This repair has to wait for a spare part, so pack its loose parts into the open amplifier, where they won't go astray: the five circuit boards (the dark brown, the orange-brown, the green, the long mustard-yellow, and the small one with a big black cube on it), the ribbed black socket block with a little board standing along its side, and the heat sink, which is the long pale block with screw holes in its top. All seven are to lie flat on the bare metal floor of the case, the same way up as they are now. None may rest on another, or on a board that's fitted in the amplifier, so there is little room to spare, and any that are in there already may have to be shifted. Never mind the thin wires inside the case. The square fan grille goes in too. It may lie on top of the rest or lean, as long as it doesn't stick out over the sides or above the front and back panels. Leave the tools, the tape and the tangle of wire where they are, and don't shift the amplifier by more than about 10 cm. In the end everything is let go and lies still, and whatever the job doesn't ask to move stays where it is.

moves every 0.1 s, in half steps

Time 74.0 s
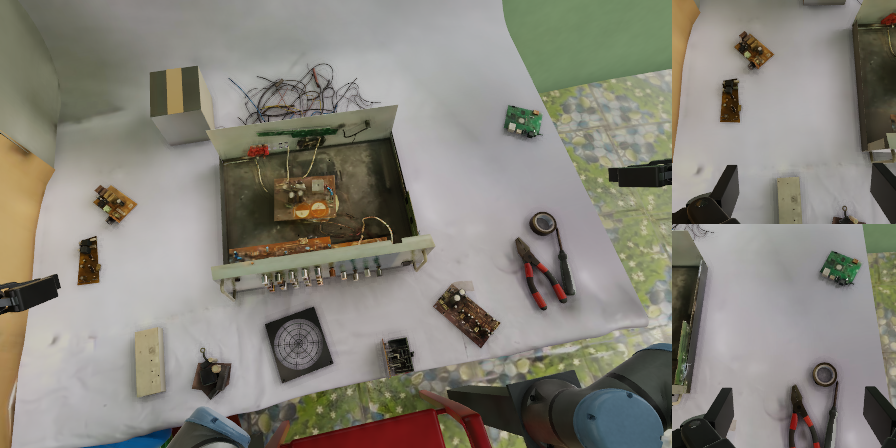C569 R611639328490587548598501518088 L385641284493588547599499517088

L501512496498500500484
L502524490496500499484
L503554476490500498485
L505576468486498499500
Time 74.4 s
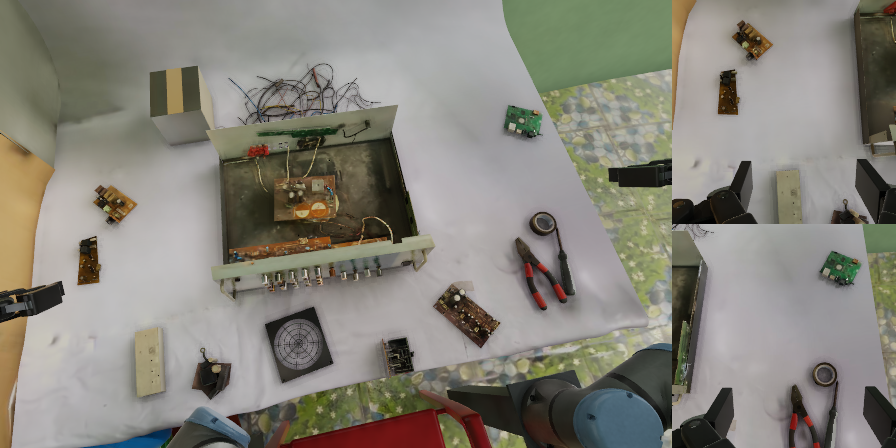C569 R611639328490587548598501518088 L385648281494590543599499517071

L508608455480498498500
L509622451478498497500
L510632445476498497500
L510632447478498497500
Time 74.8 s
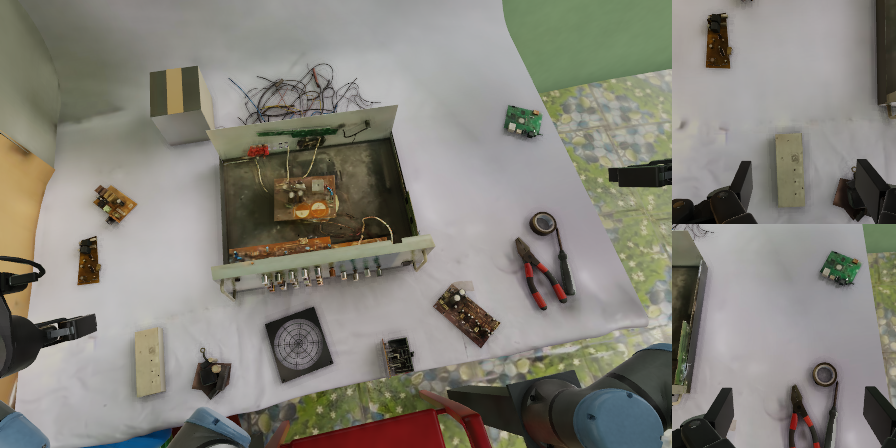C569 R611639328490587548598501518088 L387670272495595530598499519071

L510632445478498497500
L510634447477498495500
L508632446476498497500
L510632447476498497500
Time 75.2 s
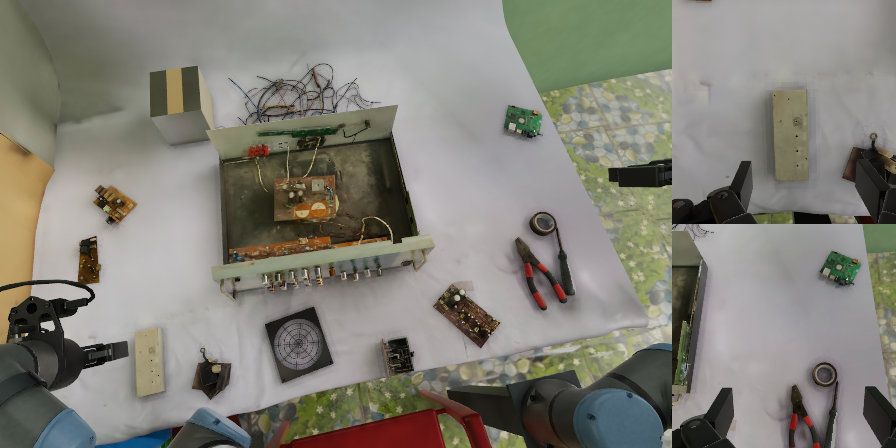C569 R611639328490587548598501518088 L389695262497599516598500520071

L510632447478498497500
L509634449479498495500
L507620459482500496500
L505606466484500497500
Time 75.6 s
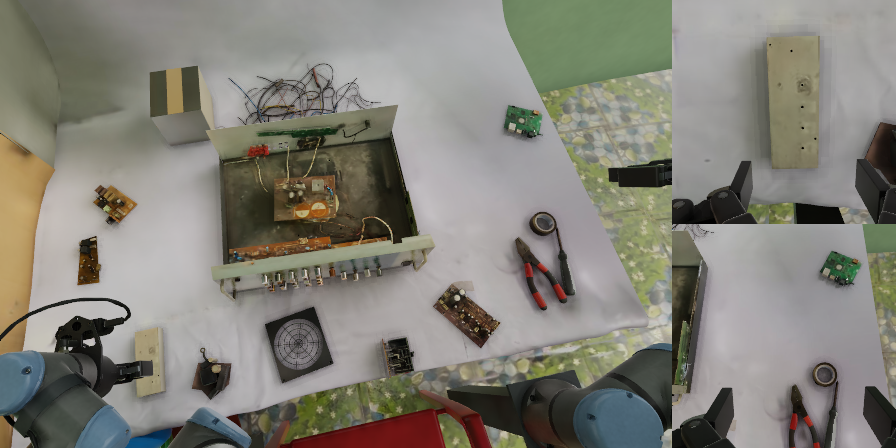C569 R611639328490587548598501518088 L390718253499600503598500520071

L502574480492500498500
L502550490
L500520498
L500508500
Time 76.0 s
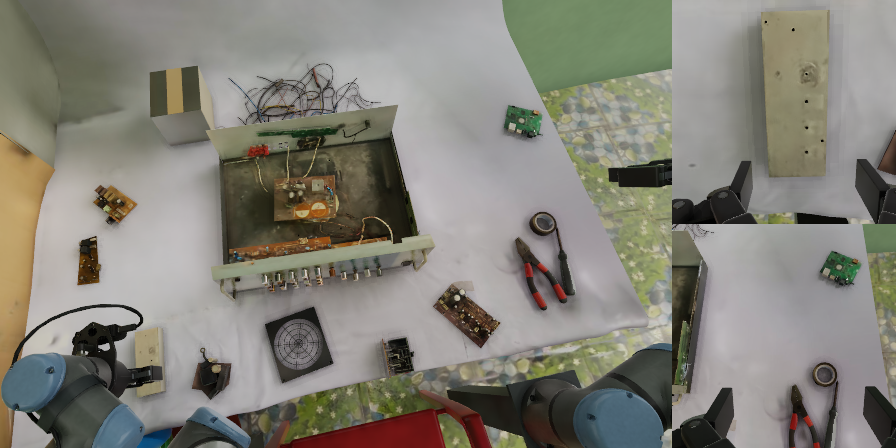C569 R611639328490587548598501518088 L390726251500600501598500521071

hold
hold
L498514500
L498530502
L498556502
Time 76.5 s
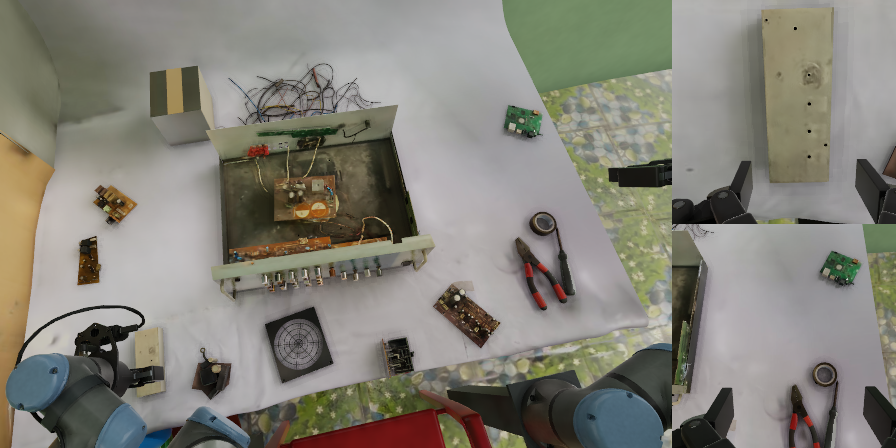C569 R611639328490587548598501518088 L390729251500600501598500521071

L498570502498500500500
L500560500
L500538500
L500514500500500500460
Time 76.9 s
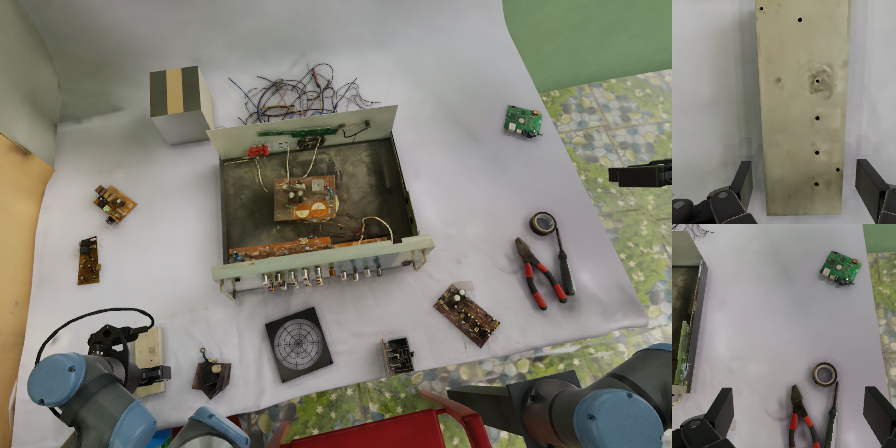C569 R611639328490587548598501518088 L390739252500600500598500521071

L500506500500500500460
L500500500500500500460
L500500500500500500460
L500500500500500500460
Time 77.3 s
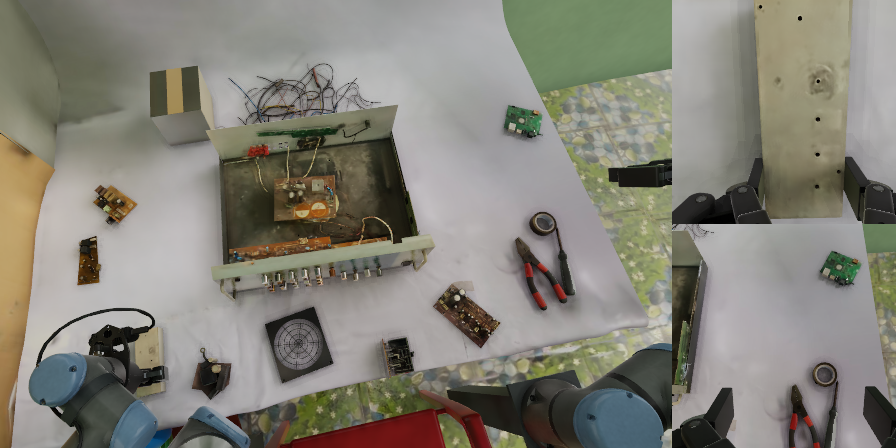C569 R611639328490587548598501518088 L390740252500600500598500521054

L500500500500500500460
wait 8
L500486500
L500472500
L498432500
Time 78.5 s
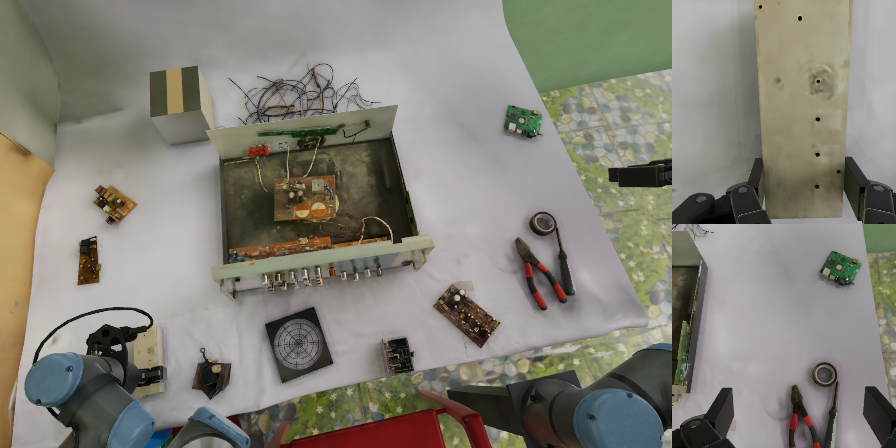C569 R611639328490587548598501518088 L390736252501600500598500521054

L498406500
L501370504500498502490
L507358508
L530354523500490500490
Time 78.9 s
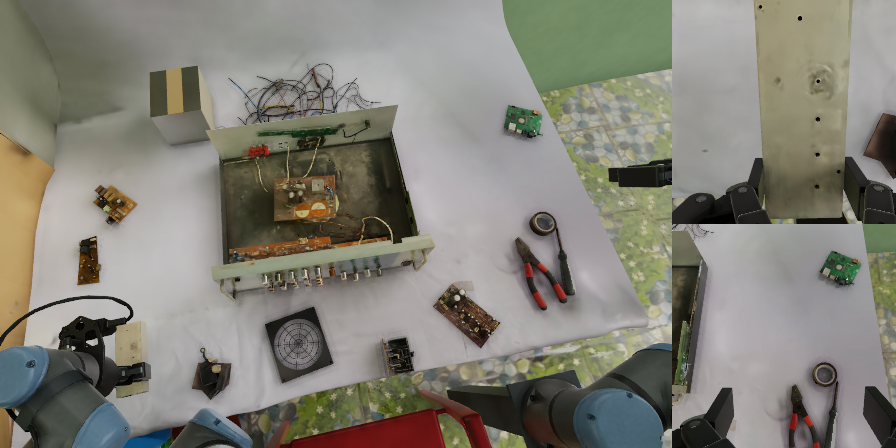C569 R611639328490587548598501518088 L391717252500600499598500521054

L550366534502484500490
L585400558502472500490
L603426570500468502490
L621466582498462500490
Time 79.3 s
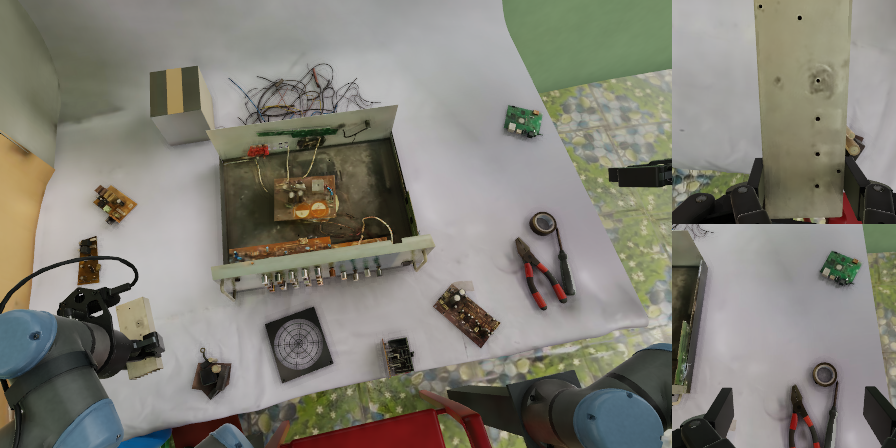C569 R611639328490587548598501518088 L407696263500600500592500538054

L623484583498462500490
L627500585500460500490
L627498585500462500490
L627500585500462500490
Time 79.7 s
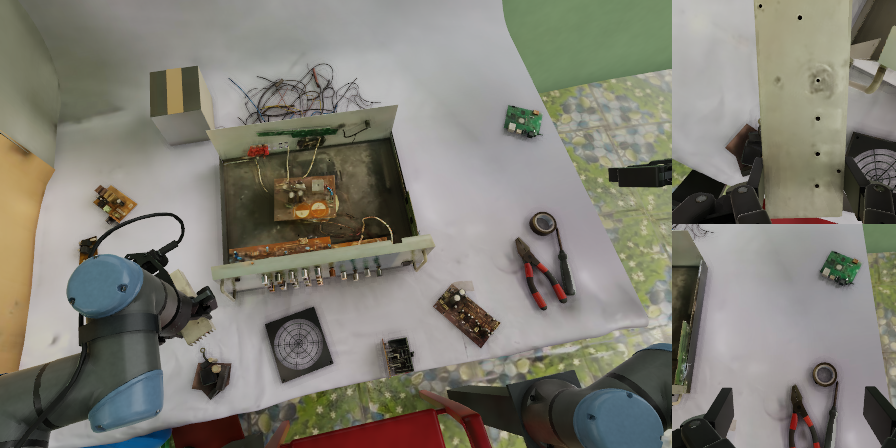C569 R611639328490587548598501518088 L430695278500600499580500560054

L627498585500462500490
L627500585500460500490
L627500585500460500490
L627500585500460500490
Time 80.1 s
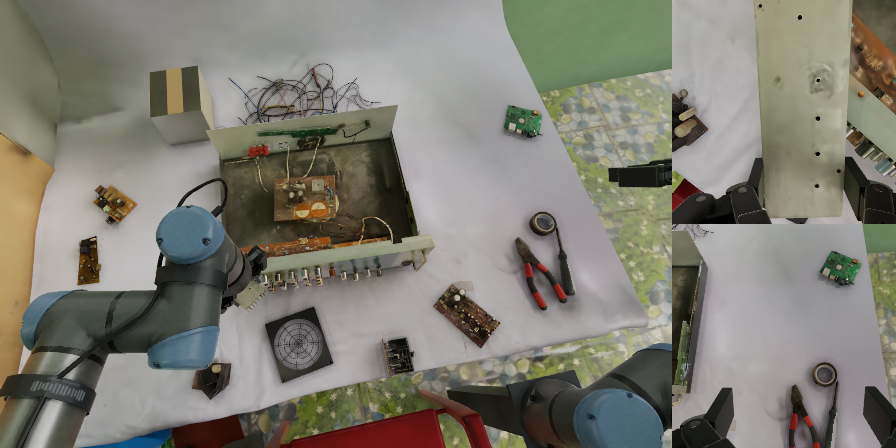C569 R611639328490587548598501518088 L453695294500600499562501578054

L627500585500462500490
L626500587500460500490
L627500585500460500490
L627500585500460500490
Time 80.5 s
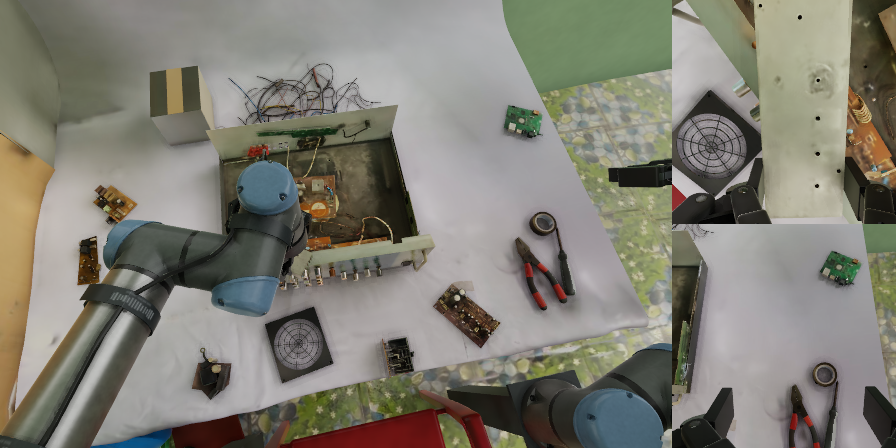C569 R611639328490587548598501518088 L476695310501600499541501591054

L627500583500462498490
L627500585500462498490
L627502583500462500490
L627504583500460500490
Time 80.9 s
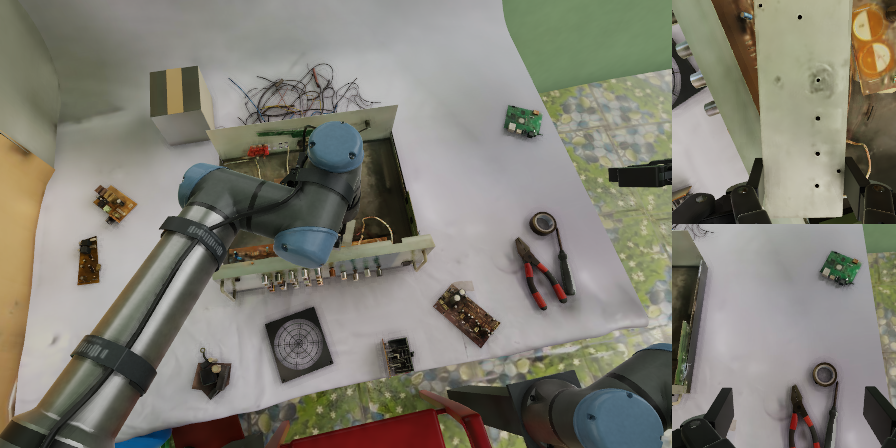C569 R611639328490587548598501518088 L499695326501600499517500599054

L627506583500460500490
L619528582500462500490
L616548579500464500490
L591590561500472500490
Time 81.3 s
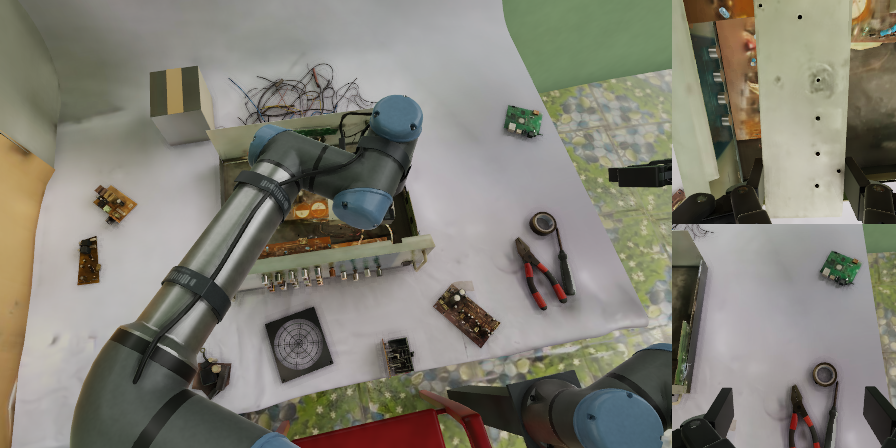C569 R611639328490587548598501518088 L521701340502600500493500600054

L574614547500478500490
L539628525500488500490
L522620513500494500490
L503586503
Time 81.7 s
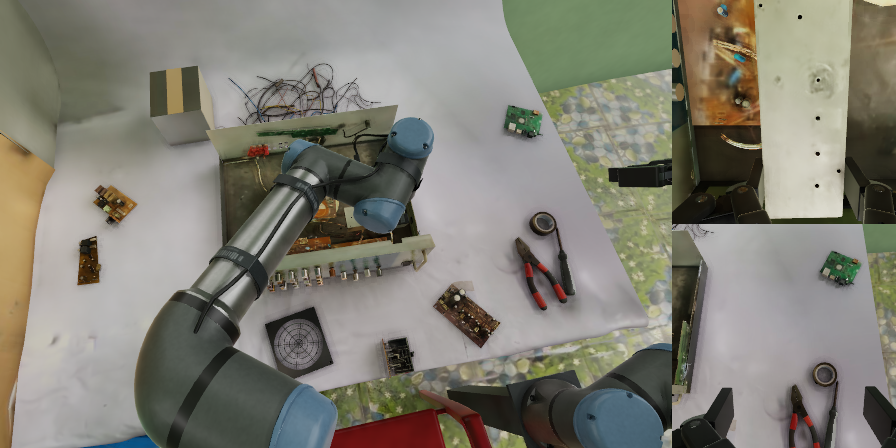C569 R611639328490587548598501518088 L528723345502600500485500599054

L502558500
L502524500
L500512498
hold
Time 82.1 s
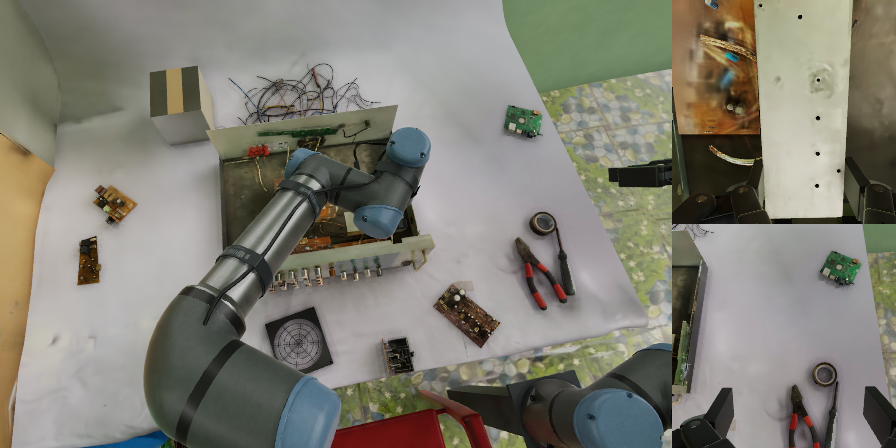C569 R611639328490587548598501518088 L528728345501600500485500599054

hold
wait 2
L497510497
L493522494
L493538494
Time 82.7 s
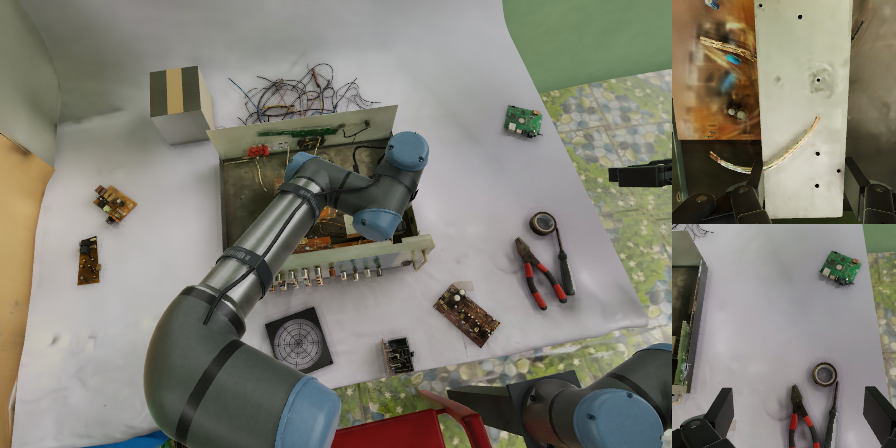C569 R611639328490587548598501518088 L528730344502600500485500599054

L496544499
L498538500
L498526502
L498512502500500500518
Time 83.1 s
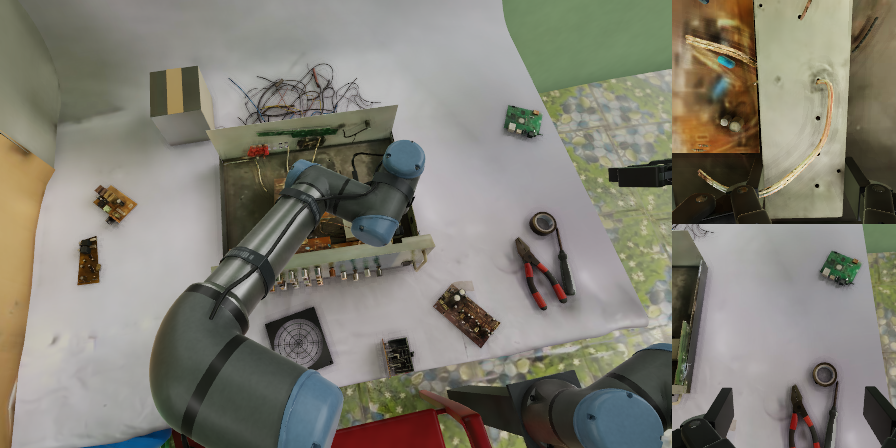C569 R611639328490587548598501518088 L528736344502600500485500599054

L498508502500500500518
L498502500500500500518
L498502500500500500513
hold
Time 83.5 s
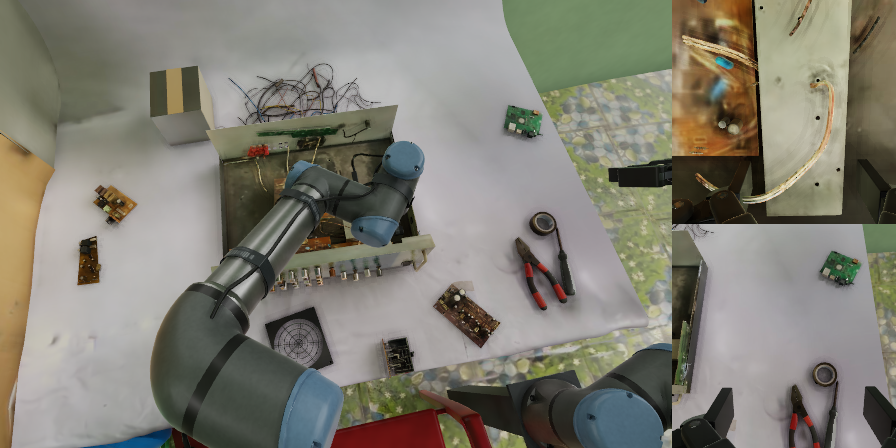C569 R611639328490587548598501518088 L527737344502600500485500599072

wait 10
L500484500
L500470500
L500428500
L498396502
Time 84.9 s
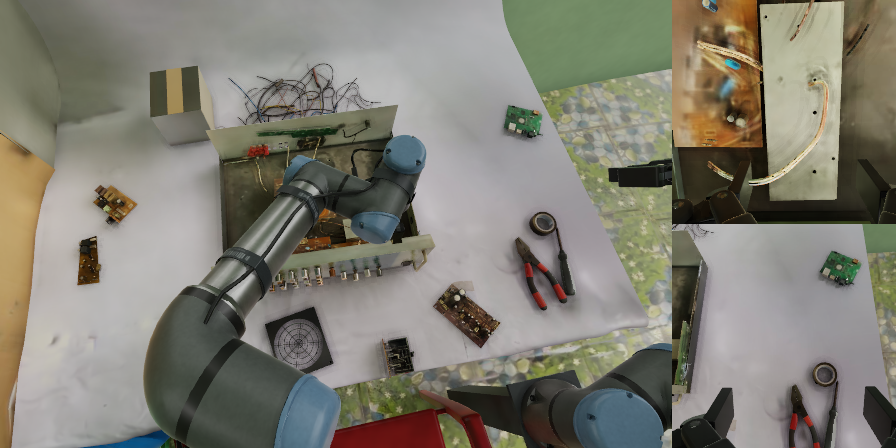C569 R611639328490587548598501518088 L527732344501600500485500599072

L475368501
L451364497
L407392494500498500478
L379420494500498500478
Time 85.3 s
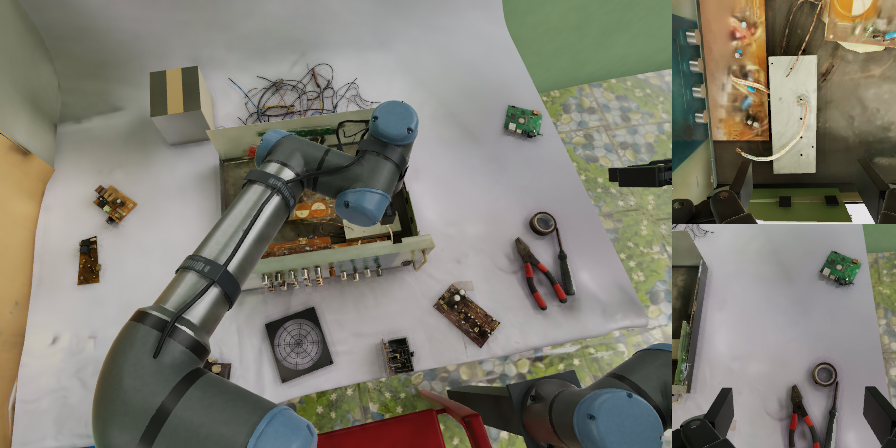C569 R611639328490587548598501518088 L516707343502600500485500599063

L353470490500498500479
L347496489500500500495
L343516488
L344516490
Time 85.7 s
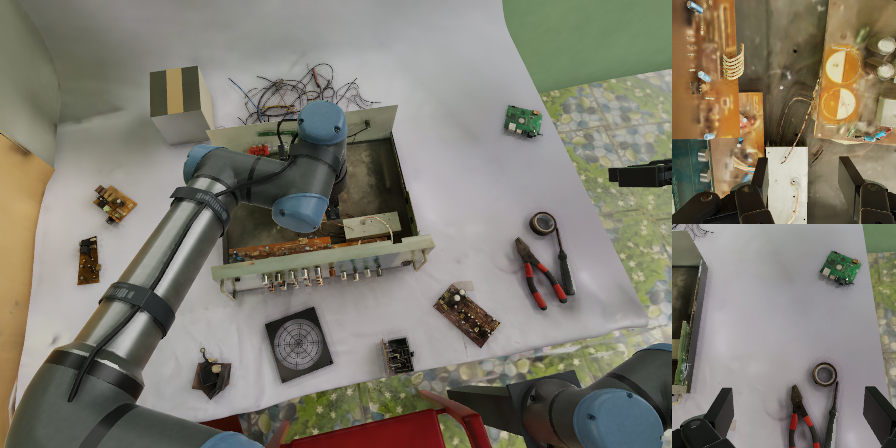C569 R611639328490587548598501518088 L491705342501600500485500599050

L344518490
L344520490
L344520490
L344520490500498502500
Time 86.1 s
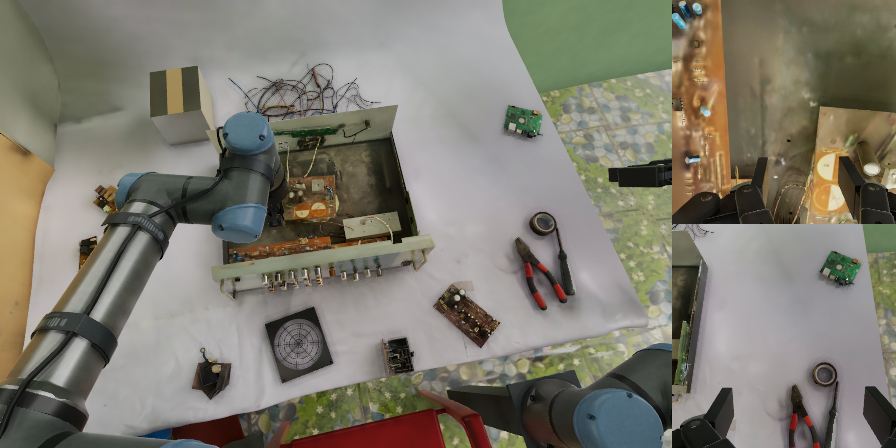C569 R611639328490587548598501518088 L462709340502600500485500599050

L344520490
L344520490
L344518490
L344518490
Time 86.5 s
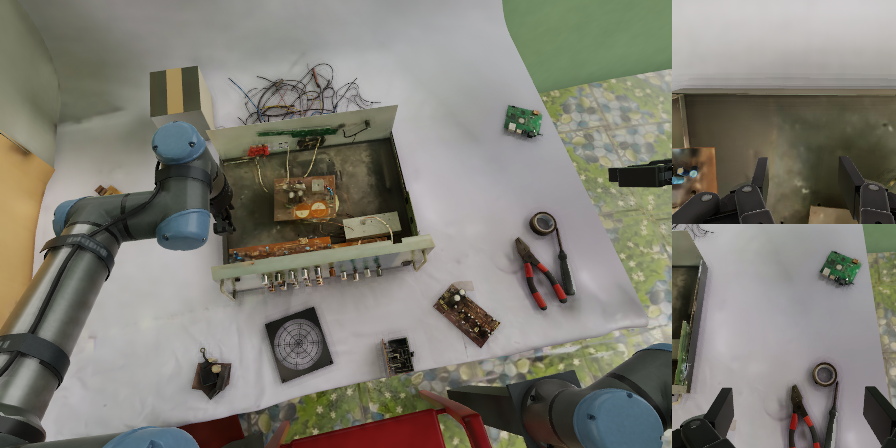C569 R611639328490587548598501518088 L430713337501600500484500599050

L345520488
L345520488
L344520490
L343520490
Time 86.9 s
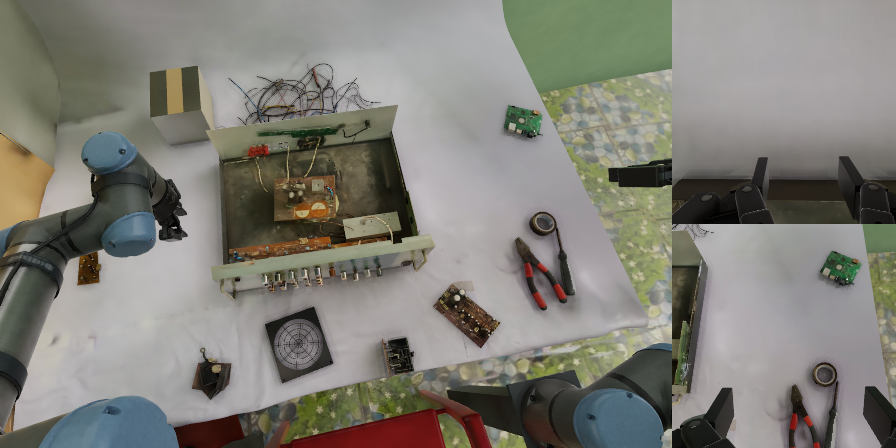C569 R611639328490587548598501518088 L402716335501600500484500599050

L343524490
L343524488
L344522490500498500500
L344522490
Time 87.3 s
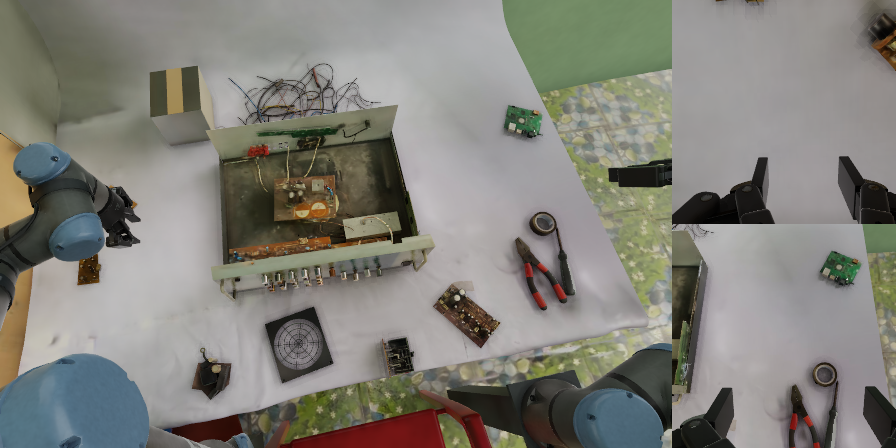C569 R611639328490587548598501518088 L373720333501600500483500599050

L344522490
L344524490
L359526491
L371530492
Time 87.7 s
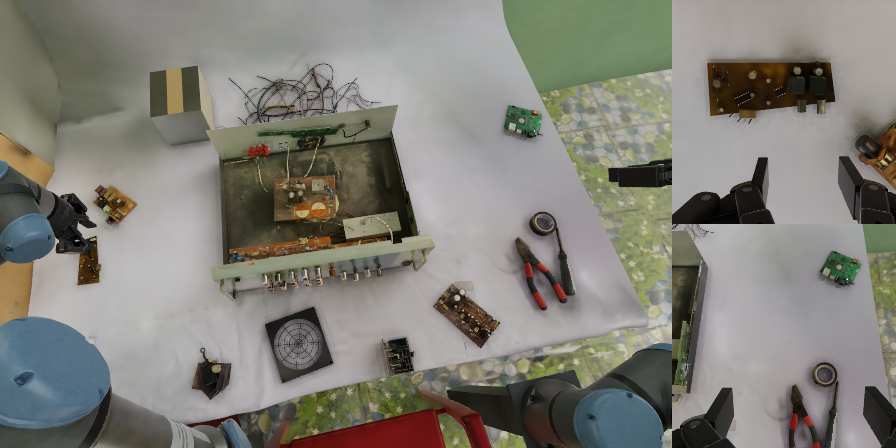C569 R611639328490587548598501518088 L345724331501600500483500599050

L411528495
L443526498500498502500
L480516500
L490508500
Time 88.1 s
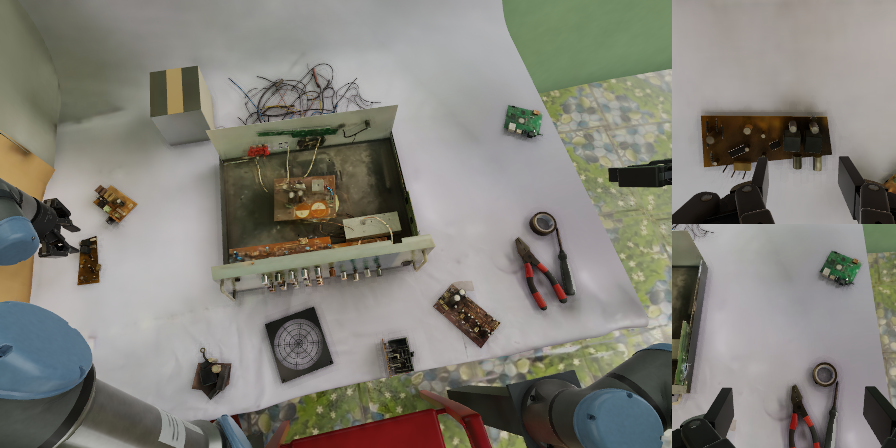C569 R611639328490587548598501518088 L336728331500600500482500598050

hold
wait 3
L500514502
L499528504
L499552504
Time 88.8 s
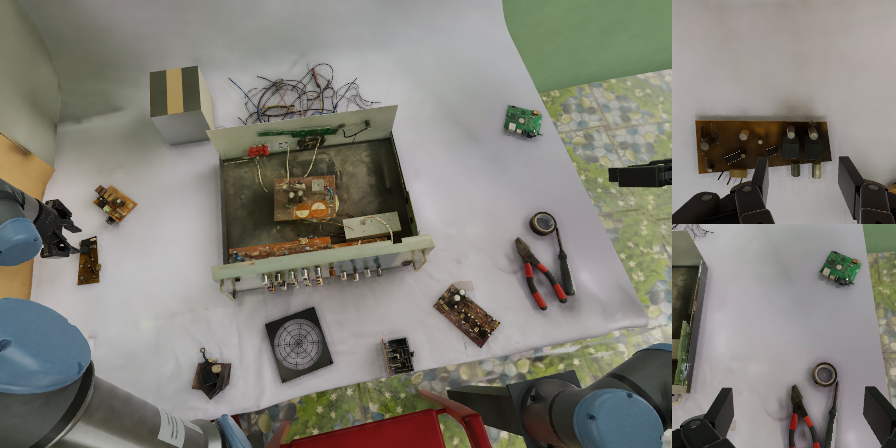C569 R611639328490587548598501518088 L335731331500600500482500598050

L499568504
L500558502
L500538500
L502514498500502500460
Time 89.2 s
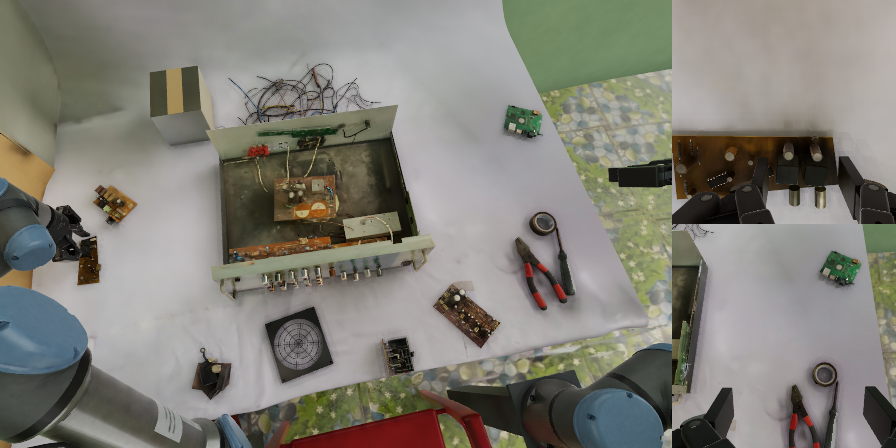C569 R611639328490587548598501518088 L335740332500600500482500598049

L502508498500502500460
L502502500500502500460
L502500500500500500465
L502500500500500500466
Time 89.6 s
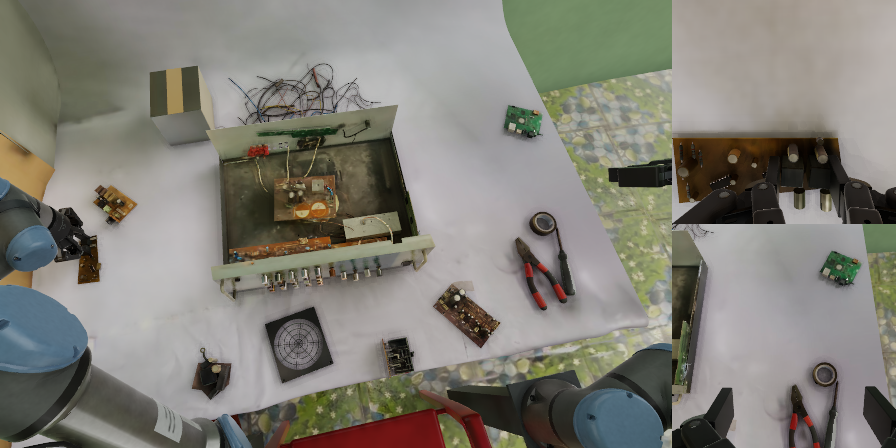C569 R611639328490587548598501518088 L335740332500600500483500599034

L502500500500500500466
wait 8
L500486500
L502472500
L517436508500492500490
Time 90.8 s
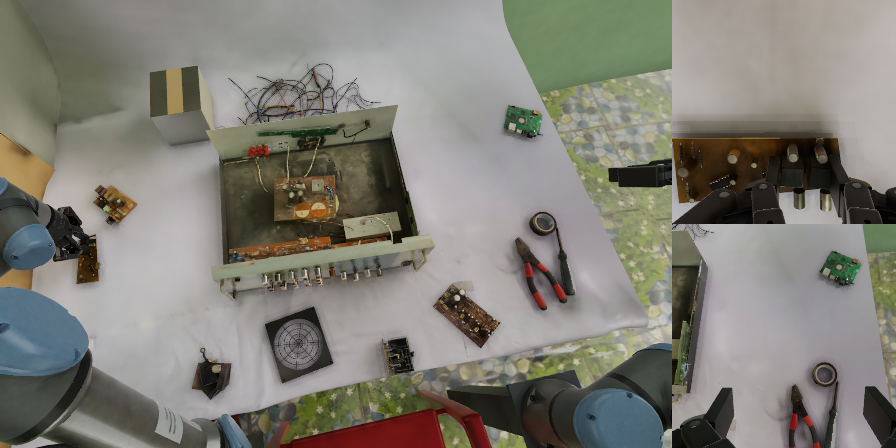C569 R611639328490587548598501518088 L336738332500600500482500598034

L531410515500486500490
L571406532500472500490
L601420545500462500490
L629450557500452500490
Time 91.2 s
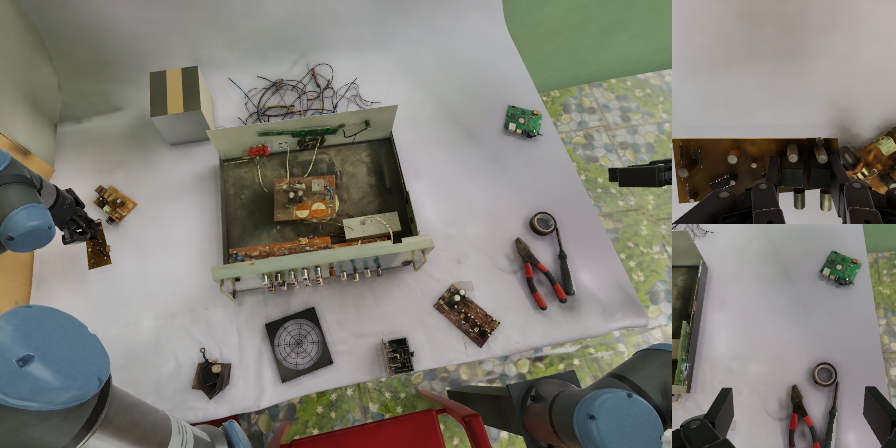C569 R611639328490587548598501518088 L350723338500600499464501593034

L635468559500450500490
L640486560500448500490
L640488560500448500490
L640490562500448500490
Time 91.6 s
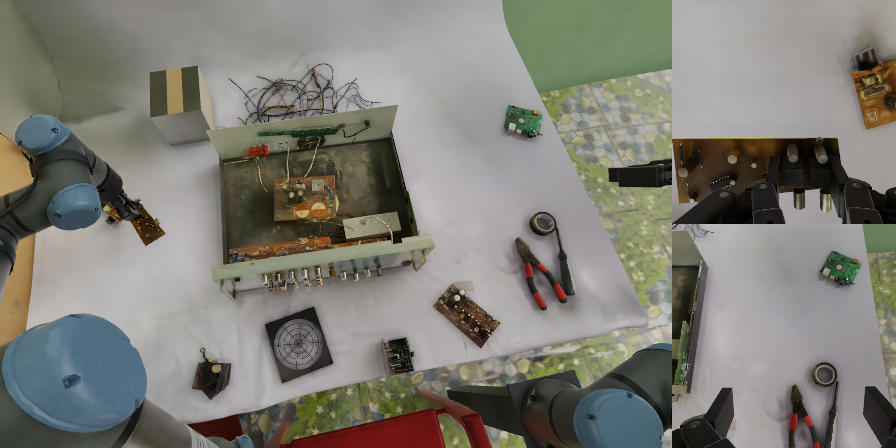C569 R611639328490587548598501518088 L375720348501600499436501577034

L638494559500448500490
L640492562500448500490
L640494560500448500490
L640494560500448500490
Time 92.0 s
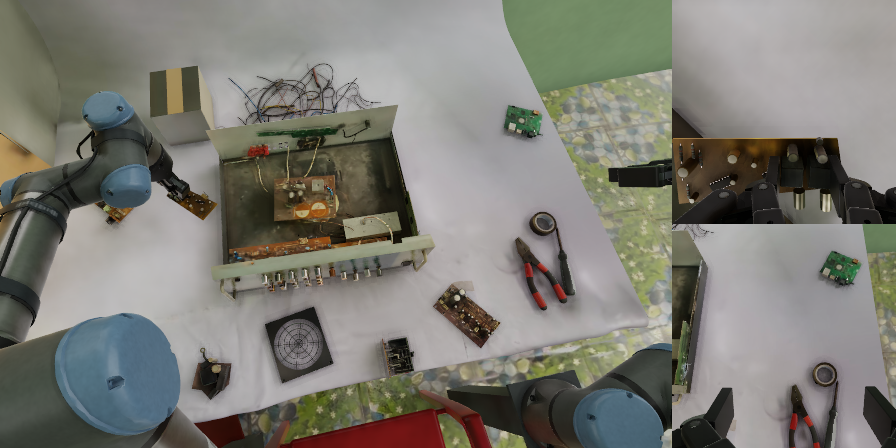C569 R611639328490587548598501518088 L401718360501600499414501551034

L640494560500448500490
L640492560500448498490
L640492562500448498490
L640494560500448498490
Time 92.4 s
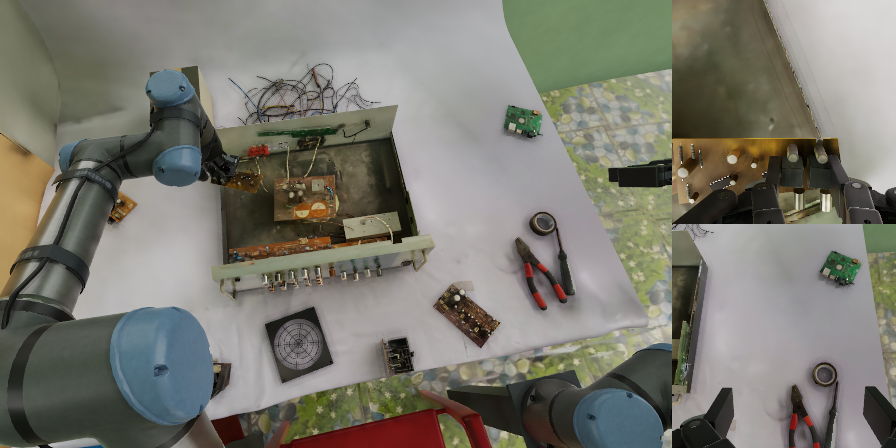C569 R611639328490587548598501518088 L424717369501600500403501524034

L640496560498448500490
L628502553498452500490
L614506550500458500490
L577512533500472500490
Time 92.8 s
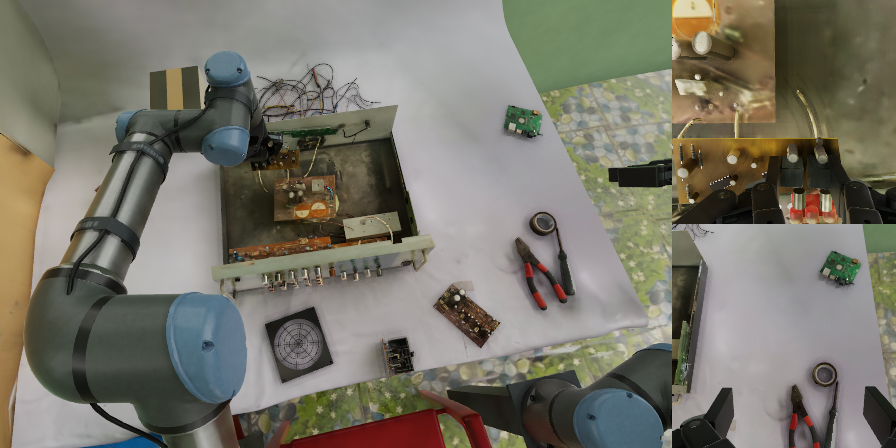C569 R611639328490587548598501518088 L448717379502600500400502493034

L549514521500482500490
L519510508500492500490
L509504504
hold
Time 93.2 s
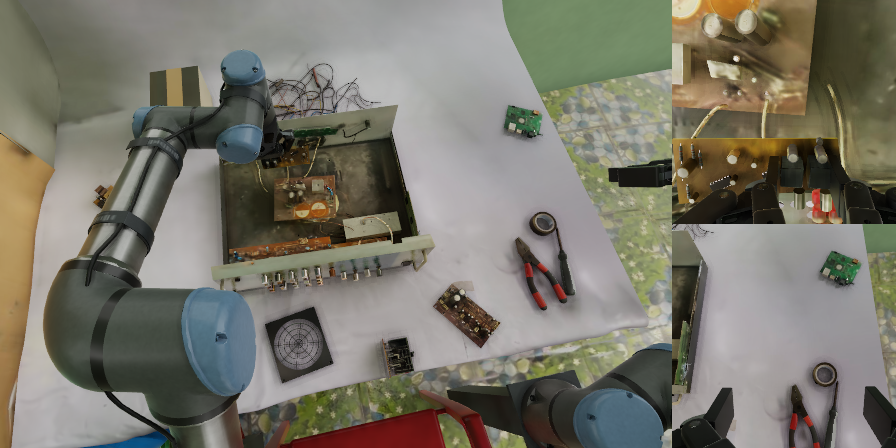C569 R611639328490587548598501518088 L454719382502600500401502485034

hold
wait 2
L500514502
L500526502
L500562502
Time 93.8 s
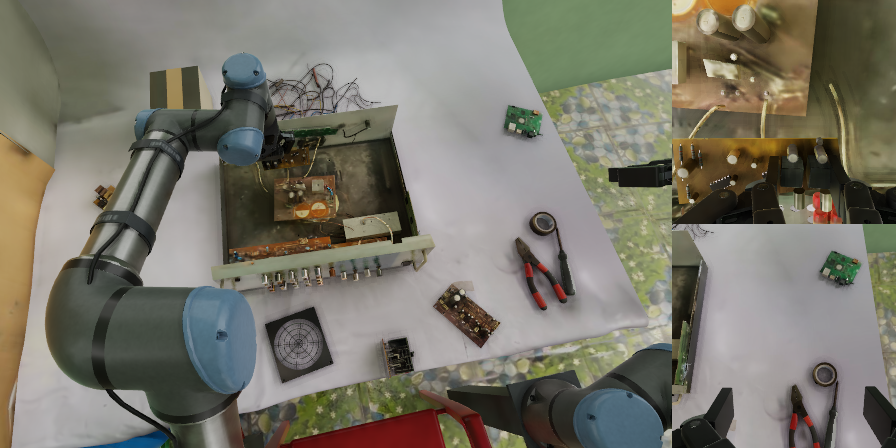C569 R611639328490587548598501518088 L454722382502600501401502485034

L500584500
L498588500
L498572500
L500546500
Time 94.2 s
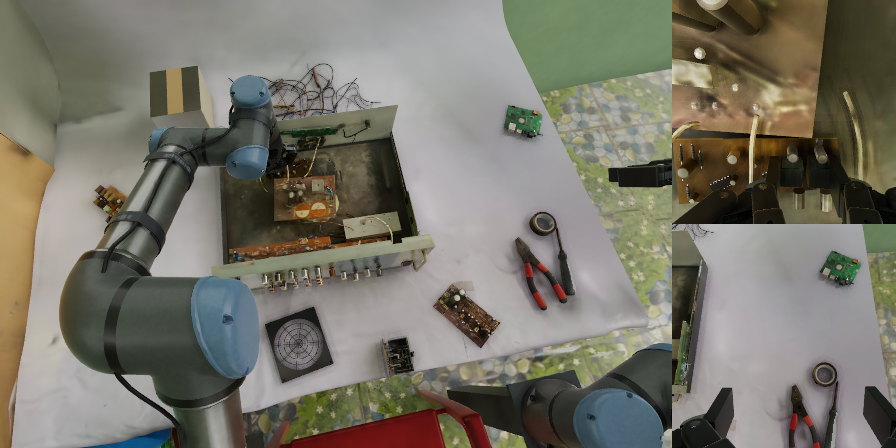C569 R611639328490587548598501518088 L454736382502600500401502485034

L500530500
L500512500498500500516
L498508498498500500516
L498502500500500500516
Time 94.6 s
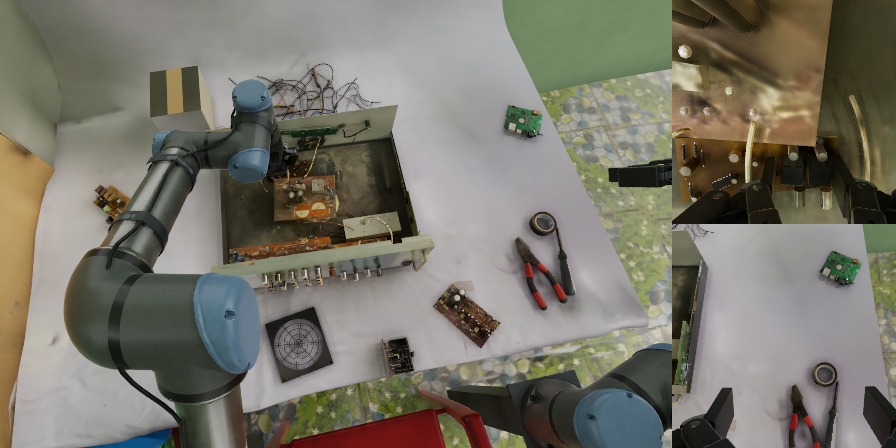C569 R611639328490587548598501518088 L454739382502600500401502485045

L498502500500500500510
hold
hold
hold
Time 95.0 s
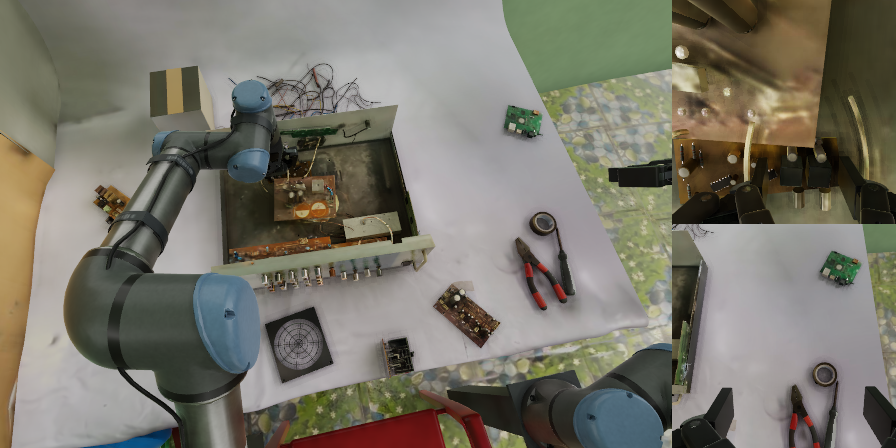C569 R611639328490587548598501518088 L454739382502600500401502485050

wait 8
L500484500
L500470500
L488430499500508500500
L476402497502516500500
L436392492502538500491
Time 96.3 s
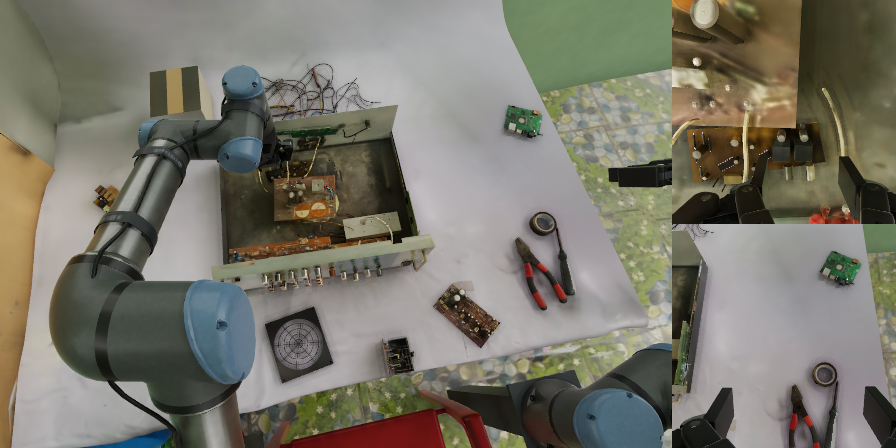C569 R611639328490587548598501518088 L451726382502600500400502493050

L409404486502556500491
L371440480500578500491
L358468475500588500500
L346492474500594500500
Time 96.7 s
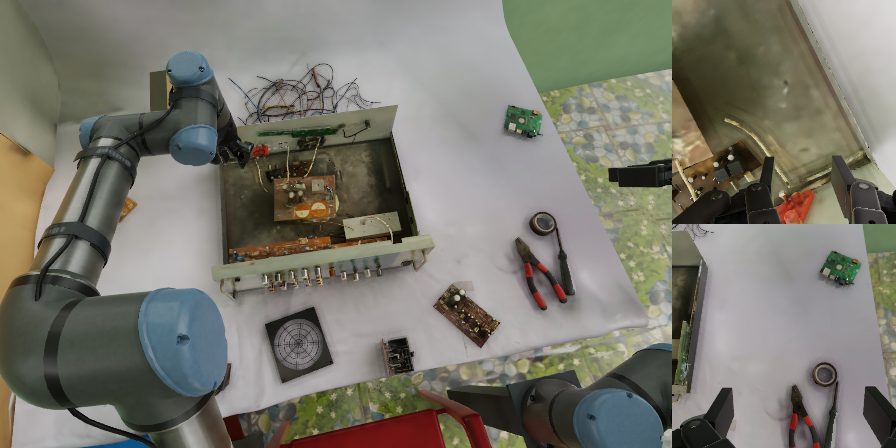C569 R611639328490587548598501518088 L428716378502600499409502540041

L346494476502594500500
L346496476502594502500
L346496476502594502500
L346496476500594502500
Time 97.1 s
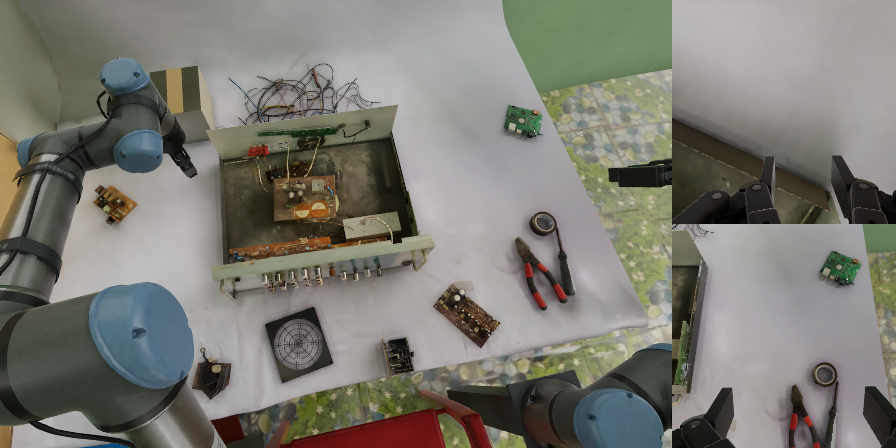C569 R611639328490587548598501518088 L400716373500600499448501585041

L346498476500594500500
L346498474500594500500
L346496474502594500500
L348502474502594500500
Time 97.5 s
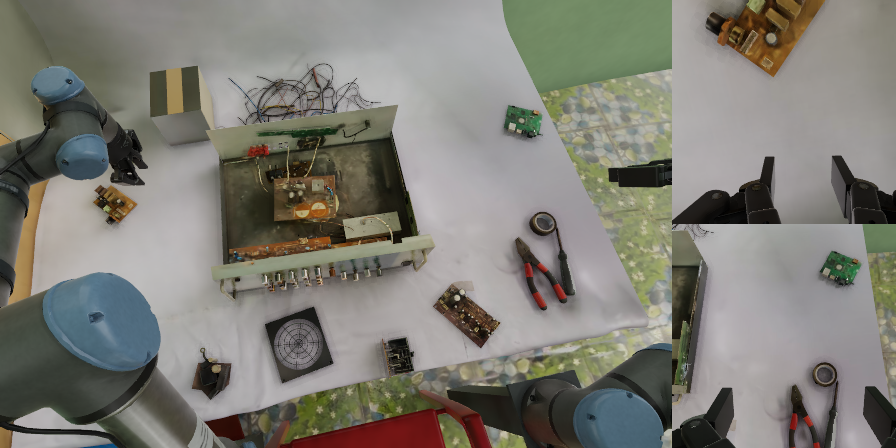C569 R611639328490587548598501518088 L371716368500600499506501600041

L346506476502594500500
L367530481500582500500
L387546483500570500500
L437552490500540500500
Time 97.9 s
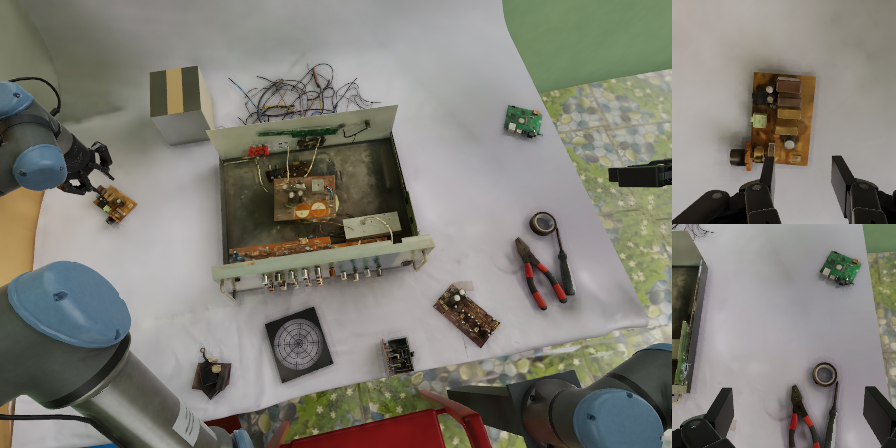C569 R611639328490587548598501518088 L348722365500600500553500585041

L466544495500520500500
L494526499
L498512500
hold
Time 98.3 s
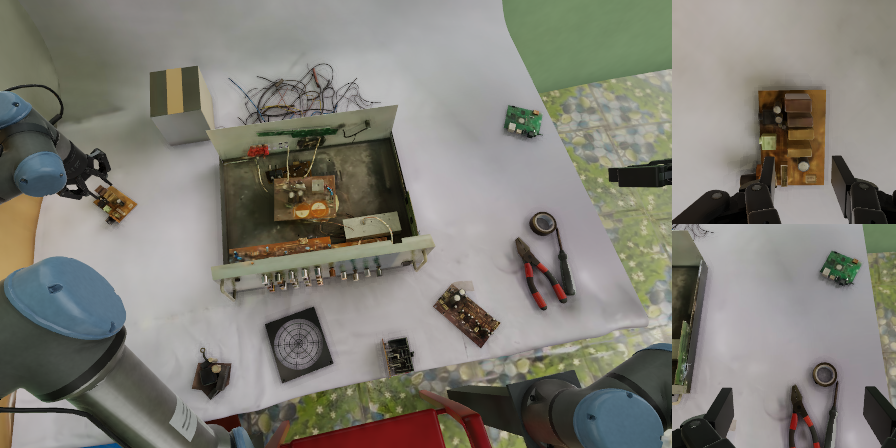C569 R611639328490587548598501518088 L346726365500600500557500582041

hold
L500516502
L500530502
L500554502
L500568502
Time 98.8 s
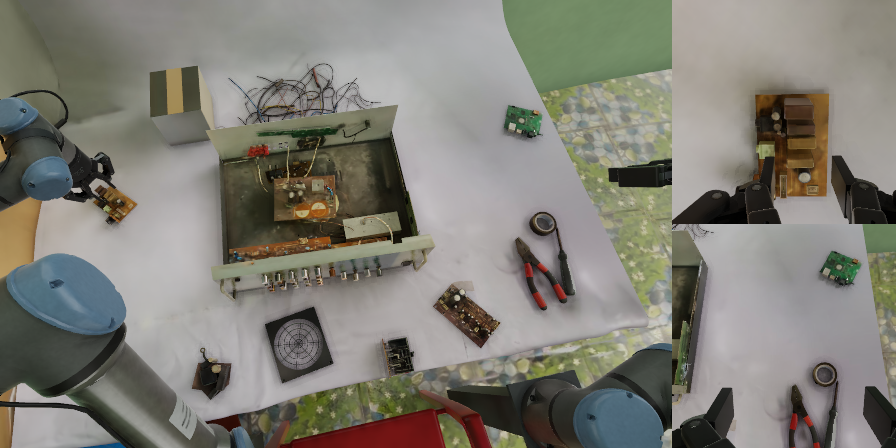C569 R611639328490587548598501518088 L346732365500600500557500582041

L500558502
L500538500
L500516500500500500460
L500508500500500500460
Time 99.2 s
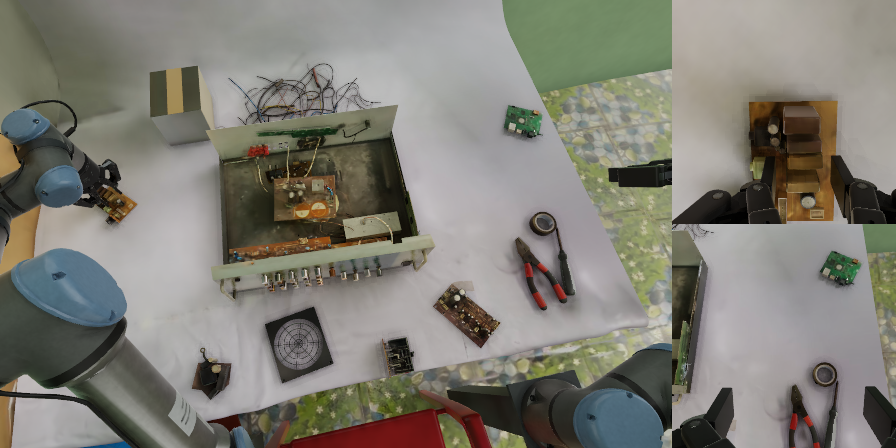C569 R611639328490587548598501518088 L346739365500600500557500582032

L500502500500500500460
L500500500500500500476
L500500500500500500476
L500500500500500500476
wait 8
L502486500
L502474500
L516438502500504500490
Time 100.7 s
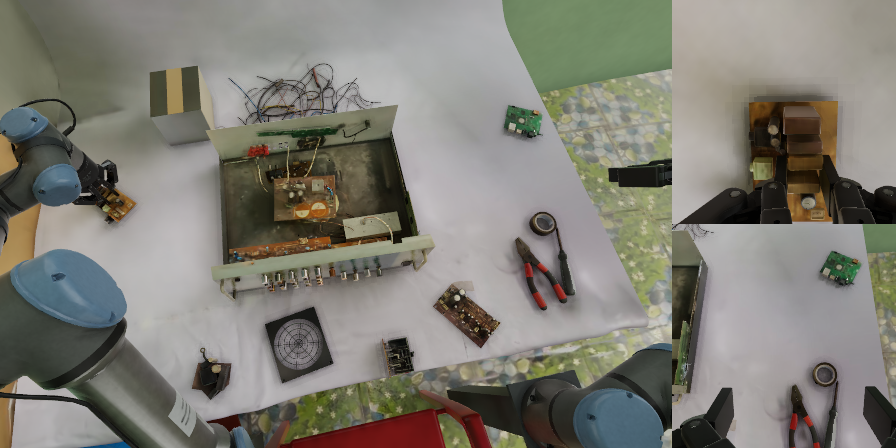C569 R611639328490587548598501518088 L346737365500600499557500582024

L528412502500508500490
L571402505502518500490
L601414506502526500490
L636444506502534498490
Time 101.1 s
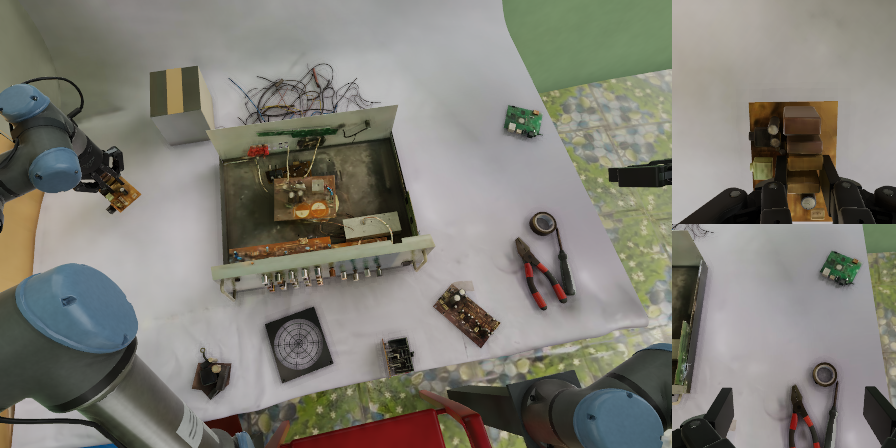C569 R611639328490587548598501518088 L359721365500600500567500574024

L642468505500536498490
L651490505500536500490
L648494506500536500490
L649496504500538500490
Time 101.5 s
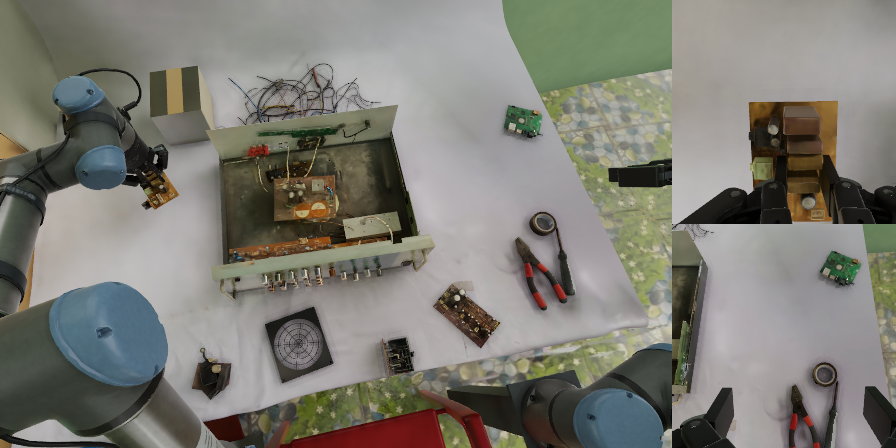C569 R611639328490587548598501518088 L387719366501600500582499557024

L649496504500538498490
L651496505502538500490
L651496505502538500490
L648502506502538500490
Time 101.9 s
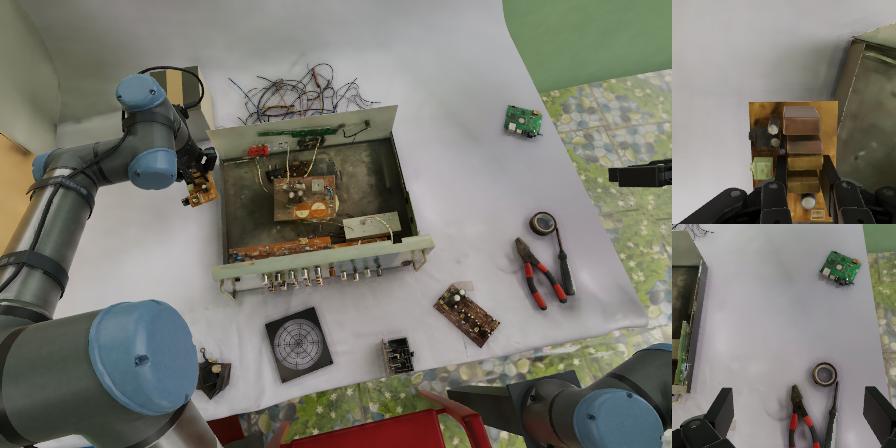C569 R611639328490587548598501518088 L411719367501600500592499538024

L648510506500538498490
L626530505500532498490
L608546503500526500490
L561548501500516500490
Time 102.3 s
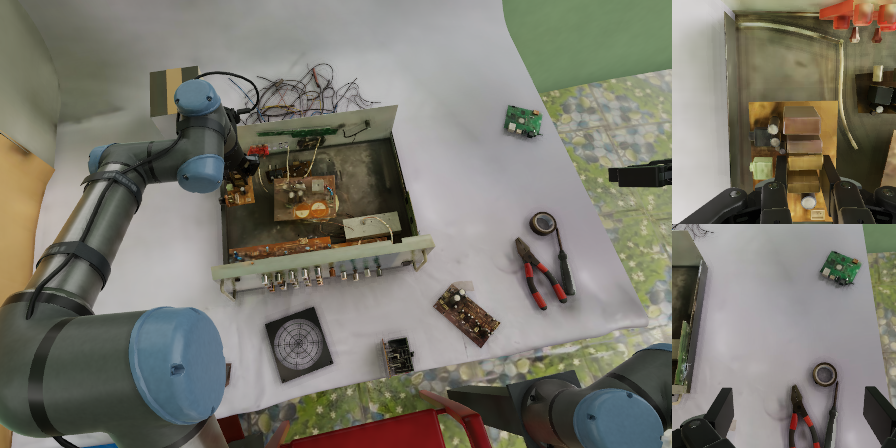C569 R611639328490587548598501518088 L436724368502600500599498517024

L533542501500508500490
L504522501
L502510500
hold
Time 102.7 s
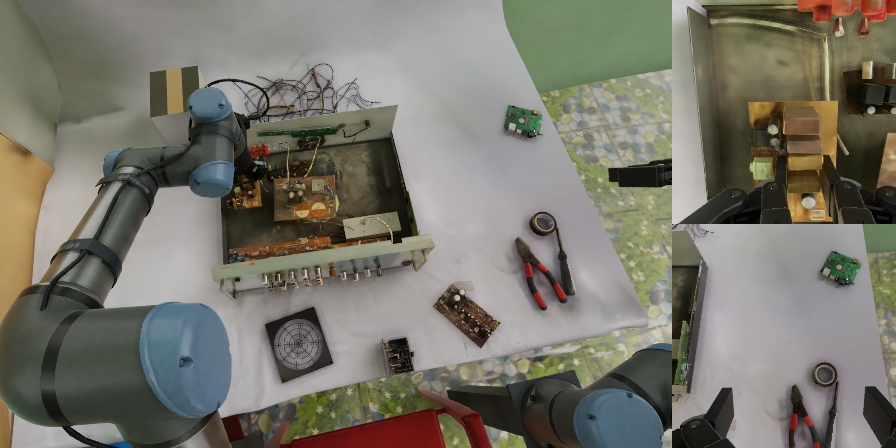C569 R611639328490587548598501518088 L438728368502600500599498515024

hold
L502512498
L502524498
L502540498
L502546500
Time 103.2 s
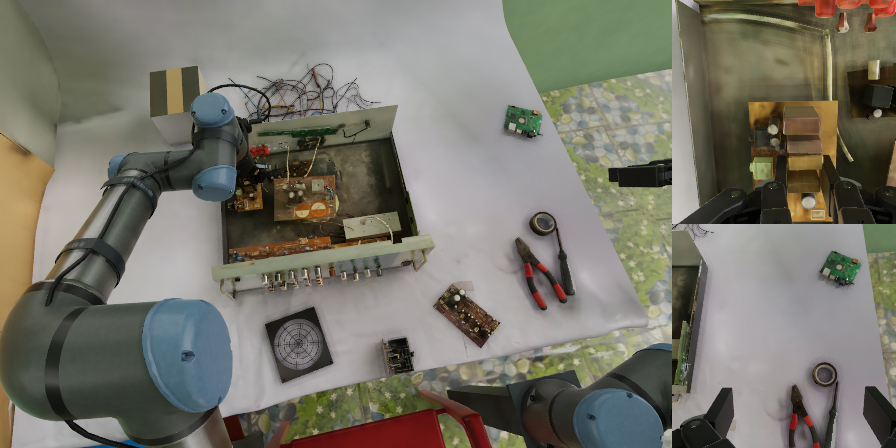C569 R611639328490587548598501518088 L438733368502600500599498515024

L502538500
L500524500
L500510500500500500517
L500506500500500500517
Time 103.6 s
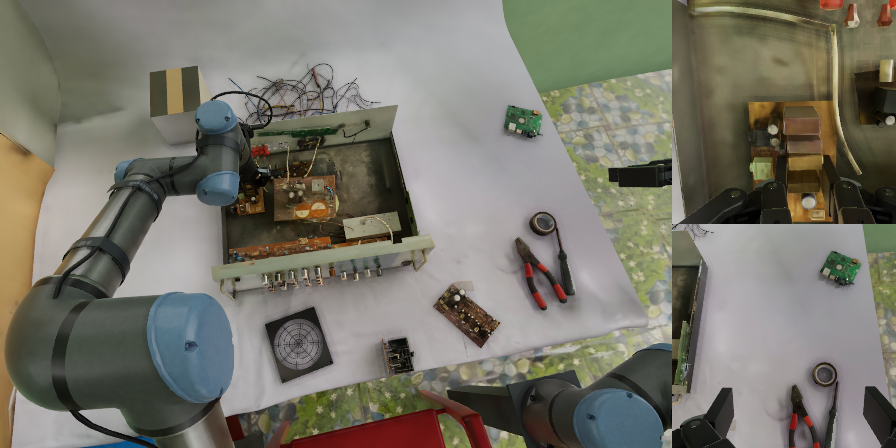C569 R611639328490587548598501518088 L439737368502600500599498515024

L500502500500500500517
L500500500500500500510
hold
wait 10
L500486500
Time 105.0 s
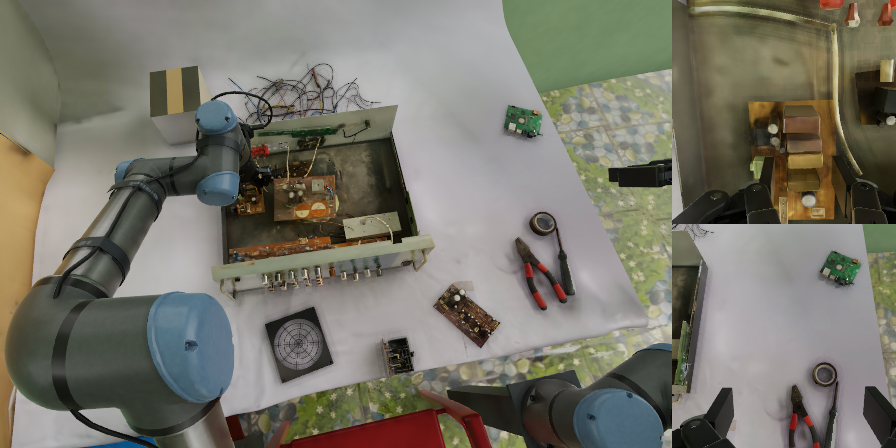C569 R611639328490587548598501518088 L439737368502600500599498515041

L500470500
L500426500
L500394500
L497364485500494500500
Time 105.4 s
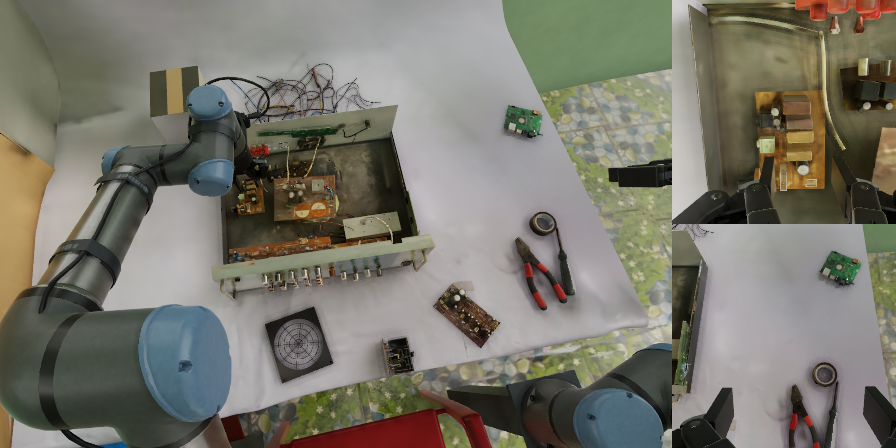C569 R611639328490587548598501518088 L439723367502600499599498515041

L494354470500486500500
L487368430502468502507
L483390400502456502507
L479438364500442502506
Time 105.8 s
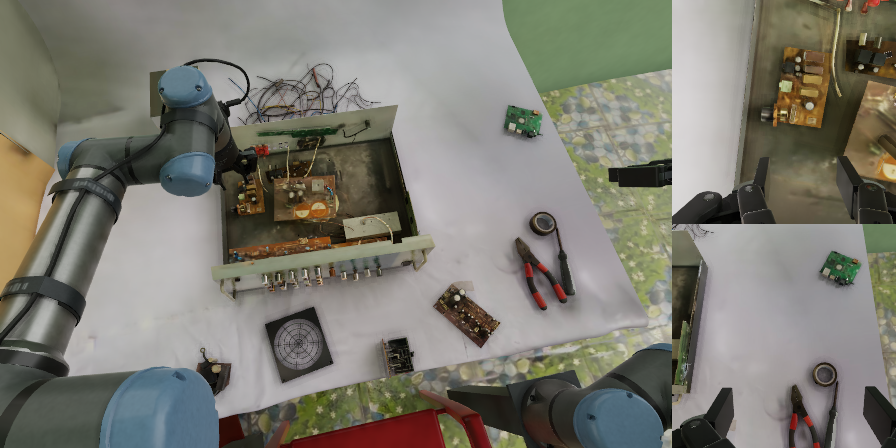C569 R611639328490587548598501518088 L437702353501600500594499535048

L477466354500436500500
L475492345500432500500
L475494347502432500500
L475496347502432500500
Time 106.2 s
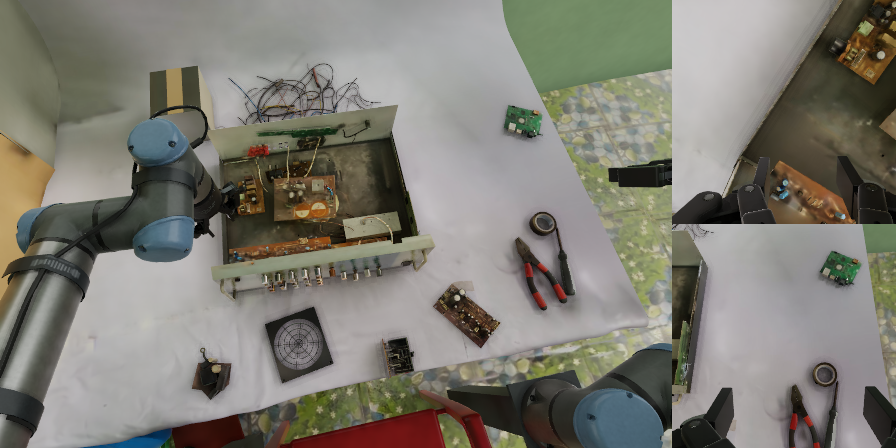C569 R611639328490587548598501518088 L432699325501600500571499571048

L477496347502432500500
L475498345500432502500
L475498345500434502500
L475498345500434500500
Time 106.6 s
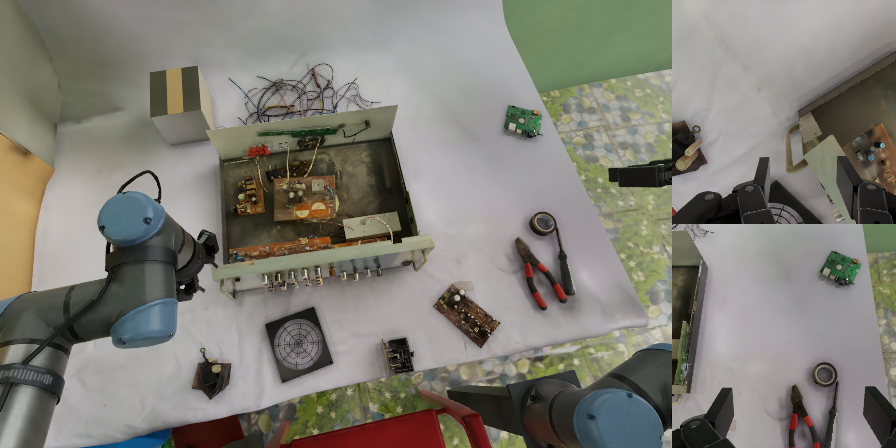C569 R611639328490587548598501518088 L428699297500600500534500594048

L477498345500432500500
L477506347500432500500
L477512345500432500500
L477546362500440500500
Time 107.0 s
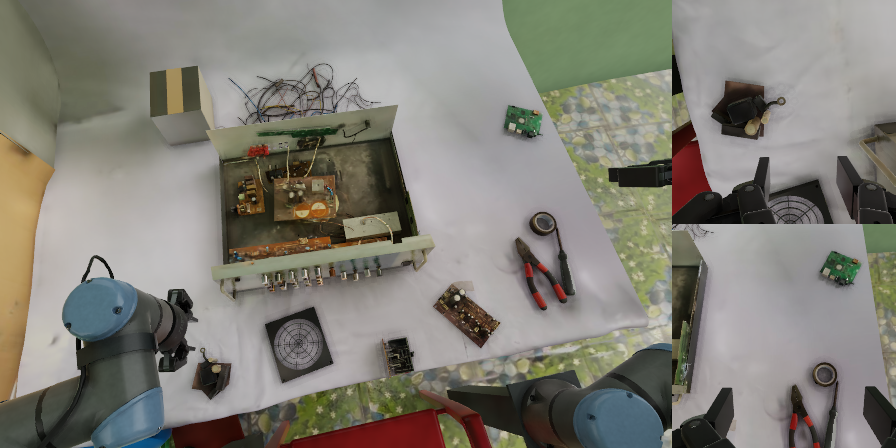C569 R611639328490587548598501518088 L424700268500600500492500600048

L481576375500446500500
L488604417498464500500
L491610449500478500500
L496588481500492500500
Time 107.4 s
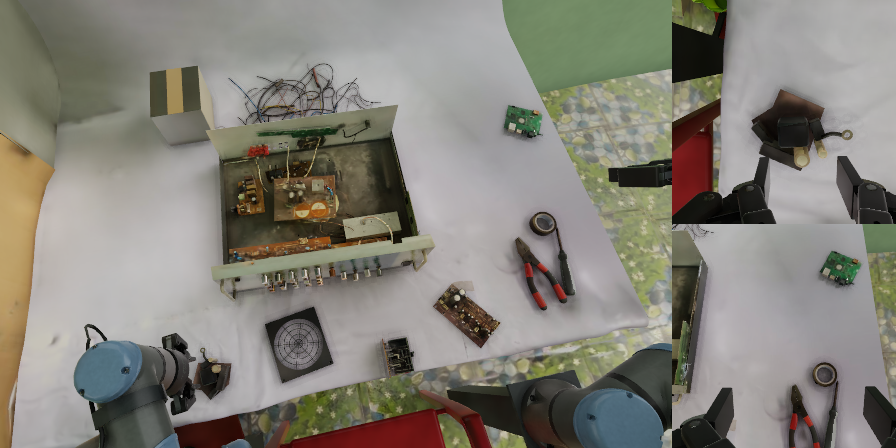C569 R611639328490587548598501518088 L421718254500600500471500596048

L498562491
L500524500
L500512498
hold
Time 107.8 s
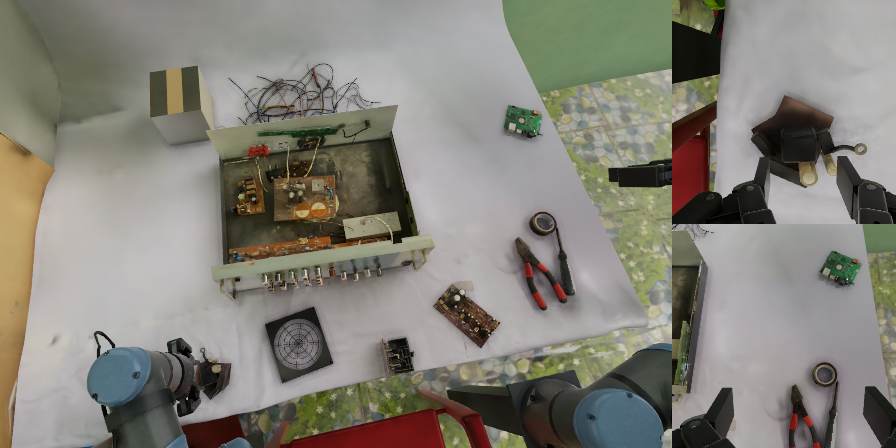C569 R611639328490587548598501518088 L421724253500600500470500595048

hold
hold
L500516500
L500530500
L500554500
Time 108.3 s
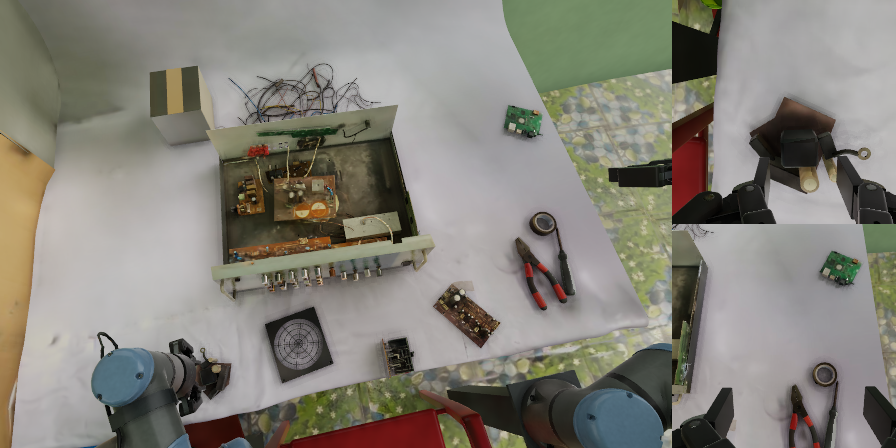C569 R611639328490587548598501518088 L421727253500600500470500595048

L500568500
L500560500
L500538500
L500514500500500500460
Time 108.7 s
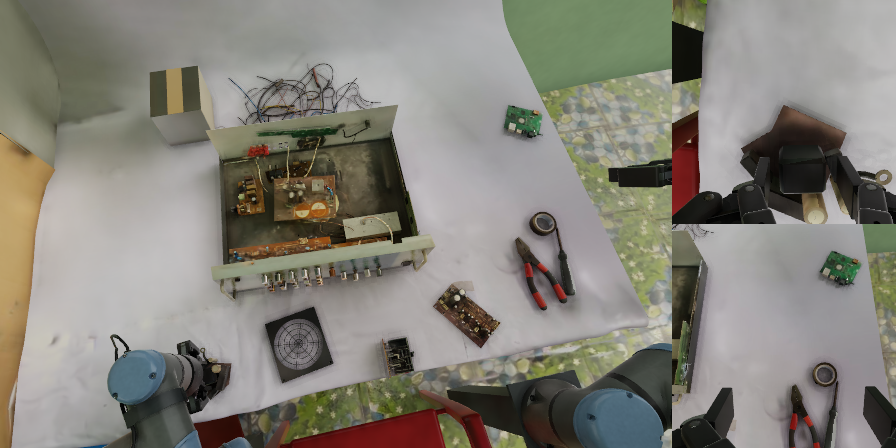C569 R611639328490587548598501518088 L421736253500600500470500595047

L500506500500500500460
L500500500500500500460
L500500500500500500467
L500500500500500500467
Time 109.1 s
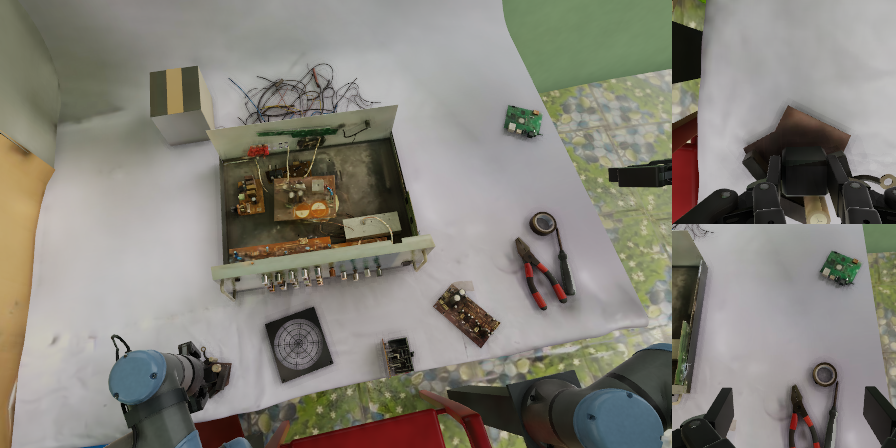C569 R611639328490587548598501518088 L421737253500600500470500595033

L500500500500500500467
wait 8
L500486500
L500470500
L498426502
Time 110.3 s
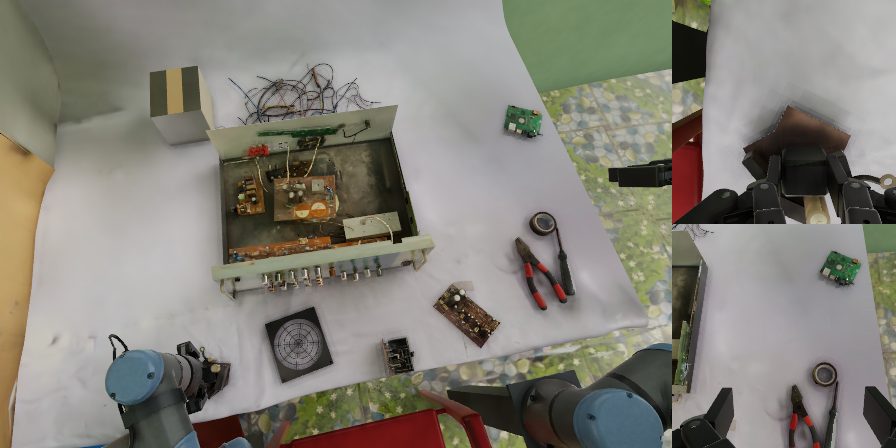C569 R611639328490587548598501518088 L421734253500600500470500595033

L498396502
L500360508
L503350513500504502490
L509352543500514500490
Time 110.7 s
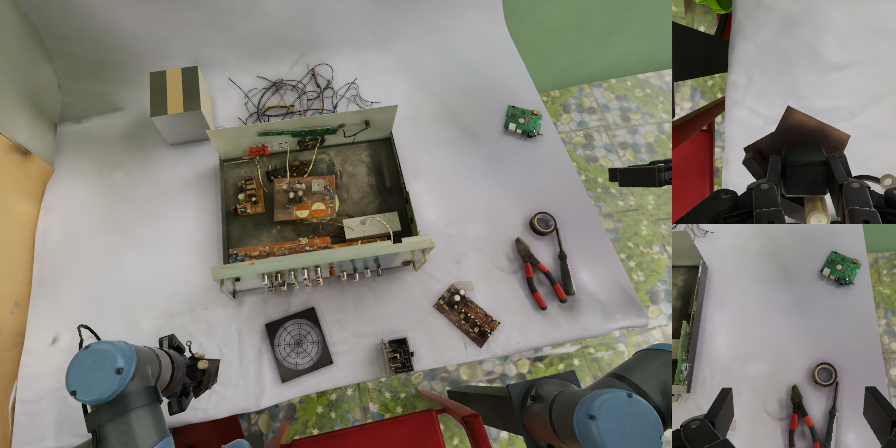C569 R611639328490587548598501518088 L422708255500600500472500596033

L512364568500522500490
L521404609500534500490
L526436633502542500490
L530476650500548500490
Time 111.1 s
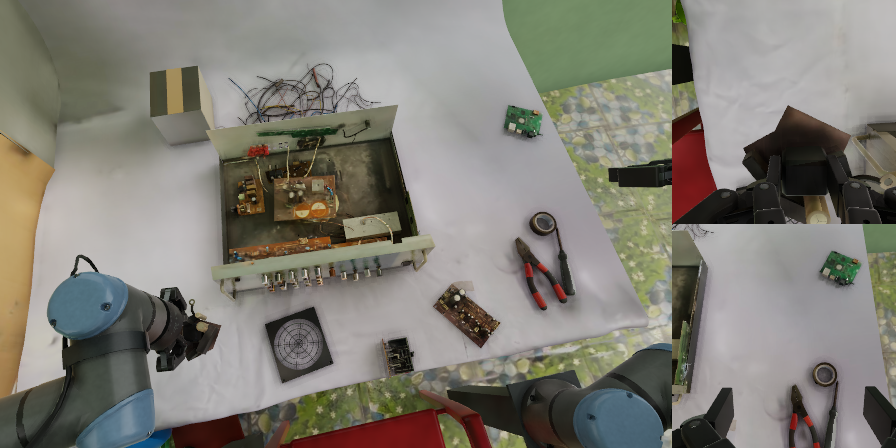C569 R611639328490587548598501518088 L425692275500600500493500600033

L531490654500550498490
L533500657500550500490
L531500656500550498490
L531502656500548500490
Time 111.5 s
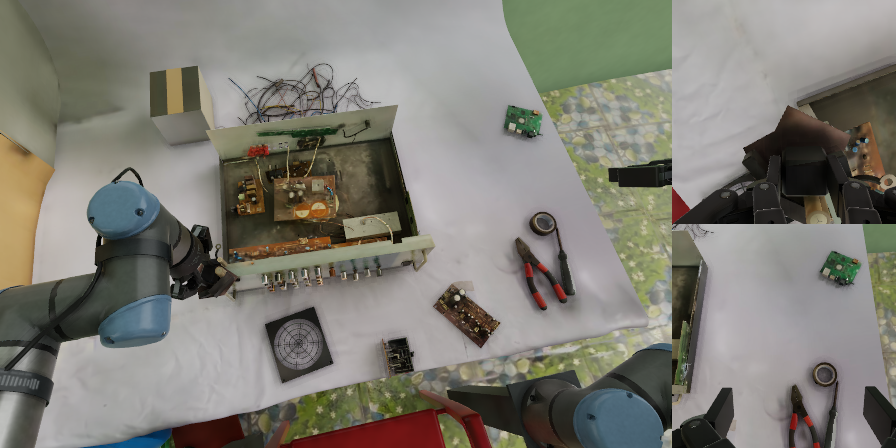C569 R611639328490587548598501518088 L431691303501600500525500597033

L531504656500550498490
L530528650502548500490
L528552643500546498490
L523596610500534500490
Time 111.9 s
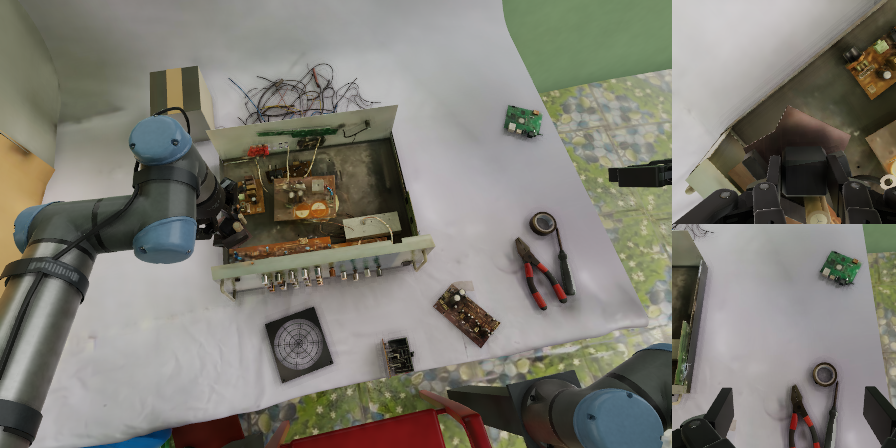C569 R611639328490587548598501518088 L436695328501600500550499587033

L516624584500526500490
L509638541500514500490
L503630521500508500490
L502594502
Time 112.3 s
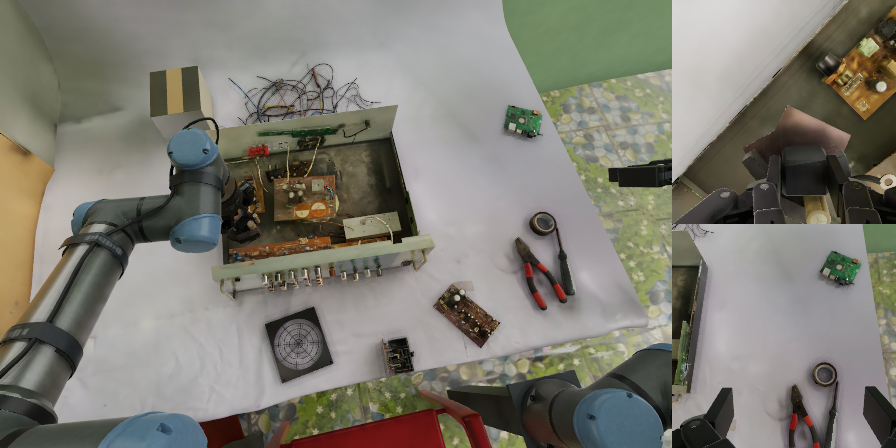C569 R611639328490587548598501518088 L438720338502600500560499580033

L502564500
L502526500
L500512500
hold
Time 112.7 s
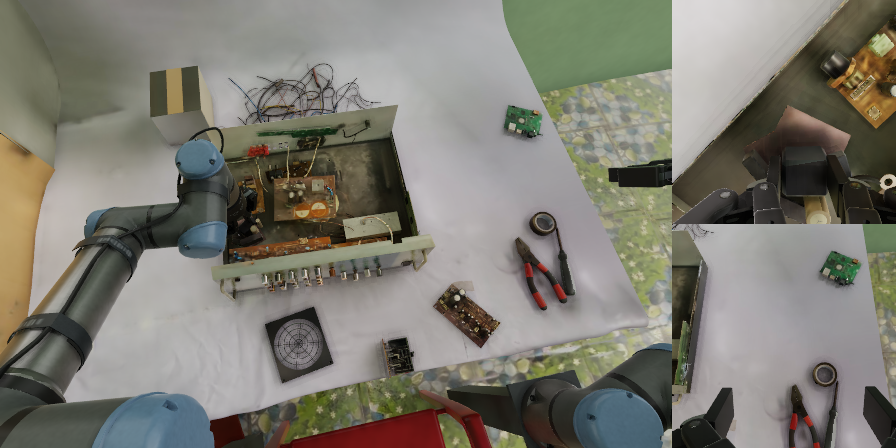C569 R611639328490587548598501518088 L438726339502600500560499580033

hold
L500512500
L498524500
L498540500
L498544500
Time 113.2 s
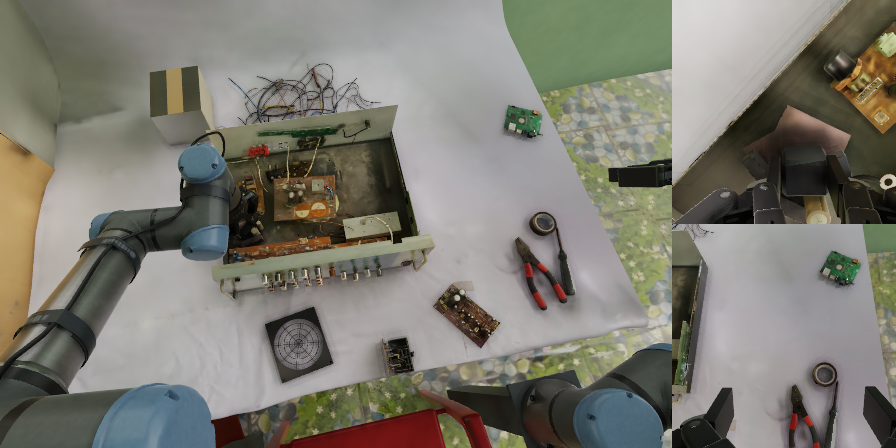C569 R611639328490587548598501518088 L438731339502600500560499580033

L500536500
L500524500
L500510500500500500515
L500506500500500500515
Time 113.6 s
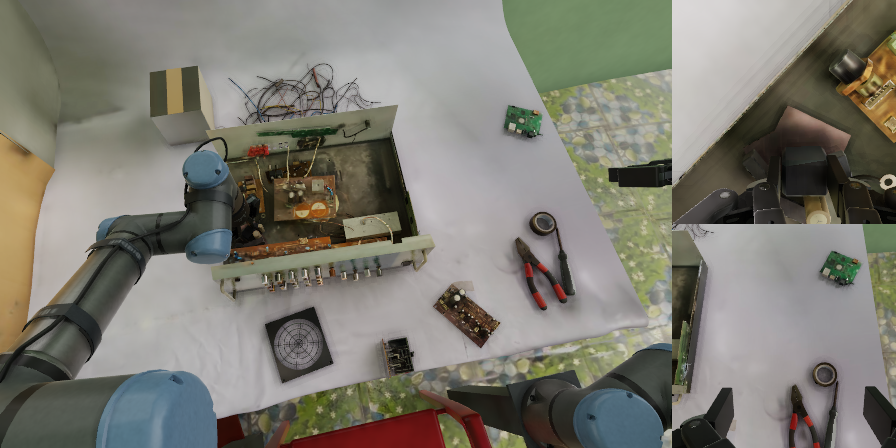C569 R611639328490587548598501518088 L438735339502600500560499580036

L500502500500500500515
L500502500500500500509
hold
hold
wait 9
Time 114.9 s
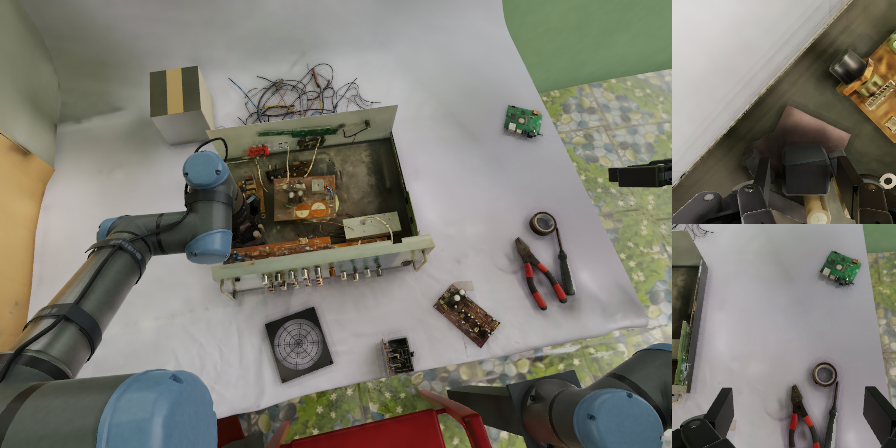C569 R611639328490587548598501518088 L438735339502600500560499580048

R502510511498496500460 L498486500
R503520521496492499460 L498472498
R505546552492482498460 L484436490
R508566574488476497470 L473412482
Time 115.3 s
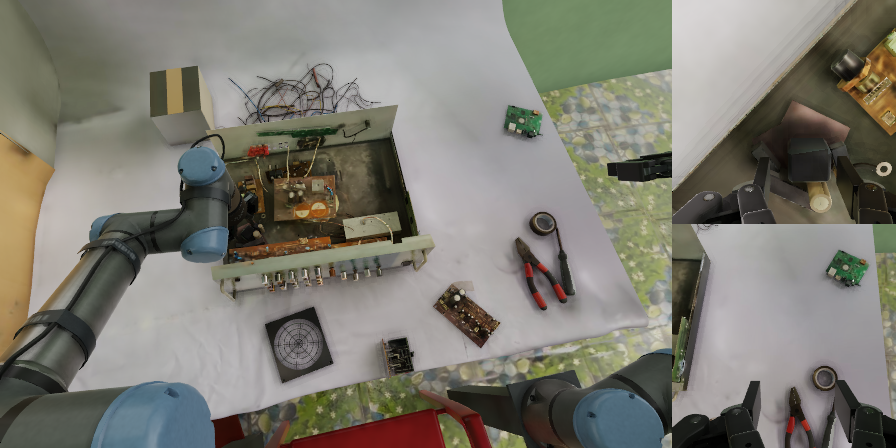C569 R612644334487589544597501525050 L436728337502600500560499580048

R511590599485466495487 L445392463
R513598607483464494493 L427392449
R514602614483460492500 L406400436
R516602614485462493500 L401410431
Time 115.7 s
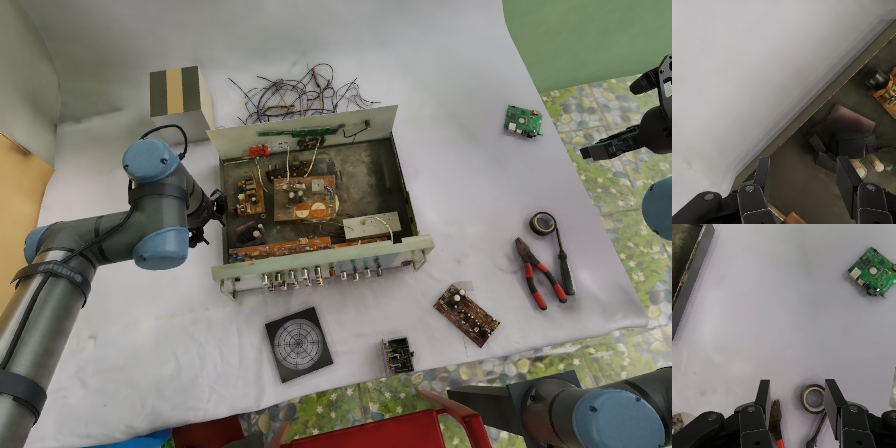C569 R614662353482593531589501546040 L422710328502600500560499580048

R514602614486460491500 L395420428
R513602616486460489500 L394422425
R513602616487460487500 L394424425500500502500
R515604616487460487500 L394424423
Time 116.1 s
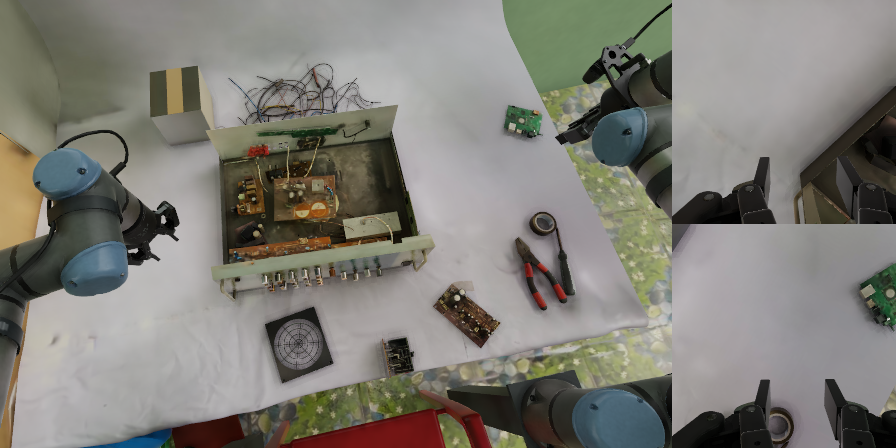C569 R617681374483597518574500567040 L403696314501600500560499580048

R516604614487462487500 L405432432
R516604614487460487500 L413438438
R516604614489460485500 L440456458
R518604615491460484500 L459468472
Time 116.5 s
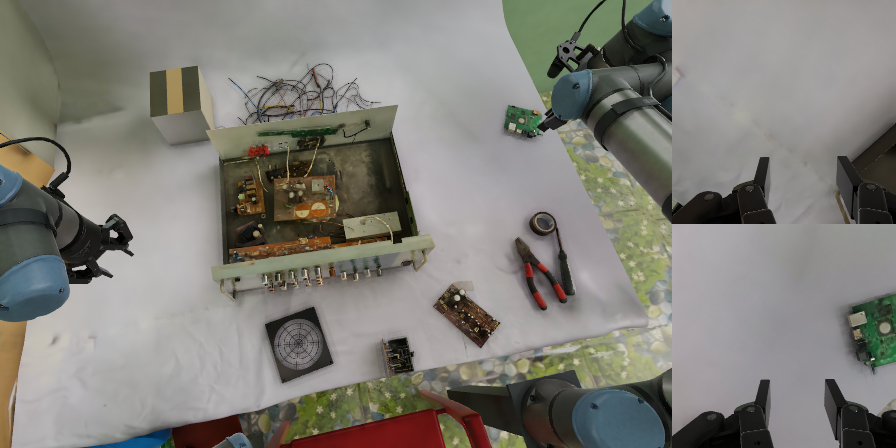C569 R619700395488599507554500584040 L389686304501600500560500580048

R516606612491462484500 L406432434
R517610610491462484500 L337382386
R514606595493466486500 L364400404
R511600580495472487500 L445458461
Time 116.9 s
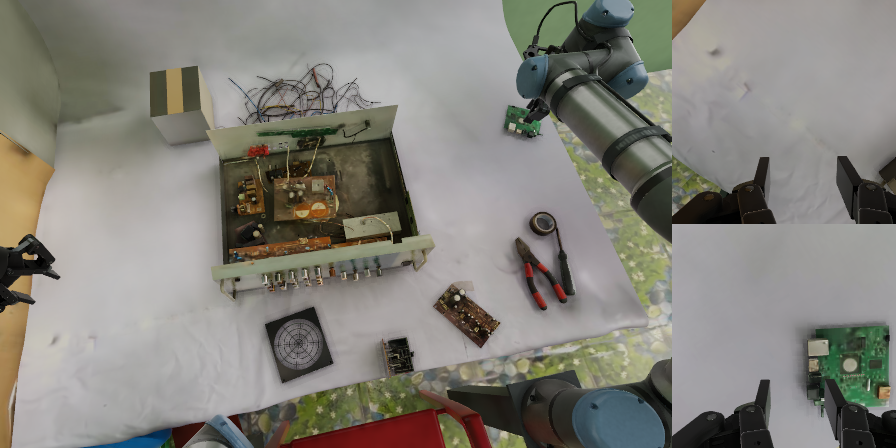C569 R622719414497600501534500594040 L368671289501600500560500580048

R506574548497484493500
R502554527499492496500
R500526508
R502514502
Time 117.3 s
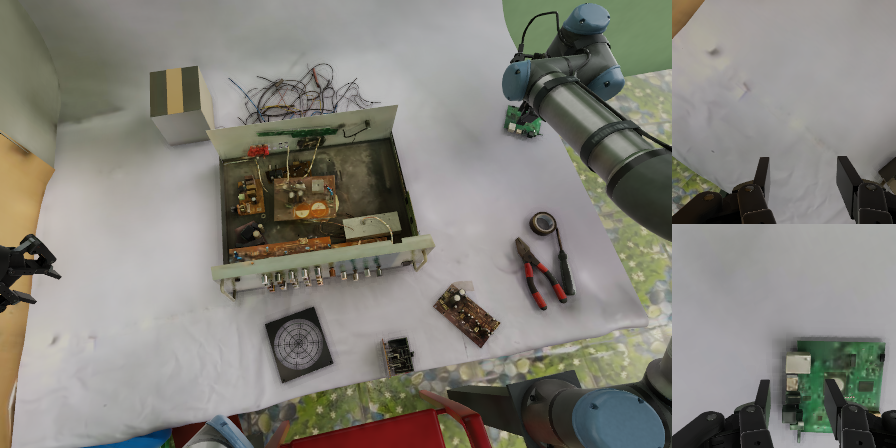C569 R623728419500600500529500596040 L368671289501600500560500580048

hold
hold
R498516502
R497530503
R495558505
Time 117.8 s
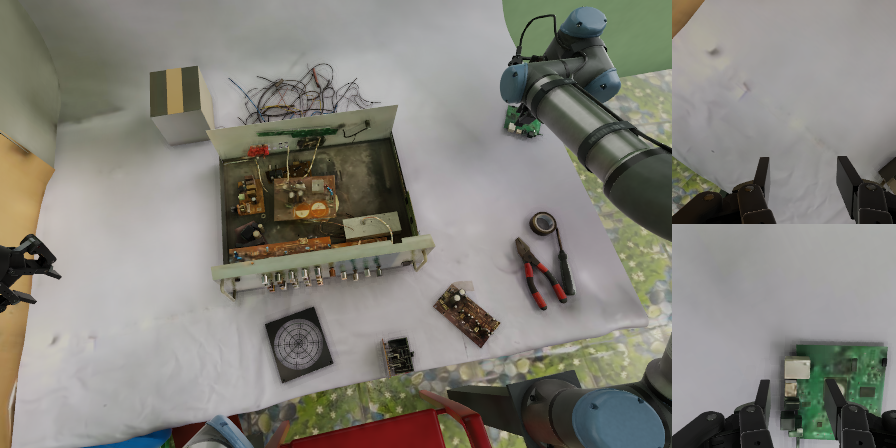C569 R623731420500600500529500596040 L368671289501600500560500580048

R495572505
R495562503
R498540500
R500518498500498500460
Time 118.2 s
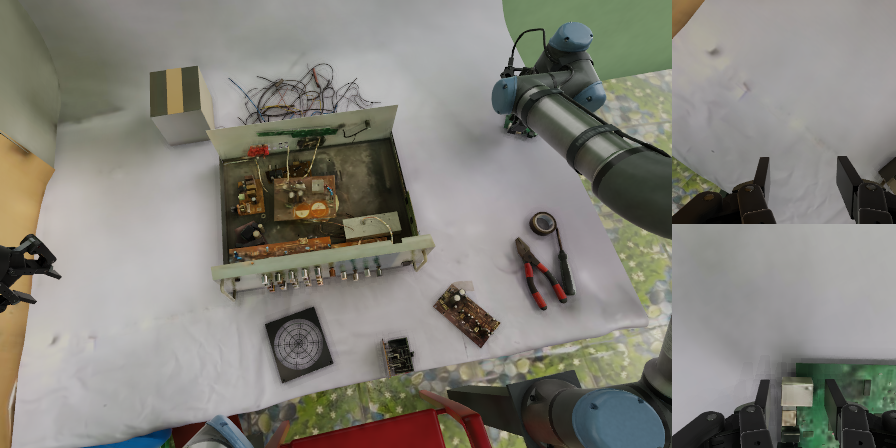C569 R622740421500600500529500596039 L368671289501600500560500580048

R500510498500498500460
R500504500500500500461
R500502500500500500477
R500502500500500500477
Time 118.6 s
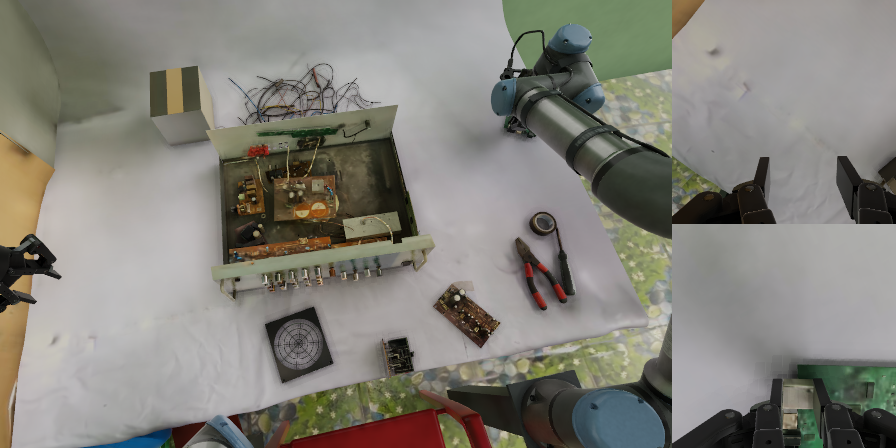C569 R622741420500600500528500596023 L368671289501600500560500580048

R500502500500500500478
hold
hold
hold
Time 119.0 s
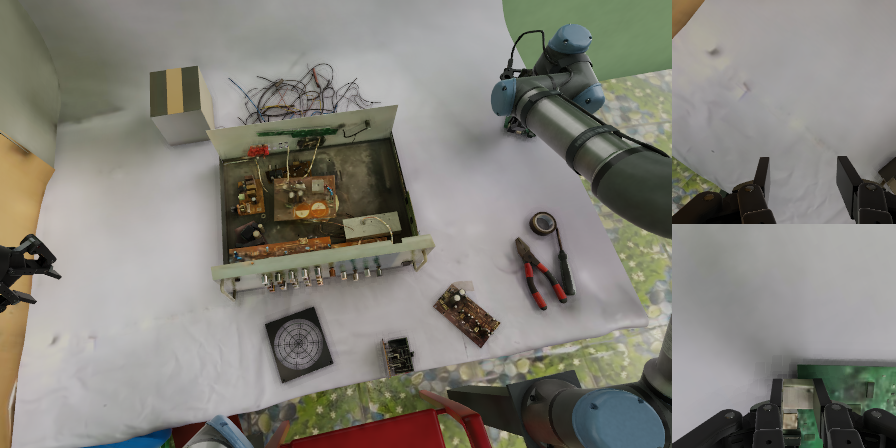C569 R622741421500600500528500596023 L368671289501600500560500580048

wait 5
R500488498
R500474498
R491434496
R482398496500498500490
R454374486500494500490
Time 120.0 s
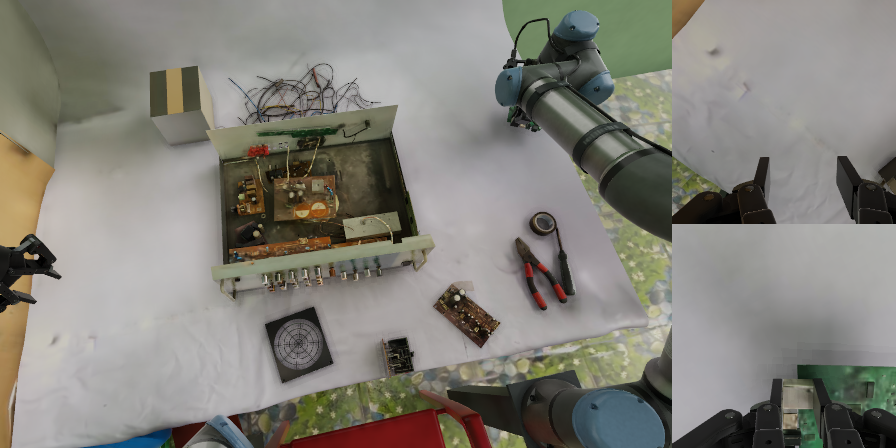C569 R620730419500600499528501596023 L368671289501600500560500580048

R433372477502492500490
R401390464502488500490
R387410456502488500490
R370438449500486500490
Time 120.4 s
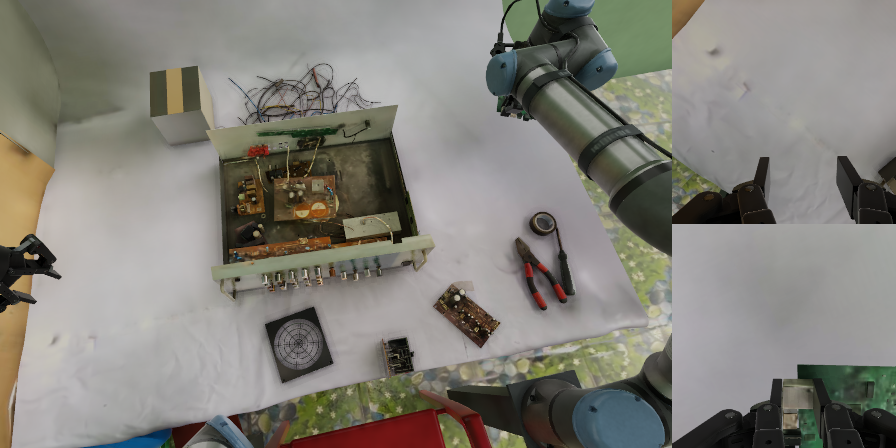C569 R602712413500600499521501598023 L368671289501600500560500580048

R366450448500486500490
R363460445500484500490
R363460445500484500490
R363460445502484498490
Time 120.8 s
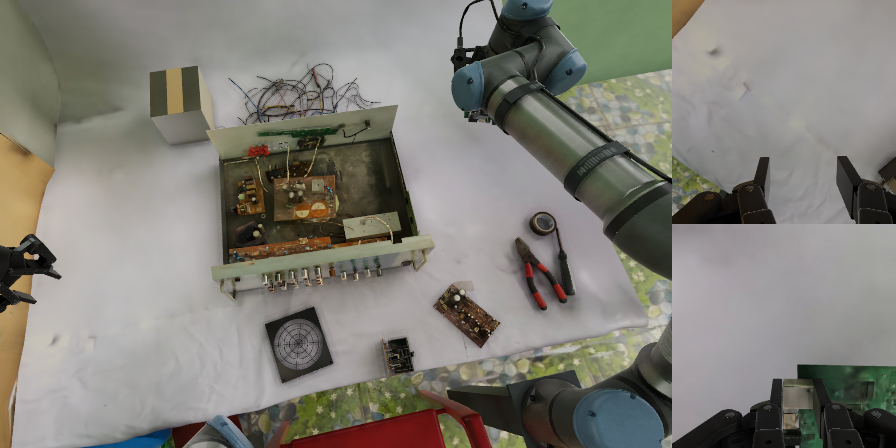C569 R577705403501600499511501599023 L368671289501600500560500580048

R363460445502484498490
R363460445502484500490
R363460445500484500490
R361460445500486500490
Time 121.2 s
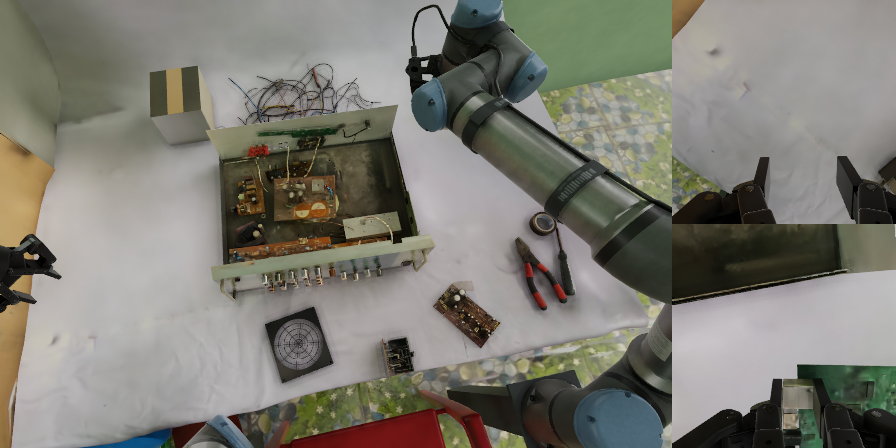C569 R552699393501600499501501600023 L368671289501600500560500580048

R363460445500486500490
R363468445502486500490
R360478446502484500490
R374520451500486500490
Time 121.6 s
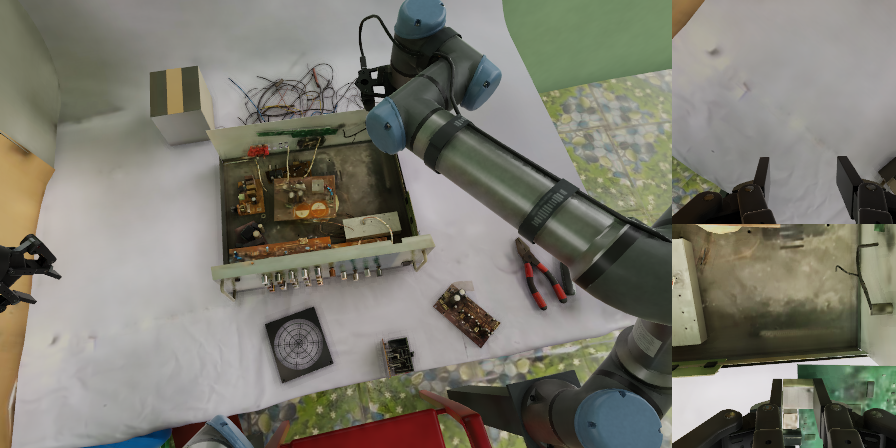C569 R526695383502600500491500600023 L368671289501600500560500580048

R387554456500486500490
R423602469500492500490
R449628479500494500490
R483634492
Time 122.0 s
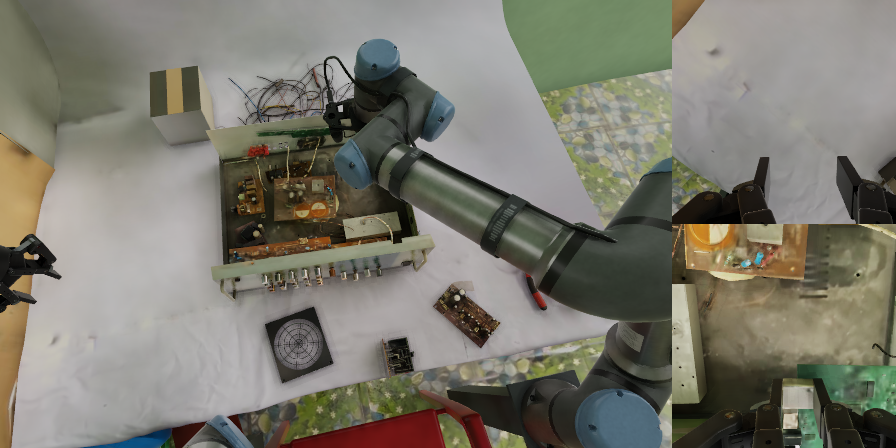C569 R513714377502600500486500599023 L368671289501600500560500580048

R491620496
R500582500
R500556500
R500522500
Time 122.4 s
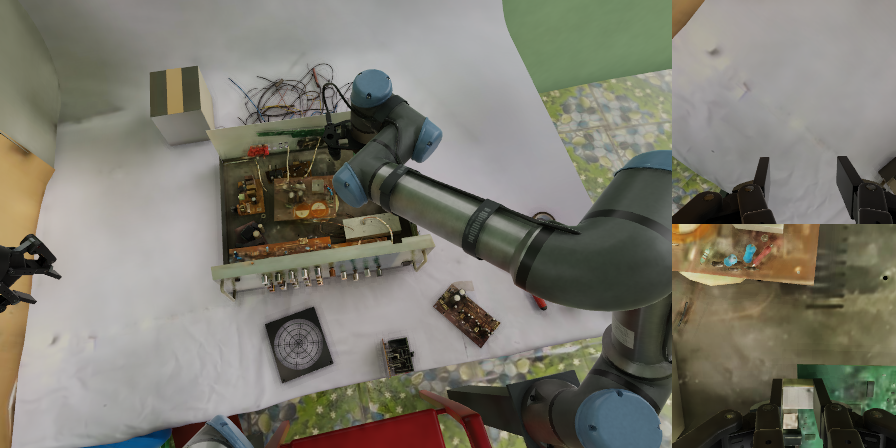C569 R512728377502600500485500599023 L368671289501600500560500580048

R500510500
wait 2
R499510504
R497522505
R499538506
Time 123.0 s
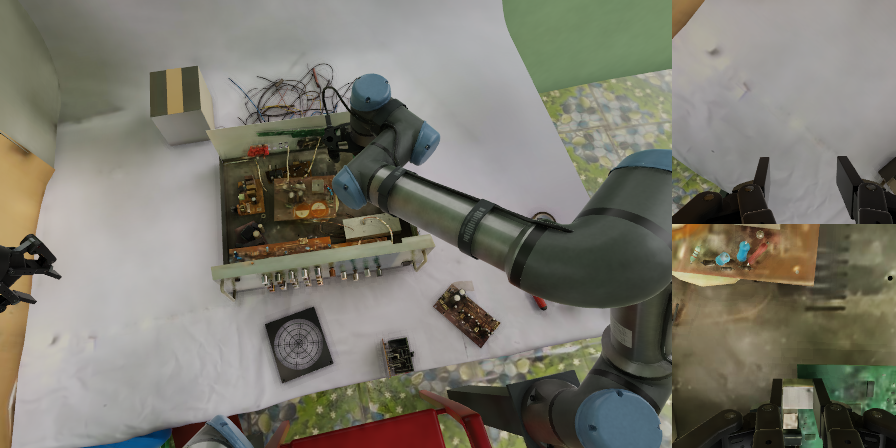C569 R512732378502600500485500599022 L368671289501600500560500580048

R500544502
R502536500
R500524500
R500510500500500500518
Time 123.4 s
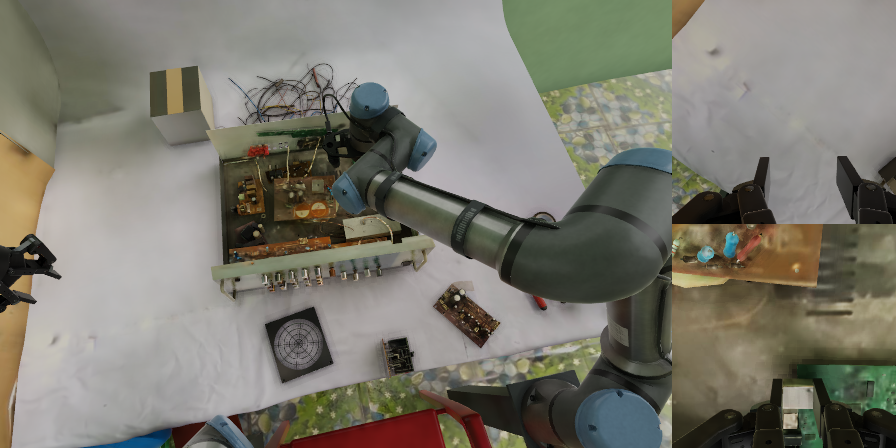C569 R512737378501600500485500599022 L368671289501600500560500580048

R500506500500500500518
R500500500500500500518
R500500500500500500510
hold
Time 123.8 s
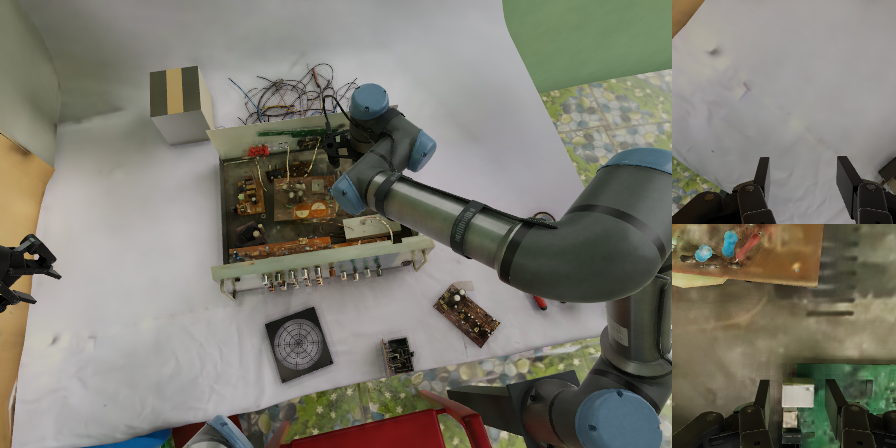C569 R512738378501600500485500599040 L368671289501600500560500580048

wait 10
R500486500
R500472500
R500430500
R500398502
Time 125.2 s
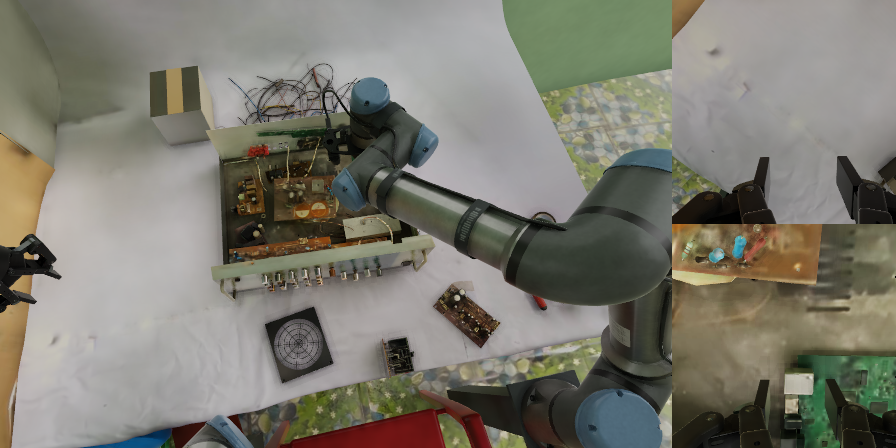C569 R513731378502600499485501599040 L368671289501600500560500580048

R507366489502504500500
R515356479502508500500
R537364445502518500515
R552384423502526502515
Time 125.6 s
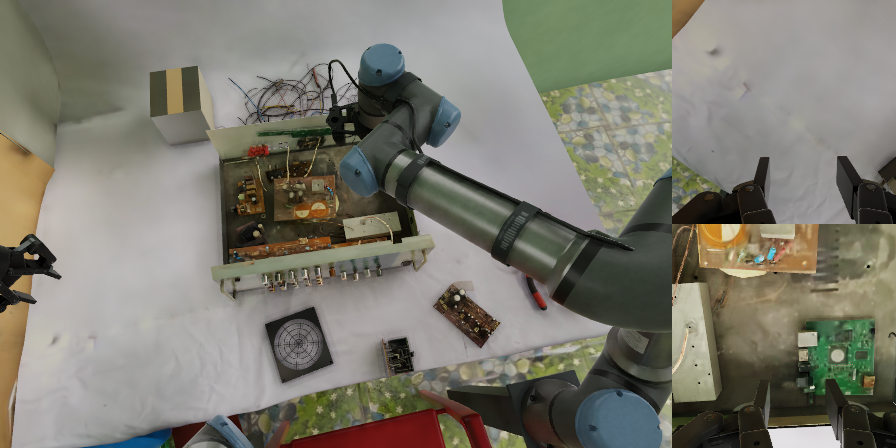C569 R517707372502600500493500600047 L368671289501600500560500580048

R571428393500534502514
R579456384500538502500
R585484375500540500500
R585490377502540500500
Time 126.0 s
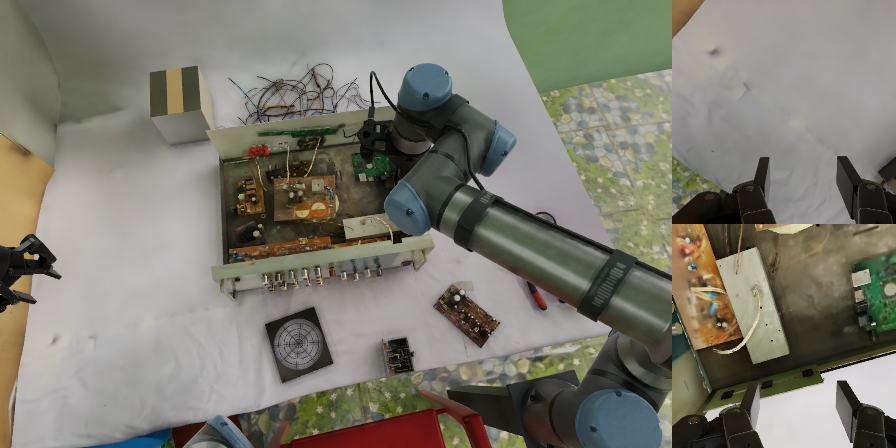C569 R532700350502600499517500599055 L368671289501600500560500580048

R585496373502540500500
R585496375502542502500
R585496375502542502500
R585498375502540502500
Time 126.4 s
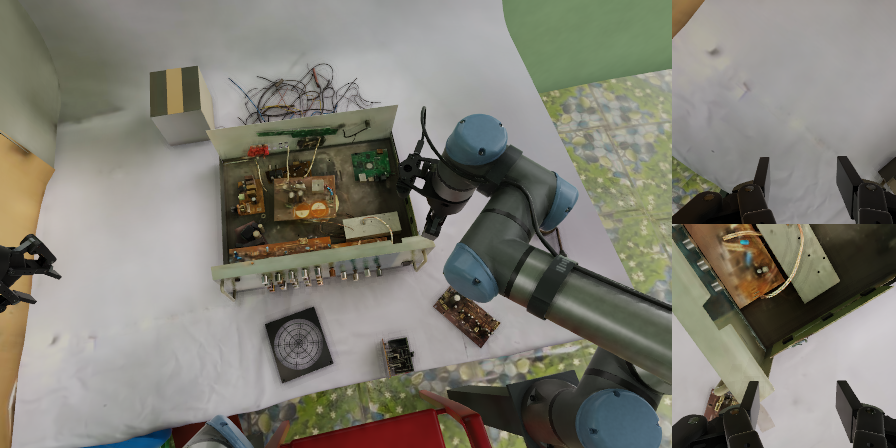C569 R548700327501600500542500591055 L368671289501600500560500580048

R585506375502540502500
R585514377500540502500
R576548388500536500500
R567576400500532500500
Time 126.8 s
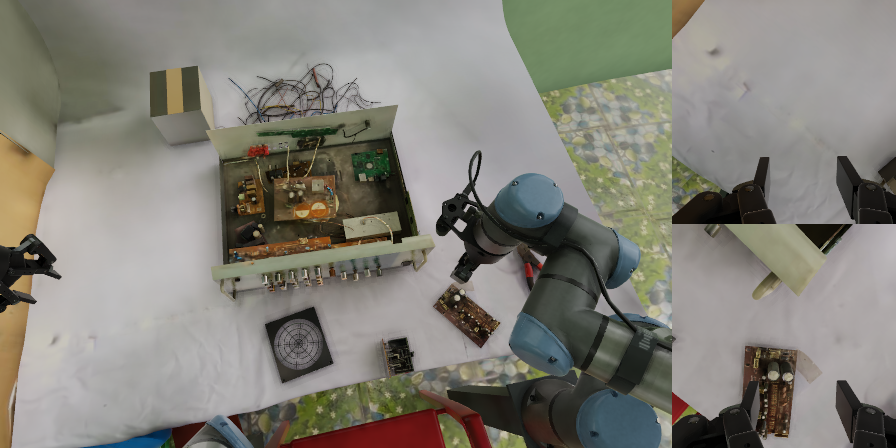C569 R563705305501600499563500578055 L368671289501600500560500580048

R545602434502522500500
R527606461502514502500
R509582486
R506556493
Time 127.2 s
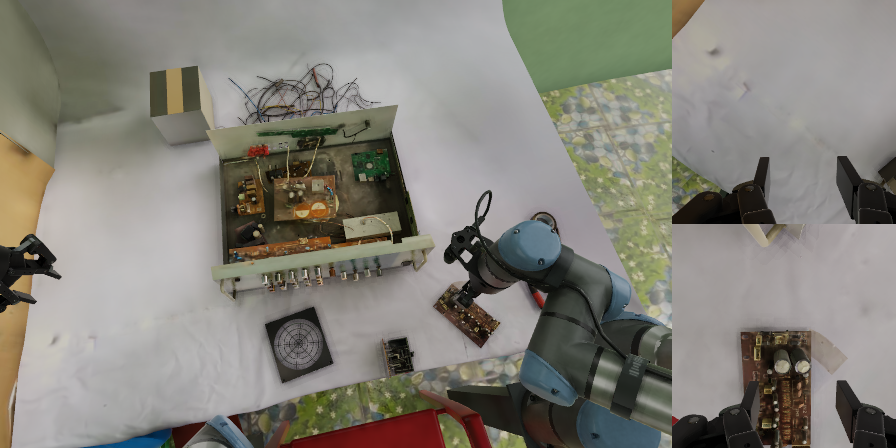C569 R568722298500600500569500572055 L368671289501600500560500580048

R500522498
R500512498
hold
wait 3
R498514502
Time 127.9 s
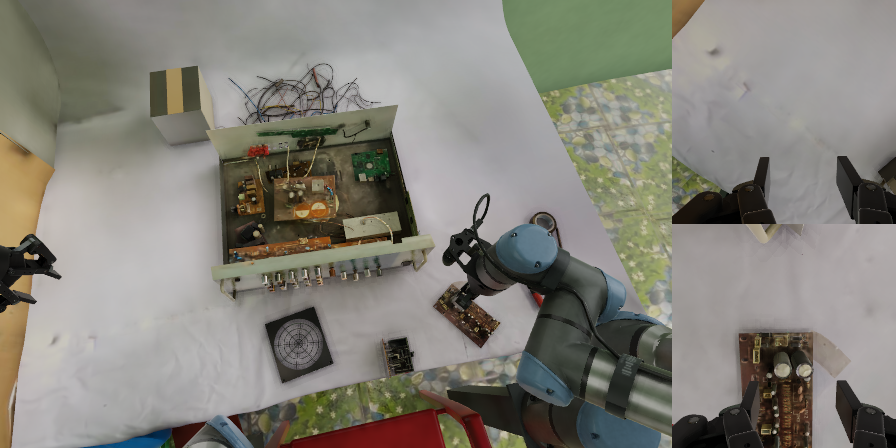C569 R568724298500600500569500572055 L368671289501600500560500580048

R498530500
R498556500
R500568500
R500558500
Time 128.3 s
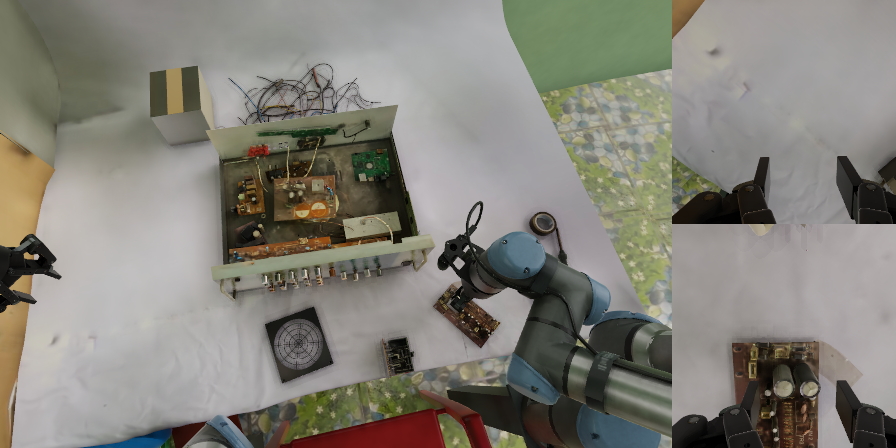C569 R567734298500600500569500572055 L368671289501600500560500580048

R500538500
R500514500500500500460
R500506500500500500460
R500500500500500500460
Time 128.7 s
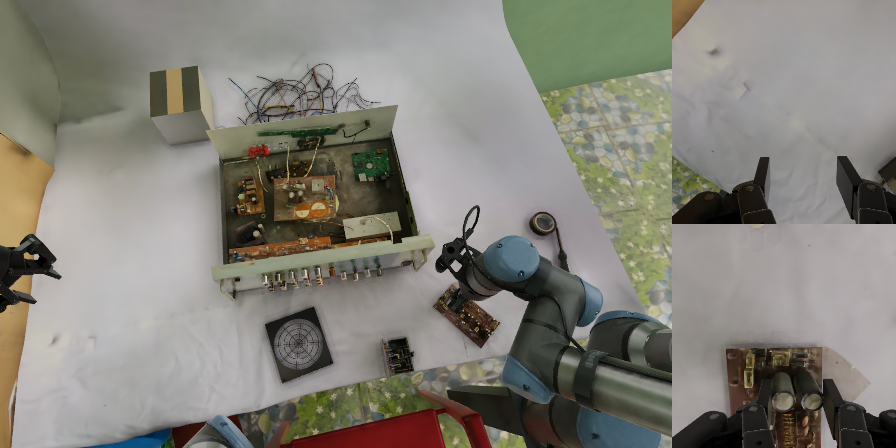C569 R567737298500600500569500572037 L368671289501600500560500580048

R500500500500500500463
R500500500500500500463
R500500500500500500463
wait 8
R500486500
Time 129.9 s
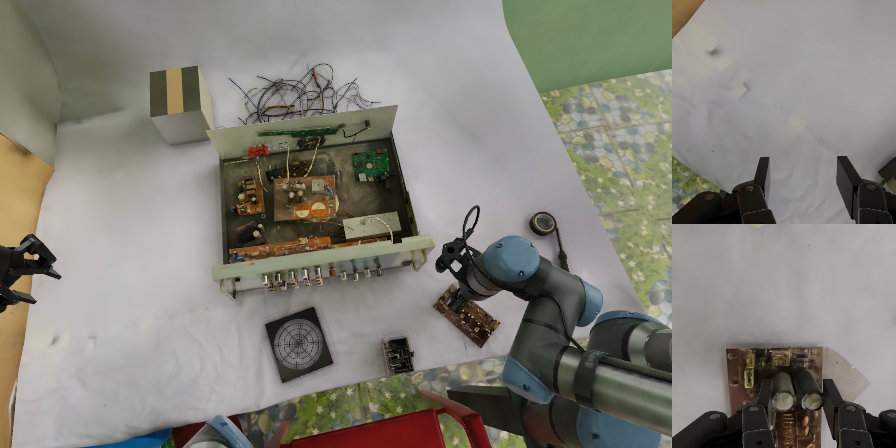C569 R567737297500600500569500572037 L368671289501600500560500580048

R500474500
R500436502
R498410502
R495374505500498500490
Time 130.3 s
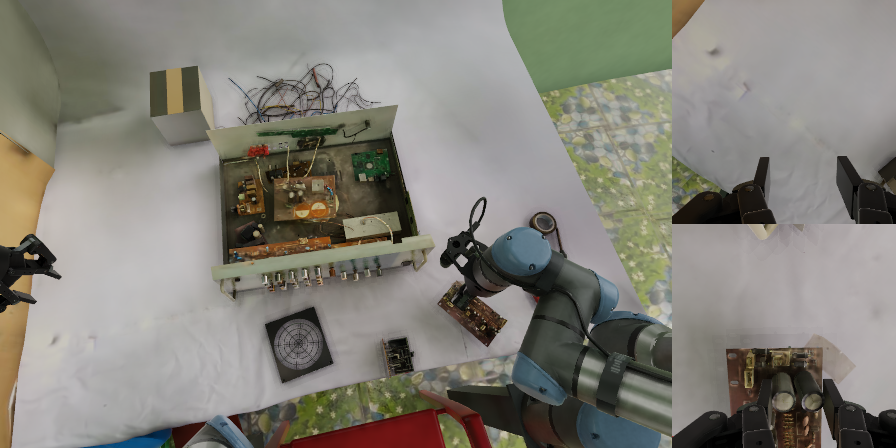C569 R568728298500600500569500572037 L368671289501600500560500580048

R492362507
R478358524500490500490
R465366539500484500490
R438396568500474500490
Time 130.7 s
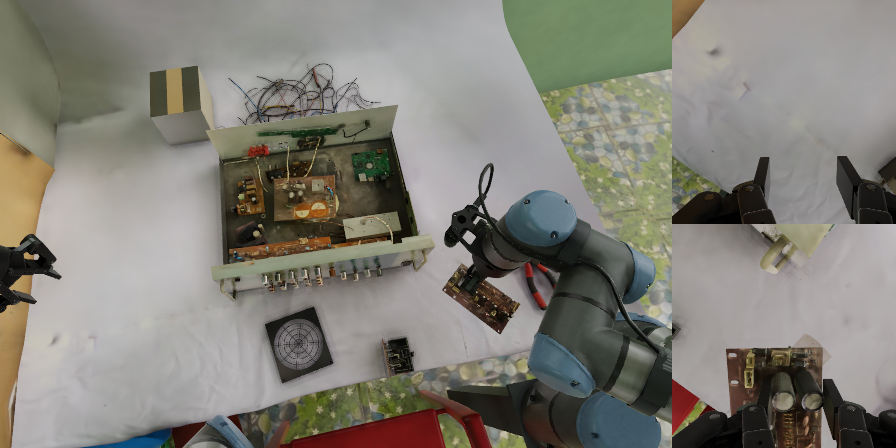C569 R563700303500600500563500577037 L368671289501600500560500580048

R422422585500468500490
R408462600500462500490
R403480605500460500490
R400498607500458500490
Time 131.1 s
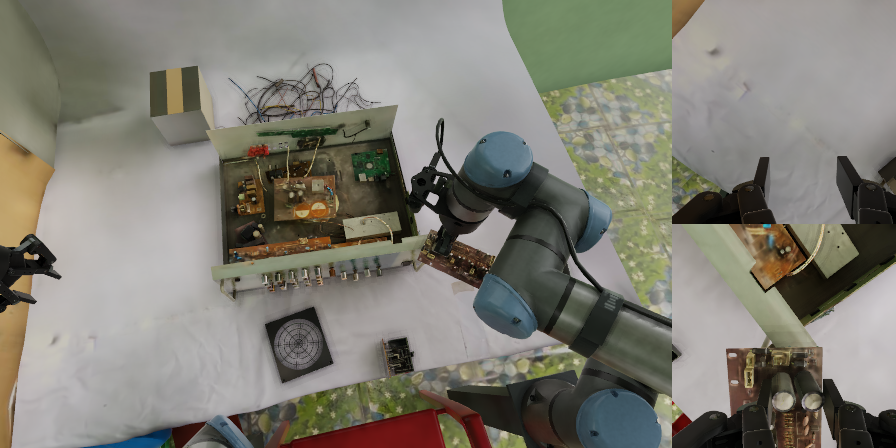C569 R546693320500600500543500590037 L368671289501600500560500580048

R400498609500458500490
R400500609498458498490
R400500611498460498490
R402504609500460498490
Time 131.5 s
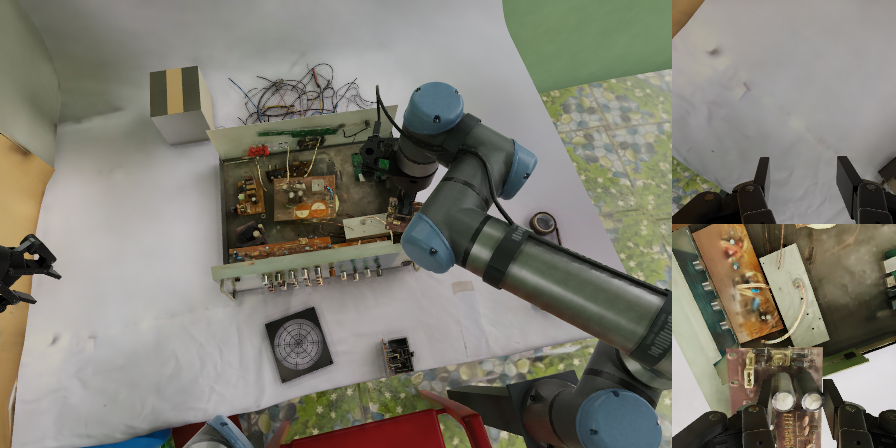C569 R527693341501600499518500598037 L368671289501600500560500580048

R402508607500460500490
R408532602500460500490
R410554599500462500490
R432594575500470498490
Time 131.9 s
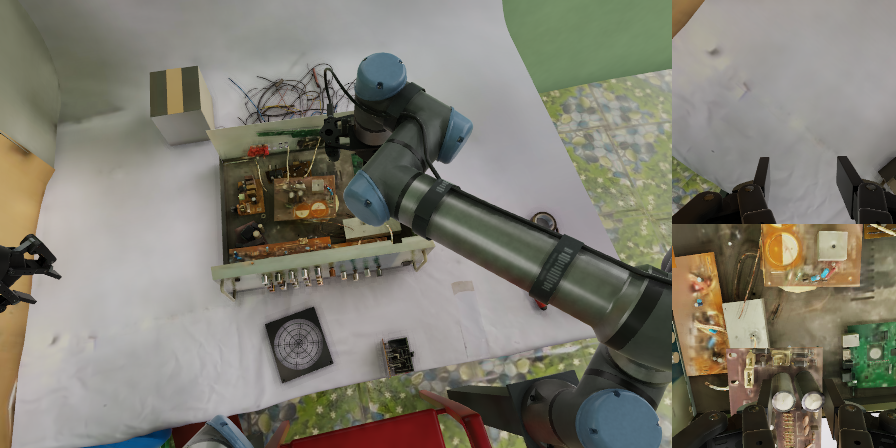C569 R511700359501600500493500600037 L368671289501600500560500580048

R448616558500478498490
R475624531500490500490
R486614517
R499580504
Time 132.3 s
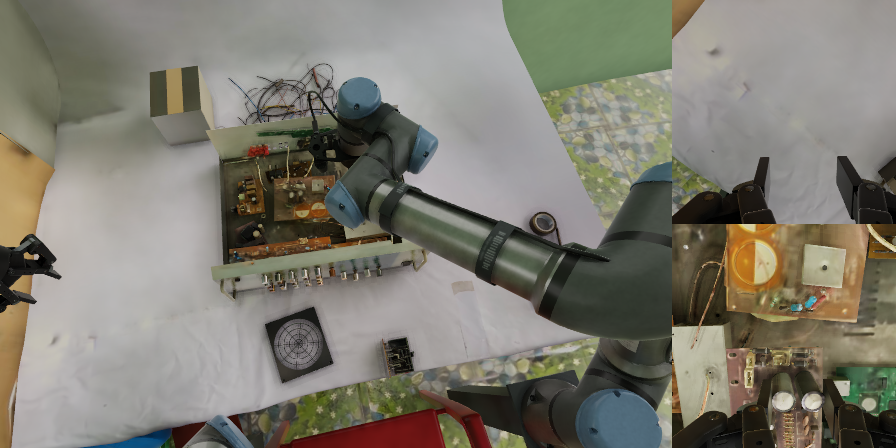C569 R505720365501600500486500599037 L368671289501600500560500580048

R500556502
R500524500
R500512500
hold
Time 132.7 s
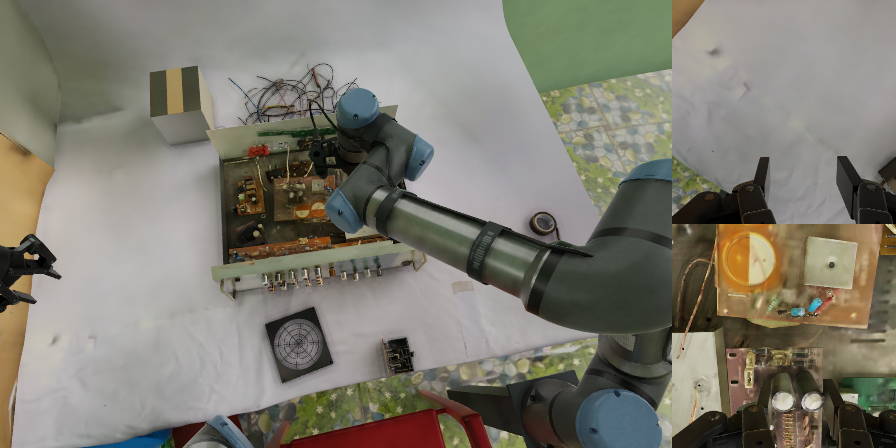C569 R505725365501600500486500599037 L368671289501600500560500580048

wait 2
R500512500500498500490
R500524500
R500540500
R500546500
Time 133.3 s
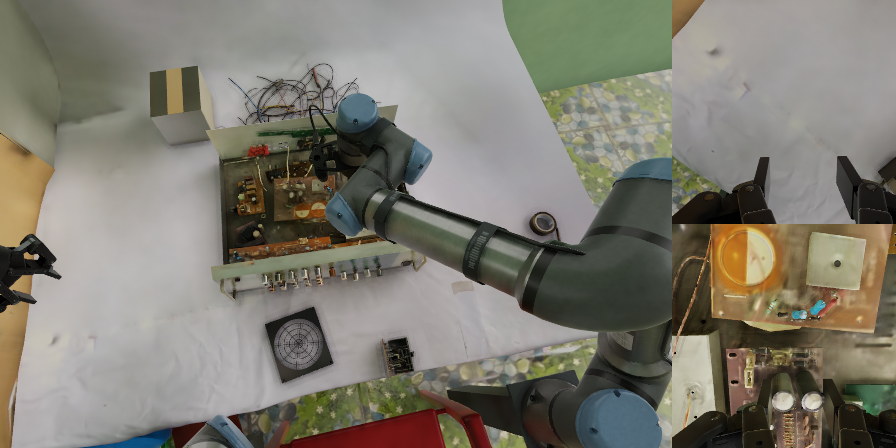C569 R505729365501600500486500599037 L368671289501600500560500580048

R500538500
R500524500
R500510500498500498518
R500506500498500498518
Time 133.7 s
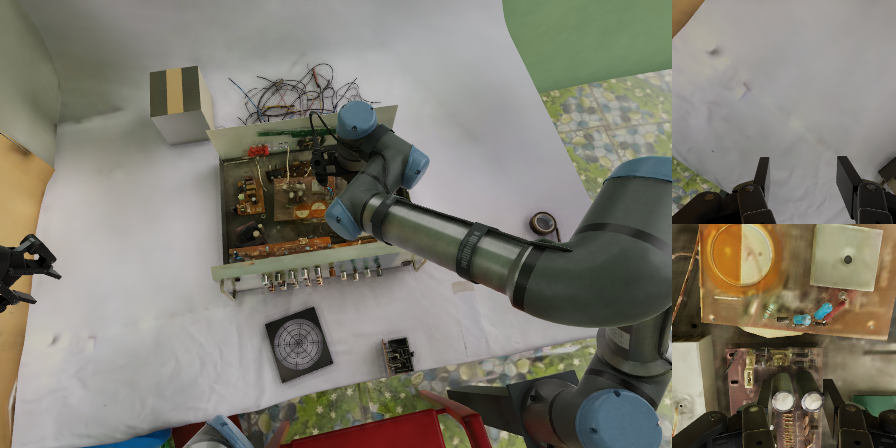C569 R505734365502600500486500599040 L368671289501600500560500580048

R500502500500500500518
R500500500500500500512
hold
R500496502
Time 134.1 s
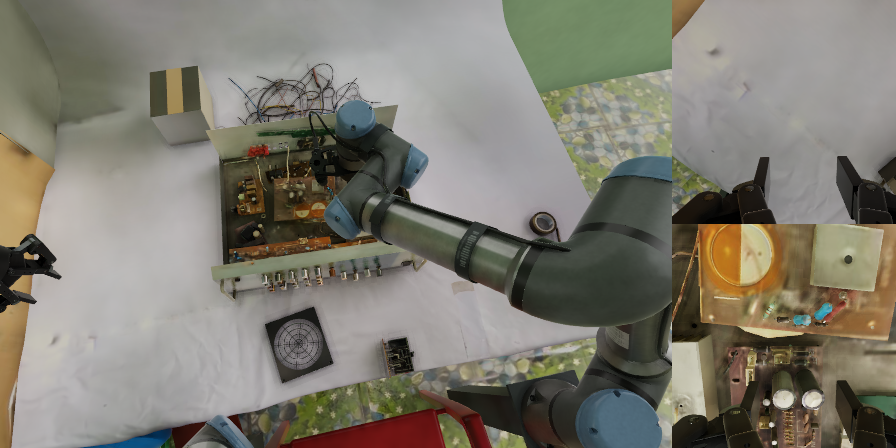C569 R505734365502600500486501599055 L368671289501600500560500580048

R500500500
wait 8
R500486500
R500472500
R498432500
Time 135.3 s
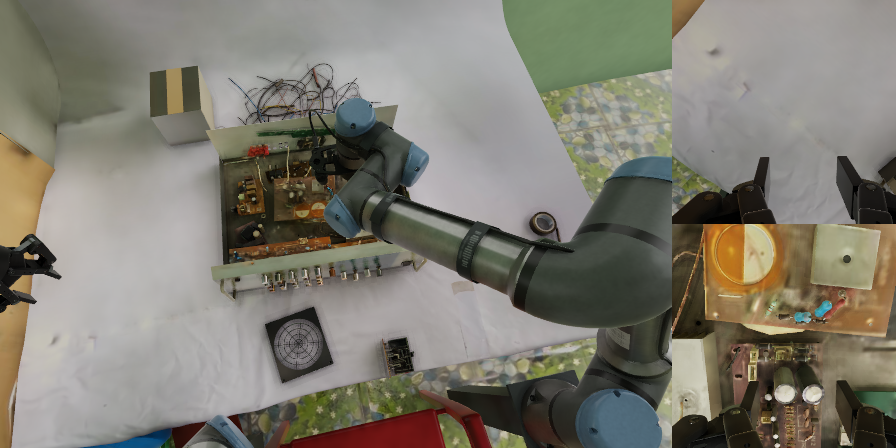C569 R506731364503600499486501599055 L368671289501600500560500580048

R498402500
R499370485502508502500
R503360470502514502500
R509372432502530502466
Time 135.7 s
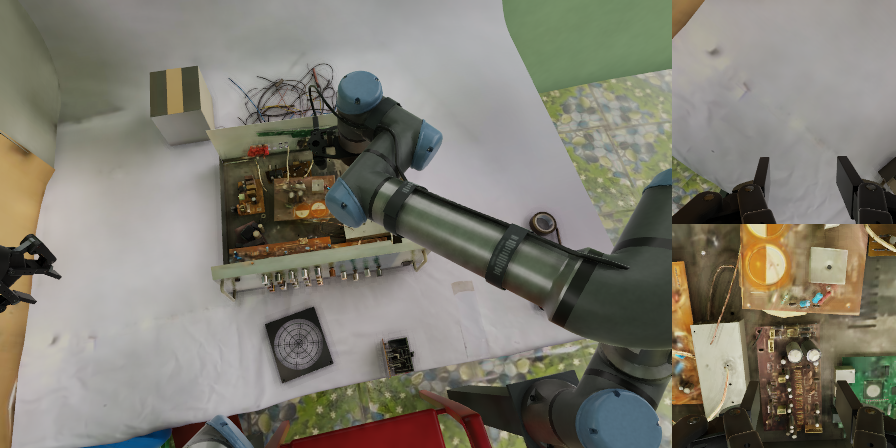C569 R506710361502600500492501600054 L368671289501600500560500580048

R515392405502540500466
R520436371500554500467
R523462362500558500484
R525488352500562502500
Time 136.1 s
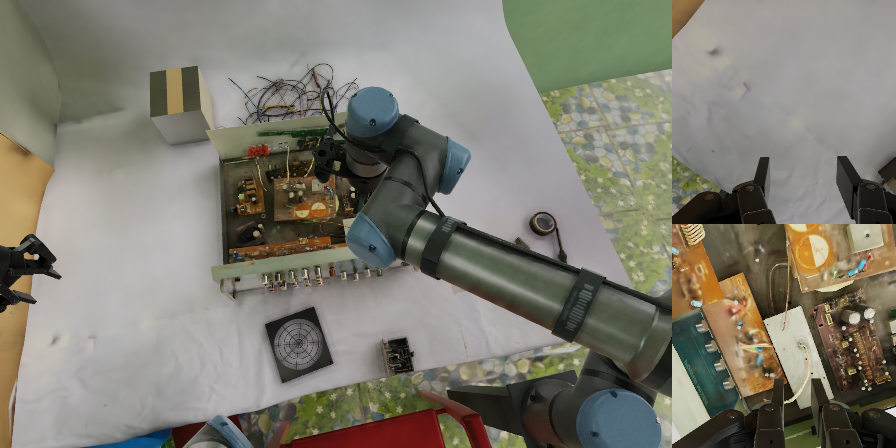C569 R510698338502600499525500597021 L368671289501600500560500580048

R524492354502562502500
R522496353502562502500
R522496353502562500500
R523496351502562500500
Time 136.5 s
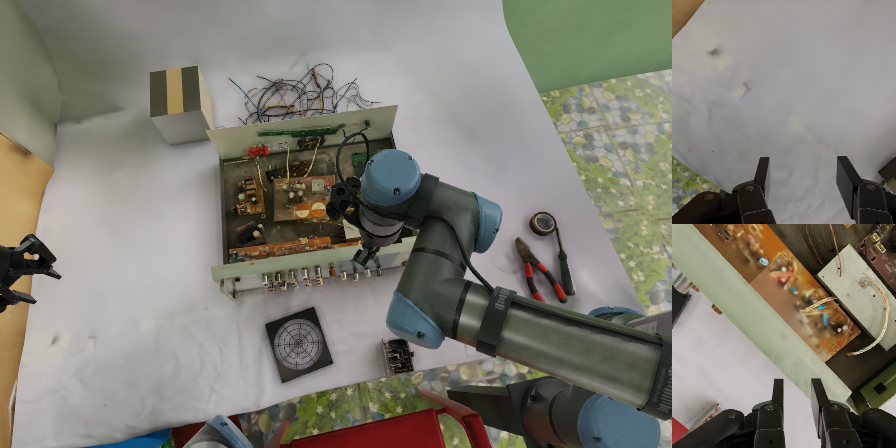C569 R514698310501600499561500579021 L368671289501600500560500580048

R525498352502562500500
R524498354502562502500
R524498354500562502500
R524506354500562502500
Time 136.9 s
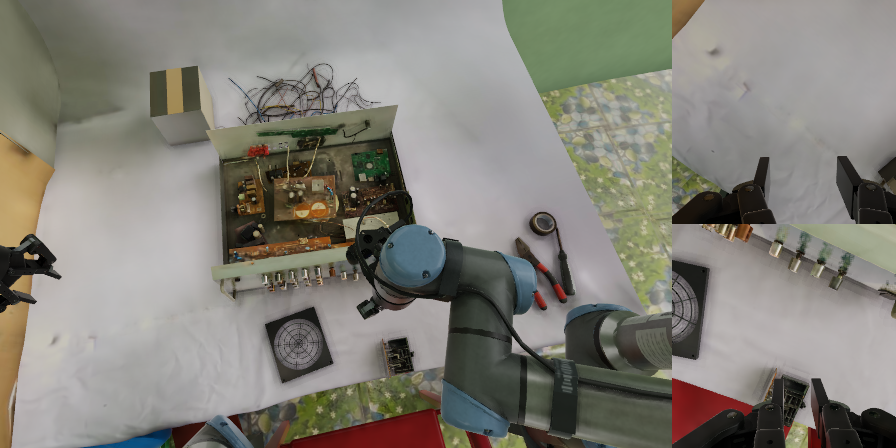C569 R519698283501600499587500549021 L368671289501600500560500580048

R524514354500562500500
R522550372502556500500
R516578389502548500500
R512604429500530500500
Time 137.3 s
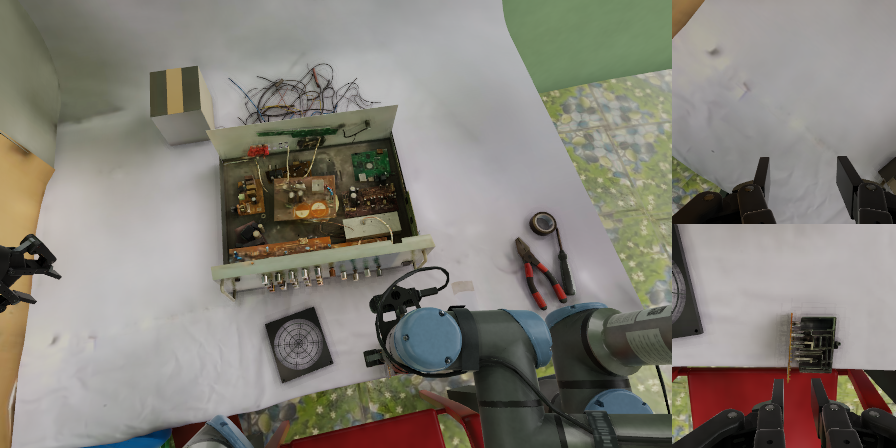C569 R523706262501600500598499520021 L368671289501600500560500580048

R506604454500518500500
R503582484500506500500
R500554492
R500522500
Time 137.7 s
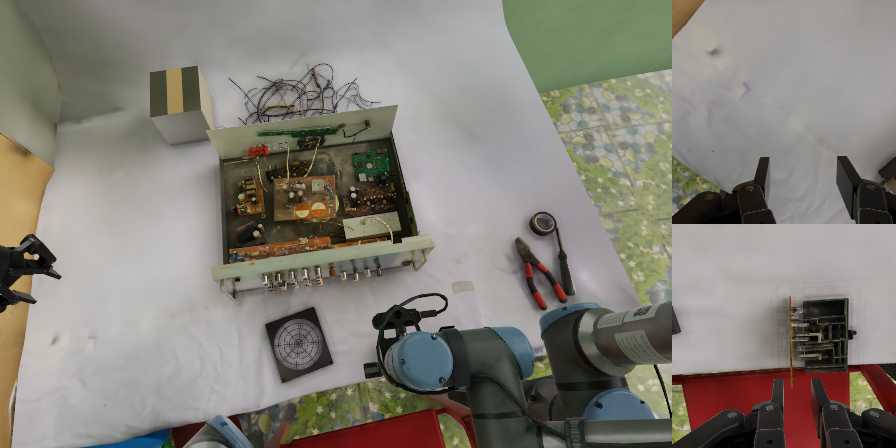C569 R523721257501600500599499513021 L368671289501600500560500580048

R500510500
hold
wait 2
R498514500
R496530499
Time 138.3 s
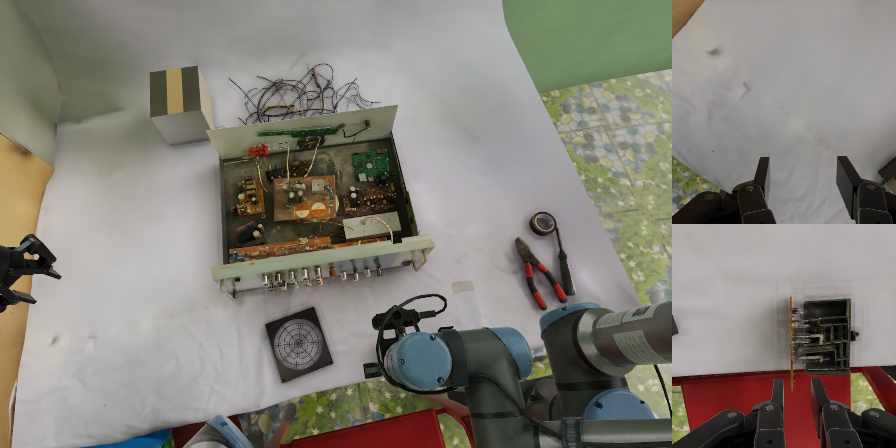C569 R523724257500600500599500513021 L368671289501600500560500580048

R496556499
R496570499
R498558498
R500538498
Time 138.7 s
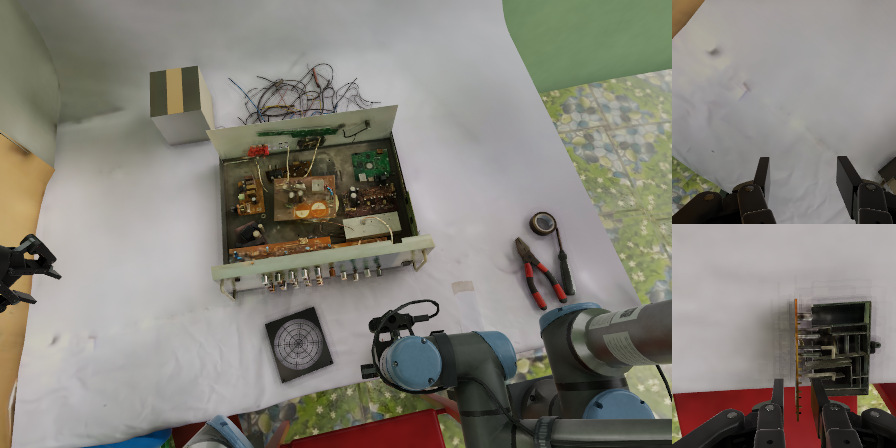C569 R523734256500600500599500513021 L368671289501600500560500580048

R500514500500500502479
R500508500500500500479
R500500500500500500480
hold
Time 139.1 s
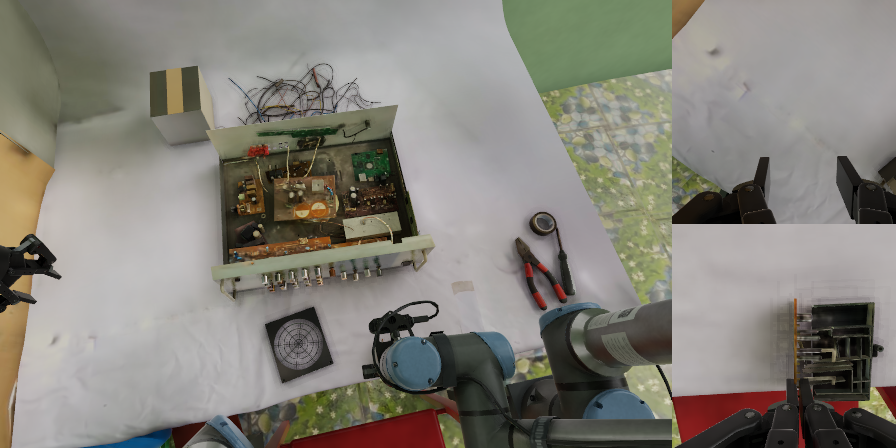C569 R523736256500600500599500513003 L368671289501600500560500580048

hold
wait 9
R500486500
R500472500
R498432500
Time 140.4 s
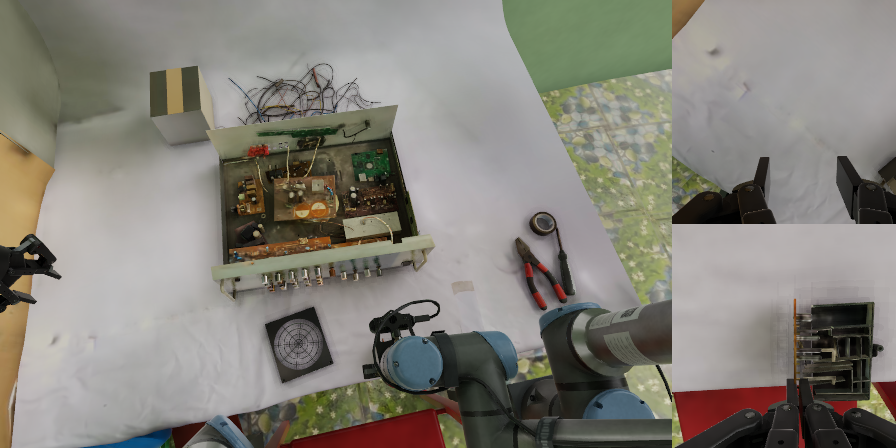C569 R523732256500600500599500513003 L368671289501600500560500580048

R500402500
R499368506
R497356512500496500497
R491356541500486500497
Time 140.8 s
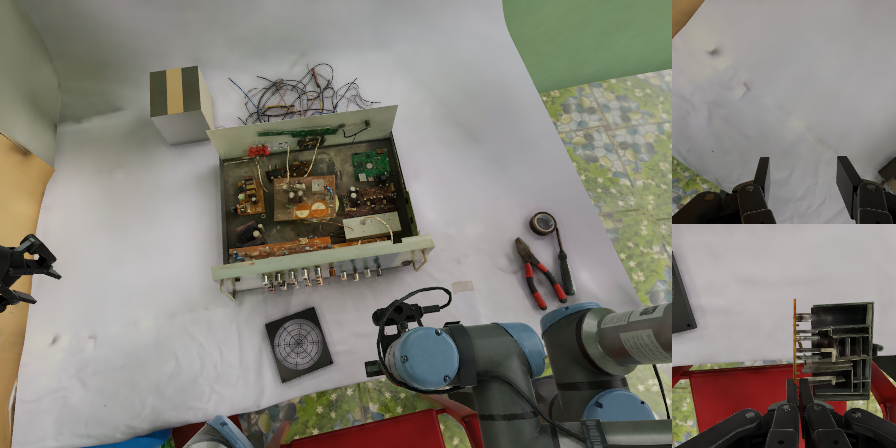C569 R522709258500600500599500514003 L368671289501600500560500580048

R488366565500476500497
R481404604500464500497
R476432626500454502497
R473474648500448500497
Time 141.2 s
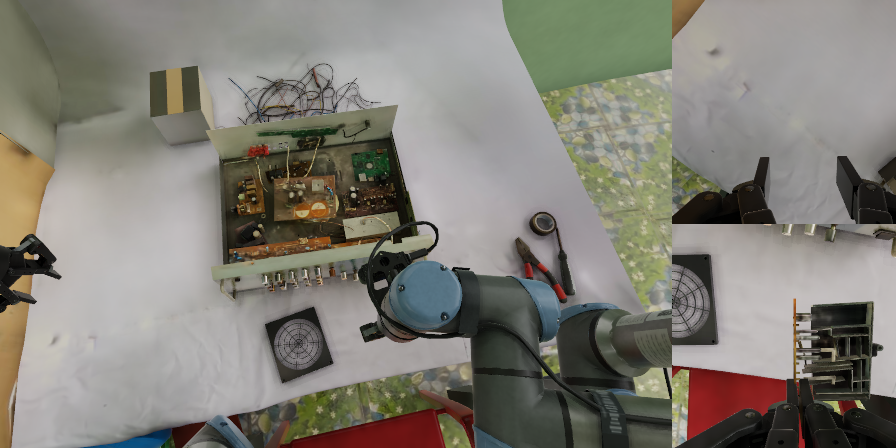C569 R519692273500600500594500533003 L368671289501600500560500580048

R473490650498446500497
R473504652498446498497
R471502651500444500497
R472502654500444500497
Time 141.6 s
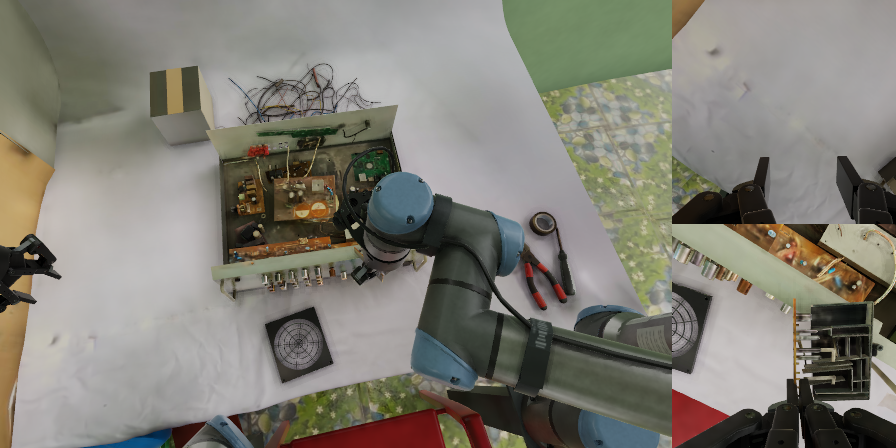C569 R514691305500600499574500567003 L368671289501600500560500580048

R472502654500444500497
R472504654498446498497
R472504654500446498497
R473504652500446498497
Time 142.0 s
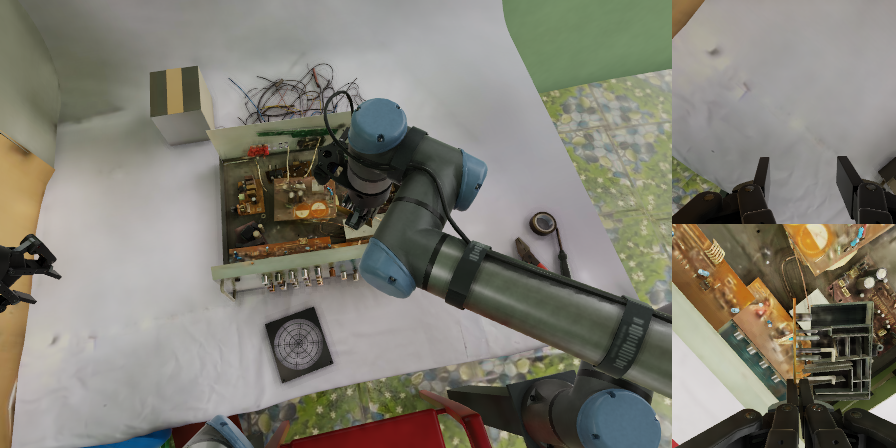C569 R508691333501600500546500589003 L368671289501600500560500580048

R474504652500444500497
R473506652498444500497
R474508654498446500497
R474530646500448498497
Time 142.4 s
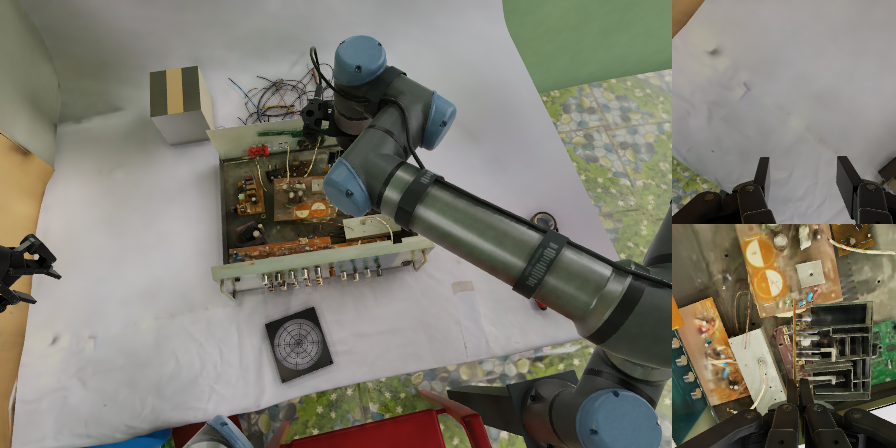C569 R503691357501600499517501599003 L368671289501600500560500580048

R475550642500450498497
R479594612500460498497
R484620589498468500497
R494634548500482500497
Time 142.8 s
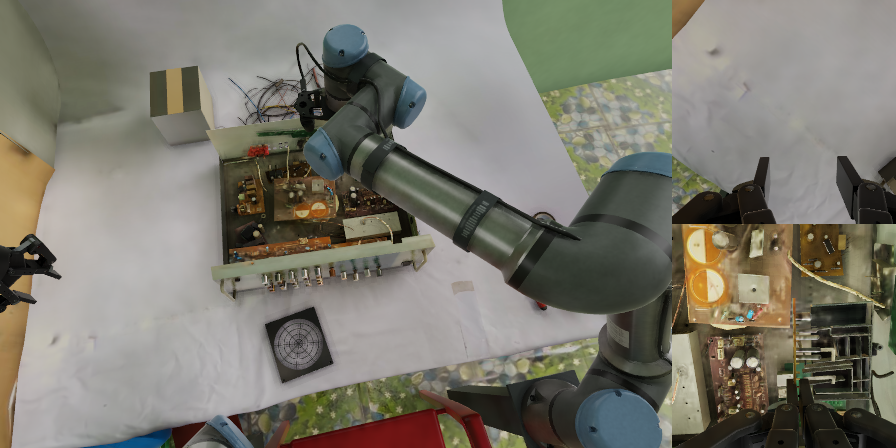C569 R499707380501600500488500599003 L368671289501600500560500580048

R496626526500490500497
R501594506
R502566502
R504530501
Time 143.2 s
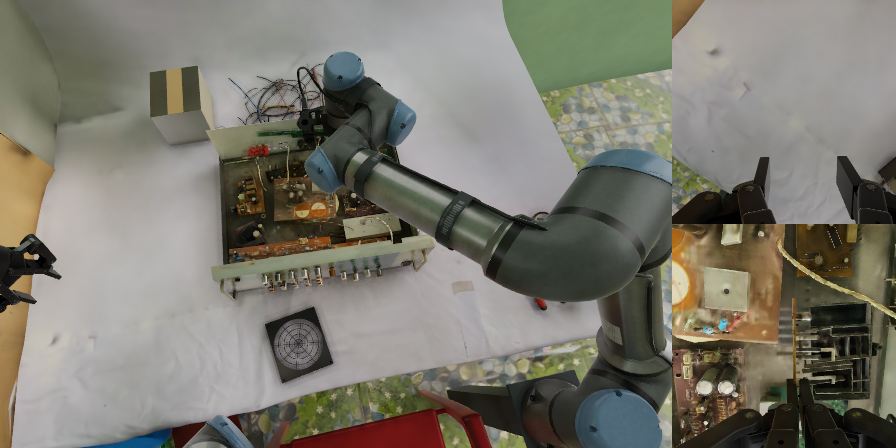C569 R499722382501600500486500599003 L368671289501600500560500580048

R502516500
R502506500
R502506500
R502506500
R502506500
R502504500
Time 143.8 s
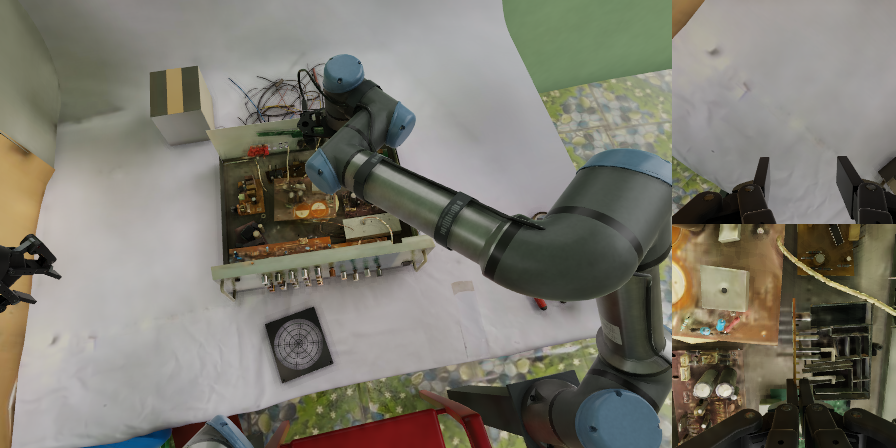C569 R499723382501600500486500599003 L368671289501600500560500580048

hold
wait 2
R500514500
R500526502
R500542502
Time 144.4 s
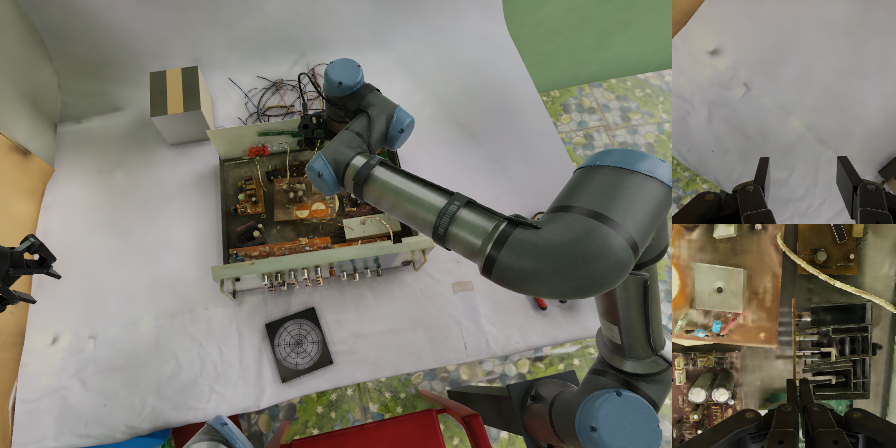C569 R499727383501600500486500599003 L368671289501600500560500580048

R500546502
R500538500
R500524500
R500510500498500498518
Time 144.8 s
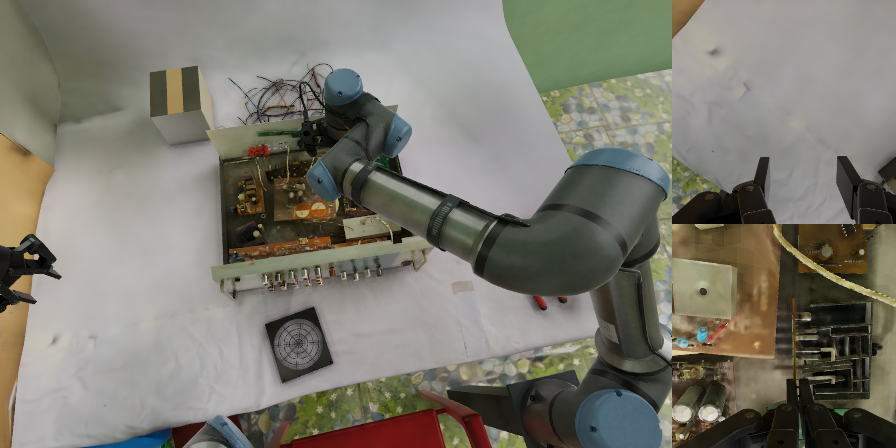C569 R499733383501600500486500599003 L368671289501600500560500580048

R500504500498500498518
R500498500500500500518
R498498500500500500506
hold
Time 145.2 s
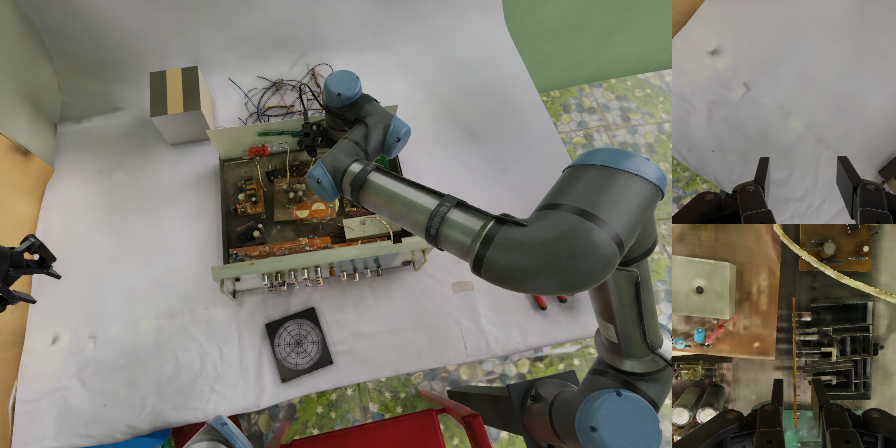C569 R499733383502600500486501599021 L368671289501600500560500580048

R498494500
hold
hold
hold
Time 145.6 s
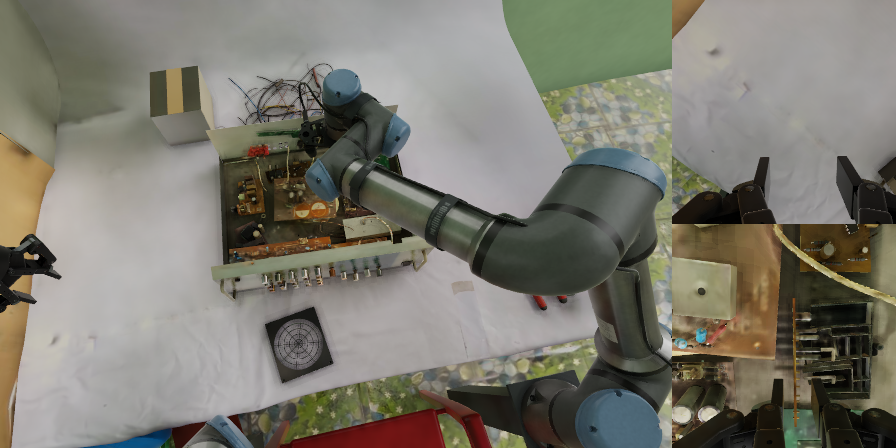C569 R499733382502600499486501599021 L368671289501600500560500580048

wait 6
R500484500
R500470500
R500430500502502502500
R498402498502504502500
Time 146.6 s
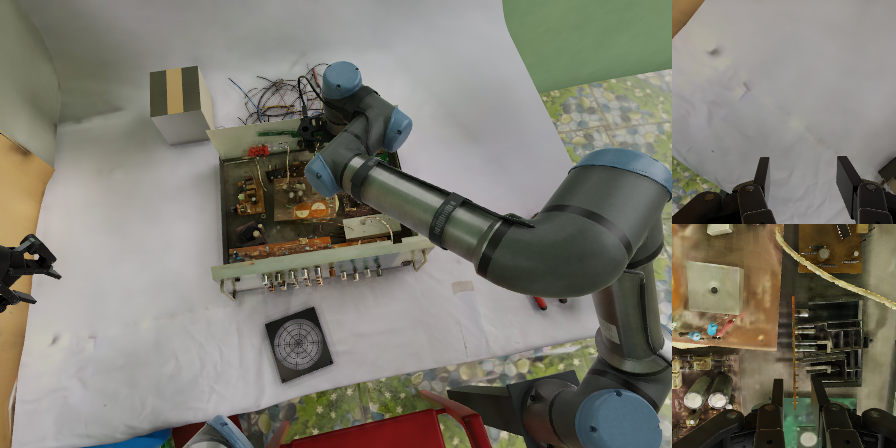C569 R499725382502600500486501599021 L368671289501600500560500580048

R498372481500518500509
R496364464500528500509
R493384429500556500508 L511506496500496502532
R493408404502576502500 L522512493500492502532
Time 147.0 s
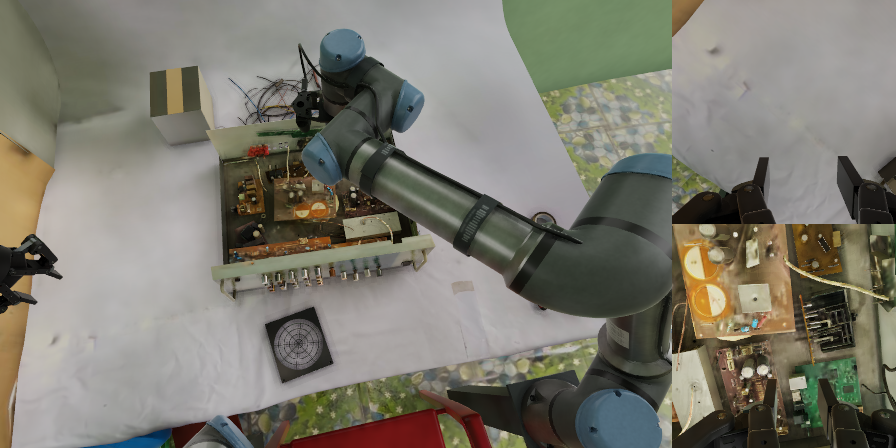C569 R498705377502600500503500600030 L368671289501600500560500580048

R491454373500602500500 L551530485500482502531
R490478361500612500500 L572544479500476500518
R488498352500618500500 L601560471500468500500
R488498352500618500500 L612568467500464500500
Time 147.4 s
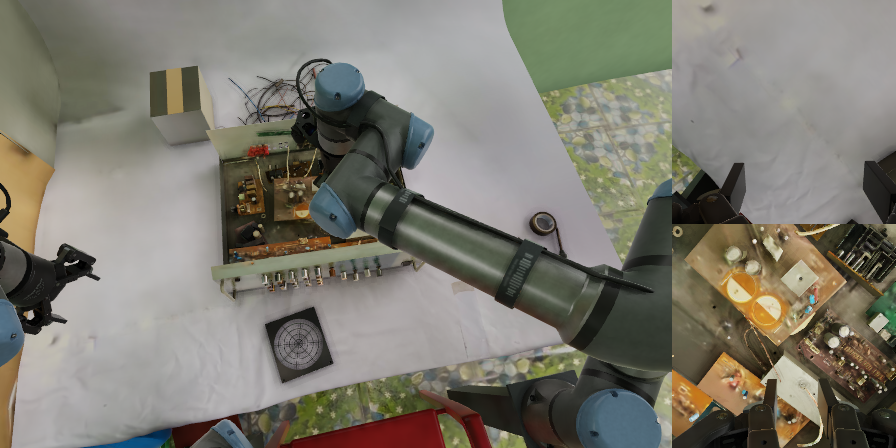C569 R496699348501600499573500568030 L383680285500600499545500589080

R488500352502618500500 L622572466502460500500
R488500352502618500500 L622572466502460500500
R487500354502618500500 L620572465500460500500
R487500354500618500500 L621574463500460500500
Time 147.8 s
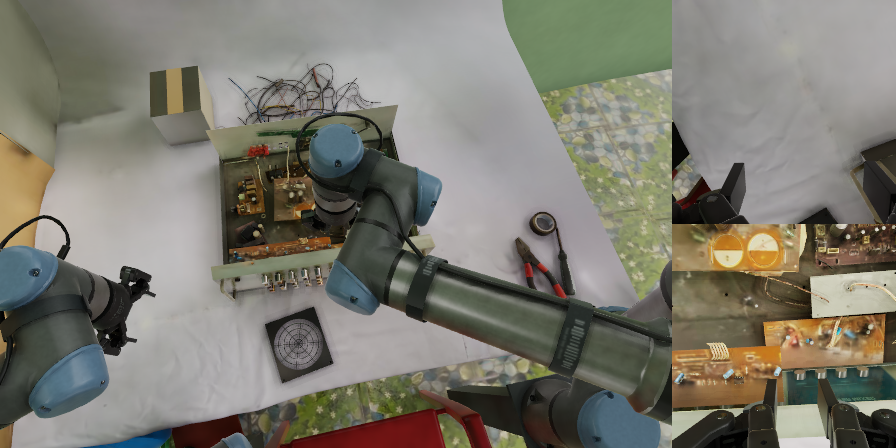C569 R494698321500600499600500499030 L406694278500600500521500598080

R487502354500618500500 L621574463500460500500
R488500352500618500500 L623572464500460502500
R489512354502616500500 L622572466500460500500
R490522359502614500500 L620572465500460500500
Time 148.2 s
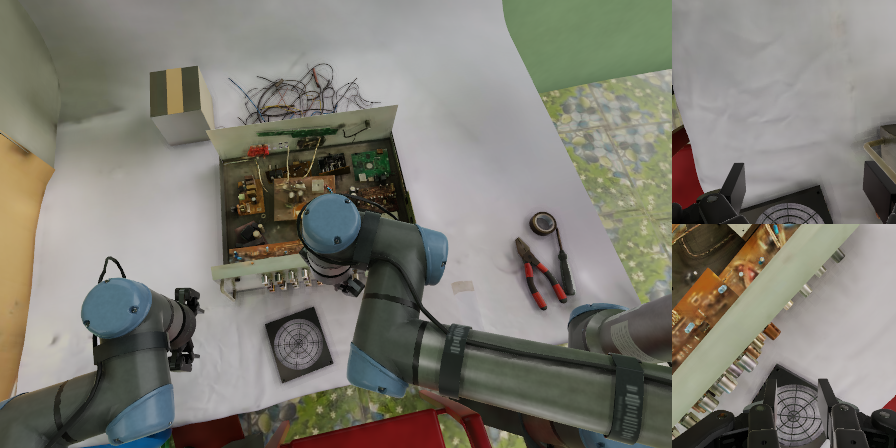C569 R492699298500600499578500438030 L425705273500600500498500600080

R491562383500594500500 L618576465500460500500
R494592407500574500500 L618580465500460500500
R496616444500544500500 L601580469500466500500
R500620465500526498500 L584576474500472500500
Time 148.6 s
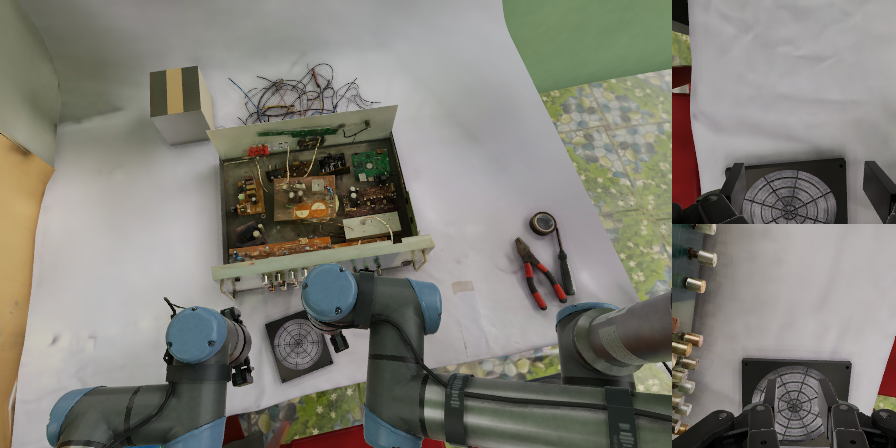C569 R490715279500600500536500407030 L448721266500600500472500596080

R500592490500510498500 L549558484500484500500
R501564494 L526544492500492500500
R502528500 L507522497
R502514500 L504510499
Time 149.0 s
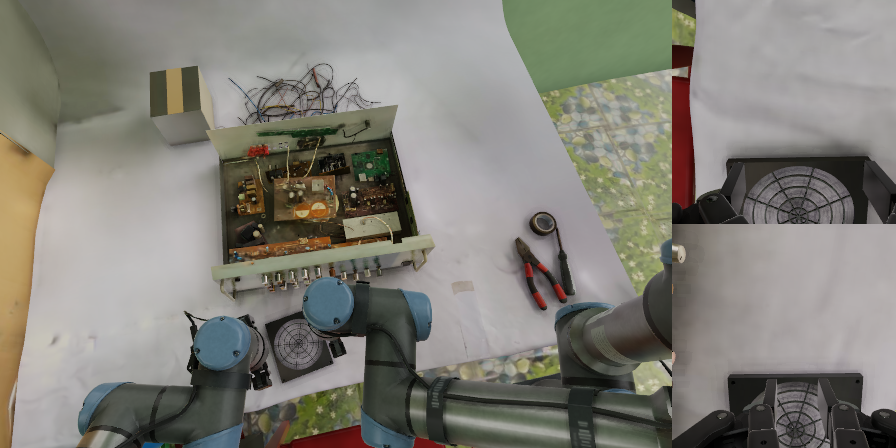C569 R490725278500600500534500406030 L453728264500600500467500594080

hold
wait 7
R500516498 L500514500
R500530498 L500528500
R500560498 L500558498
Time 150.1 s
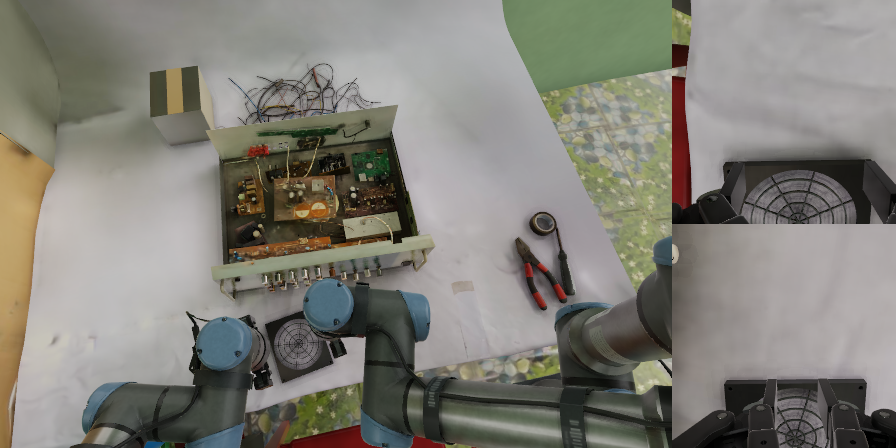C569 R490729278501600500534500406030 L453732265500600500467500594080

R500578498 L500578498
R500572498 L500572498
R498550500 L500552498
R498528500 L500528500
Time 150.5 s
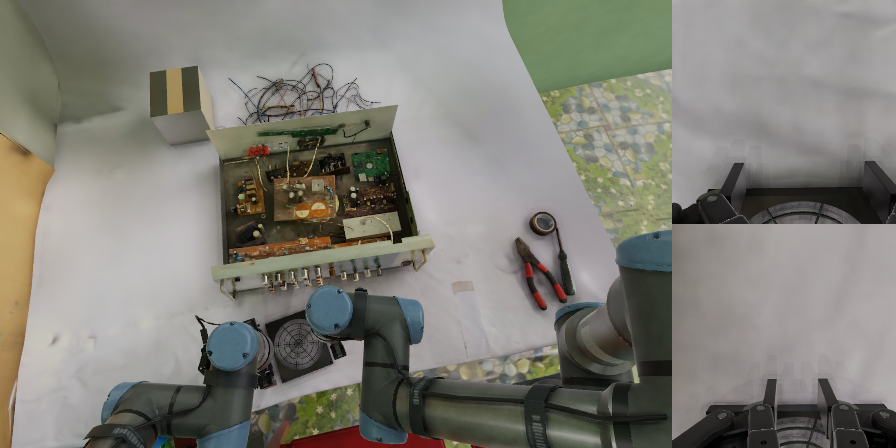C569 R490741277501600500534500406030 L453743265500600500467500594080

R498520500 L500522498
R496508499 L502510498
R495502497 L504504499
R493500496 L506500501
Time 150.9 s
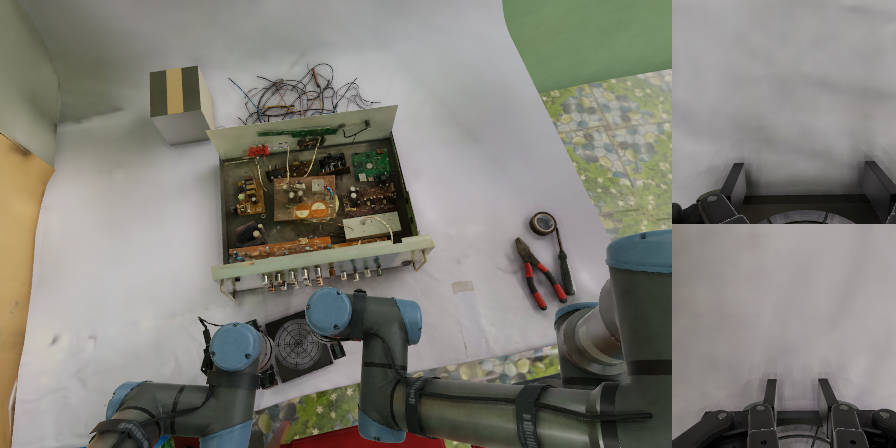C569 R490743277501600500534500406030 L454745264500600500467500594080

R489500495 L507500504
R488500497 L508500502
R491498496 L508500502
R495498497 L504500501
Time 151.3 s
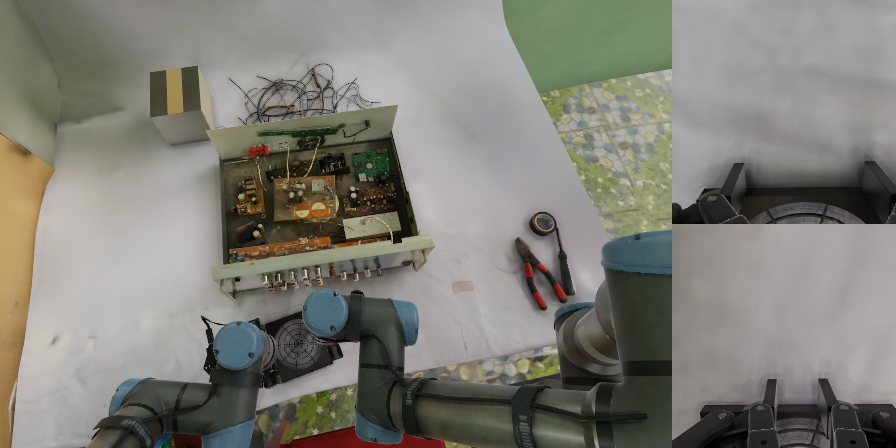C569 R489743277501600500534500406030 L455745265500600500466500594080

R497498497
R494498499
R494498499
R496498499
R496498499
R496498499
R496498499
R496498499
R496498499
R496498499
R496498499
R496498499
R496490499 L502494500
R494484499 L502486500
R494468499 L502470500
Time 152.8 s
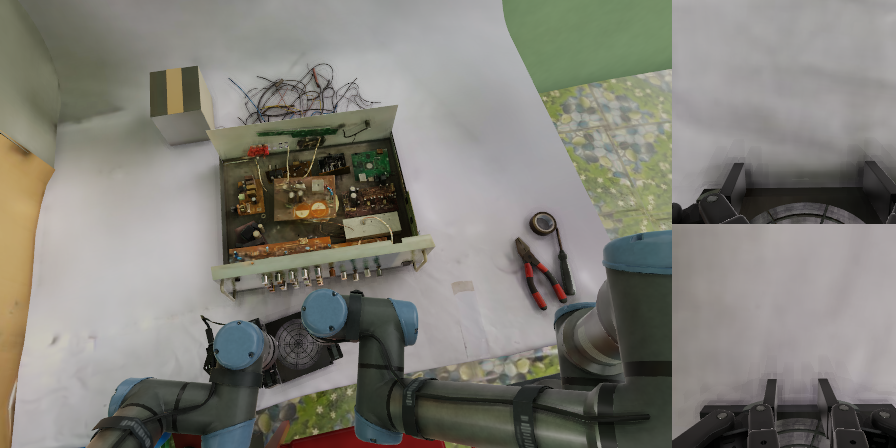C569 R489742277501600500534500406030 L455744265500600500466500594080

R494456499 L502460502
R494430499 L502436502
R494412499 L502418502
R496396499 L503400503
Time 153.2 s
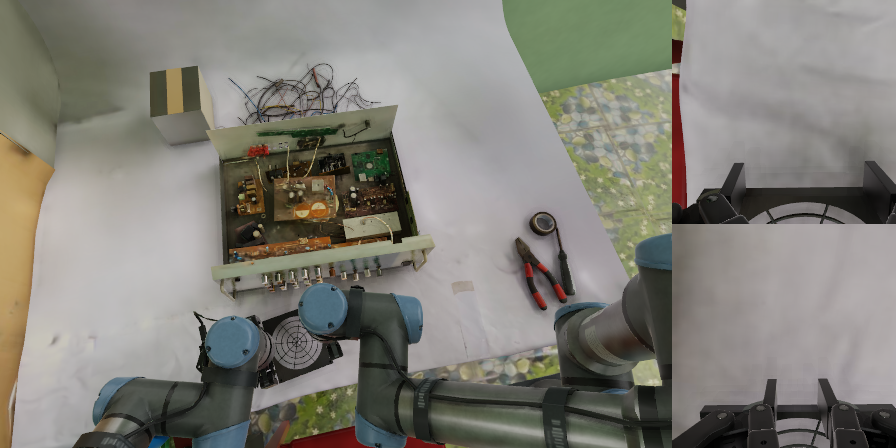C569 R489730277501600500534500406030 L455732265500600499466500594080

R496392501 L503396505
R502392511499502504500 L507396516
R504392517 L511396525500502500500
R515402534498506502500 L519406545500506500500
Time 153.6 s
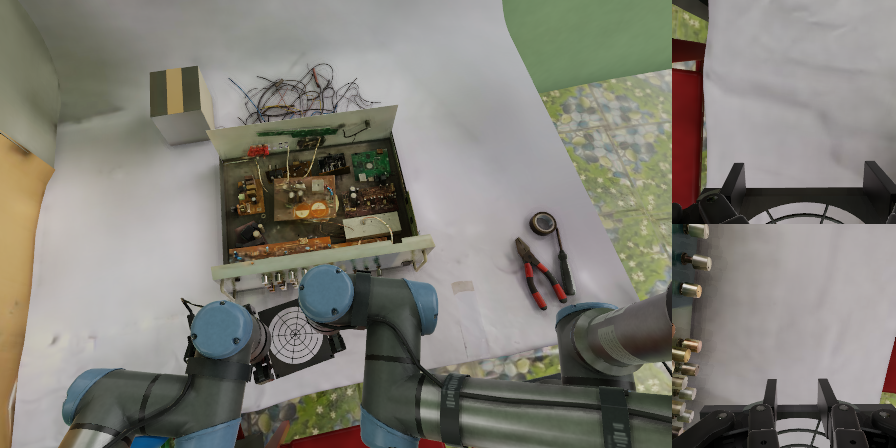C569 R490711280501600500532500405030 L456713268499600499467501594080

R521410544498508502500 L524414559500508500500
R529430562500510502500 L532436579502510498500
R534442569500512502500 L538448588500512498500
R538464578500512502500 L542470597500514500500
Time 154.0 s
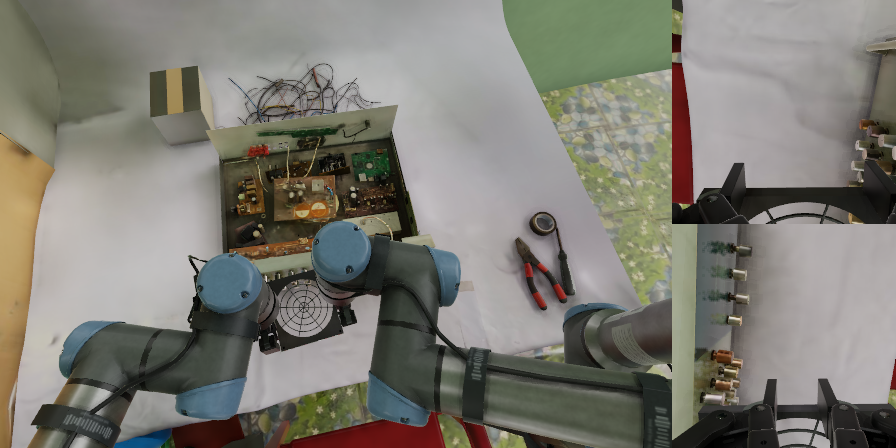C569 R495700289501600500527500404030 L461702280500600500472500596080

R541476581500514502500 L543480600500514500500
R541488583500514502500 L545494602500514500500
R541492585500514502500 L545498604500514498500
R541496585500514502500 L545502604500514498500
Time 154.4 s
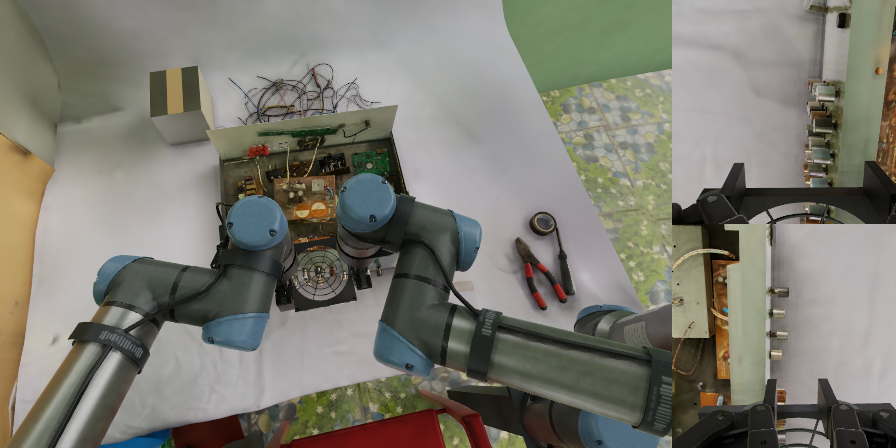C569 R505698307501600500517499401030 L470700301499600499482501598080

R541498585500514502500 L545502604500514498500
R541498585500514500500 L545500604500514500500
R541498585500514500500 L545500604500516500500
R541498585500514500500 L545500602500516500500
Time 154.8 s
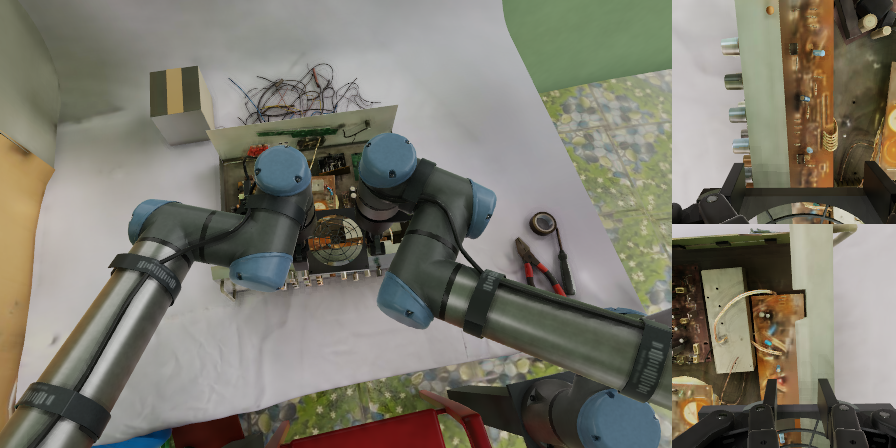C569 R513698323501600500508500400030 L477700320500600500491500600080

R541498585500514502500 L545502602500514500500
R541498585500514502500 L547502603500514500500
R541500585500514502500 L547504603500514500500
R539508584500514500500 L545512602500514500500
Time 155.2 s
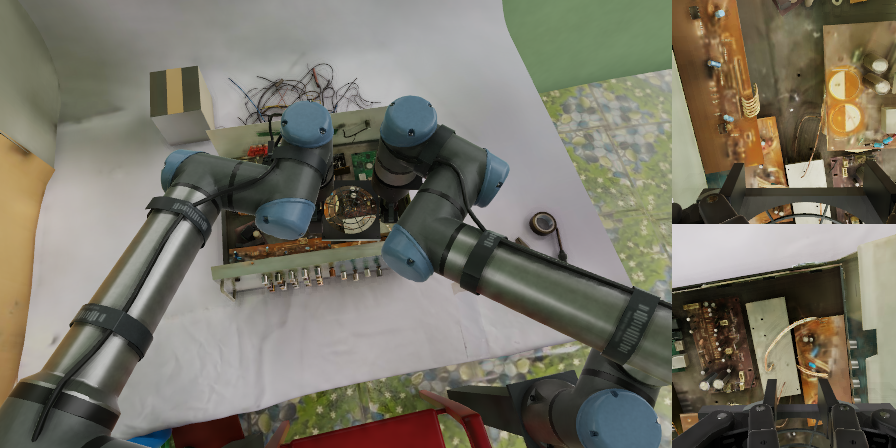C569 R521698339500600499499499400030 L485700339499600500500500600080

R539516584500512500500 L545518600500514500500
R536532578500512500500 L543536593500514500500
R535546575502512502500 L540550587500514500500
R526568559502510502500 L532574569500510500500
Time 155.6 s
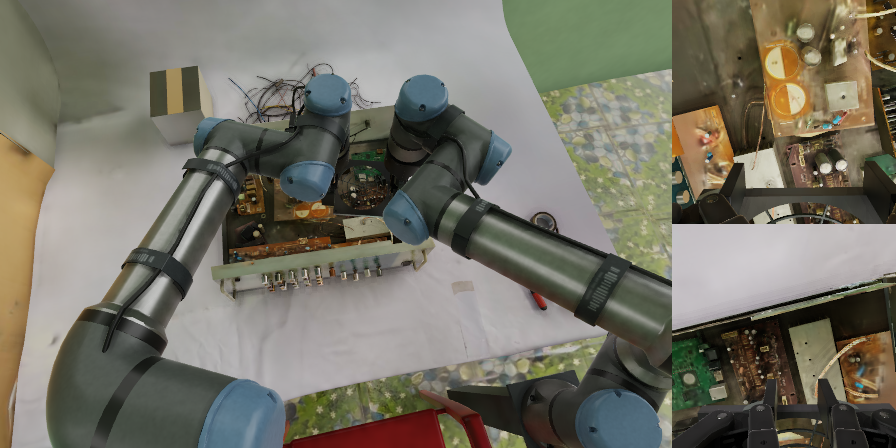C569 R528705353500600500491500400030 L493707356499600500509500600080

R522582550500508502500 L526584557500508500500
R512584527 L517588533
R506578518 L512580519
R501556504 L505558505
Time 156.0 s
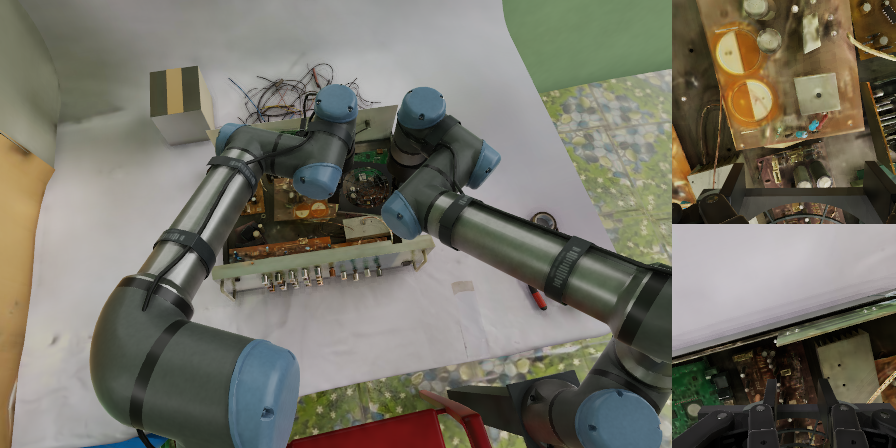C569 R531719358500600499488499401030 L495722363499600500511500599080

R500538502 L504540501
R498514500 L502518498
R498506500 L502510498
L502502498
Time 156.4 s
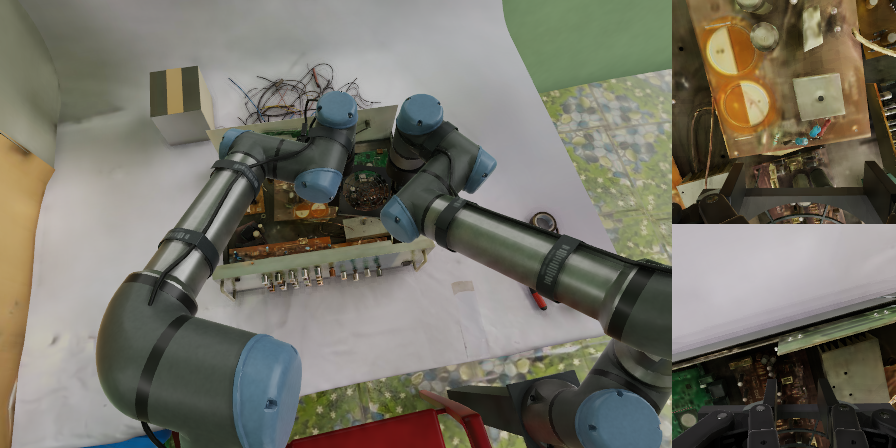C569 R531723358500600499488499401030 L495725363499600500511500599080

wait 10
R498508500 L502512498
R498518500 L502520498
R498532500 L502534498
R498538500 L502538498
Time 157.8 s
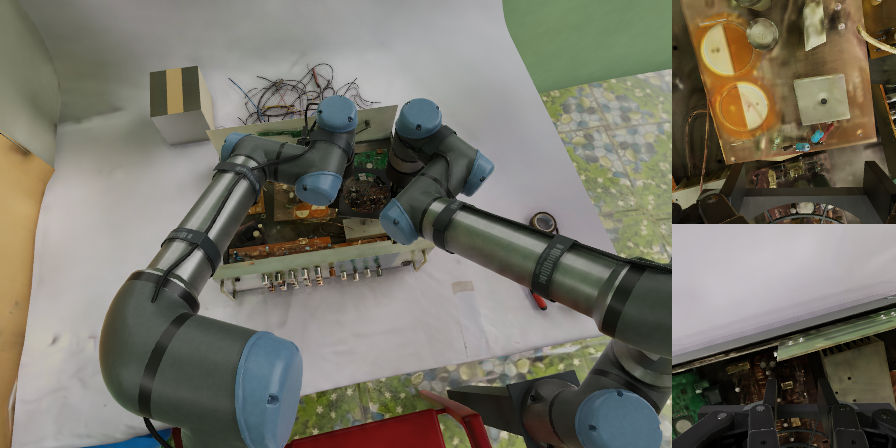C569 R531726358500600499488499401030 L495729363499600500511500599080

R498532500 L502534498
R498520500 L502524498
R500508500 L500512498
L500506500
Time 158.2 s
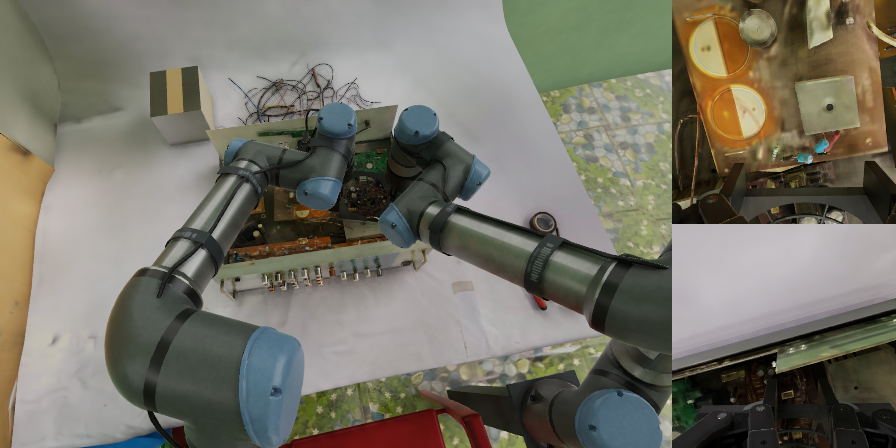C569 R531730358500600499488499401030 L495733363499600500511500599080

R504500499 L496502499
R506500499 L494500501
R508500500 L492500500
R506496501 L491498502
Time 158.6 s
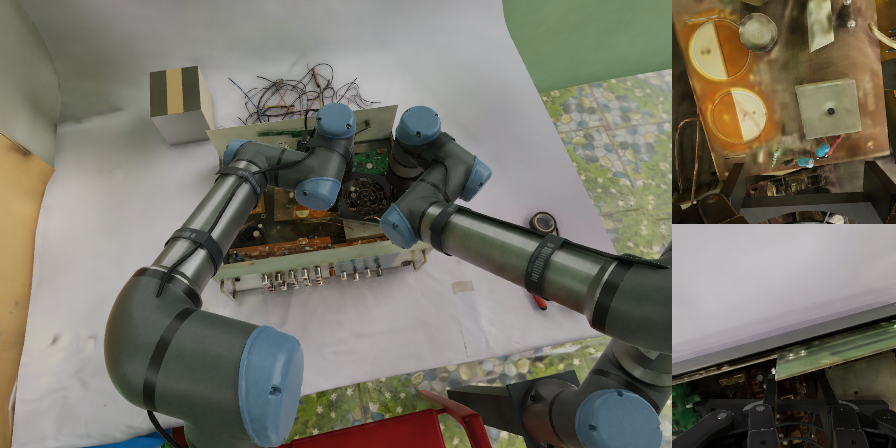C569 R532731358500600499488499401030 L495733363499600500511500599080

R504496501 L494498501
L496498501
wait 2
R500486500 L498482500
R500474500 L500466500
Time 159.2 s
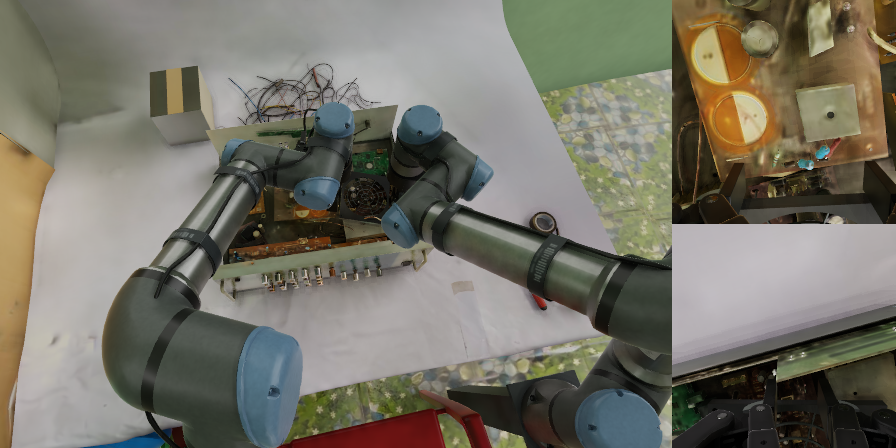C569 R532730358500600499488499401030 L494732363499600500511500599080

R500440500 L500424500
R500416500 L500394502
R500382502 L500358502500502500500
R500366502 L500348500
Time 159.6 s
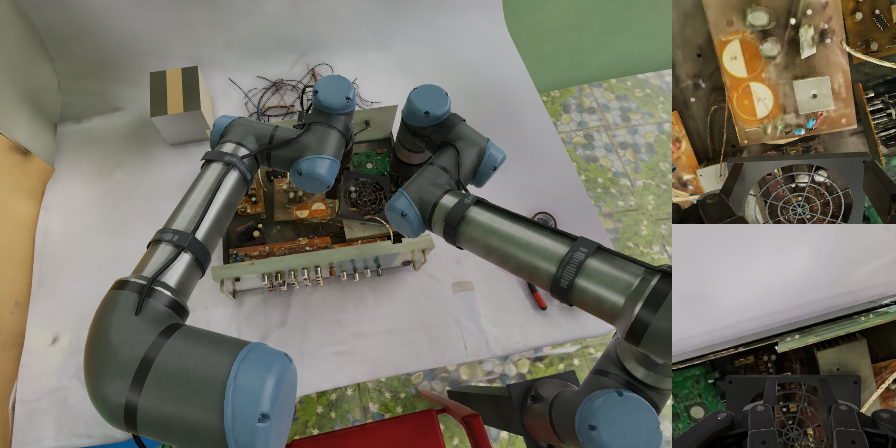C569 R532713358500600499488499401030 L494711363499600500512501599080

R503358505502486500540 L486340497500518500508
R507364506502472500540 L475342494500532500508
R517388514502442500540 L457358492500556500507
R523406517500424500540 L449374491500566500500
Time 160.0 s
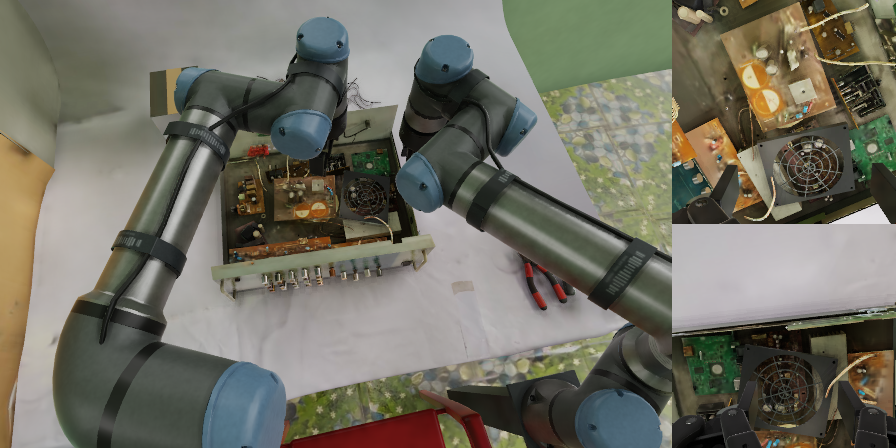C569 R534690359500600500512500401064 L489684362499600500535501594087

R530426523500402500530 L455414492500558500500
R532430523500396500517 L468442495500538500500
R530442523500402500500 L486478499500516500500
R526448520500416500500 L494490499500506500500
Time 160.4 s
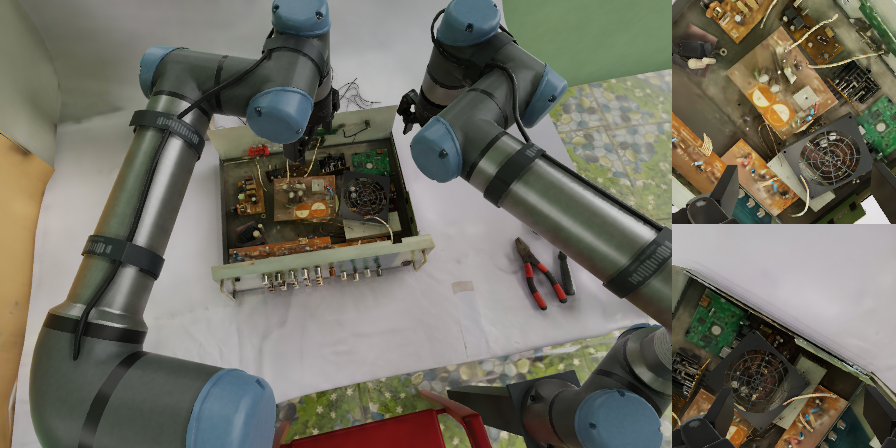C569 R540678363500600500568500427087 L484674361499600500556501583087

R517464514500442500500
R512476509500462500500
R503490503500484500500
R502496502500494500500
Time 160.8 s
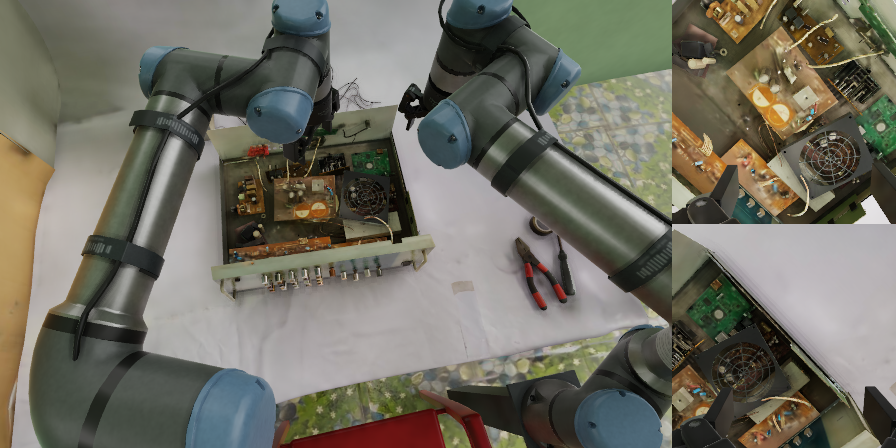C569 R542674365500600500583500444088 L484674361500600500556501583087

hold
hold
hold
hold
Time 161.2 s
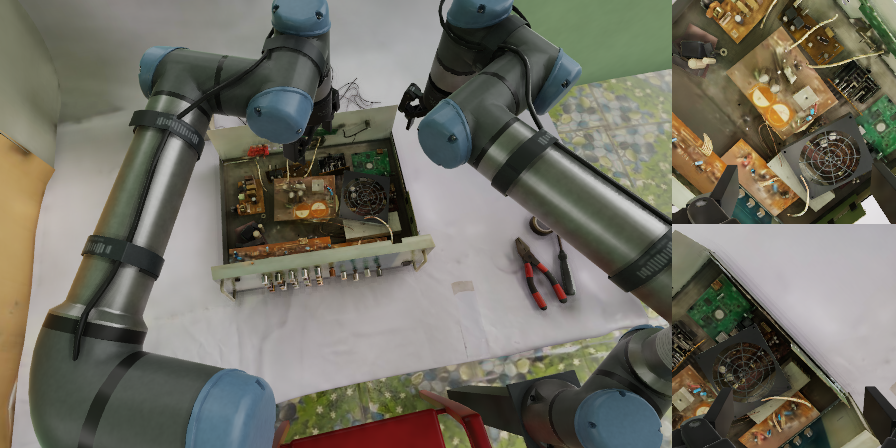C569 R542674365500600500583500444088 L484674361499600500556501583087

hold
hold
hold
hold
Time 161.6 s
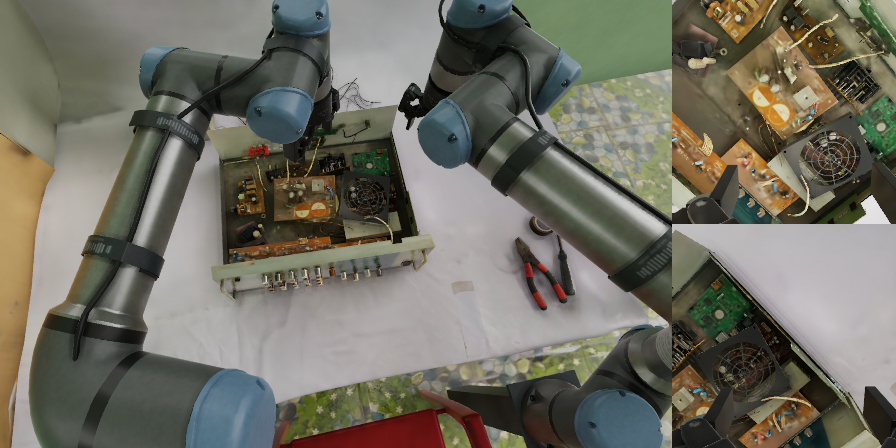C569 R542674365500600500583500444087 L484674361499600500556501583087

hold
hold
hold
hold
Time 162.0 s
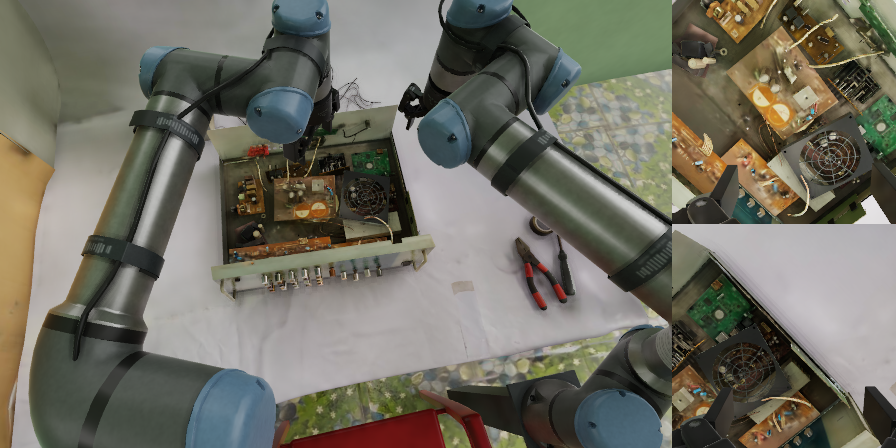C569 R542674365500600500583500444087 L484674361499600500556501583087

done
